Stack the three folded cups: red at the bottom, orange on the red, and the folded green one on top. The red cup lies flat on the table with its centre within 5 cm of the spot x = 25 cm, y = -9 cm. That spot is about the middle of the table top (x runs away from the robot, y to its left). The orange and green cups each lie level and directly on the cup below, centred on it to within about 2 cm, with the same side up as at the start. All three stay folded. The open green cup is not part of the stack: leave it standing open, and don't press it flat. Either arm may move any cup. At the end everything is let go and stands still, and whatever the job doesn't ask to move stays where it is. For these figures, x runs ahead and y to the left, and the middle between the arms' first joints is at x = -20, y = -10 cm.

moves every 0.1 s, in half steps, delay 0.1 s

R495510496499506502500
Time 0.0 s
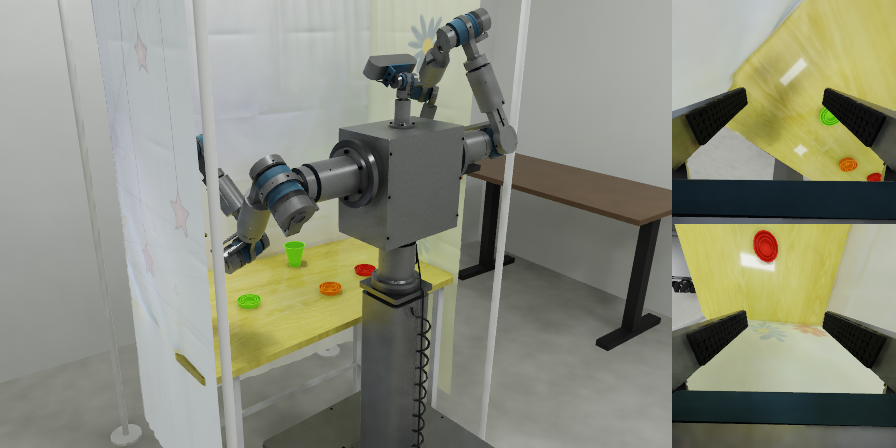C520 R563654752480595522437470571093e582519671 L404682632500600500512500599093e450651619

R485518495497512503500 L504502501
R472540486493522508500e496496529 L504502501
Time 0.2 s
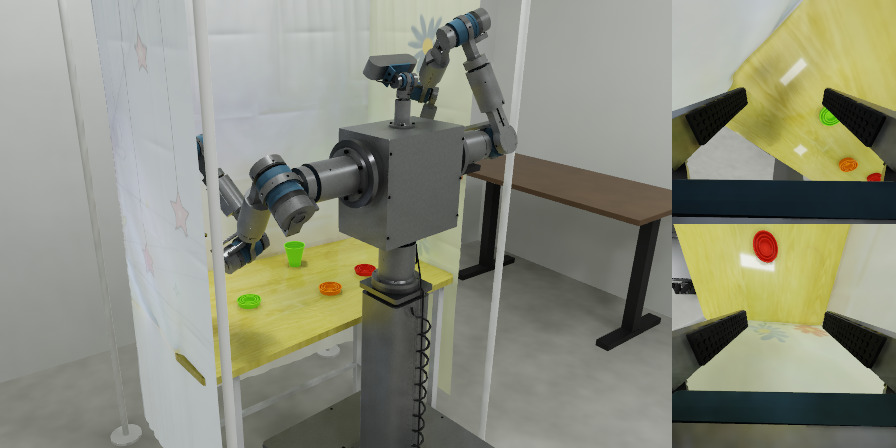C520 R562655751480595522439470573093e582519672 L404682632500600500512500599093e450651619

R460558479491534511500e495498543
R451578468487544512500
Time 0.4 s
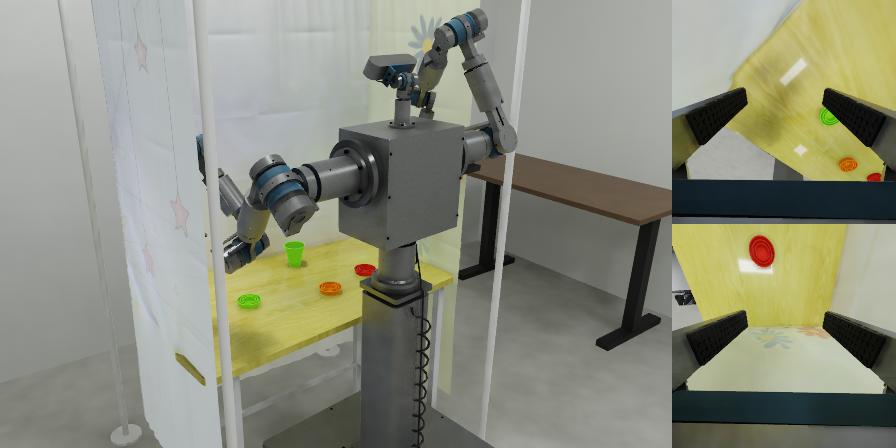C520 R559660750479595521447471580093e580519675 L404682632500600500512500599093e450651619

R444592464485550514500
R441598462484554515500e465522592
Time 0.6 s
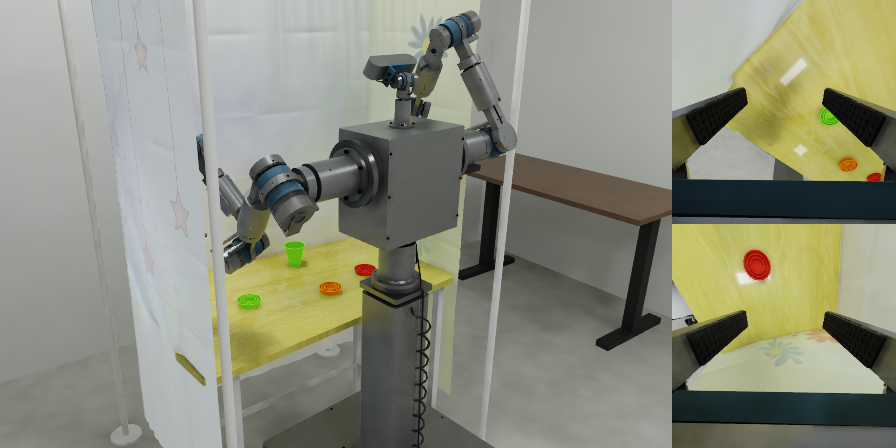C520 R554669746477595520464473589093e577520681 L404682632500600500512500599093e450651619

R442600460484554515500e480522623
R452580467487544512500
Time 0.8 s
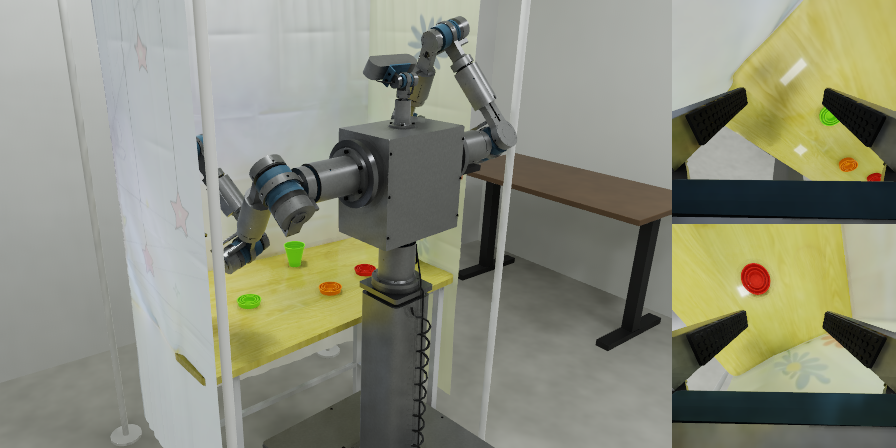C520 R548680742476595519484477596093e574523691 L404682632500600500512500599093e450651619

R467562474488536508500
R467554480489532509500e454542529
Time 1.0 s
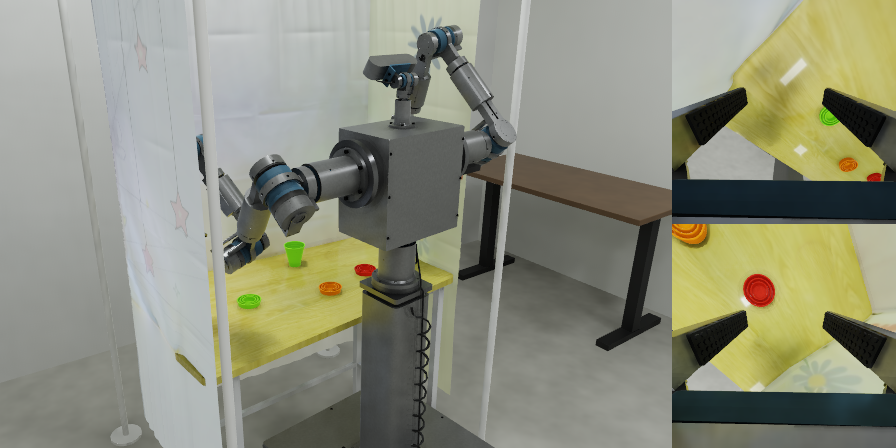C520 R545686739476595518496481598093e573525701 L404682632500600500512500599093e450651619

R467556480489534509500e433550495
R460568476488542511500
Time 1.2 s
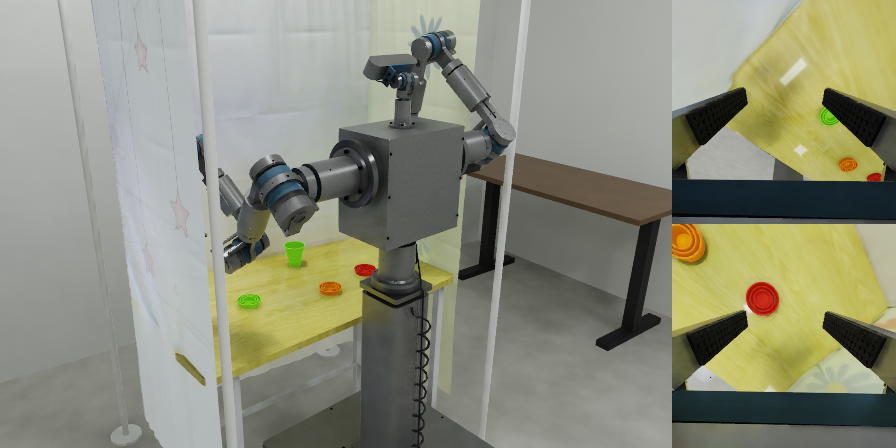C520 R541692736474595517507485599093e569529705 L404682632500600500512500599093e450651619

R454580468487544512500
R455576469488542511500
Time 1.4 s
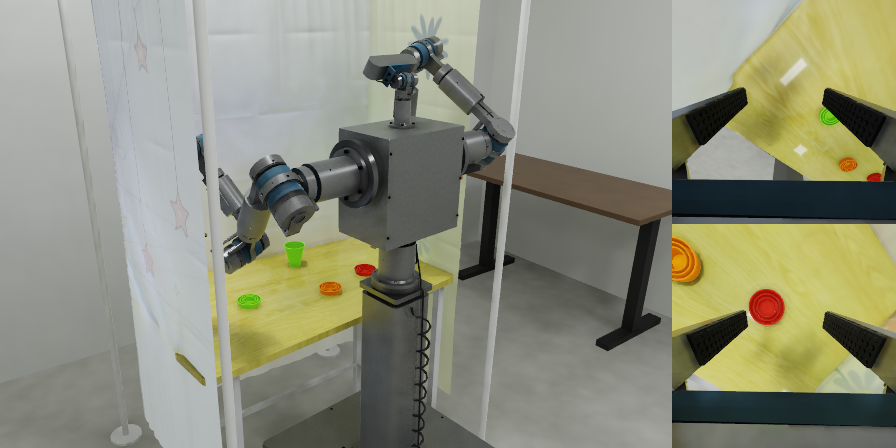C520 R536701733472595516526491596093e558538702 L404682632500600500512500599093e450651619

R460570473489538509500e454564513
R472548481492526506500e476542527
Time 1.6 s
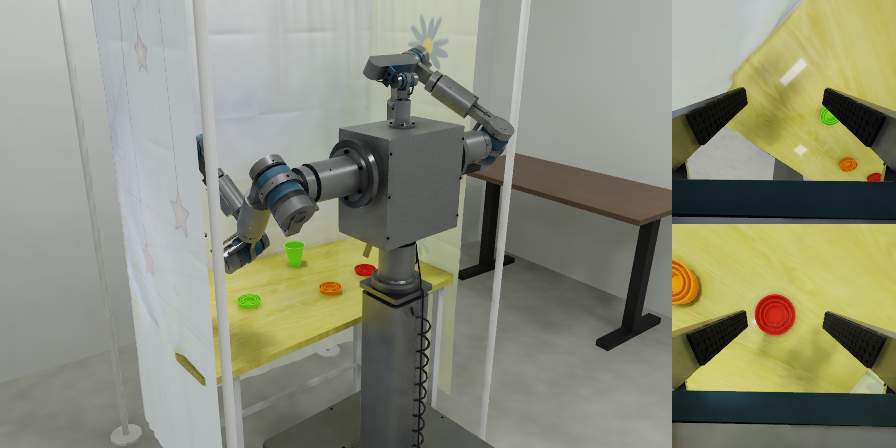C520 R531708730471594517541496591093e551545701 L404682632500600500512500599093e450651619

R483530486493518505500
R490514494497508503500
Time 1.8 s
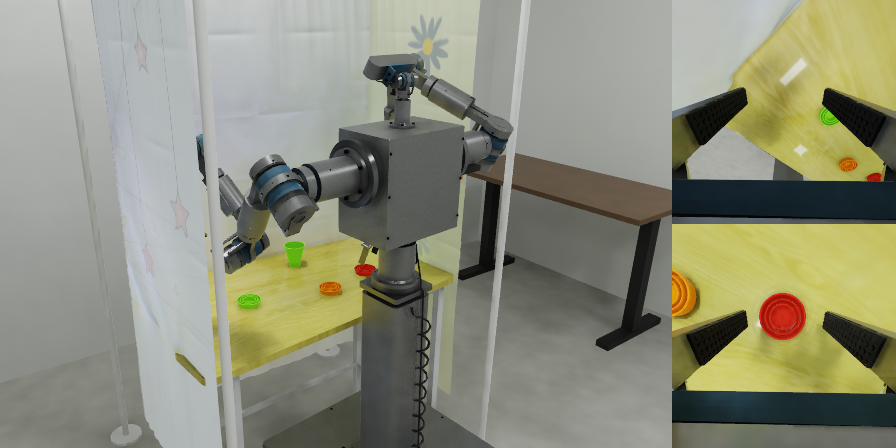C520 R529713729471594516548500588093e549550704 L404682632500600500512500599093e450651619

R497504497
hold
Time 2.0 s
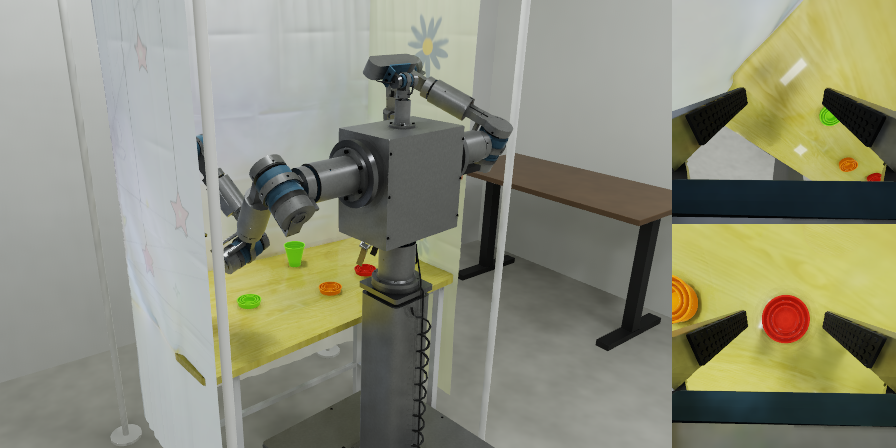C520 R528714728470594516550501587093e548551704 L404682632500600500512500599093e450651619

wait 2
R495510503
R493518505
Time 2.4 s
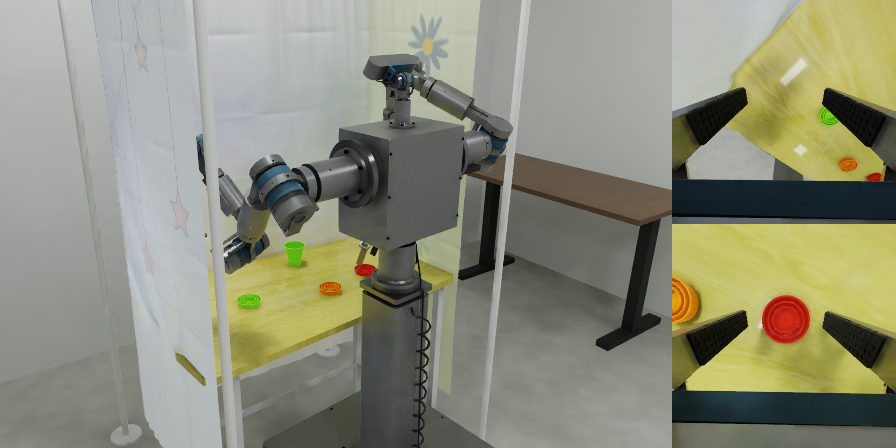C520 R528714728470594516550501587093e548551704 L404682632500600500512500599093e450651619

R495528503
R495536503e487534521
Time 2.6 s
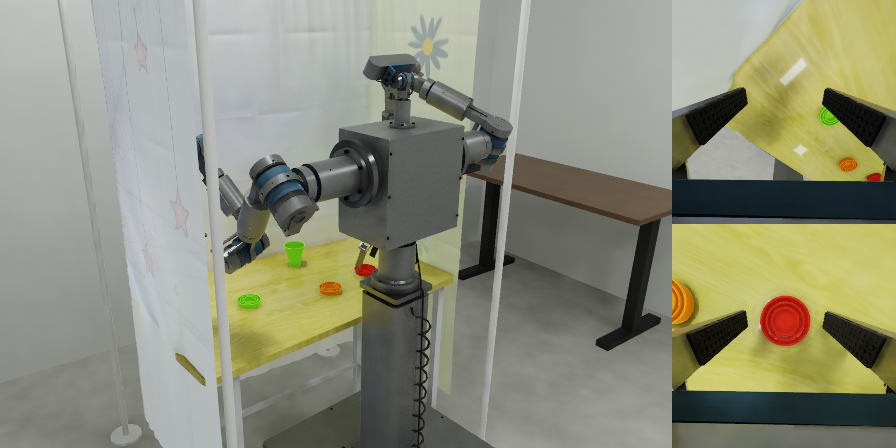C520 R527716729470594516550501587093e547553704 L404682632500600500512500599093e450651619

R497532500e494528529
R501522498
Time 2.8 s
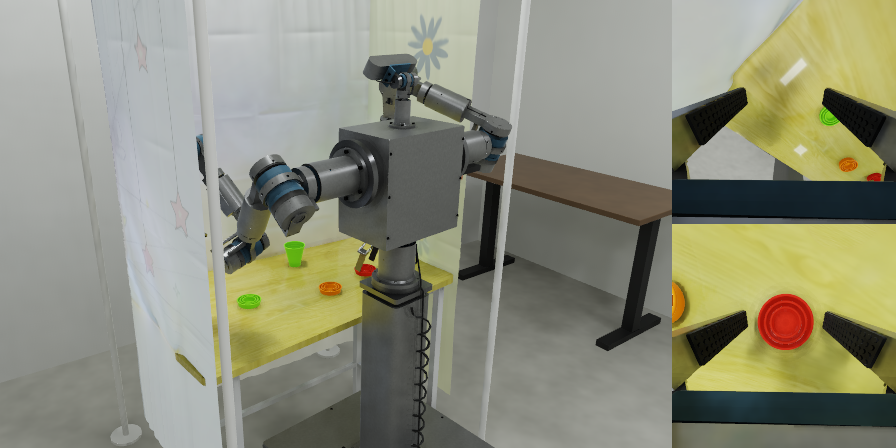C520 R527720729470594517550500587093e545557706 L404682632500600500512500599093e450651619

R498514499
R498510499
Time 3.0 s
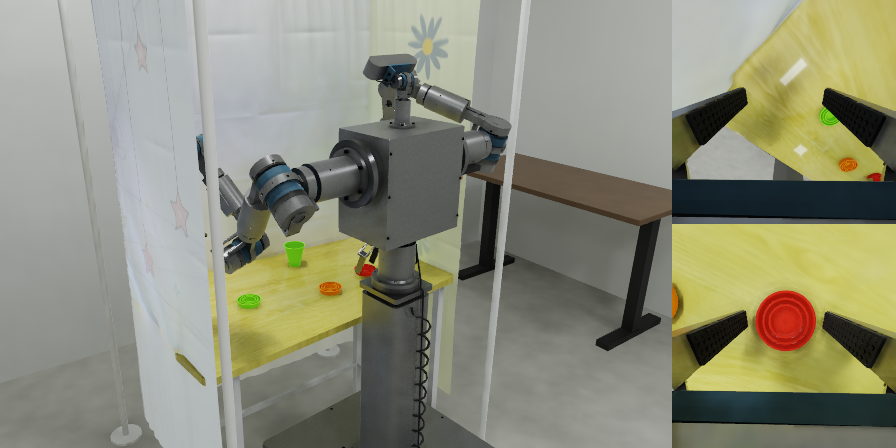C520 R527722729470594516550501586093e545559708 L404682632500600500512500599093e450651619

R498506499e506504521
Re509500521
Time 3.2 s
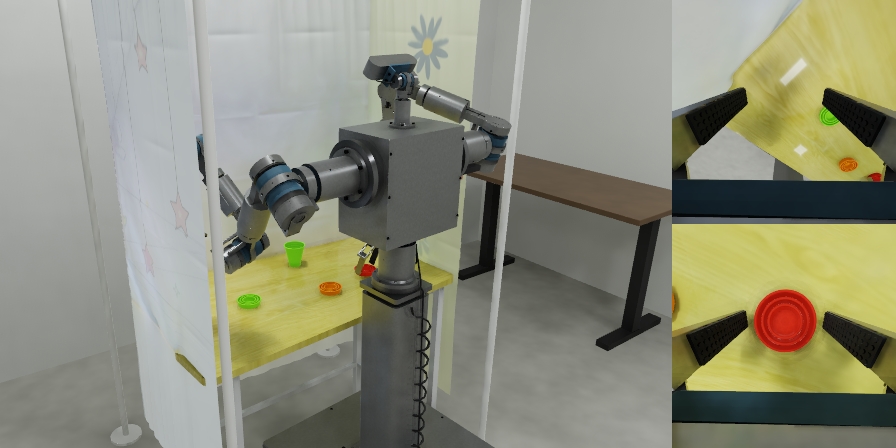C520 R527723729470594517550501587093e545559708 L404682632500600500512500599093e450651619

hold
hold
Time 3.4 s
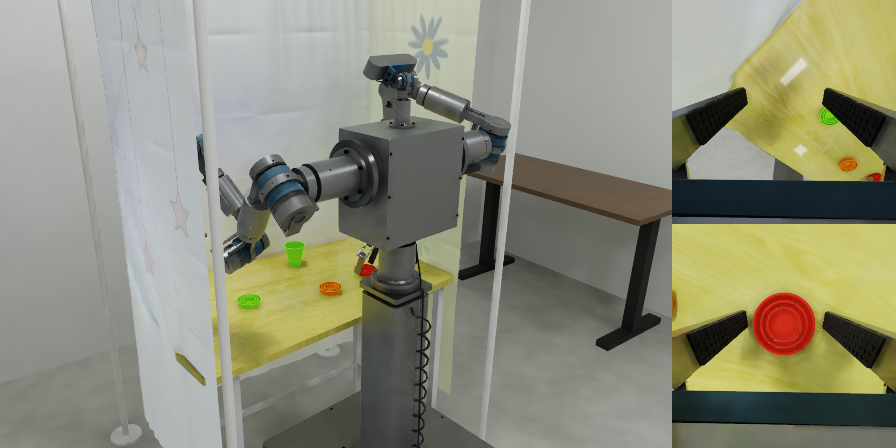C520 R526723730470594517550500587093e546559710 L404682632500600500512500599093e450651619

hold
R500500500503500500469
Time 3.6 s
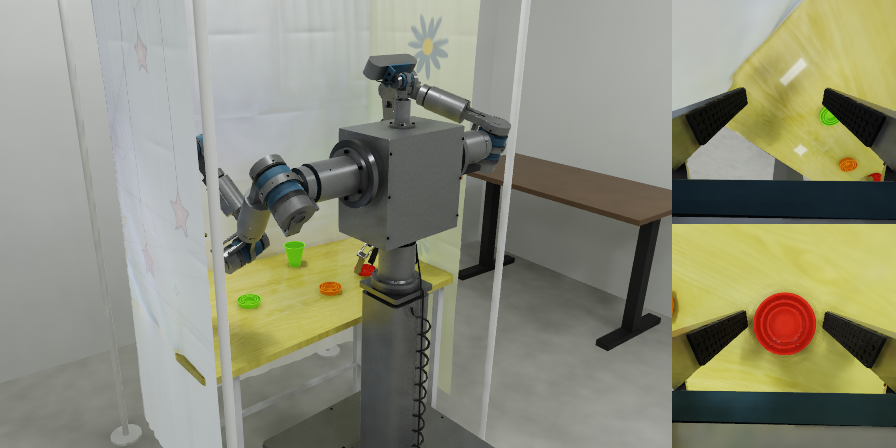C520 R526723730470594517551501586093e545559710 L404682632500600500512500599093e450651619

R500500500501502498469
R500500500500500500479
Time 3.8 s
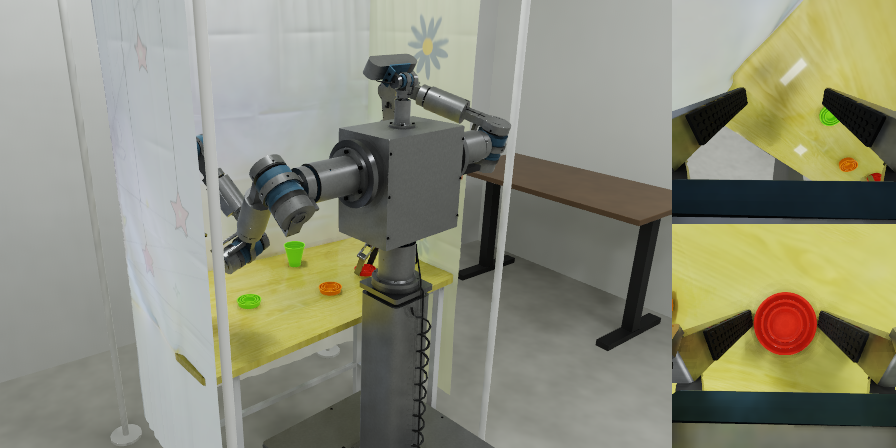C520 R526723729470594517551500586083e545560709 L404682632500600500512500599093e450651619

R502500501500500500486
R500500500500500500486
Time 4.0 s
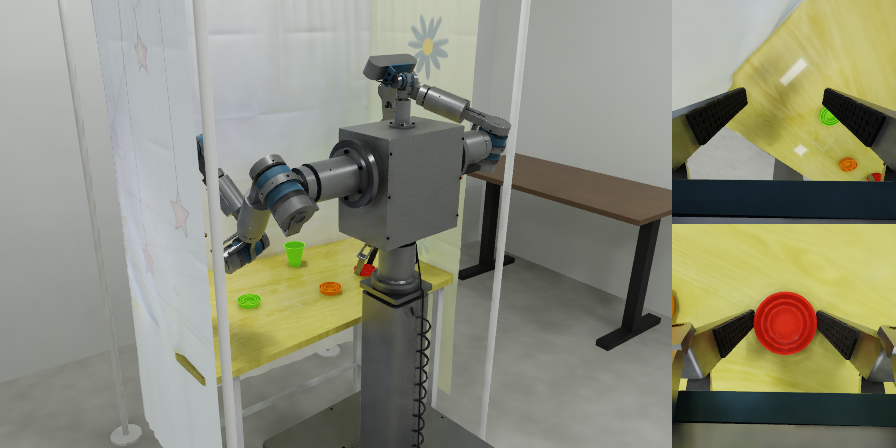C520 R526723729470594517551500586077e545559709 L404682632500600500512500599093e450651619

R500500500500500500486
R500486500
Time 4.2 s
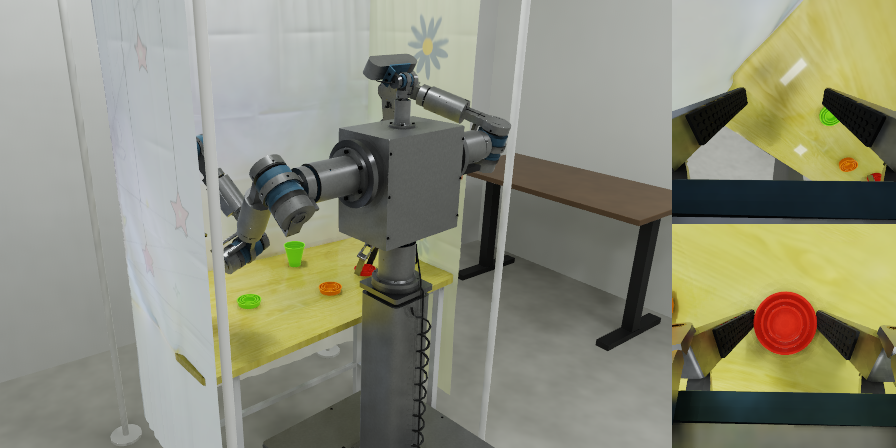C520 R526723729470594517551500586077e545560709 L404682632500600500512500599093e450651619

R499474502
R481458494500496500490
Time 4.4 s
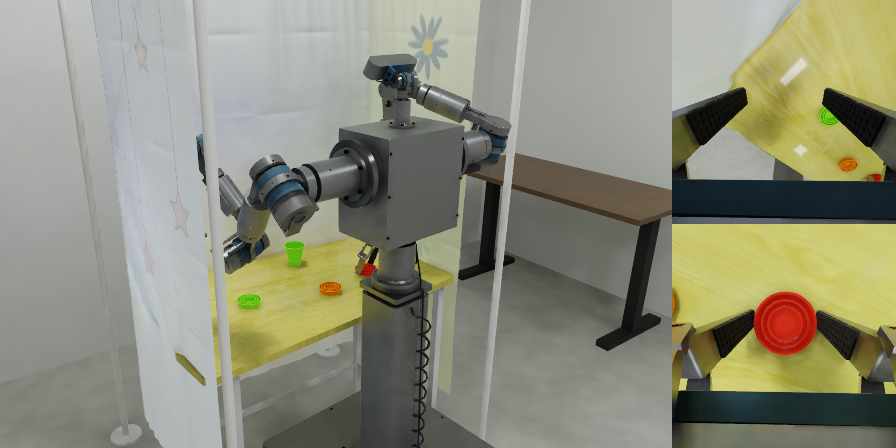C520 R527721729470594517551500586077e546558709 L404682632500600500512500599093e450651619

R466448484500490500490
R436458471502480501490e528460508
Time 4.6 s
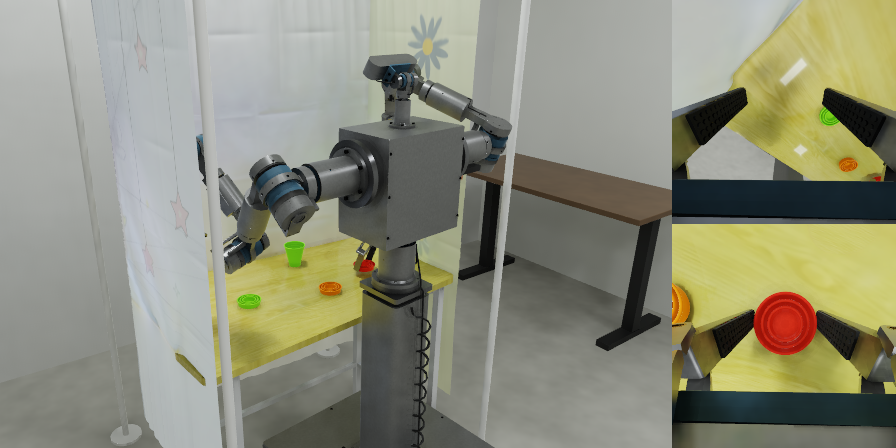C520 R524717728470594516549500587077e548553709 L404682632500600500512500599093e450651619

R409472461502474501490e518480513
R392488451499470502490
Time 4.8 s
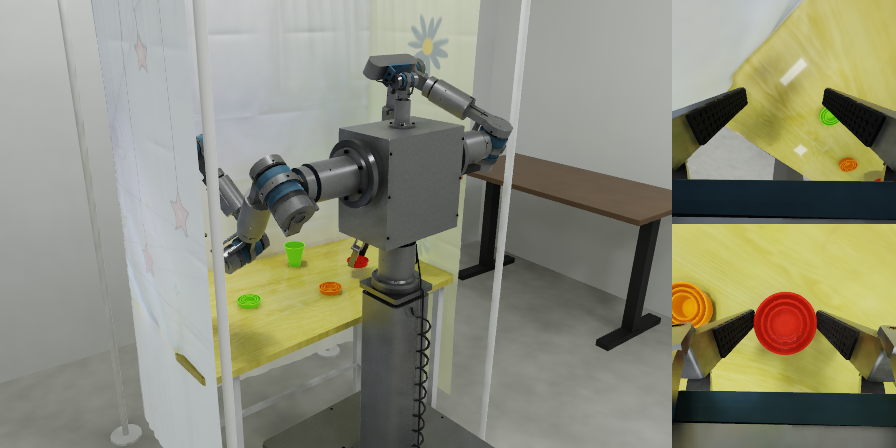C520 R519713726469594515542499591077e551550710 L404682632500600500512500599093e450651619

R386496449497464500490
R387500444498462499490
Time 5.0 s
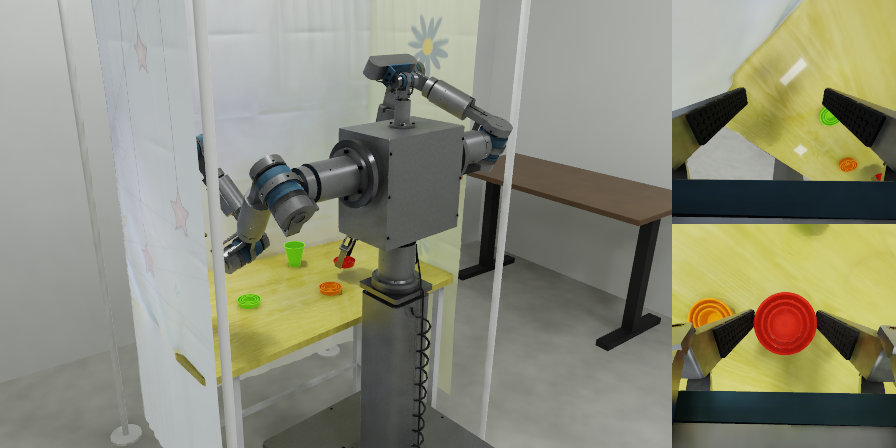C520 R508712721467594512532500595077e551549711 L404682632500600500512500599093e450651619

R387500447500460500490e493542544
R390504447500464500490
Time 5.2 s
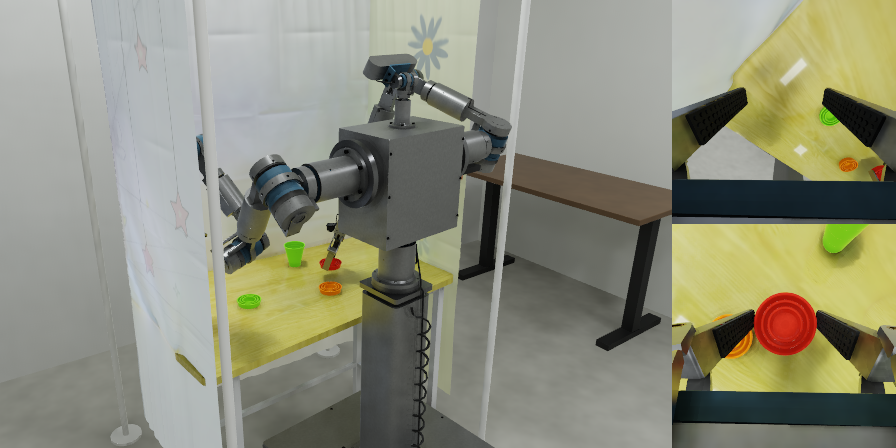C520 R492711713466594505514500599077e551554717 L404682632500600500512500599093e450651619

R392506451500468500490
R419520459498478499490
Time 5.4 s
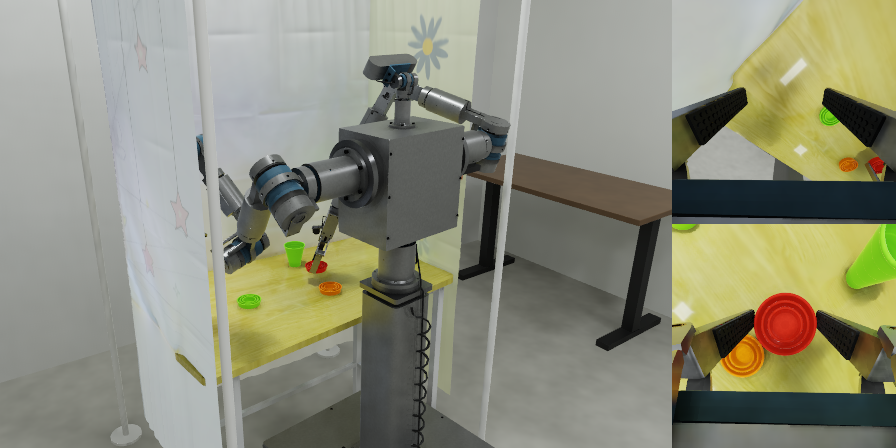C520 R480712708465594501501499600077e549559720 L404682632500600500512500599093e450651619

R444534470498486499490
R473536482498492499490
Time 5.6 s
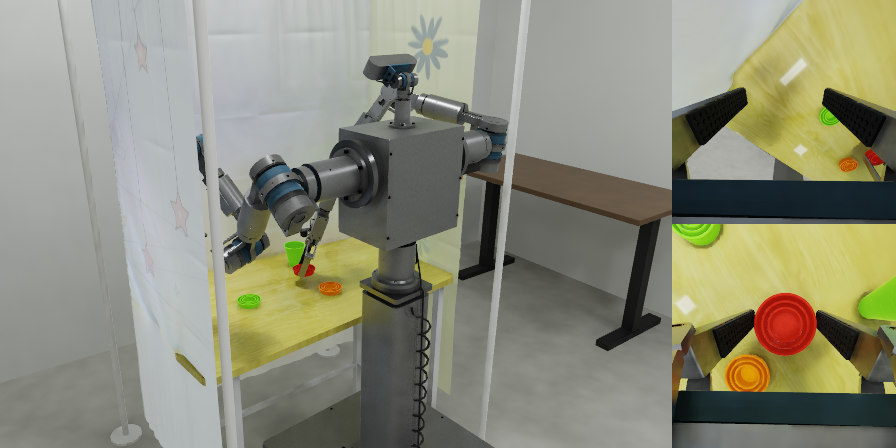C520 R472714705466594498494500600077e547566723 L404682632500600500512500599093e450651619

R492532493
R500518500
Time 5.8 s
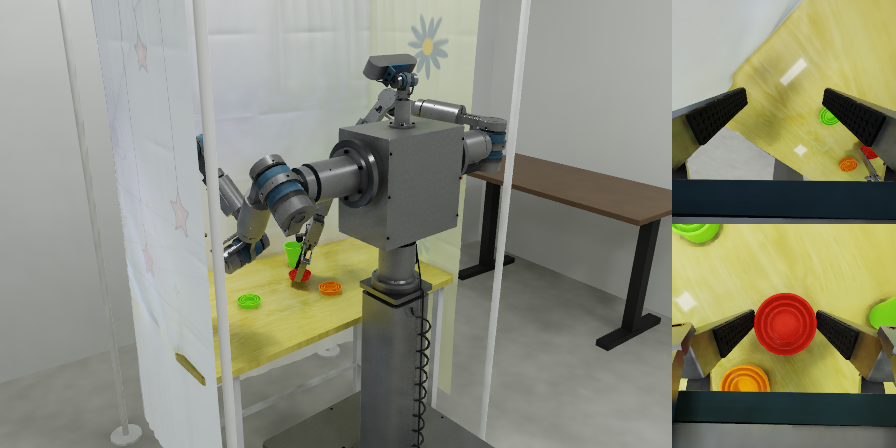C520 R470718704466594497492500600077e546571723 L404682632500600500512500599093e450651619

R500506500e502508510
Re503504508
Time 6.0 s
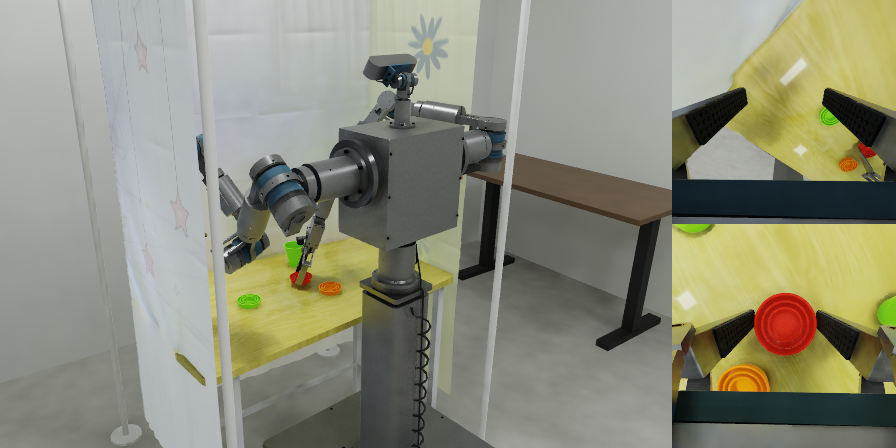C520 R470720703467594497492501600077e546572723 L404682632500600500512500599093e450651619

hold
hold
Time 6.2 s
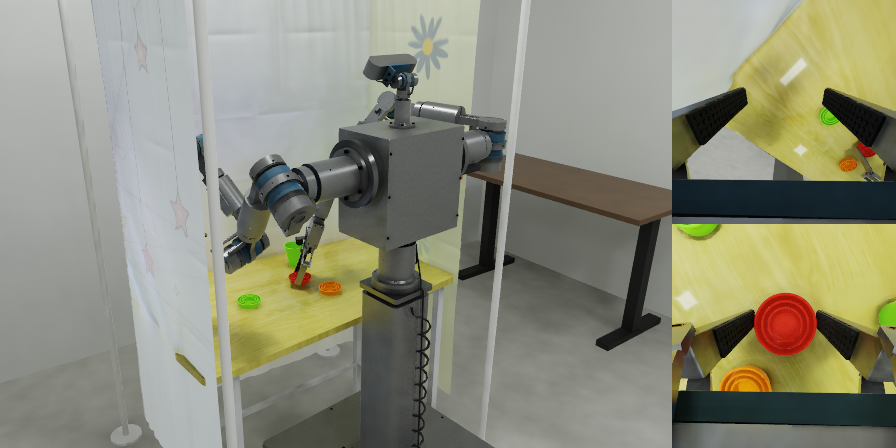C520 R470719702466594496491501600077e546573724 L404682632500600500512500599093e450651619

hold
R500506503500498500490
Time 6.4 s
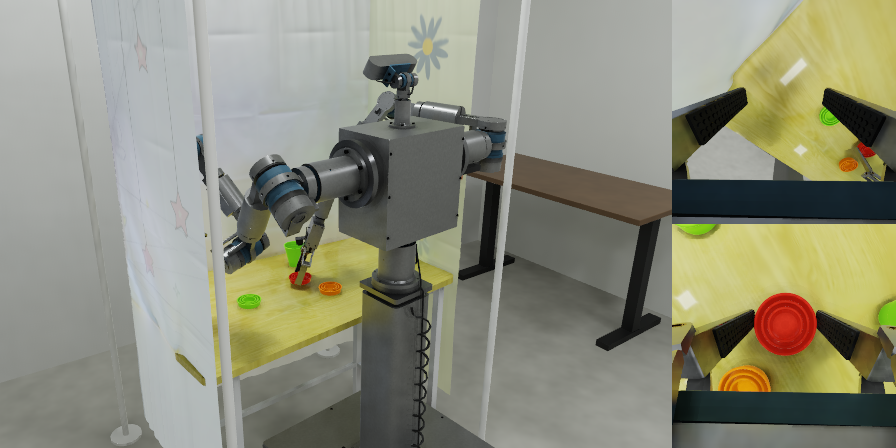C520 R470719703466594496491500600077e546573724 L404682632500600500512500599093e450651619

R500514503499496502490
R502516501
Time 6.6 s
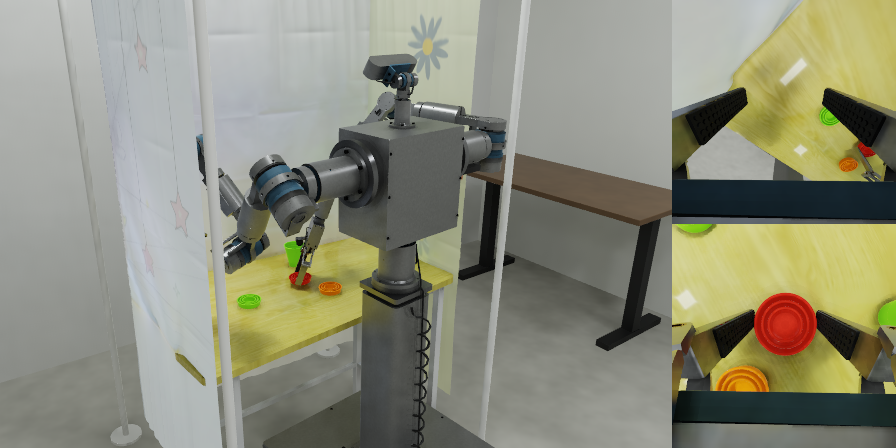C520 R470720703466594496490500599077e546574725 L404682632500600500512500599093e450651619

R502514501
R502508501
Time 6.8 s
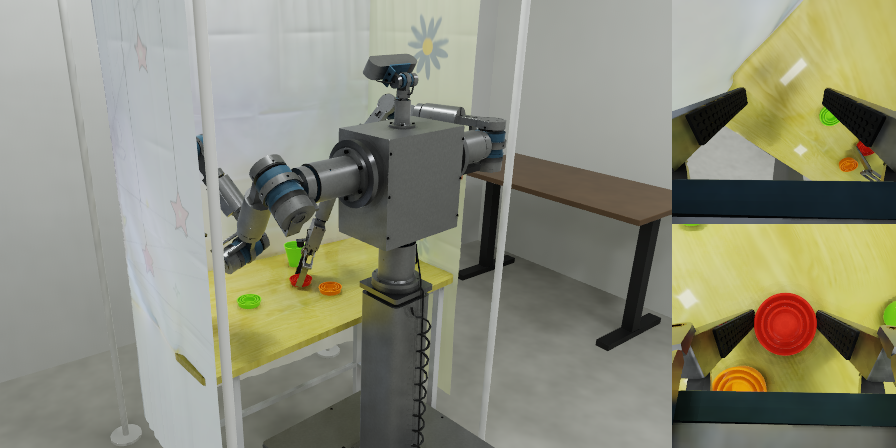C520 R470722703466594495489501599077e546575726 L404682632500600500512500599093e450651619

hold
hold
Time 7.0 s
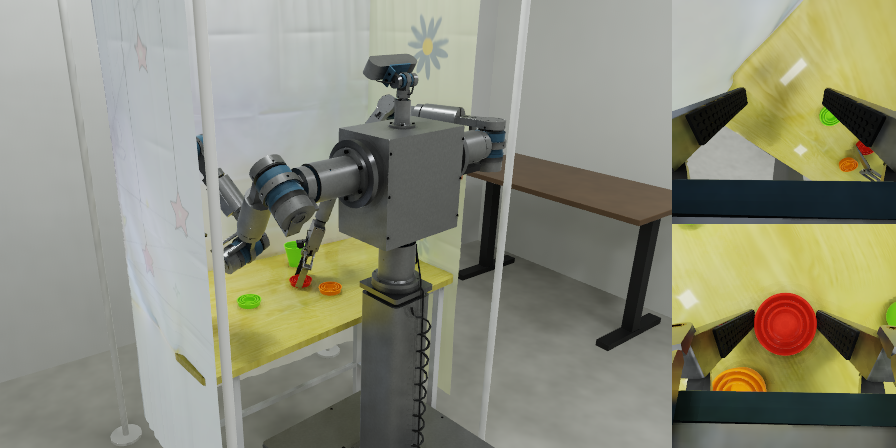C520 R470722703466594495489501599077e546576726 L404682632500600500512500599093e450651619

hold
R500500500500500500517
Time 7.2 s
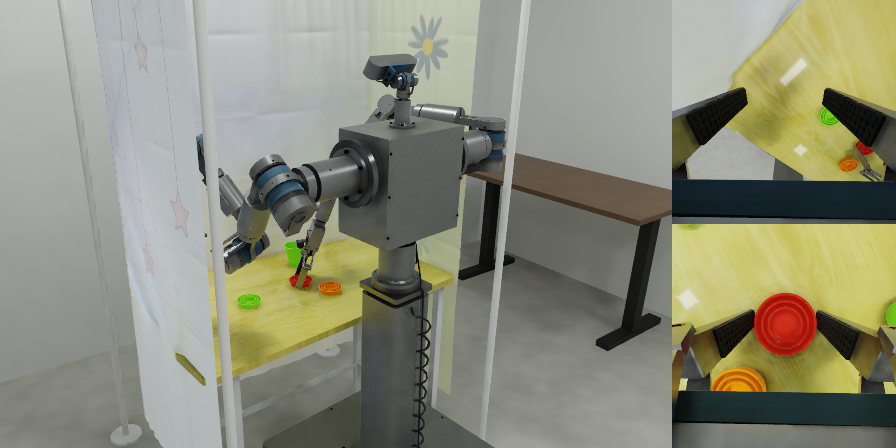C520 R470722703466594495489501599077e546576726 L404682632500600500512500599093e450651619

R500500500500500500517
R500500500500500500515
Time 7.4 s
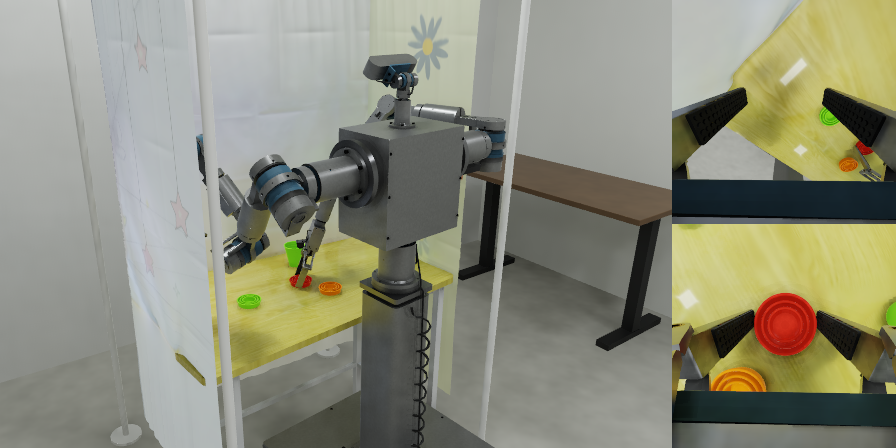C520 R470722703466594495489501599078e546576726 L404682632500600500512500599093e450651619

hold
R500486500
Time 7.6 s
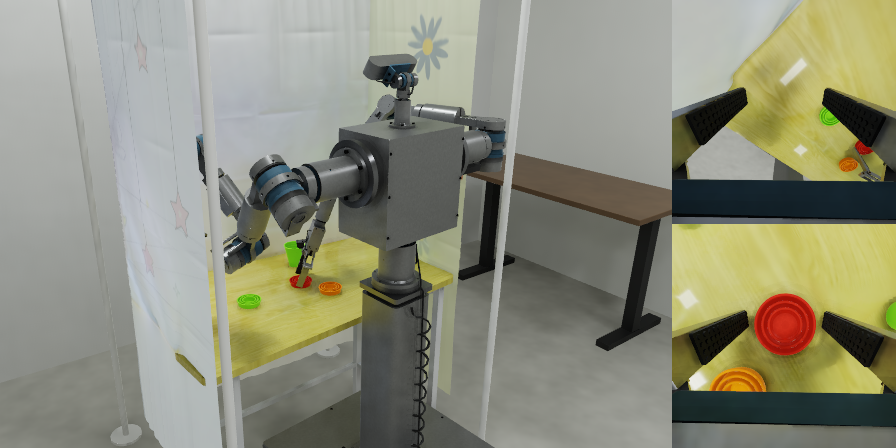C520 R470722703466594495489501599091e546576726 L404682632500600500512500599093e450651619

R500474500
R508462497501500498500
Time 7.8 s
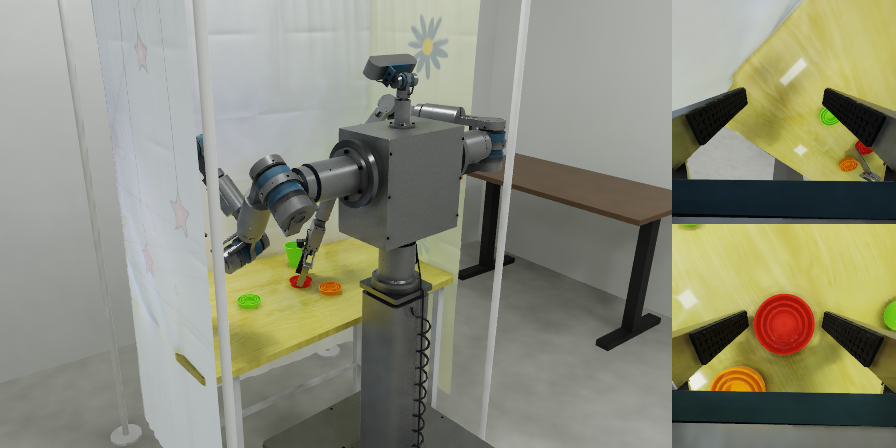C520 R470721704466594495489501599091e546574726 L404682632500600500512500599093e450651619

R518456492501500496500
R534462485502500491500
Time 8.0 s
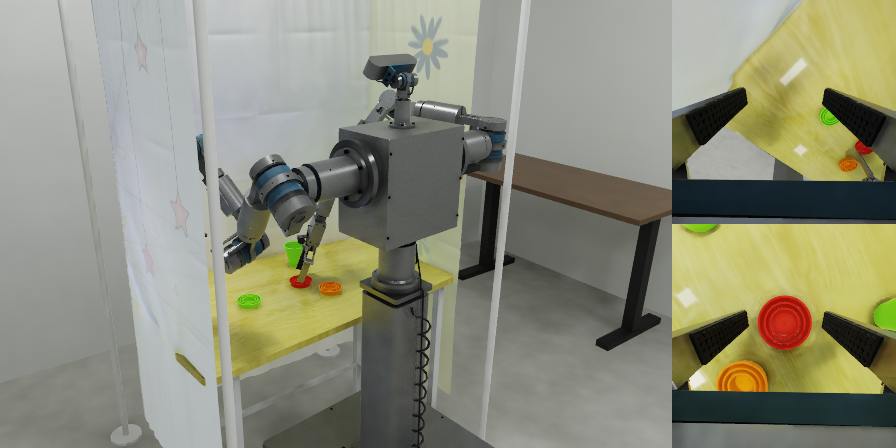C520 R471717703467594496488500599091e547571725 L404682632500600500512500599093e450651619

R548474478502500489500
R566486470503498481500e504478490
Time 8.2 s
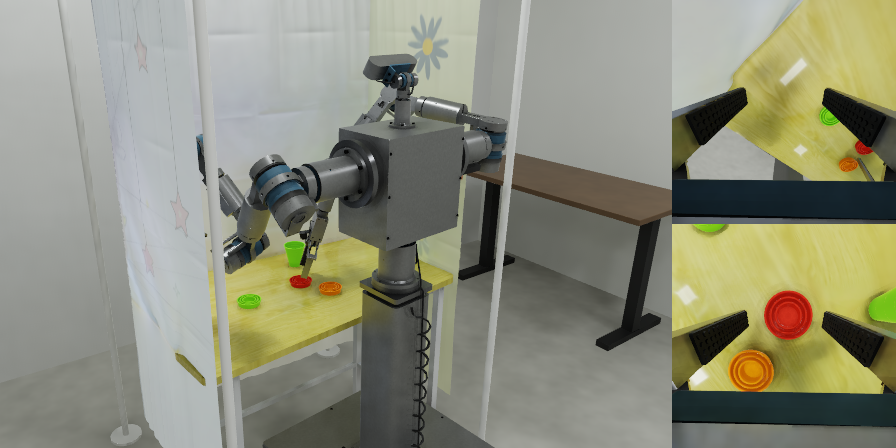C520 R474714702469595496489500599091e548567725 L404682632500600500512500599093e450651619

R578494465503500476500e499486489
R582502463503498476500
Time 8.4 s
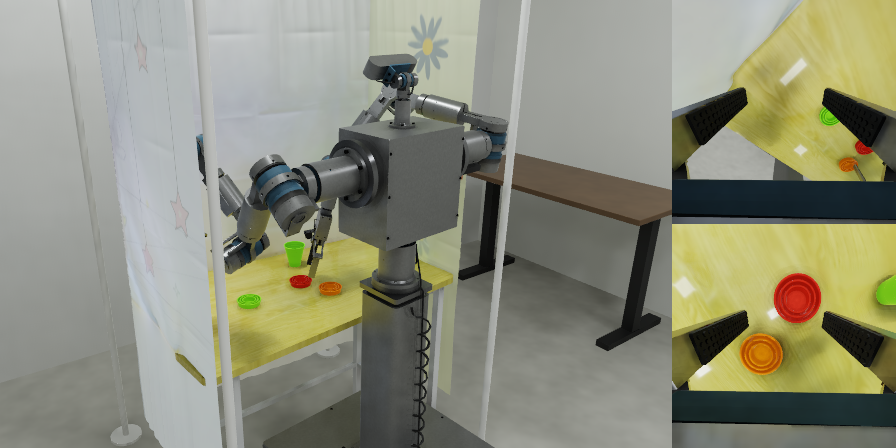C520 R483712698477597497489500599091e548564723 L404682632500600500512500599093e450651619

R582506463503500479500
R558506473502500486500
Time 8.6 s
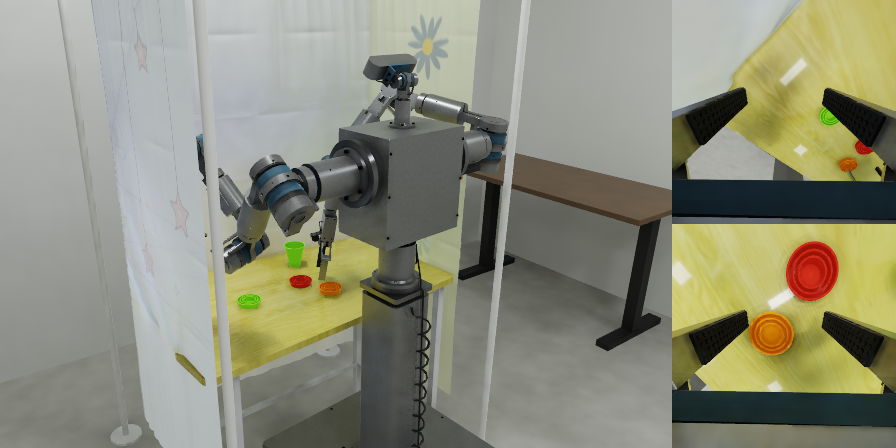C520 R490713695484599498489500599091e548563721 L404682632500600500512500599093e450651619

R534504485501498493500
R515502492
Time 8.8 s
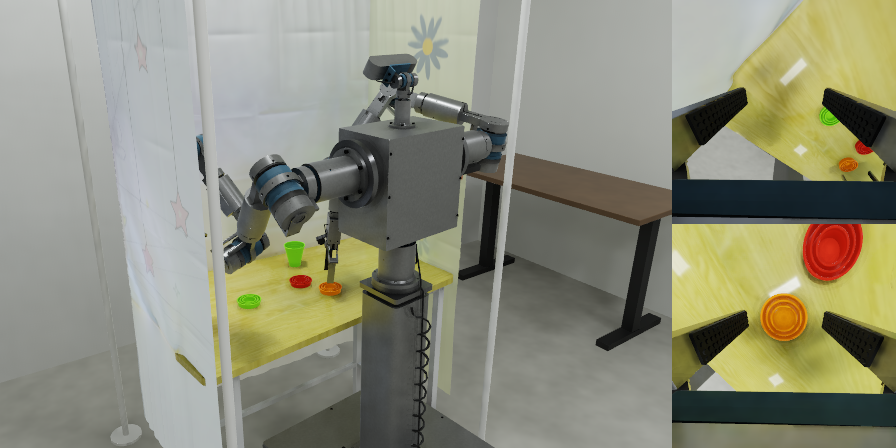C520 R497713691490600498488501599091e547562719 L404682632500600500512500599093e450651619

R505500497e501506508
Re502506510
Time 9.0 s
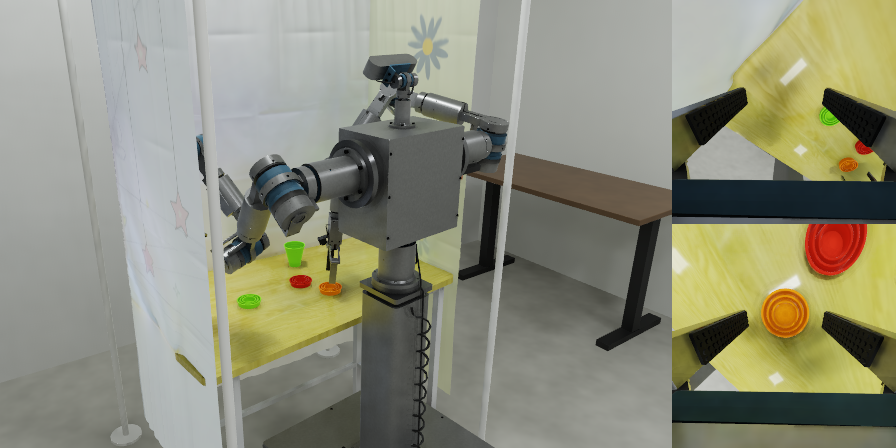C520 R499713691491600499488500599091e547562719 L404682632500600500512500599093e450651619

hold
hold
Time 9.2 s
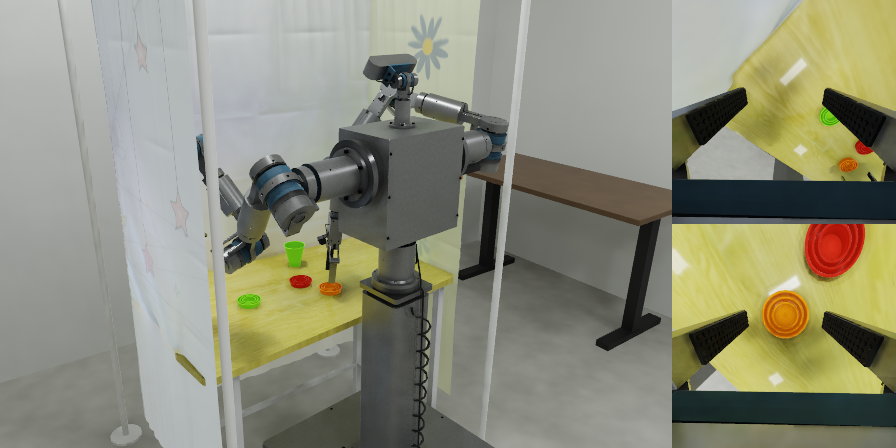C520 R498713690491600499488500599091e547562719 L404682632500600500512500599093e450651619

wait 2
R500510500
R500522500
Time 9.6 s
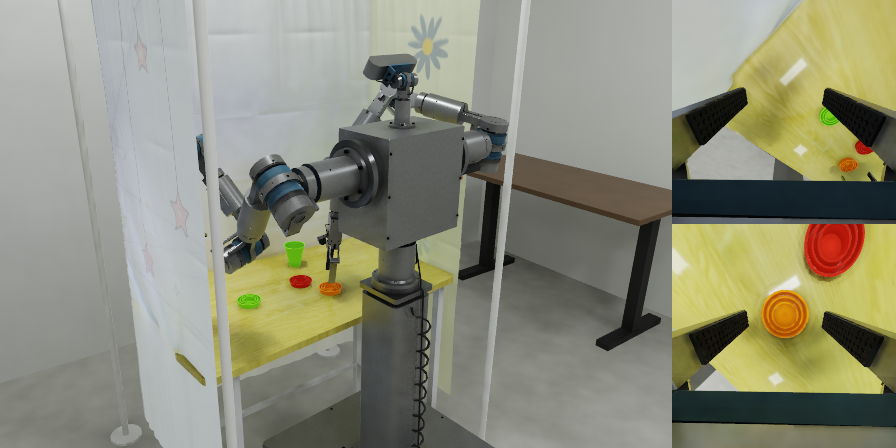C520 R499713691491600499488500599091e547562719 L404682632500600500512500599093e450651619

R498534499500502500500
R498542499
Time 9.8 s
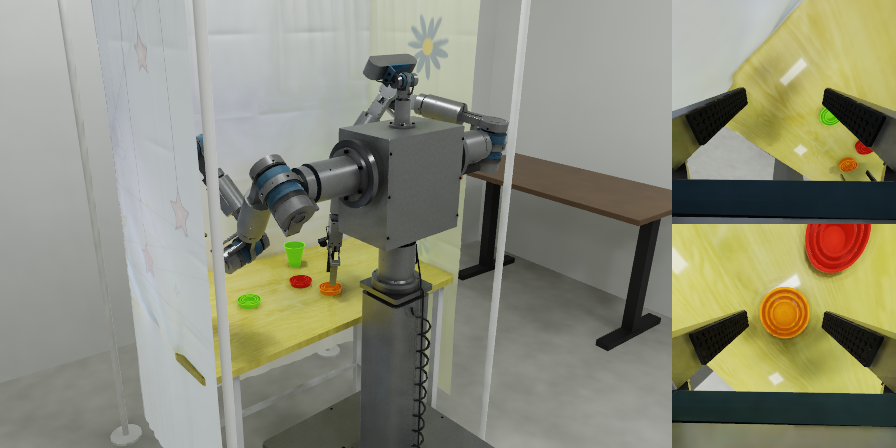C520 R499716691491600499489500599091e546564719 L404682632500600500512500599093e450651619

R501536498e491538511
R501526498e497534516
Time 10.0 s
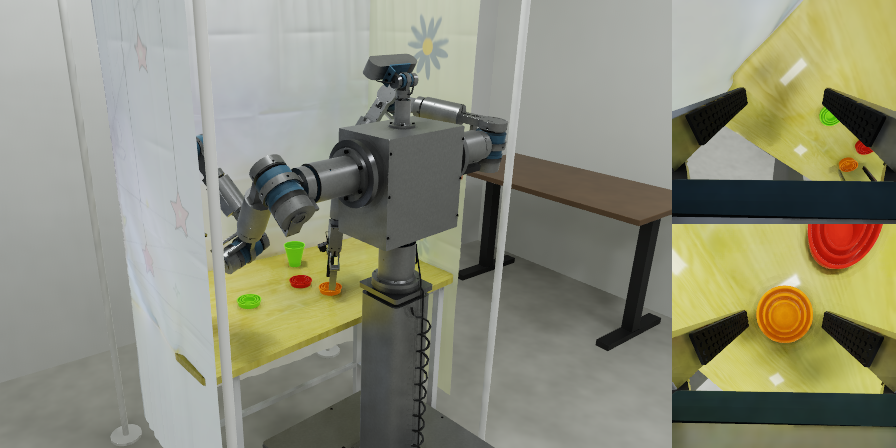C520 R499720691491600499489500599091e545567719 L404682632500600500512500599093e450651619

R500516497
R500512500
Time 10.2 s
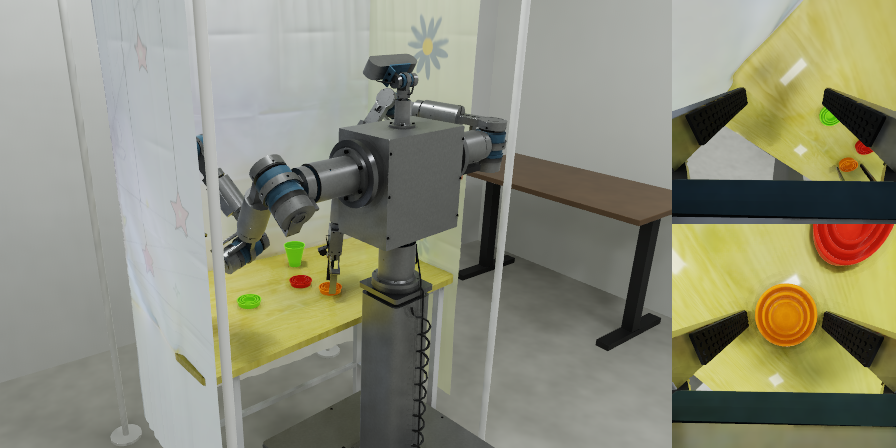C520 R499723690491600499489500599091e544570720 L404682632500600500512500599093e450651619

R500506500
hold
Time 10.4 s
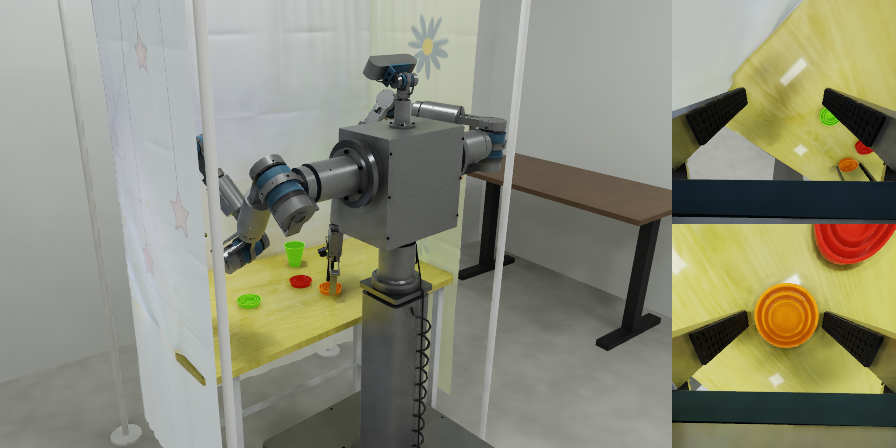C520 R499723690491600499489500599091e544571720 L404682632500600500512500599093e450651619

hold
hold
R499500502498500499470
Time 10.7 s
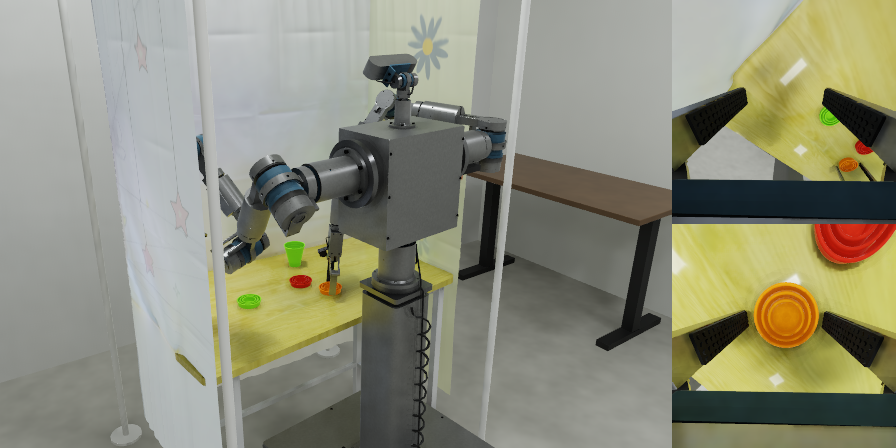C520 R499724690491600499489500599091e544571720 L404682632500600500512500599093e450651619

R499500502500500500470
R500500500500502500479
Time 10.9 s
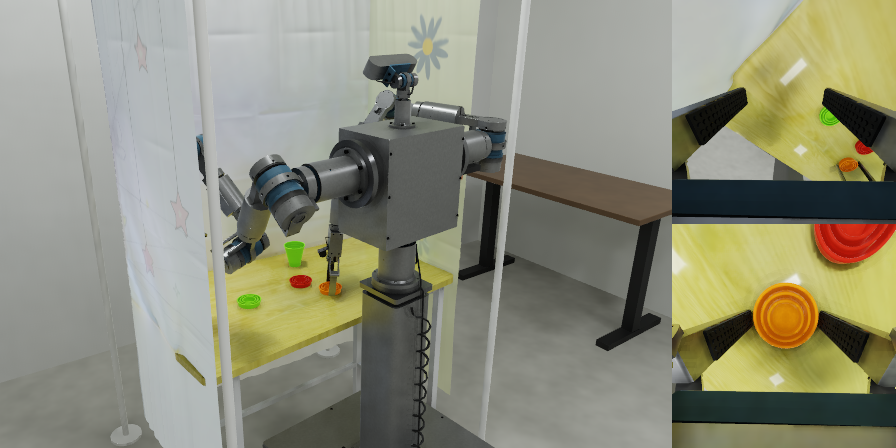C520 R499724690491600498489501599084e544572721 L404682632500600500512500599093e450651619

R499500502500500500486
R500500500500500500486
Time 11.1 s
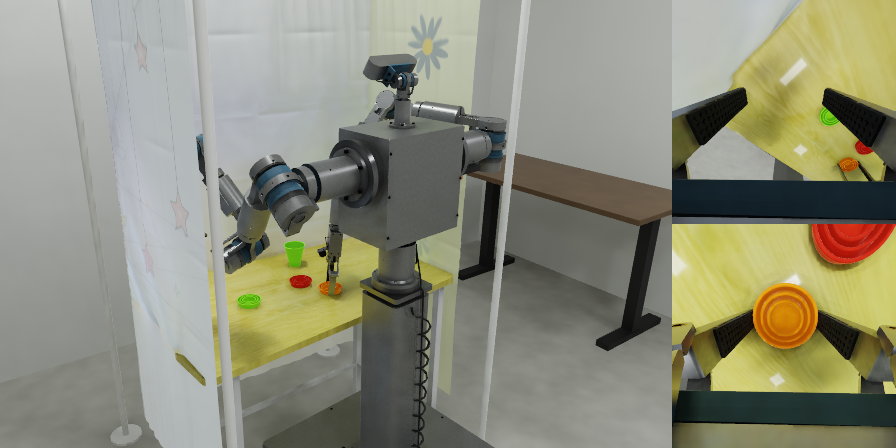C520 R498724691491600499490501599077e544572721 L404682632500600500512500599093e450651619

R500500500500500500486
R500486500
R500472500
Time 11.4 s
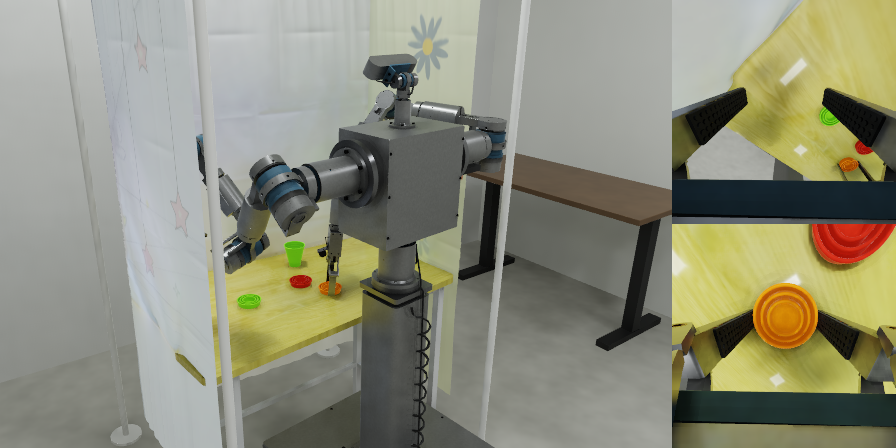C520 R498723691491600499490501599077e544571721 L404682632500600500512500599093e450651619

R490458505
R481448510
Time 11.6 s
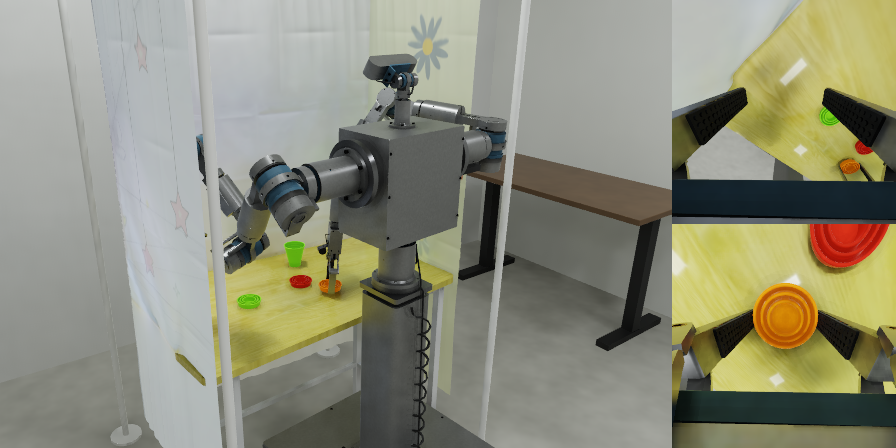C520 R498720691491600499489500599077e545569721 L404682632500600500512500599093e450651619

R462454520e513500525
R447466528e506520526
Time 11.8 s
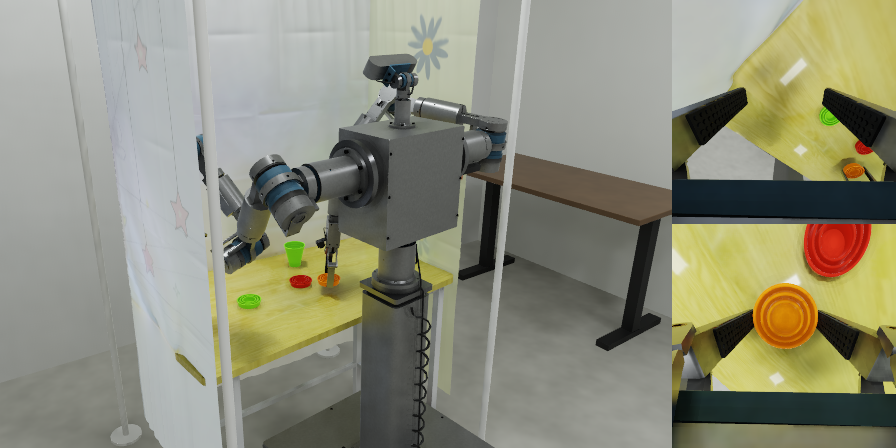C520 R496715692491600499489501599077e547567723 L404682632500600500512500599093e450651619

R429484539
R414494544
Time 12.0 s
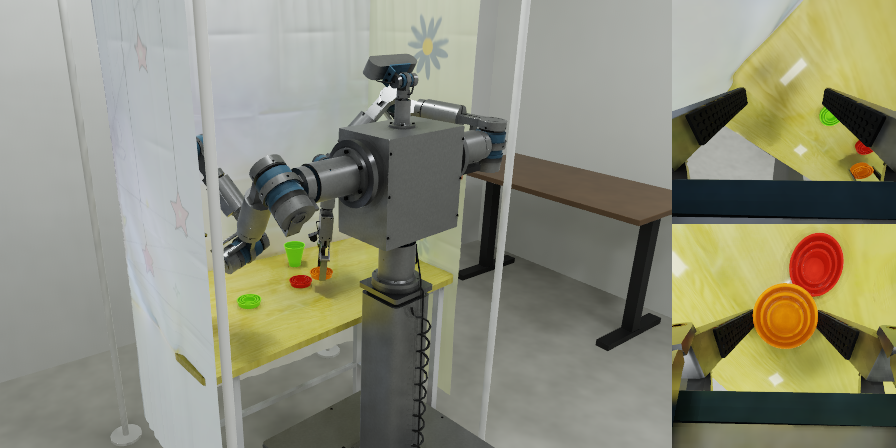C520 R489711696491600499489500599077e547570725 L404682632500600500512500599093e450651619

R423508539
R437516530
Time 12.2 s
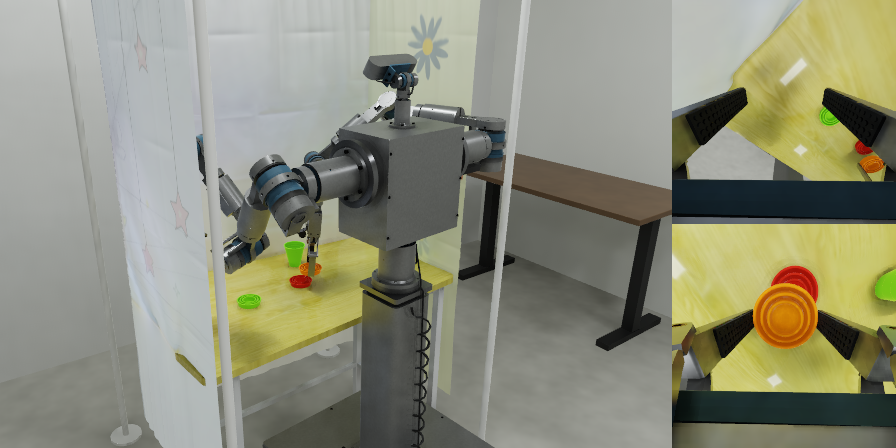C520 R480711702491600499489500599077e546575726 L404682632500600500512500599093e450651619

R464522517
R487526502
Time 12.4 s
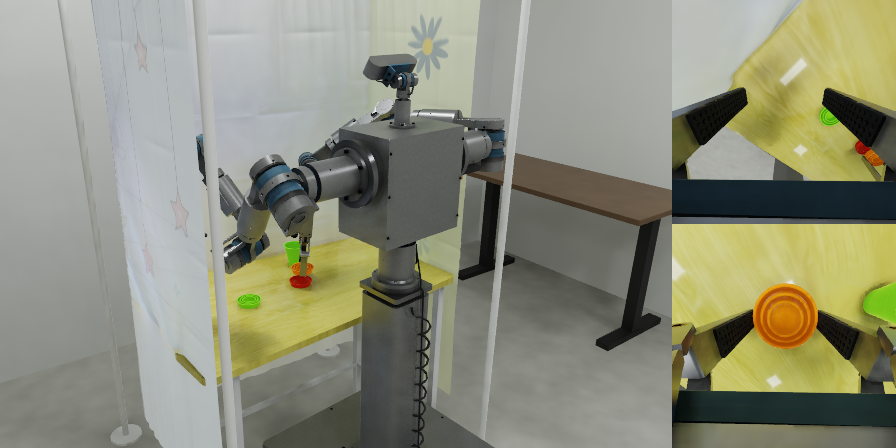C520 R474713705491600499490500599077e544580725 L404682632500600500512500599093e450651619

R498516499
R500504500
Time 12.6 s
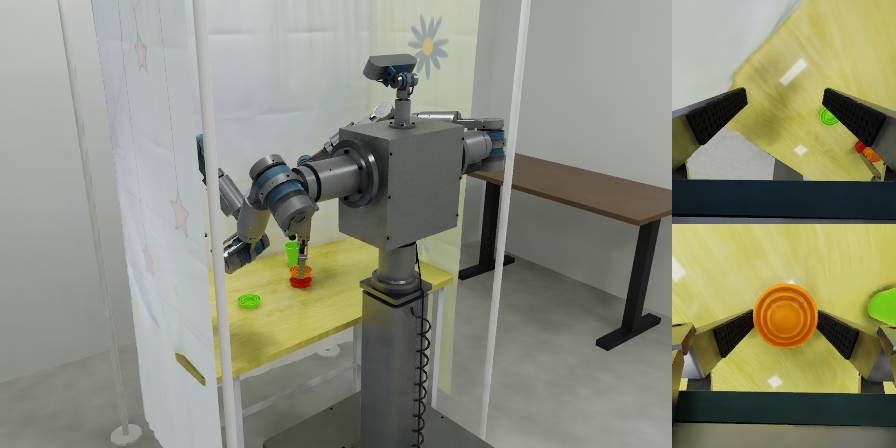C520 R473715704491600499490501600077e543582725 L404682632500600500512500599093e450651619

hold
hold
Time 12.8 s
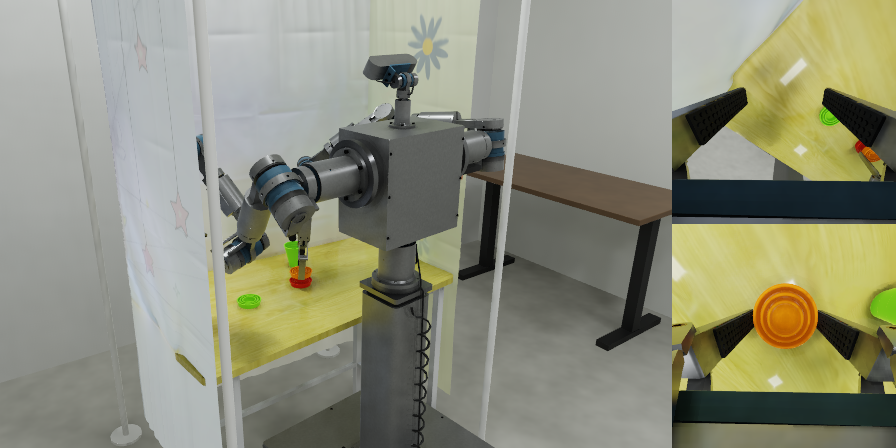C520 R473716704491600498490501600077e543583725 L404682632500600500512500599093e450651619

R498508499
R498516499
R500516500
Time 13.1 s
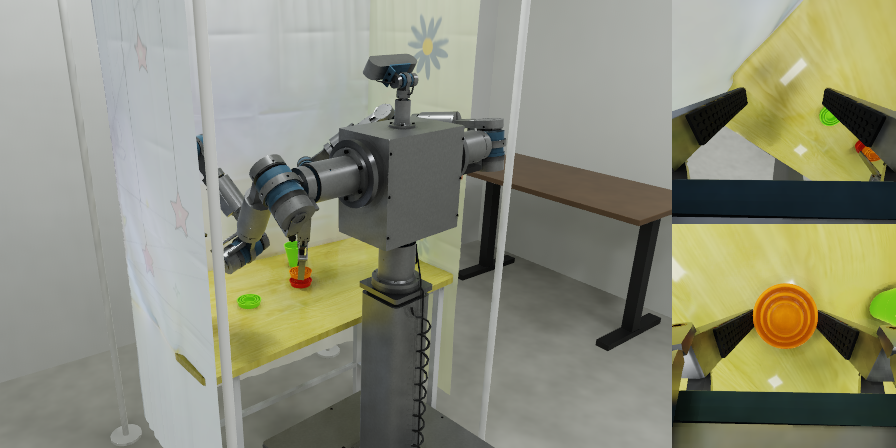C520 R473717704491600499490501600077e543583724 L404682632500600500512500599093e450651619

R500514500
R500508500
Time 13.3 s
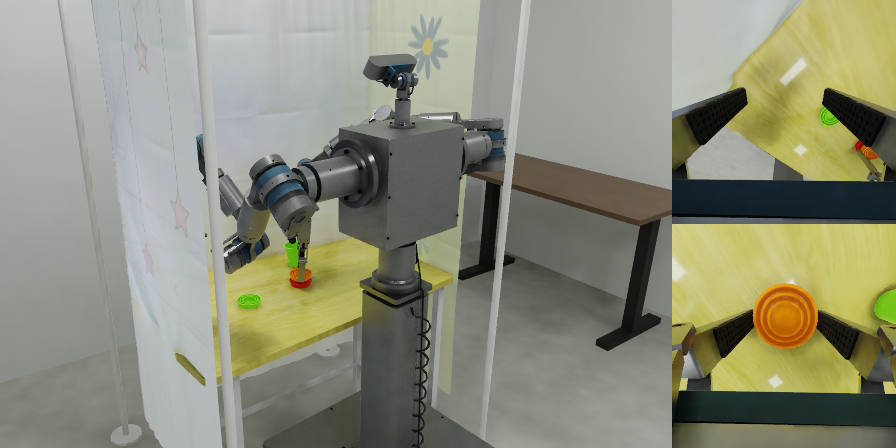C520 R473718704491600499490501600077e543584724 L404682632500600500512500599093e450651619

hold
hold
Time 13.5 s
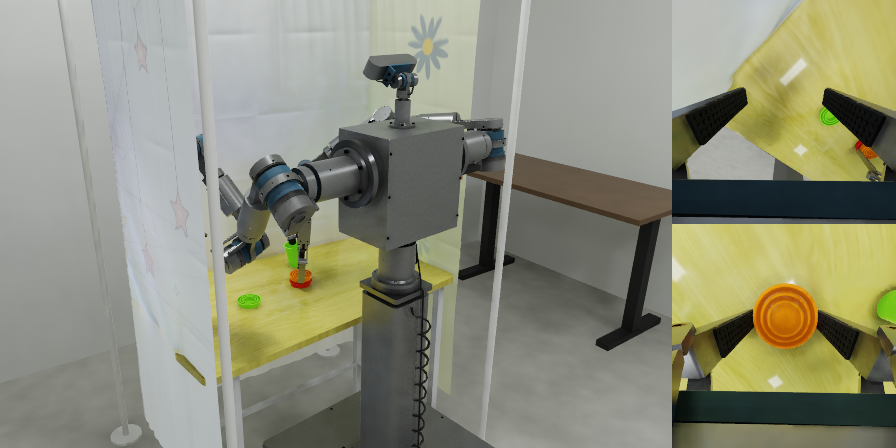C520 R473719704491600499490501600077e542585724 L404682632500600500512500599093e450651619

hold
R500500500500500500517
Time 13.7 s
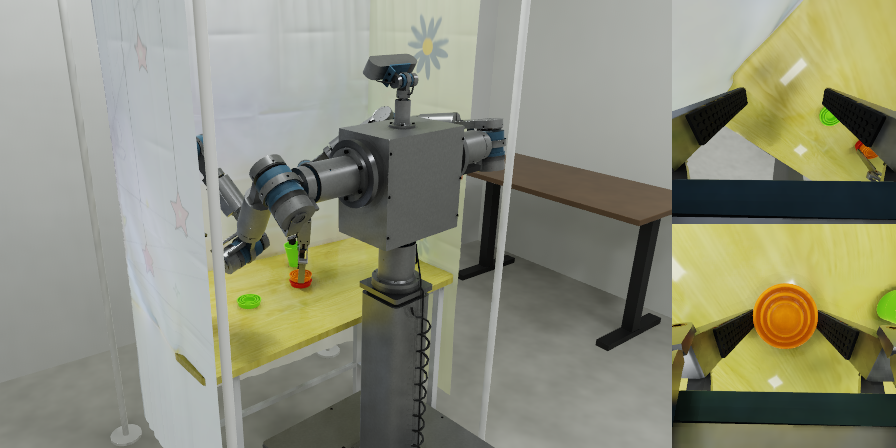C520 R473719704491600499490501600077e542585724 L404682632500600500512500599093e450651619

R500500500500500500517
R500500500500500500515
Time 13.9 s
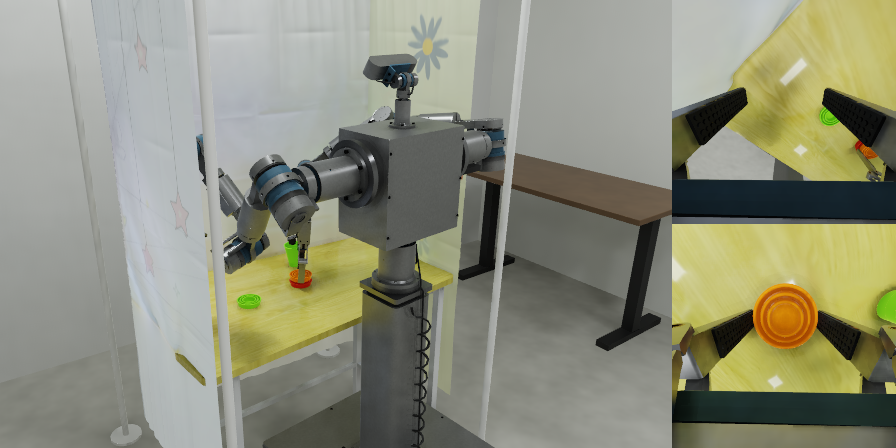C520 R473719704491600499490501600083e542585724 L404682632500600500512500599093e450651619

R500498500
R498486499
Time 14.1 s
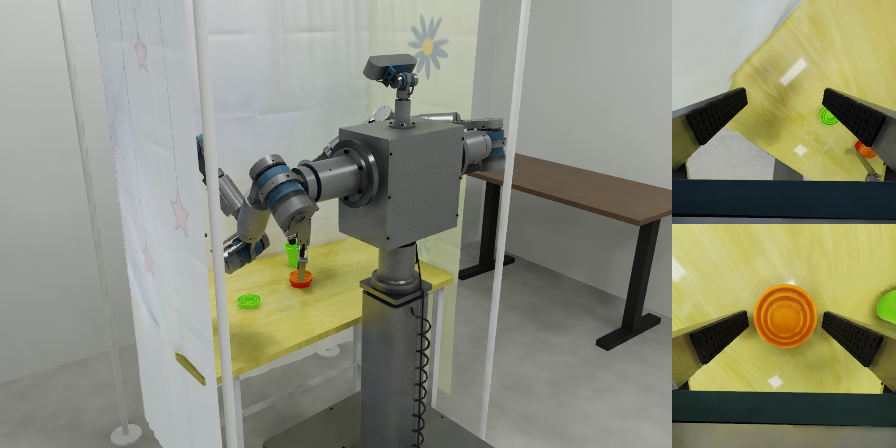C520 R473719704491600499490501600091e542585724 L404682632500600500512500599093e450651619

R498476499
R486464488500498503500
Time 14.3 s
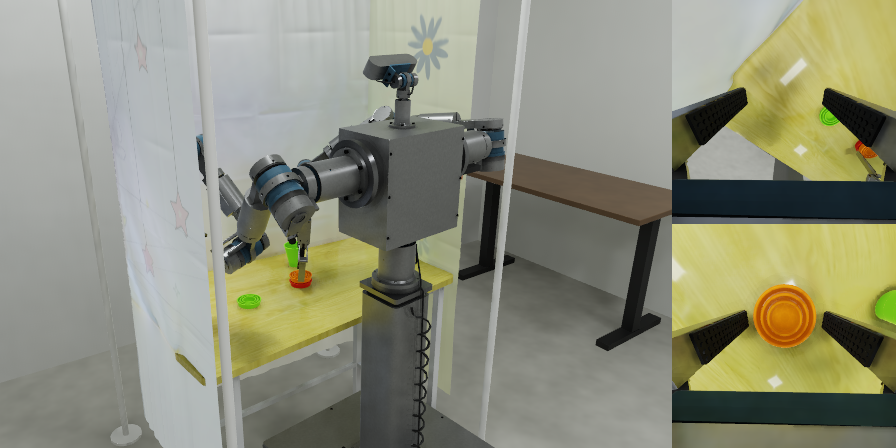C520 R473718704491600499490500599091e543584724 L404682632500600500512500599093e450651619

R474458475
R450472451497494513500e494500489
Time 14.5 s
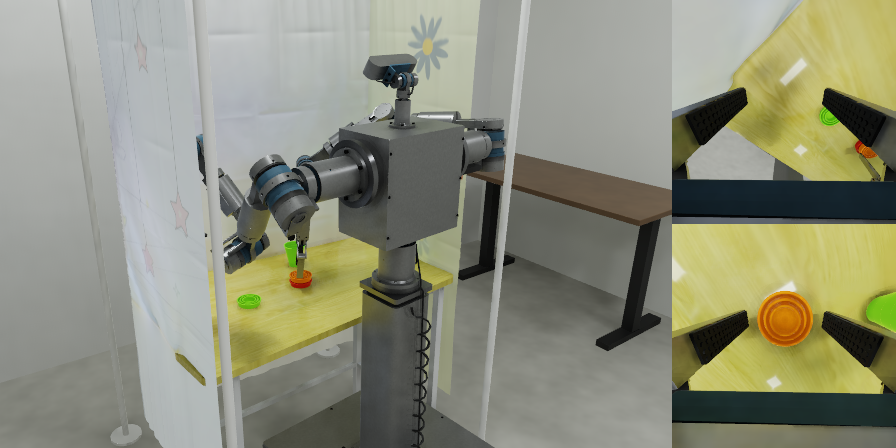C520 R471714703490600499489500599091e543582723 L404682632500600500512500599093e450651619

R431488430494490522500e492512491
R419500419495486527500
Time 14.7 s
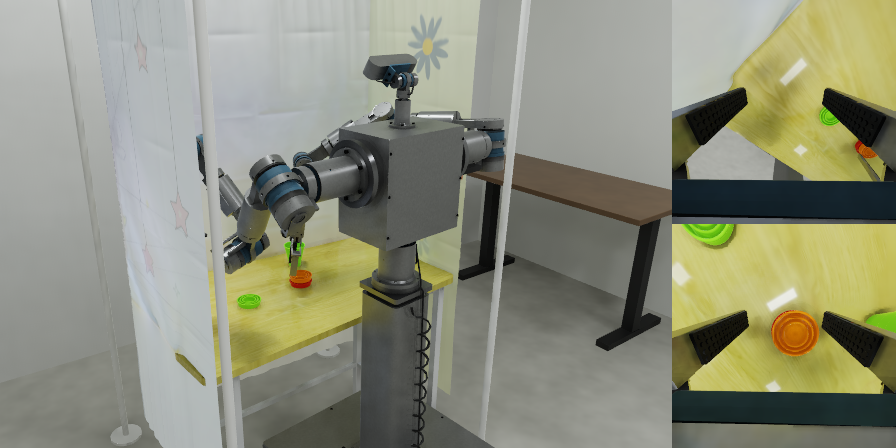C520 R464711697484599497486500599091e542582722 L404682632500600500512500599093e450651619

R413506414494484532500
R411508410492484533500
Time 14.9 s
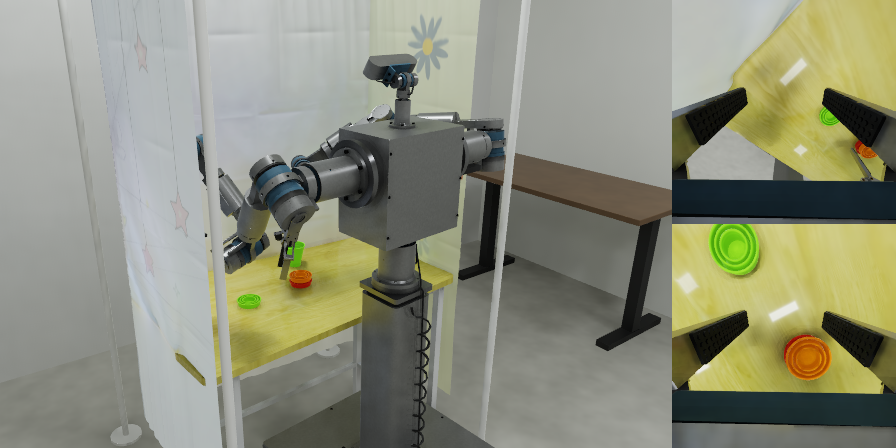C520 R458711691477597495483501598091e541583721 L404682632500600500512500599093e450651619

R411508410492484533500
R425508422496486526500
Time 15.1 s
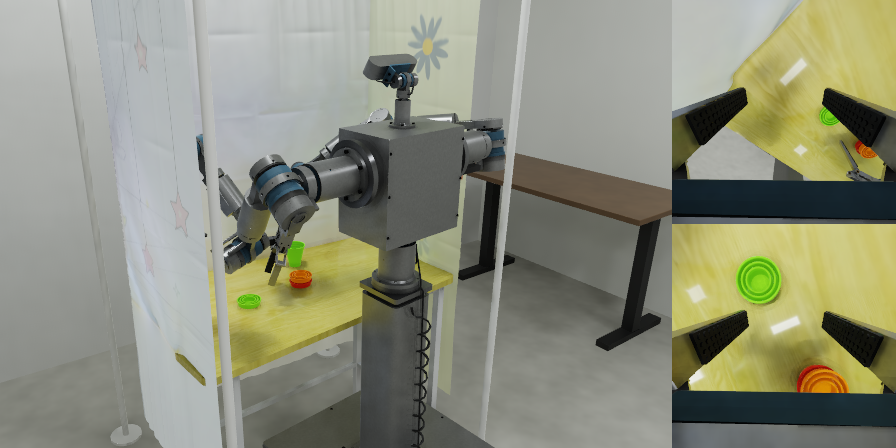C520 R446712679462592489475501597091e539587718 L404682632500600500512500599093e450651619

R439506436497490519500
R461504456496496510500e493538486
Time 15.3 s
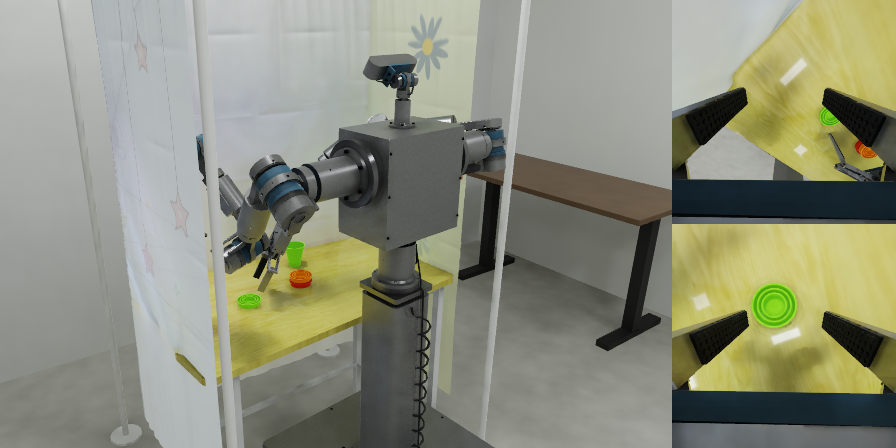C520 R438712671455588486471500596091e537590714 L404682632500600500512500599093e450651619

R480502475e500542503
R491502489
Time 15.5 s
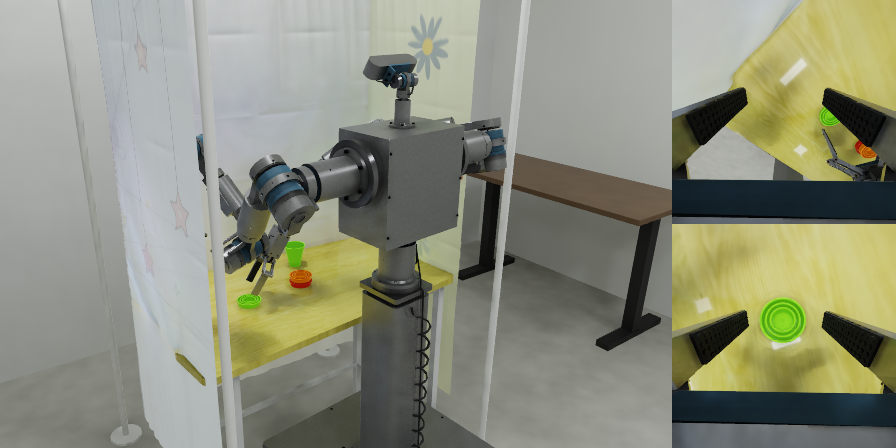C520 R435713667453587485469500595091e537594713 L404682632500600500512500599093e450651619

R498502496
hold
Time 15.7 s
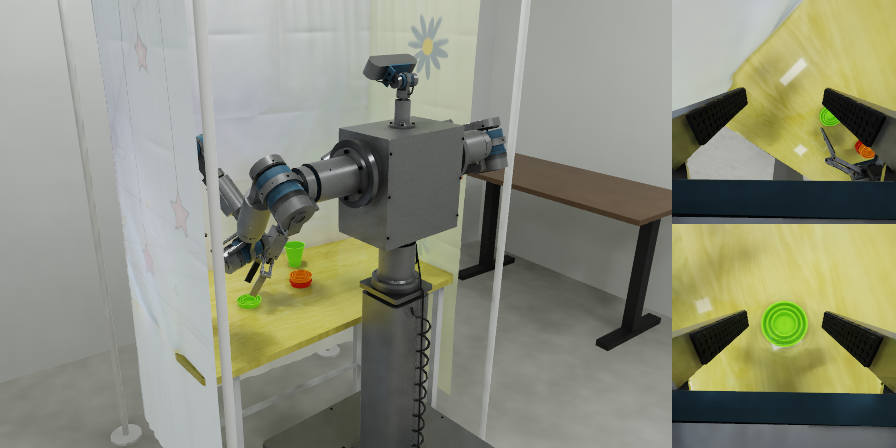C520 R434713667453587485469500595091e537597714 L404682632500600500512500599093e450651619

hold
hold
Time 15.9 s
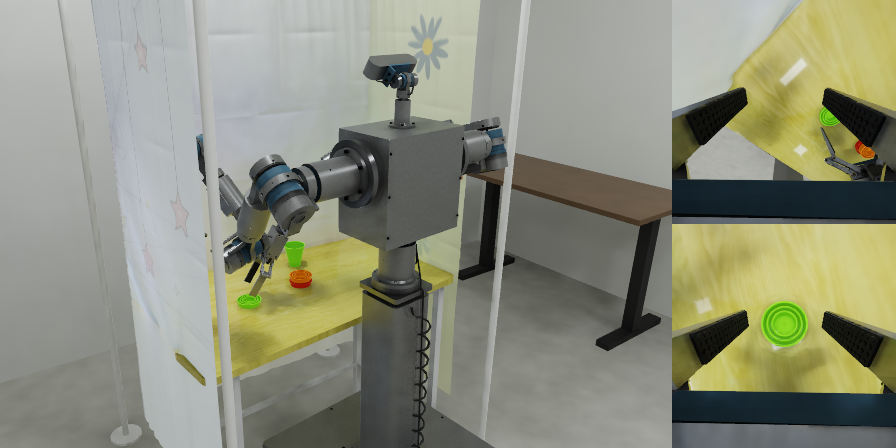C520 R434713667453587485469500595091e537598714 L404682632500600500512500599093e450651619

R500504500
R497506497
R495516496500498500500
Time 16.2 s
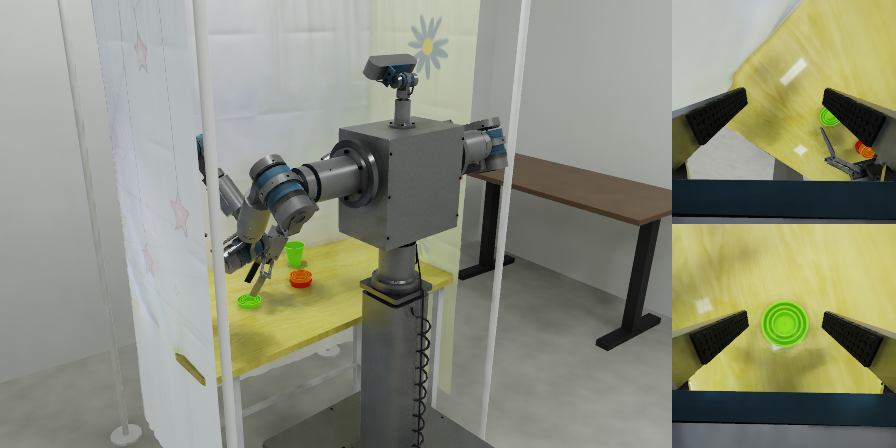C520 R434713666453587485469500595091e537599714 L404682632500600500512500599093e450651619

R494524495e504542501
R495526496
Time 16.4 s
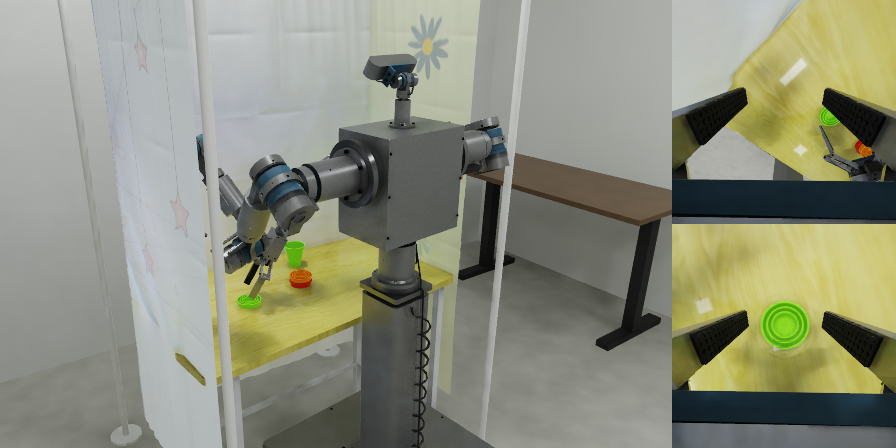C520 R433715666452587485469500595091e537603715 L404682632500600500512500599093e450651619

R498526496e506534500
R500526497e504526498
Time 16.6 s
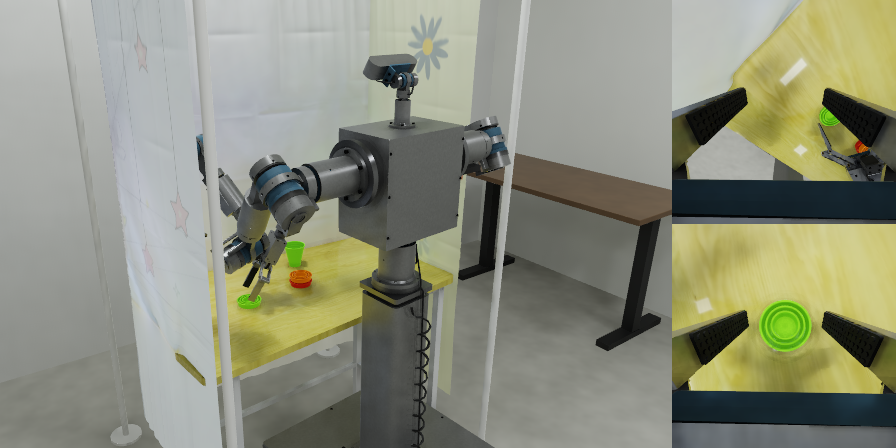C520 R432717666452586484468500595091e538609715 L404682632500600500512500599093e450651619

R498524499e504524498
R498518499e504520498
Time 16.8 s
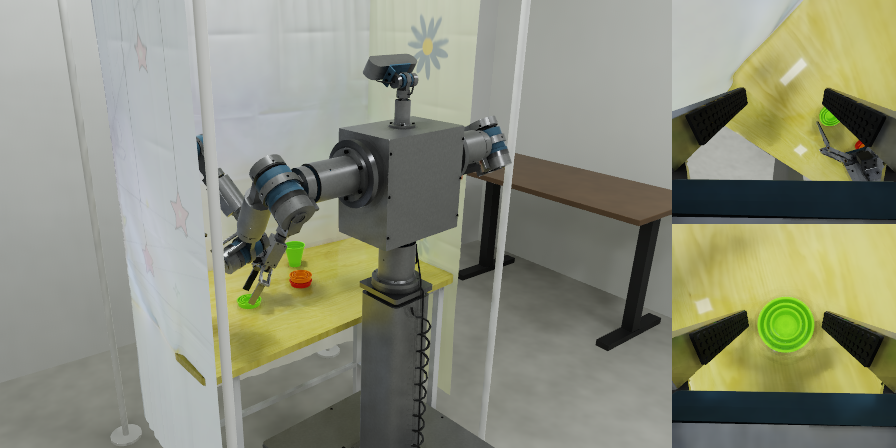C520 R432720666452586484469500595091e539612715 L404682632500600500512500599093e450651619

R501514498e501512498
R501506498e500502500
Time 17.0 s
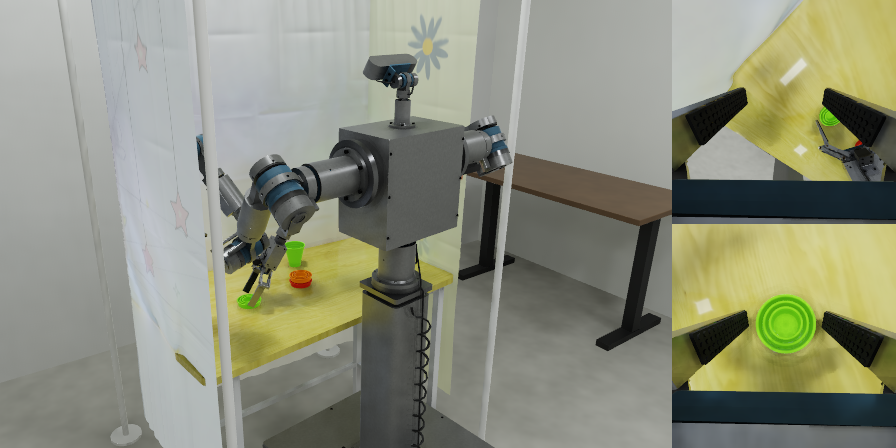C520 R432721666452586484469500595091e539615715 L404682632500600500512500599093e450651619

hold
hold
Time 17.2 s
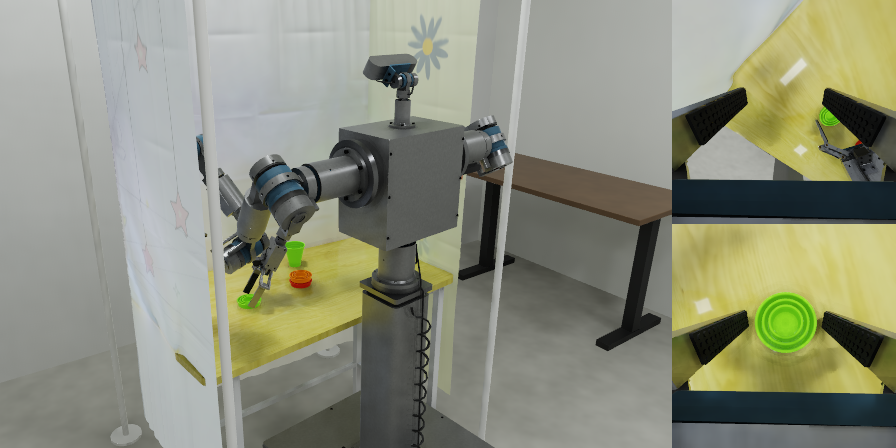C520 R432722666452586484469500595091e539616715 L404682632500600500512500599093e450651619

hold
hold
R498500499500500500470
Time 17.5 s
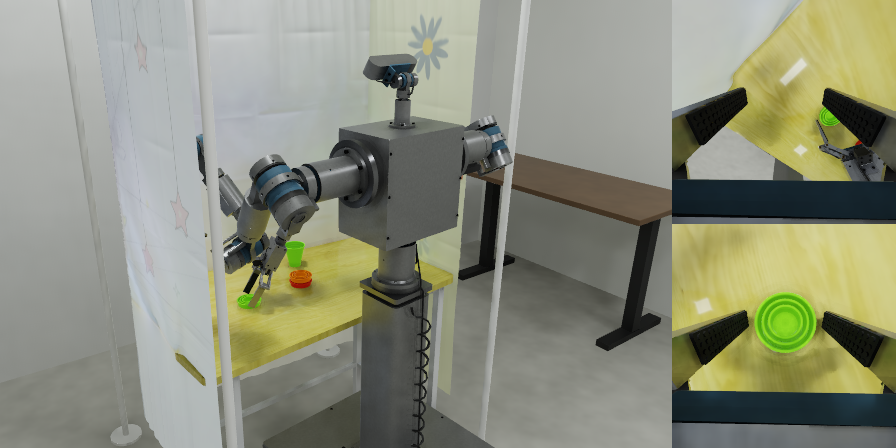C520 R432722666452586484469500595091e539616715 L404682632500600500512500599093e450651619

R498502499500500500470
R500500500500500500479
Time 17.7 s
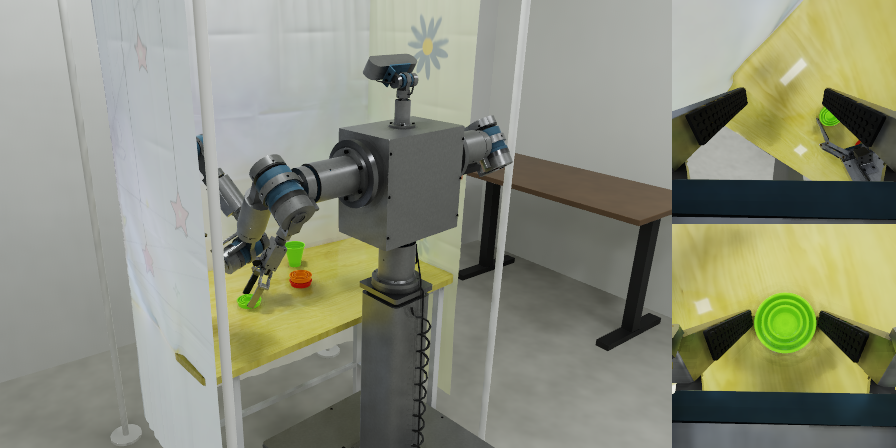C520 R432722666452586484469500595080e540616715 L404682632500600500512500599093e450651619

R500500500500500500486
R498500499500500500486
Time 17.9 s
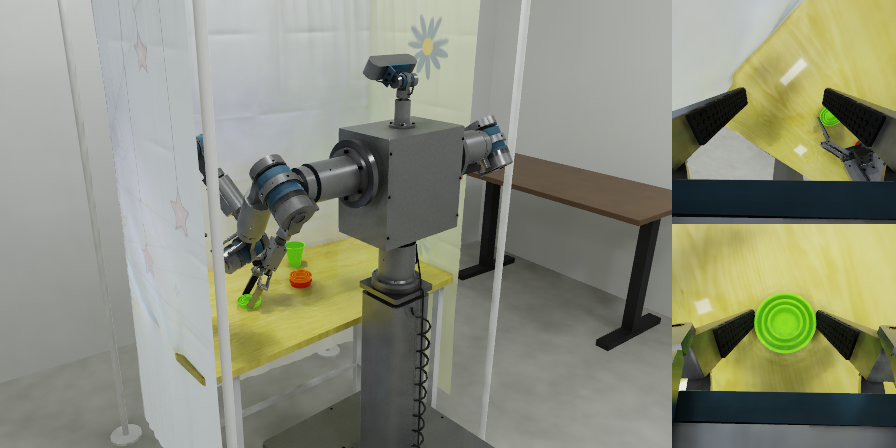C520 R432722666452586484469500595077e540616715 L404682632500600500512500599093e450651619

R500500500500500500486
R500488500
R500478500
R503458505500504500490
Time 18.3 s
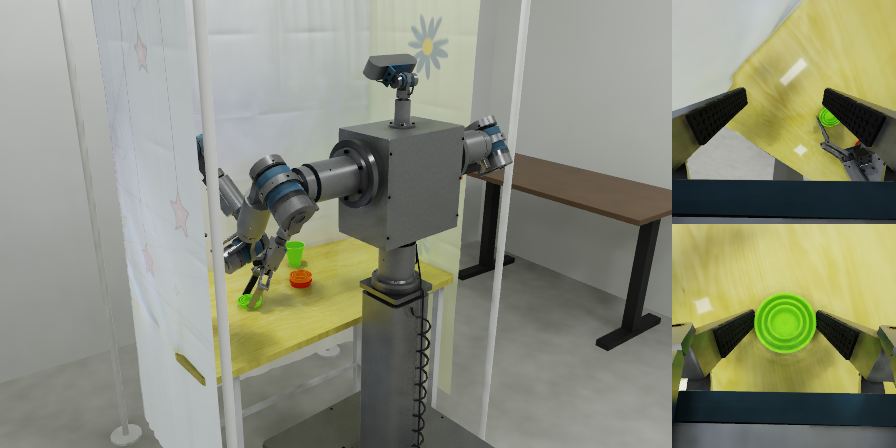C520 R433722666452586484468500595077e540616715 L404682632500600500512500599093e450651619

R508440512500510500490e491420513
R522442527503516500490e494400519
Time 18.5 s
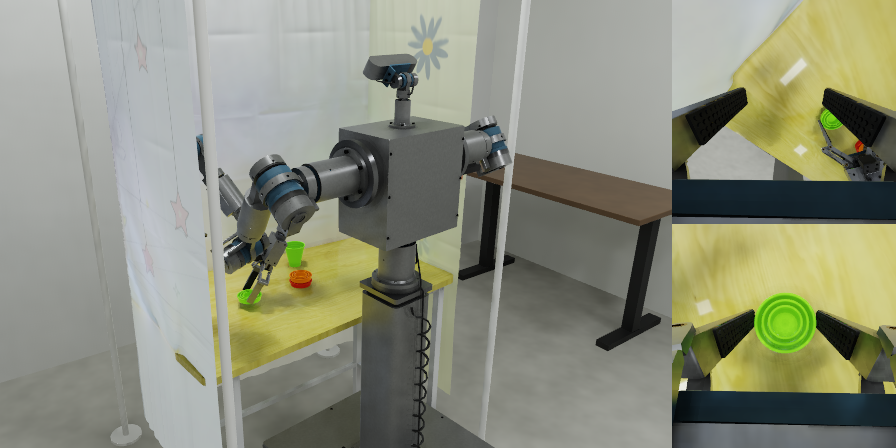C520 R433716666452586485471501596077e539611717 L404682632500600500512500599093e450651619

R531450540503520500490
R541466551502524501490
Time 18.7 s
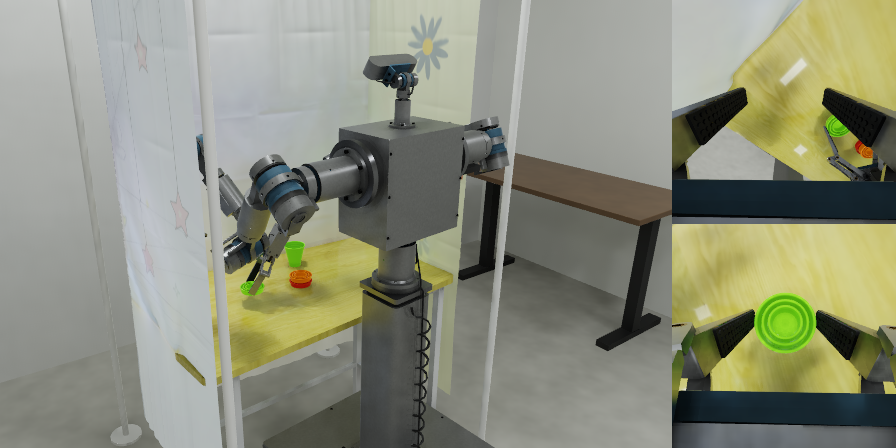C520 R436710668451586488478501598077e539601719 L404682632500600500512500599093e450651619

R550476559502528501490e513416519
R554486563503528500490e511420509
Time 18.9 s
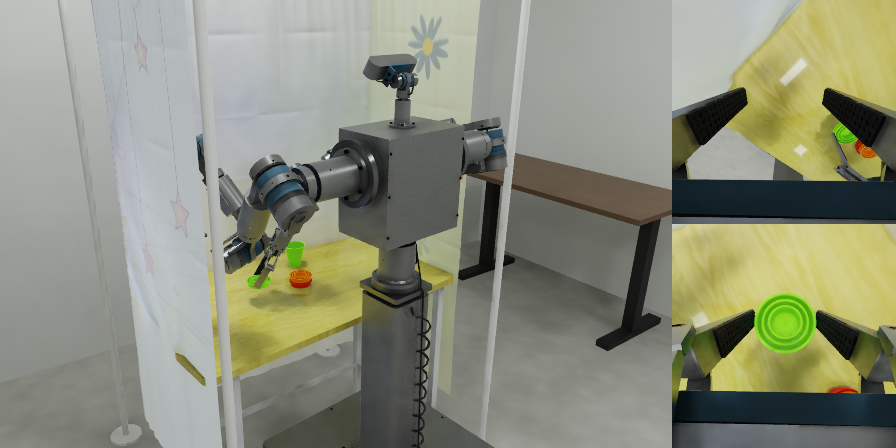C520 R441707674450586493489501599077e540593722 L404682632500600500512500599093e450651619

R553490564503530500490
R560496568503534500490
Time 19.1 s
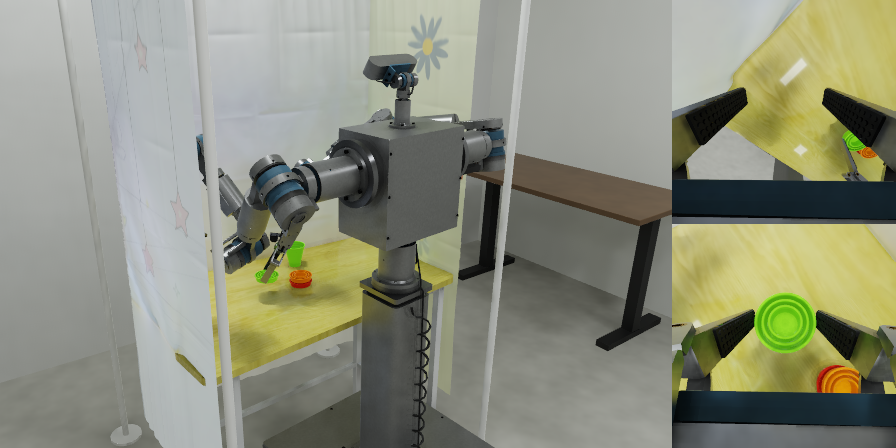C520 R447706680450586499501501600077e541585723 L404682632500600500512500599093e450651619

R566496573503536500490
R571498580503536500490
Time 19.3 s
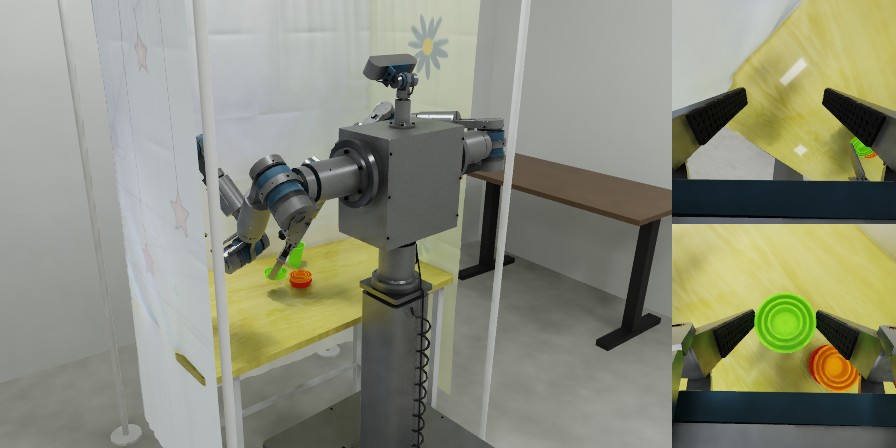C520 R452706685450587504512502599077e542581723 L404682632500600500512500599093e450651619

R574498583503536500490e523480531
R560506568503526500490e521498534
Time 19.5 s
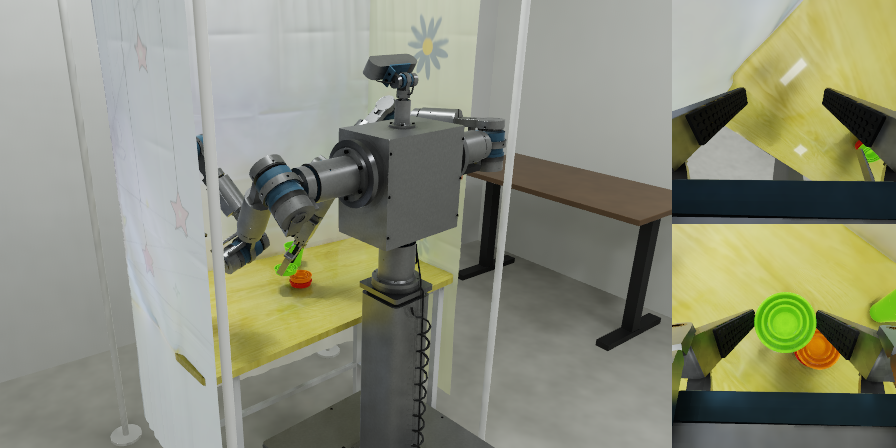C520 R460706693452587512526501597077e544577724 L404682632500600500512500599093e450651619

R546514551502516501490
R525520527502508501490
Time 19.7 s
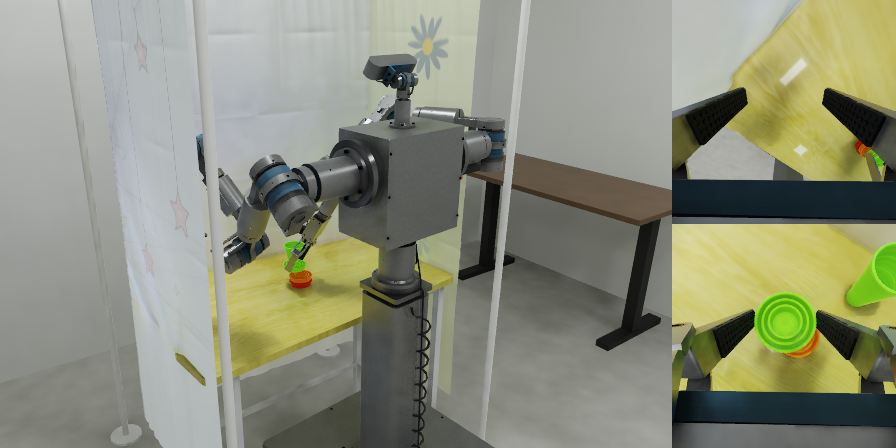C520 R467706702453586519537500593077e547576729 L404682632500600500512500599093e450651619

R509522511
R502514501
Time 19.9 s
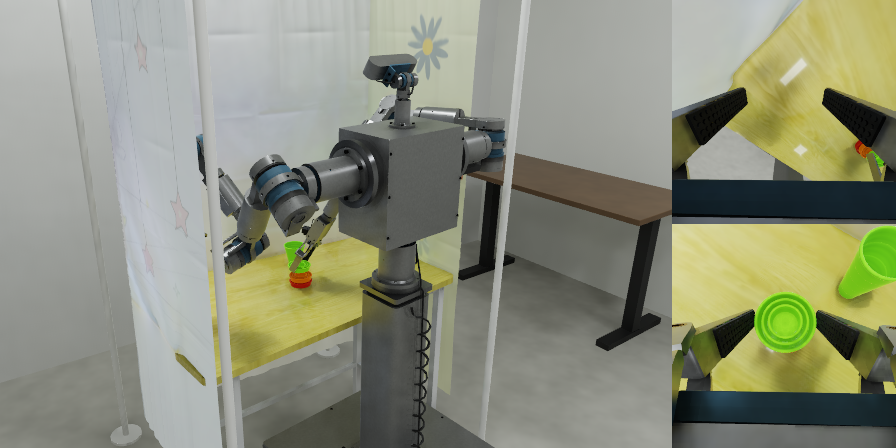C520 R470708705454586520540500592077e548577730 L404682632500600500512500599093e450651619

R500504500e503512508
Re503510508
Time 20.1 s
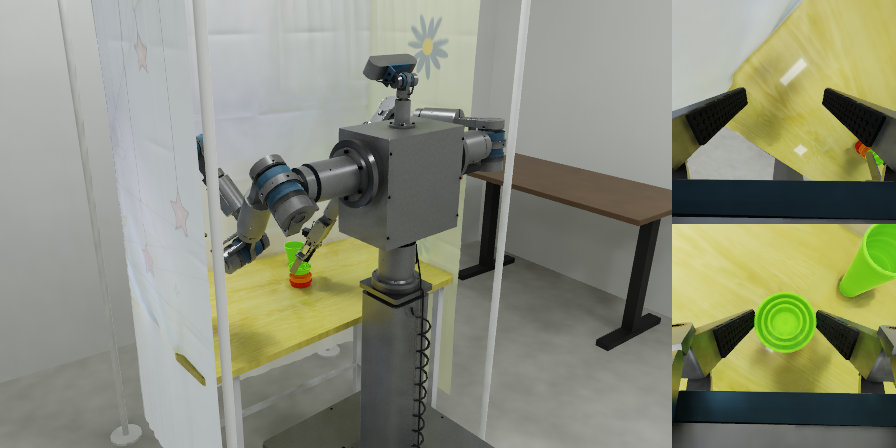C520 R470710705454586520540500592077e547578730 L404682632500600500512500599093e450651619

hold
hold
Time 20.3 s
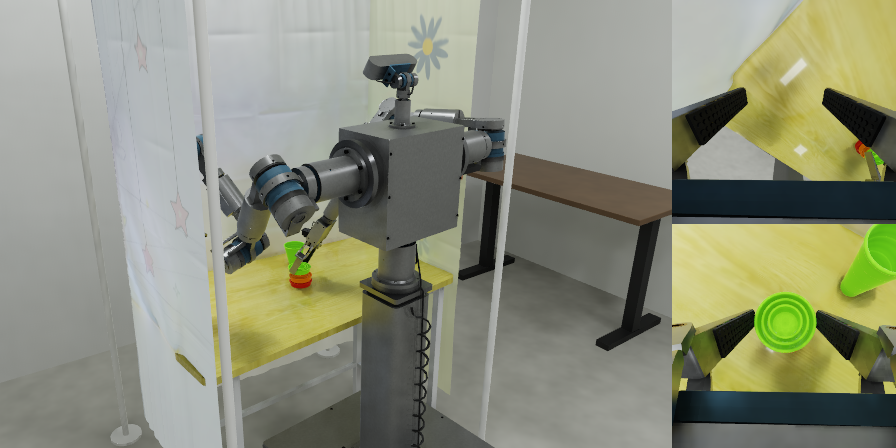C520 R470710705454586520540500592077e547579730 L404682632500600500512500599093e450651619

R498508499
R498516499498502499490
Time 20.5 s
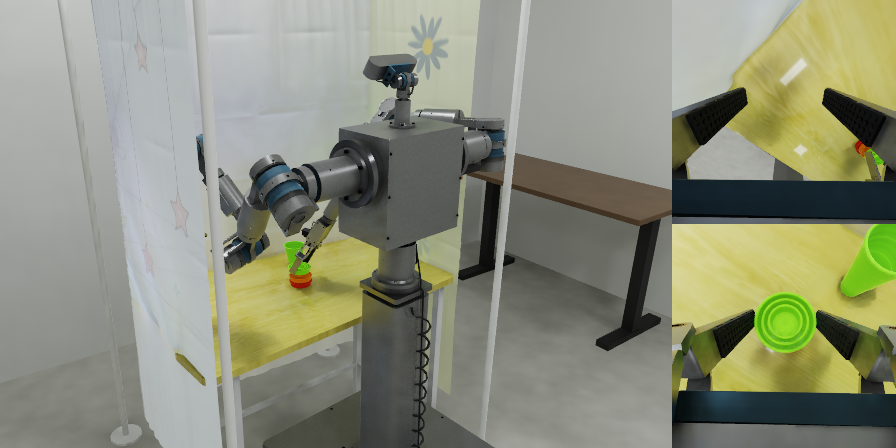C520 R470710705454586520540500592077e547579730 L404682632500600500512500599093e450651619

R501514498
R501512498e505524512
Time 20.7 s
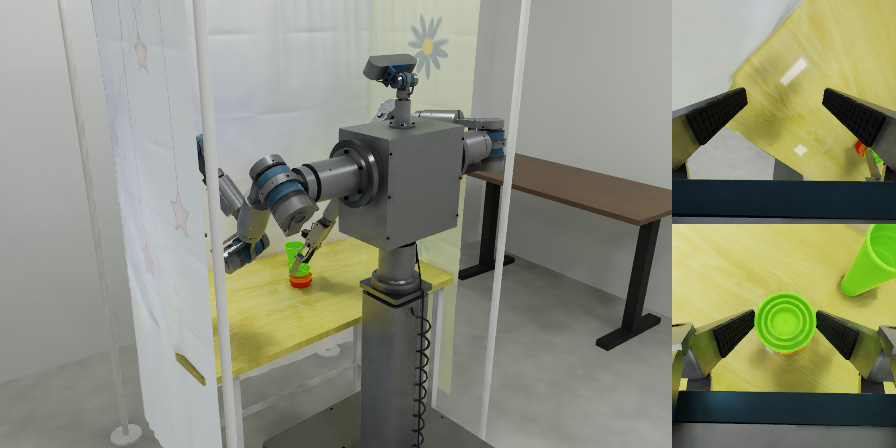C520 R470711705454586520540500591077e547580731 L404682632500600500512500599093e450651619

R500506500e505520512
hold
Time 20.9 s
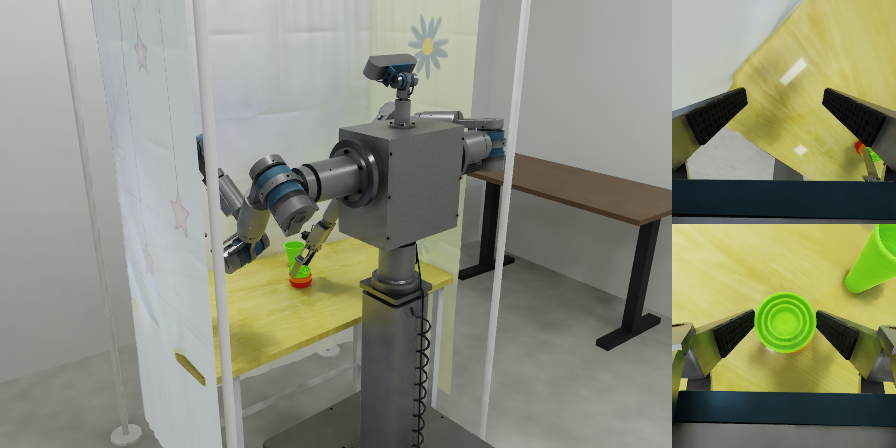C520 R470713704454587520540500592077e547583731 L404682632500600500512500599093e450651619

hold
hold
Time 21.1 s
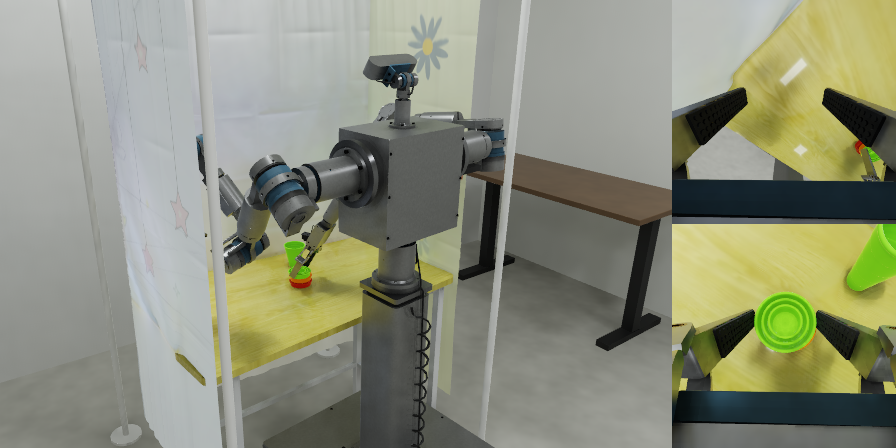C520 R470713704454587520540501592077e547584732 L404682632500600500512500599093e450651619

hold
R500502500499500502517
R500502500499500502517
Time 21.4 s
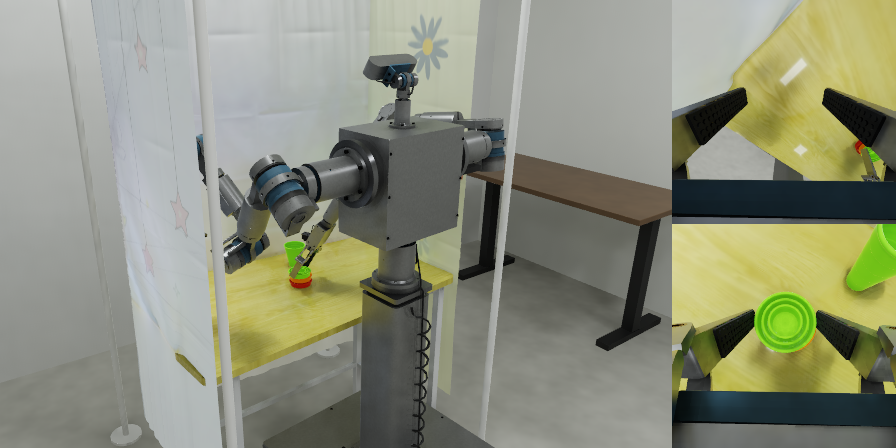C520 R470713704454587520540500592077e547584732 L404682632500600500512500599093e450651619

R500500500500500500515
R501498498
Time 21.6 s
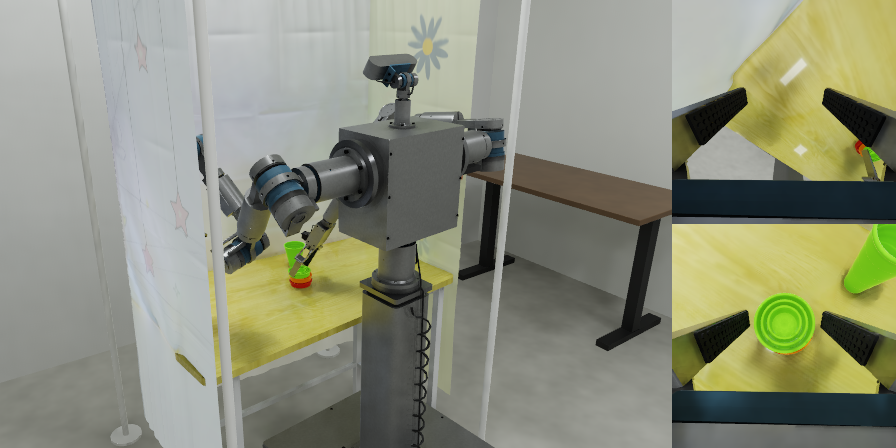C520 R470713705454586520540500591090e548584732 L404682632500600500512500599093e450651619

R498486499e508506512
R500474500e511500515
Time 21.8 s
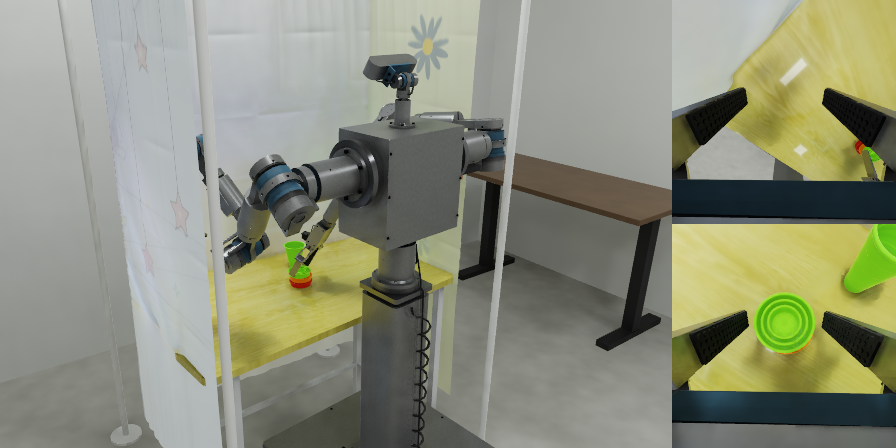C520 R470712705454586520540501591091e548584732 L404682632500600500512500599093e450651619

R501458490498502496500
R498446477498500493500
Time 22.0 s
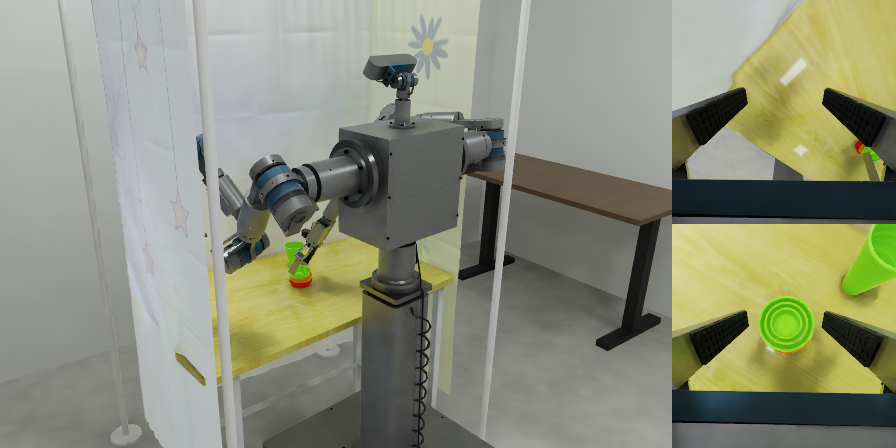C520 R470709704455587520541501591091e549583734 L404682632500600500512500599093e450651619

R498442456493500486500
R499446441489500480500
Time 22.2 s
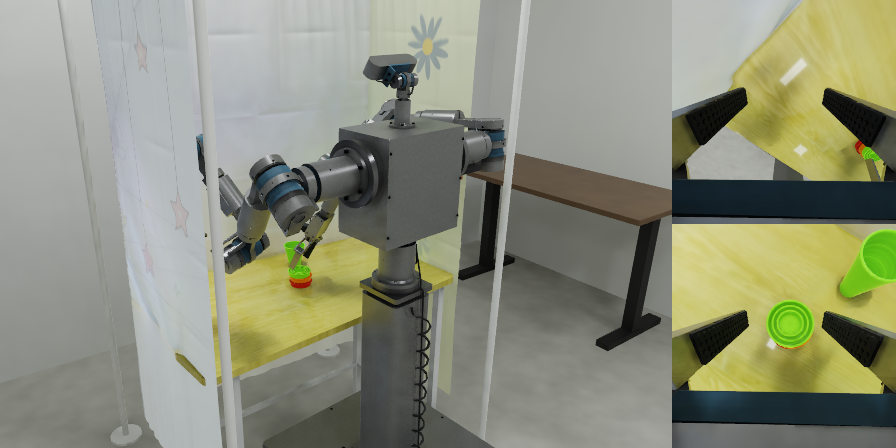C520 R470704701458589518540500592091e549580733 L404682632500600500512500599093e450651619

R496452428487502475500
R496456419487502475500e470476443
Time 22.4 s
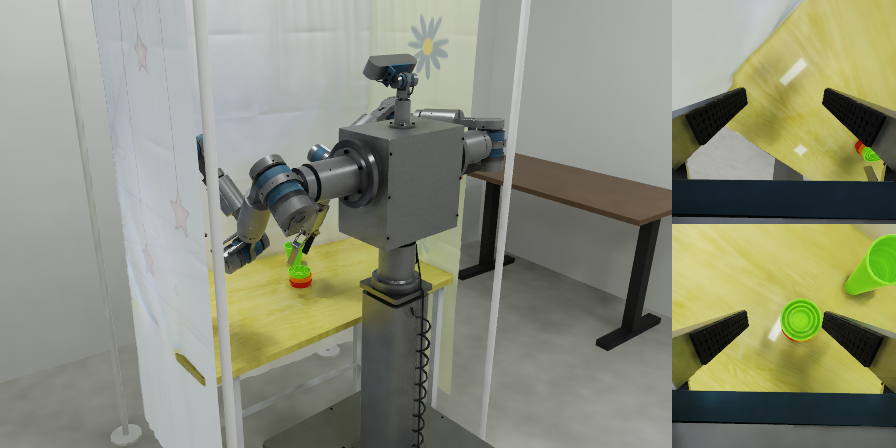C520 R470699697463592516540500592091e548578732 L404682632500600500512500599093e450651619

R498470435490502484500e475468446
R497480461495502493500
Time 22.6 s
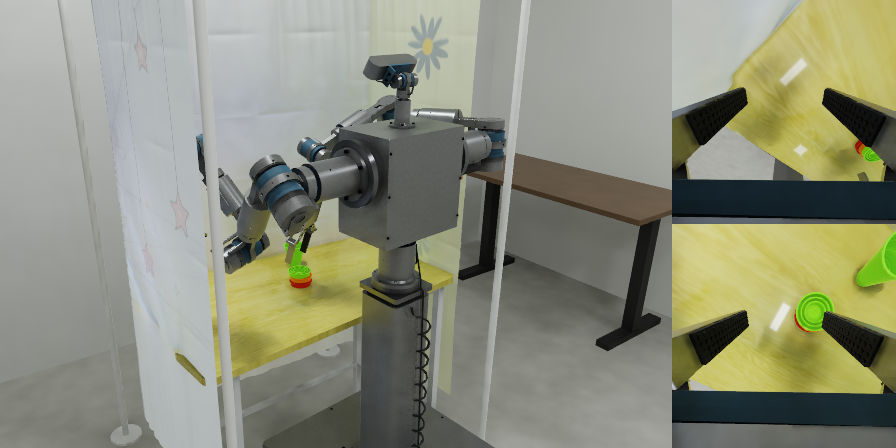C520 R469694687473596511540501592091e545575725 L404682632500600500512500599093e450651619

R500492482
R500498497
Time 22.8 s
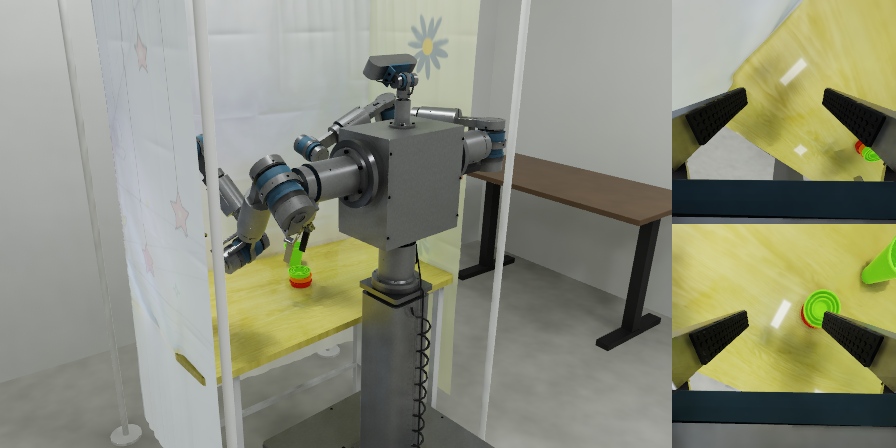C520 R469692684475596510541501591091e543573722 L404682632500600500512500599093e450651619

hold
hold
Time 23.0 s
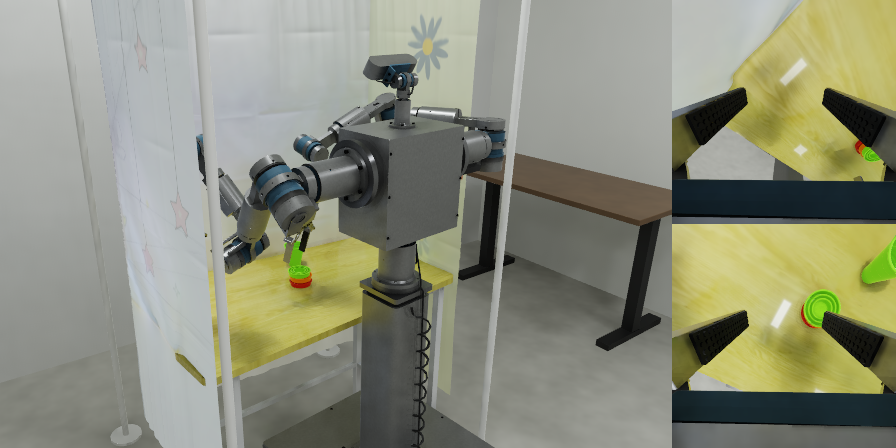C520 R469692684475596510541501591091e543573722 L404682632500600500512500599093e450651619

hold
hold
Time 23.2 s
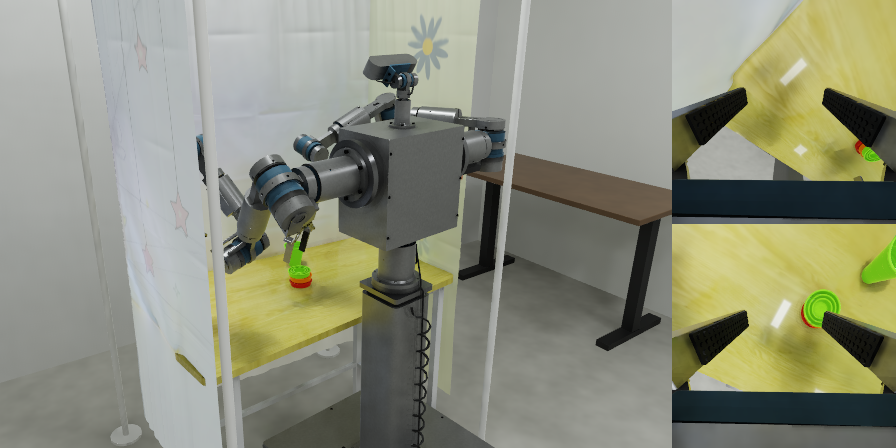C520 R469692684475596510541501591091e543573722 L404682632500600500512500599093e450651619

hold
hold
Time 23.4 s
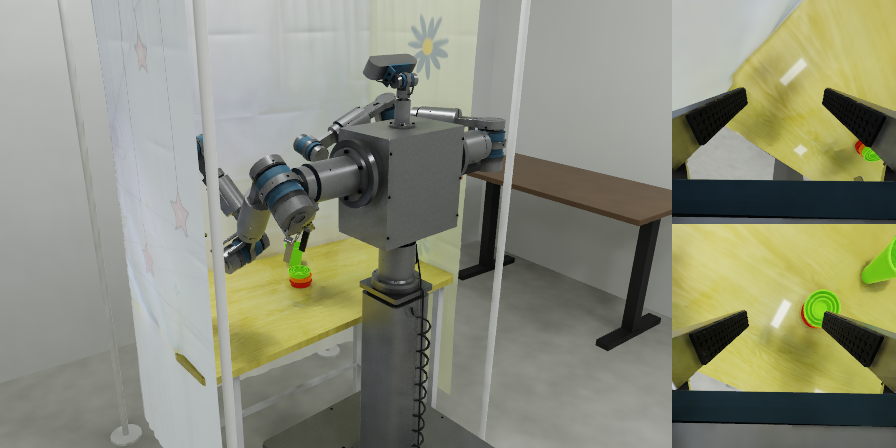C520 R469692684475596510541501591091e543573722 L404682632500600500512500599093e450651619

hold
hold
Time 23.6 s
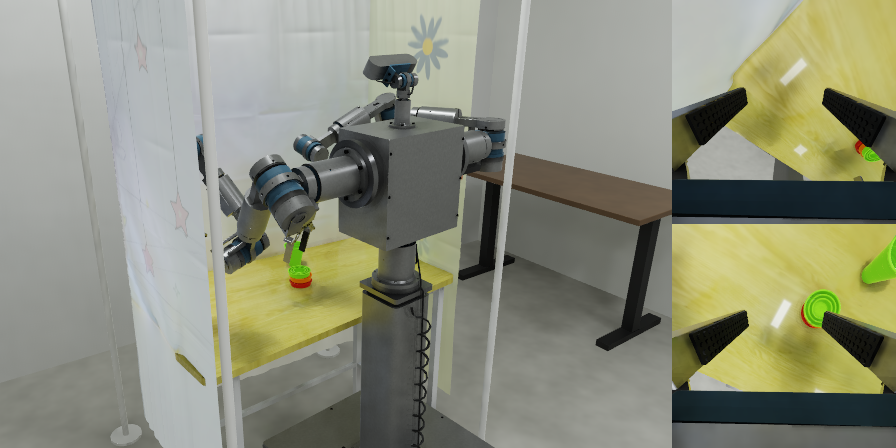C520 R469692684475596510541501591091e543573722 L404682632500600500512500599093e450651619

hold
hold
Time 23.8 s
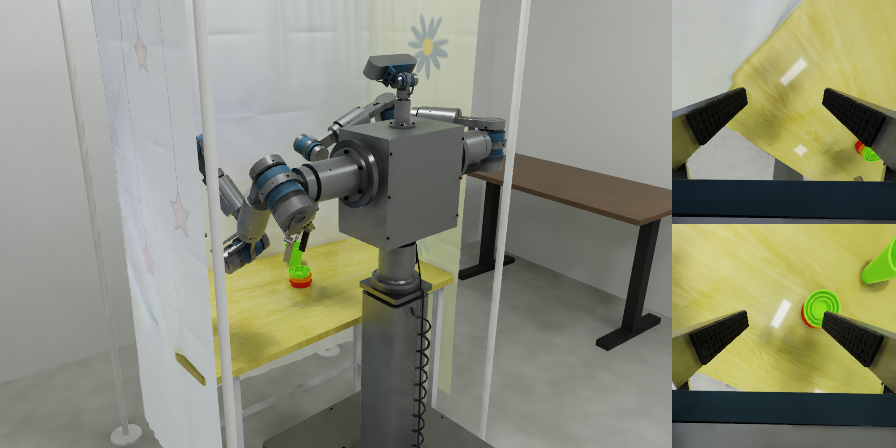C520 R469692684475596510541501591091e543573722 L404682632500600500512500599093e450651619

hold
hold
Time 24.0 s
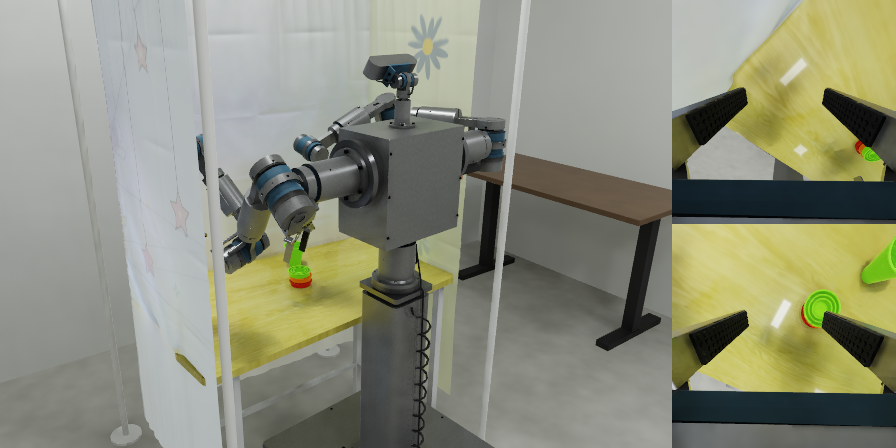C520 R469692684475596510541501591091e543573722 L404682632500600500512500599093e450651619

done
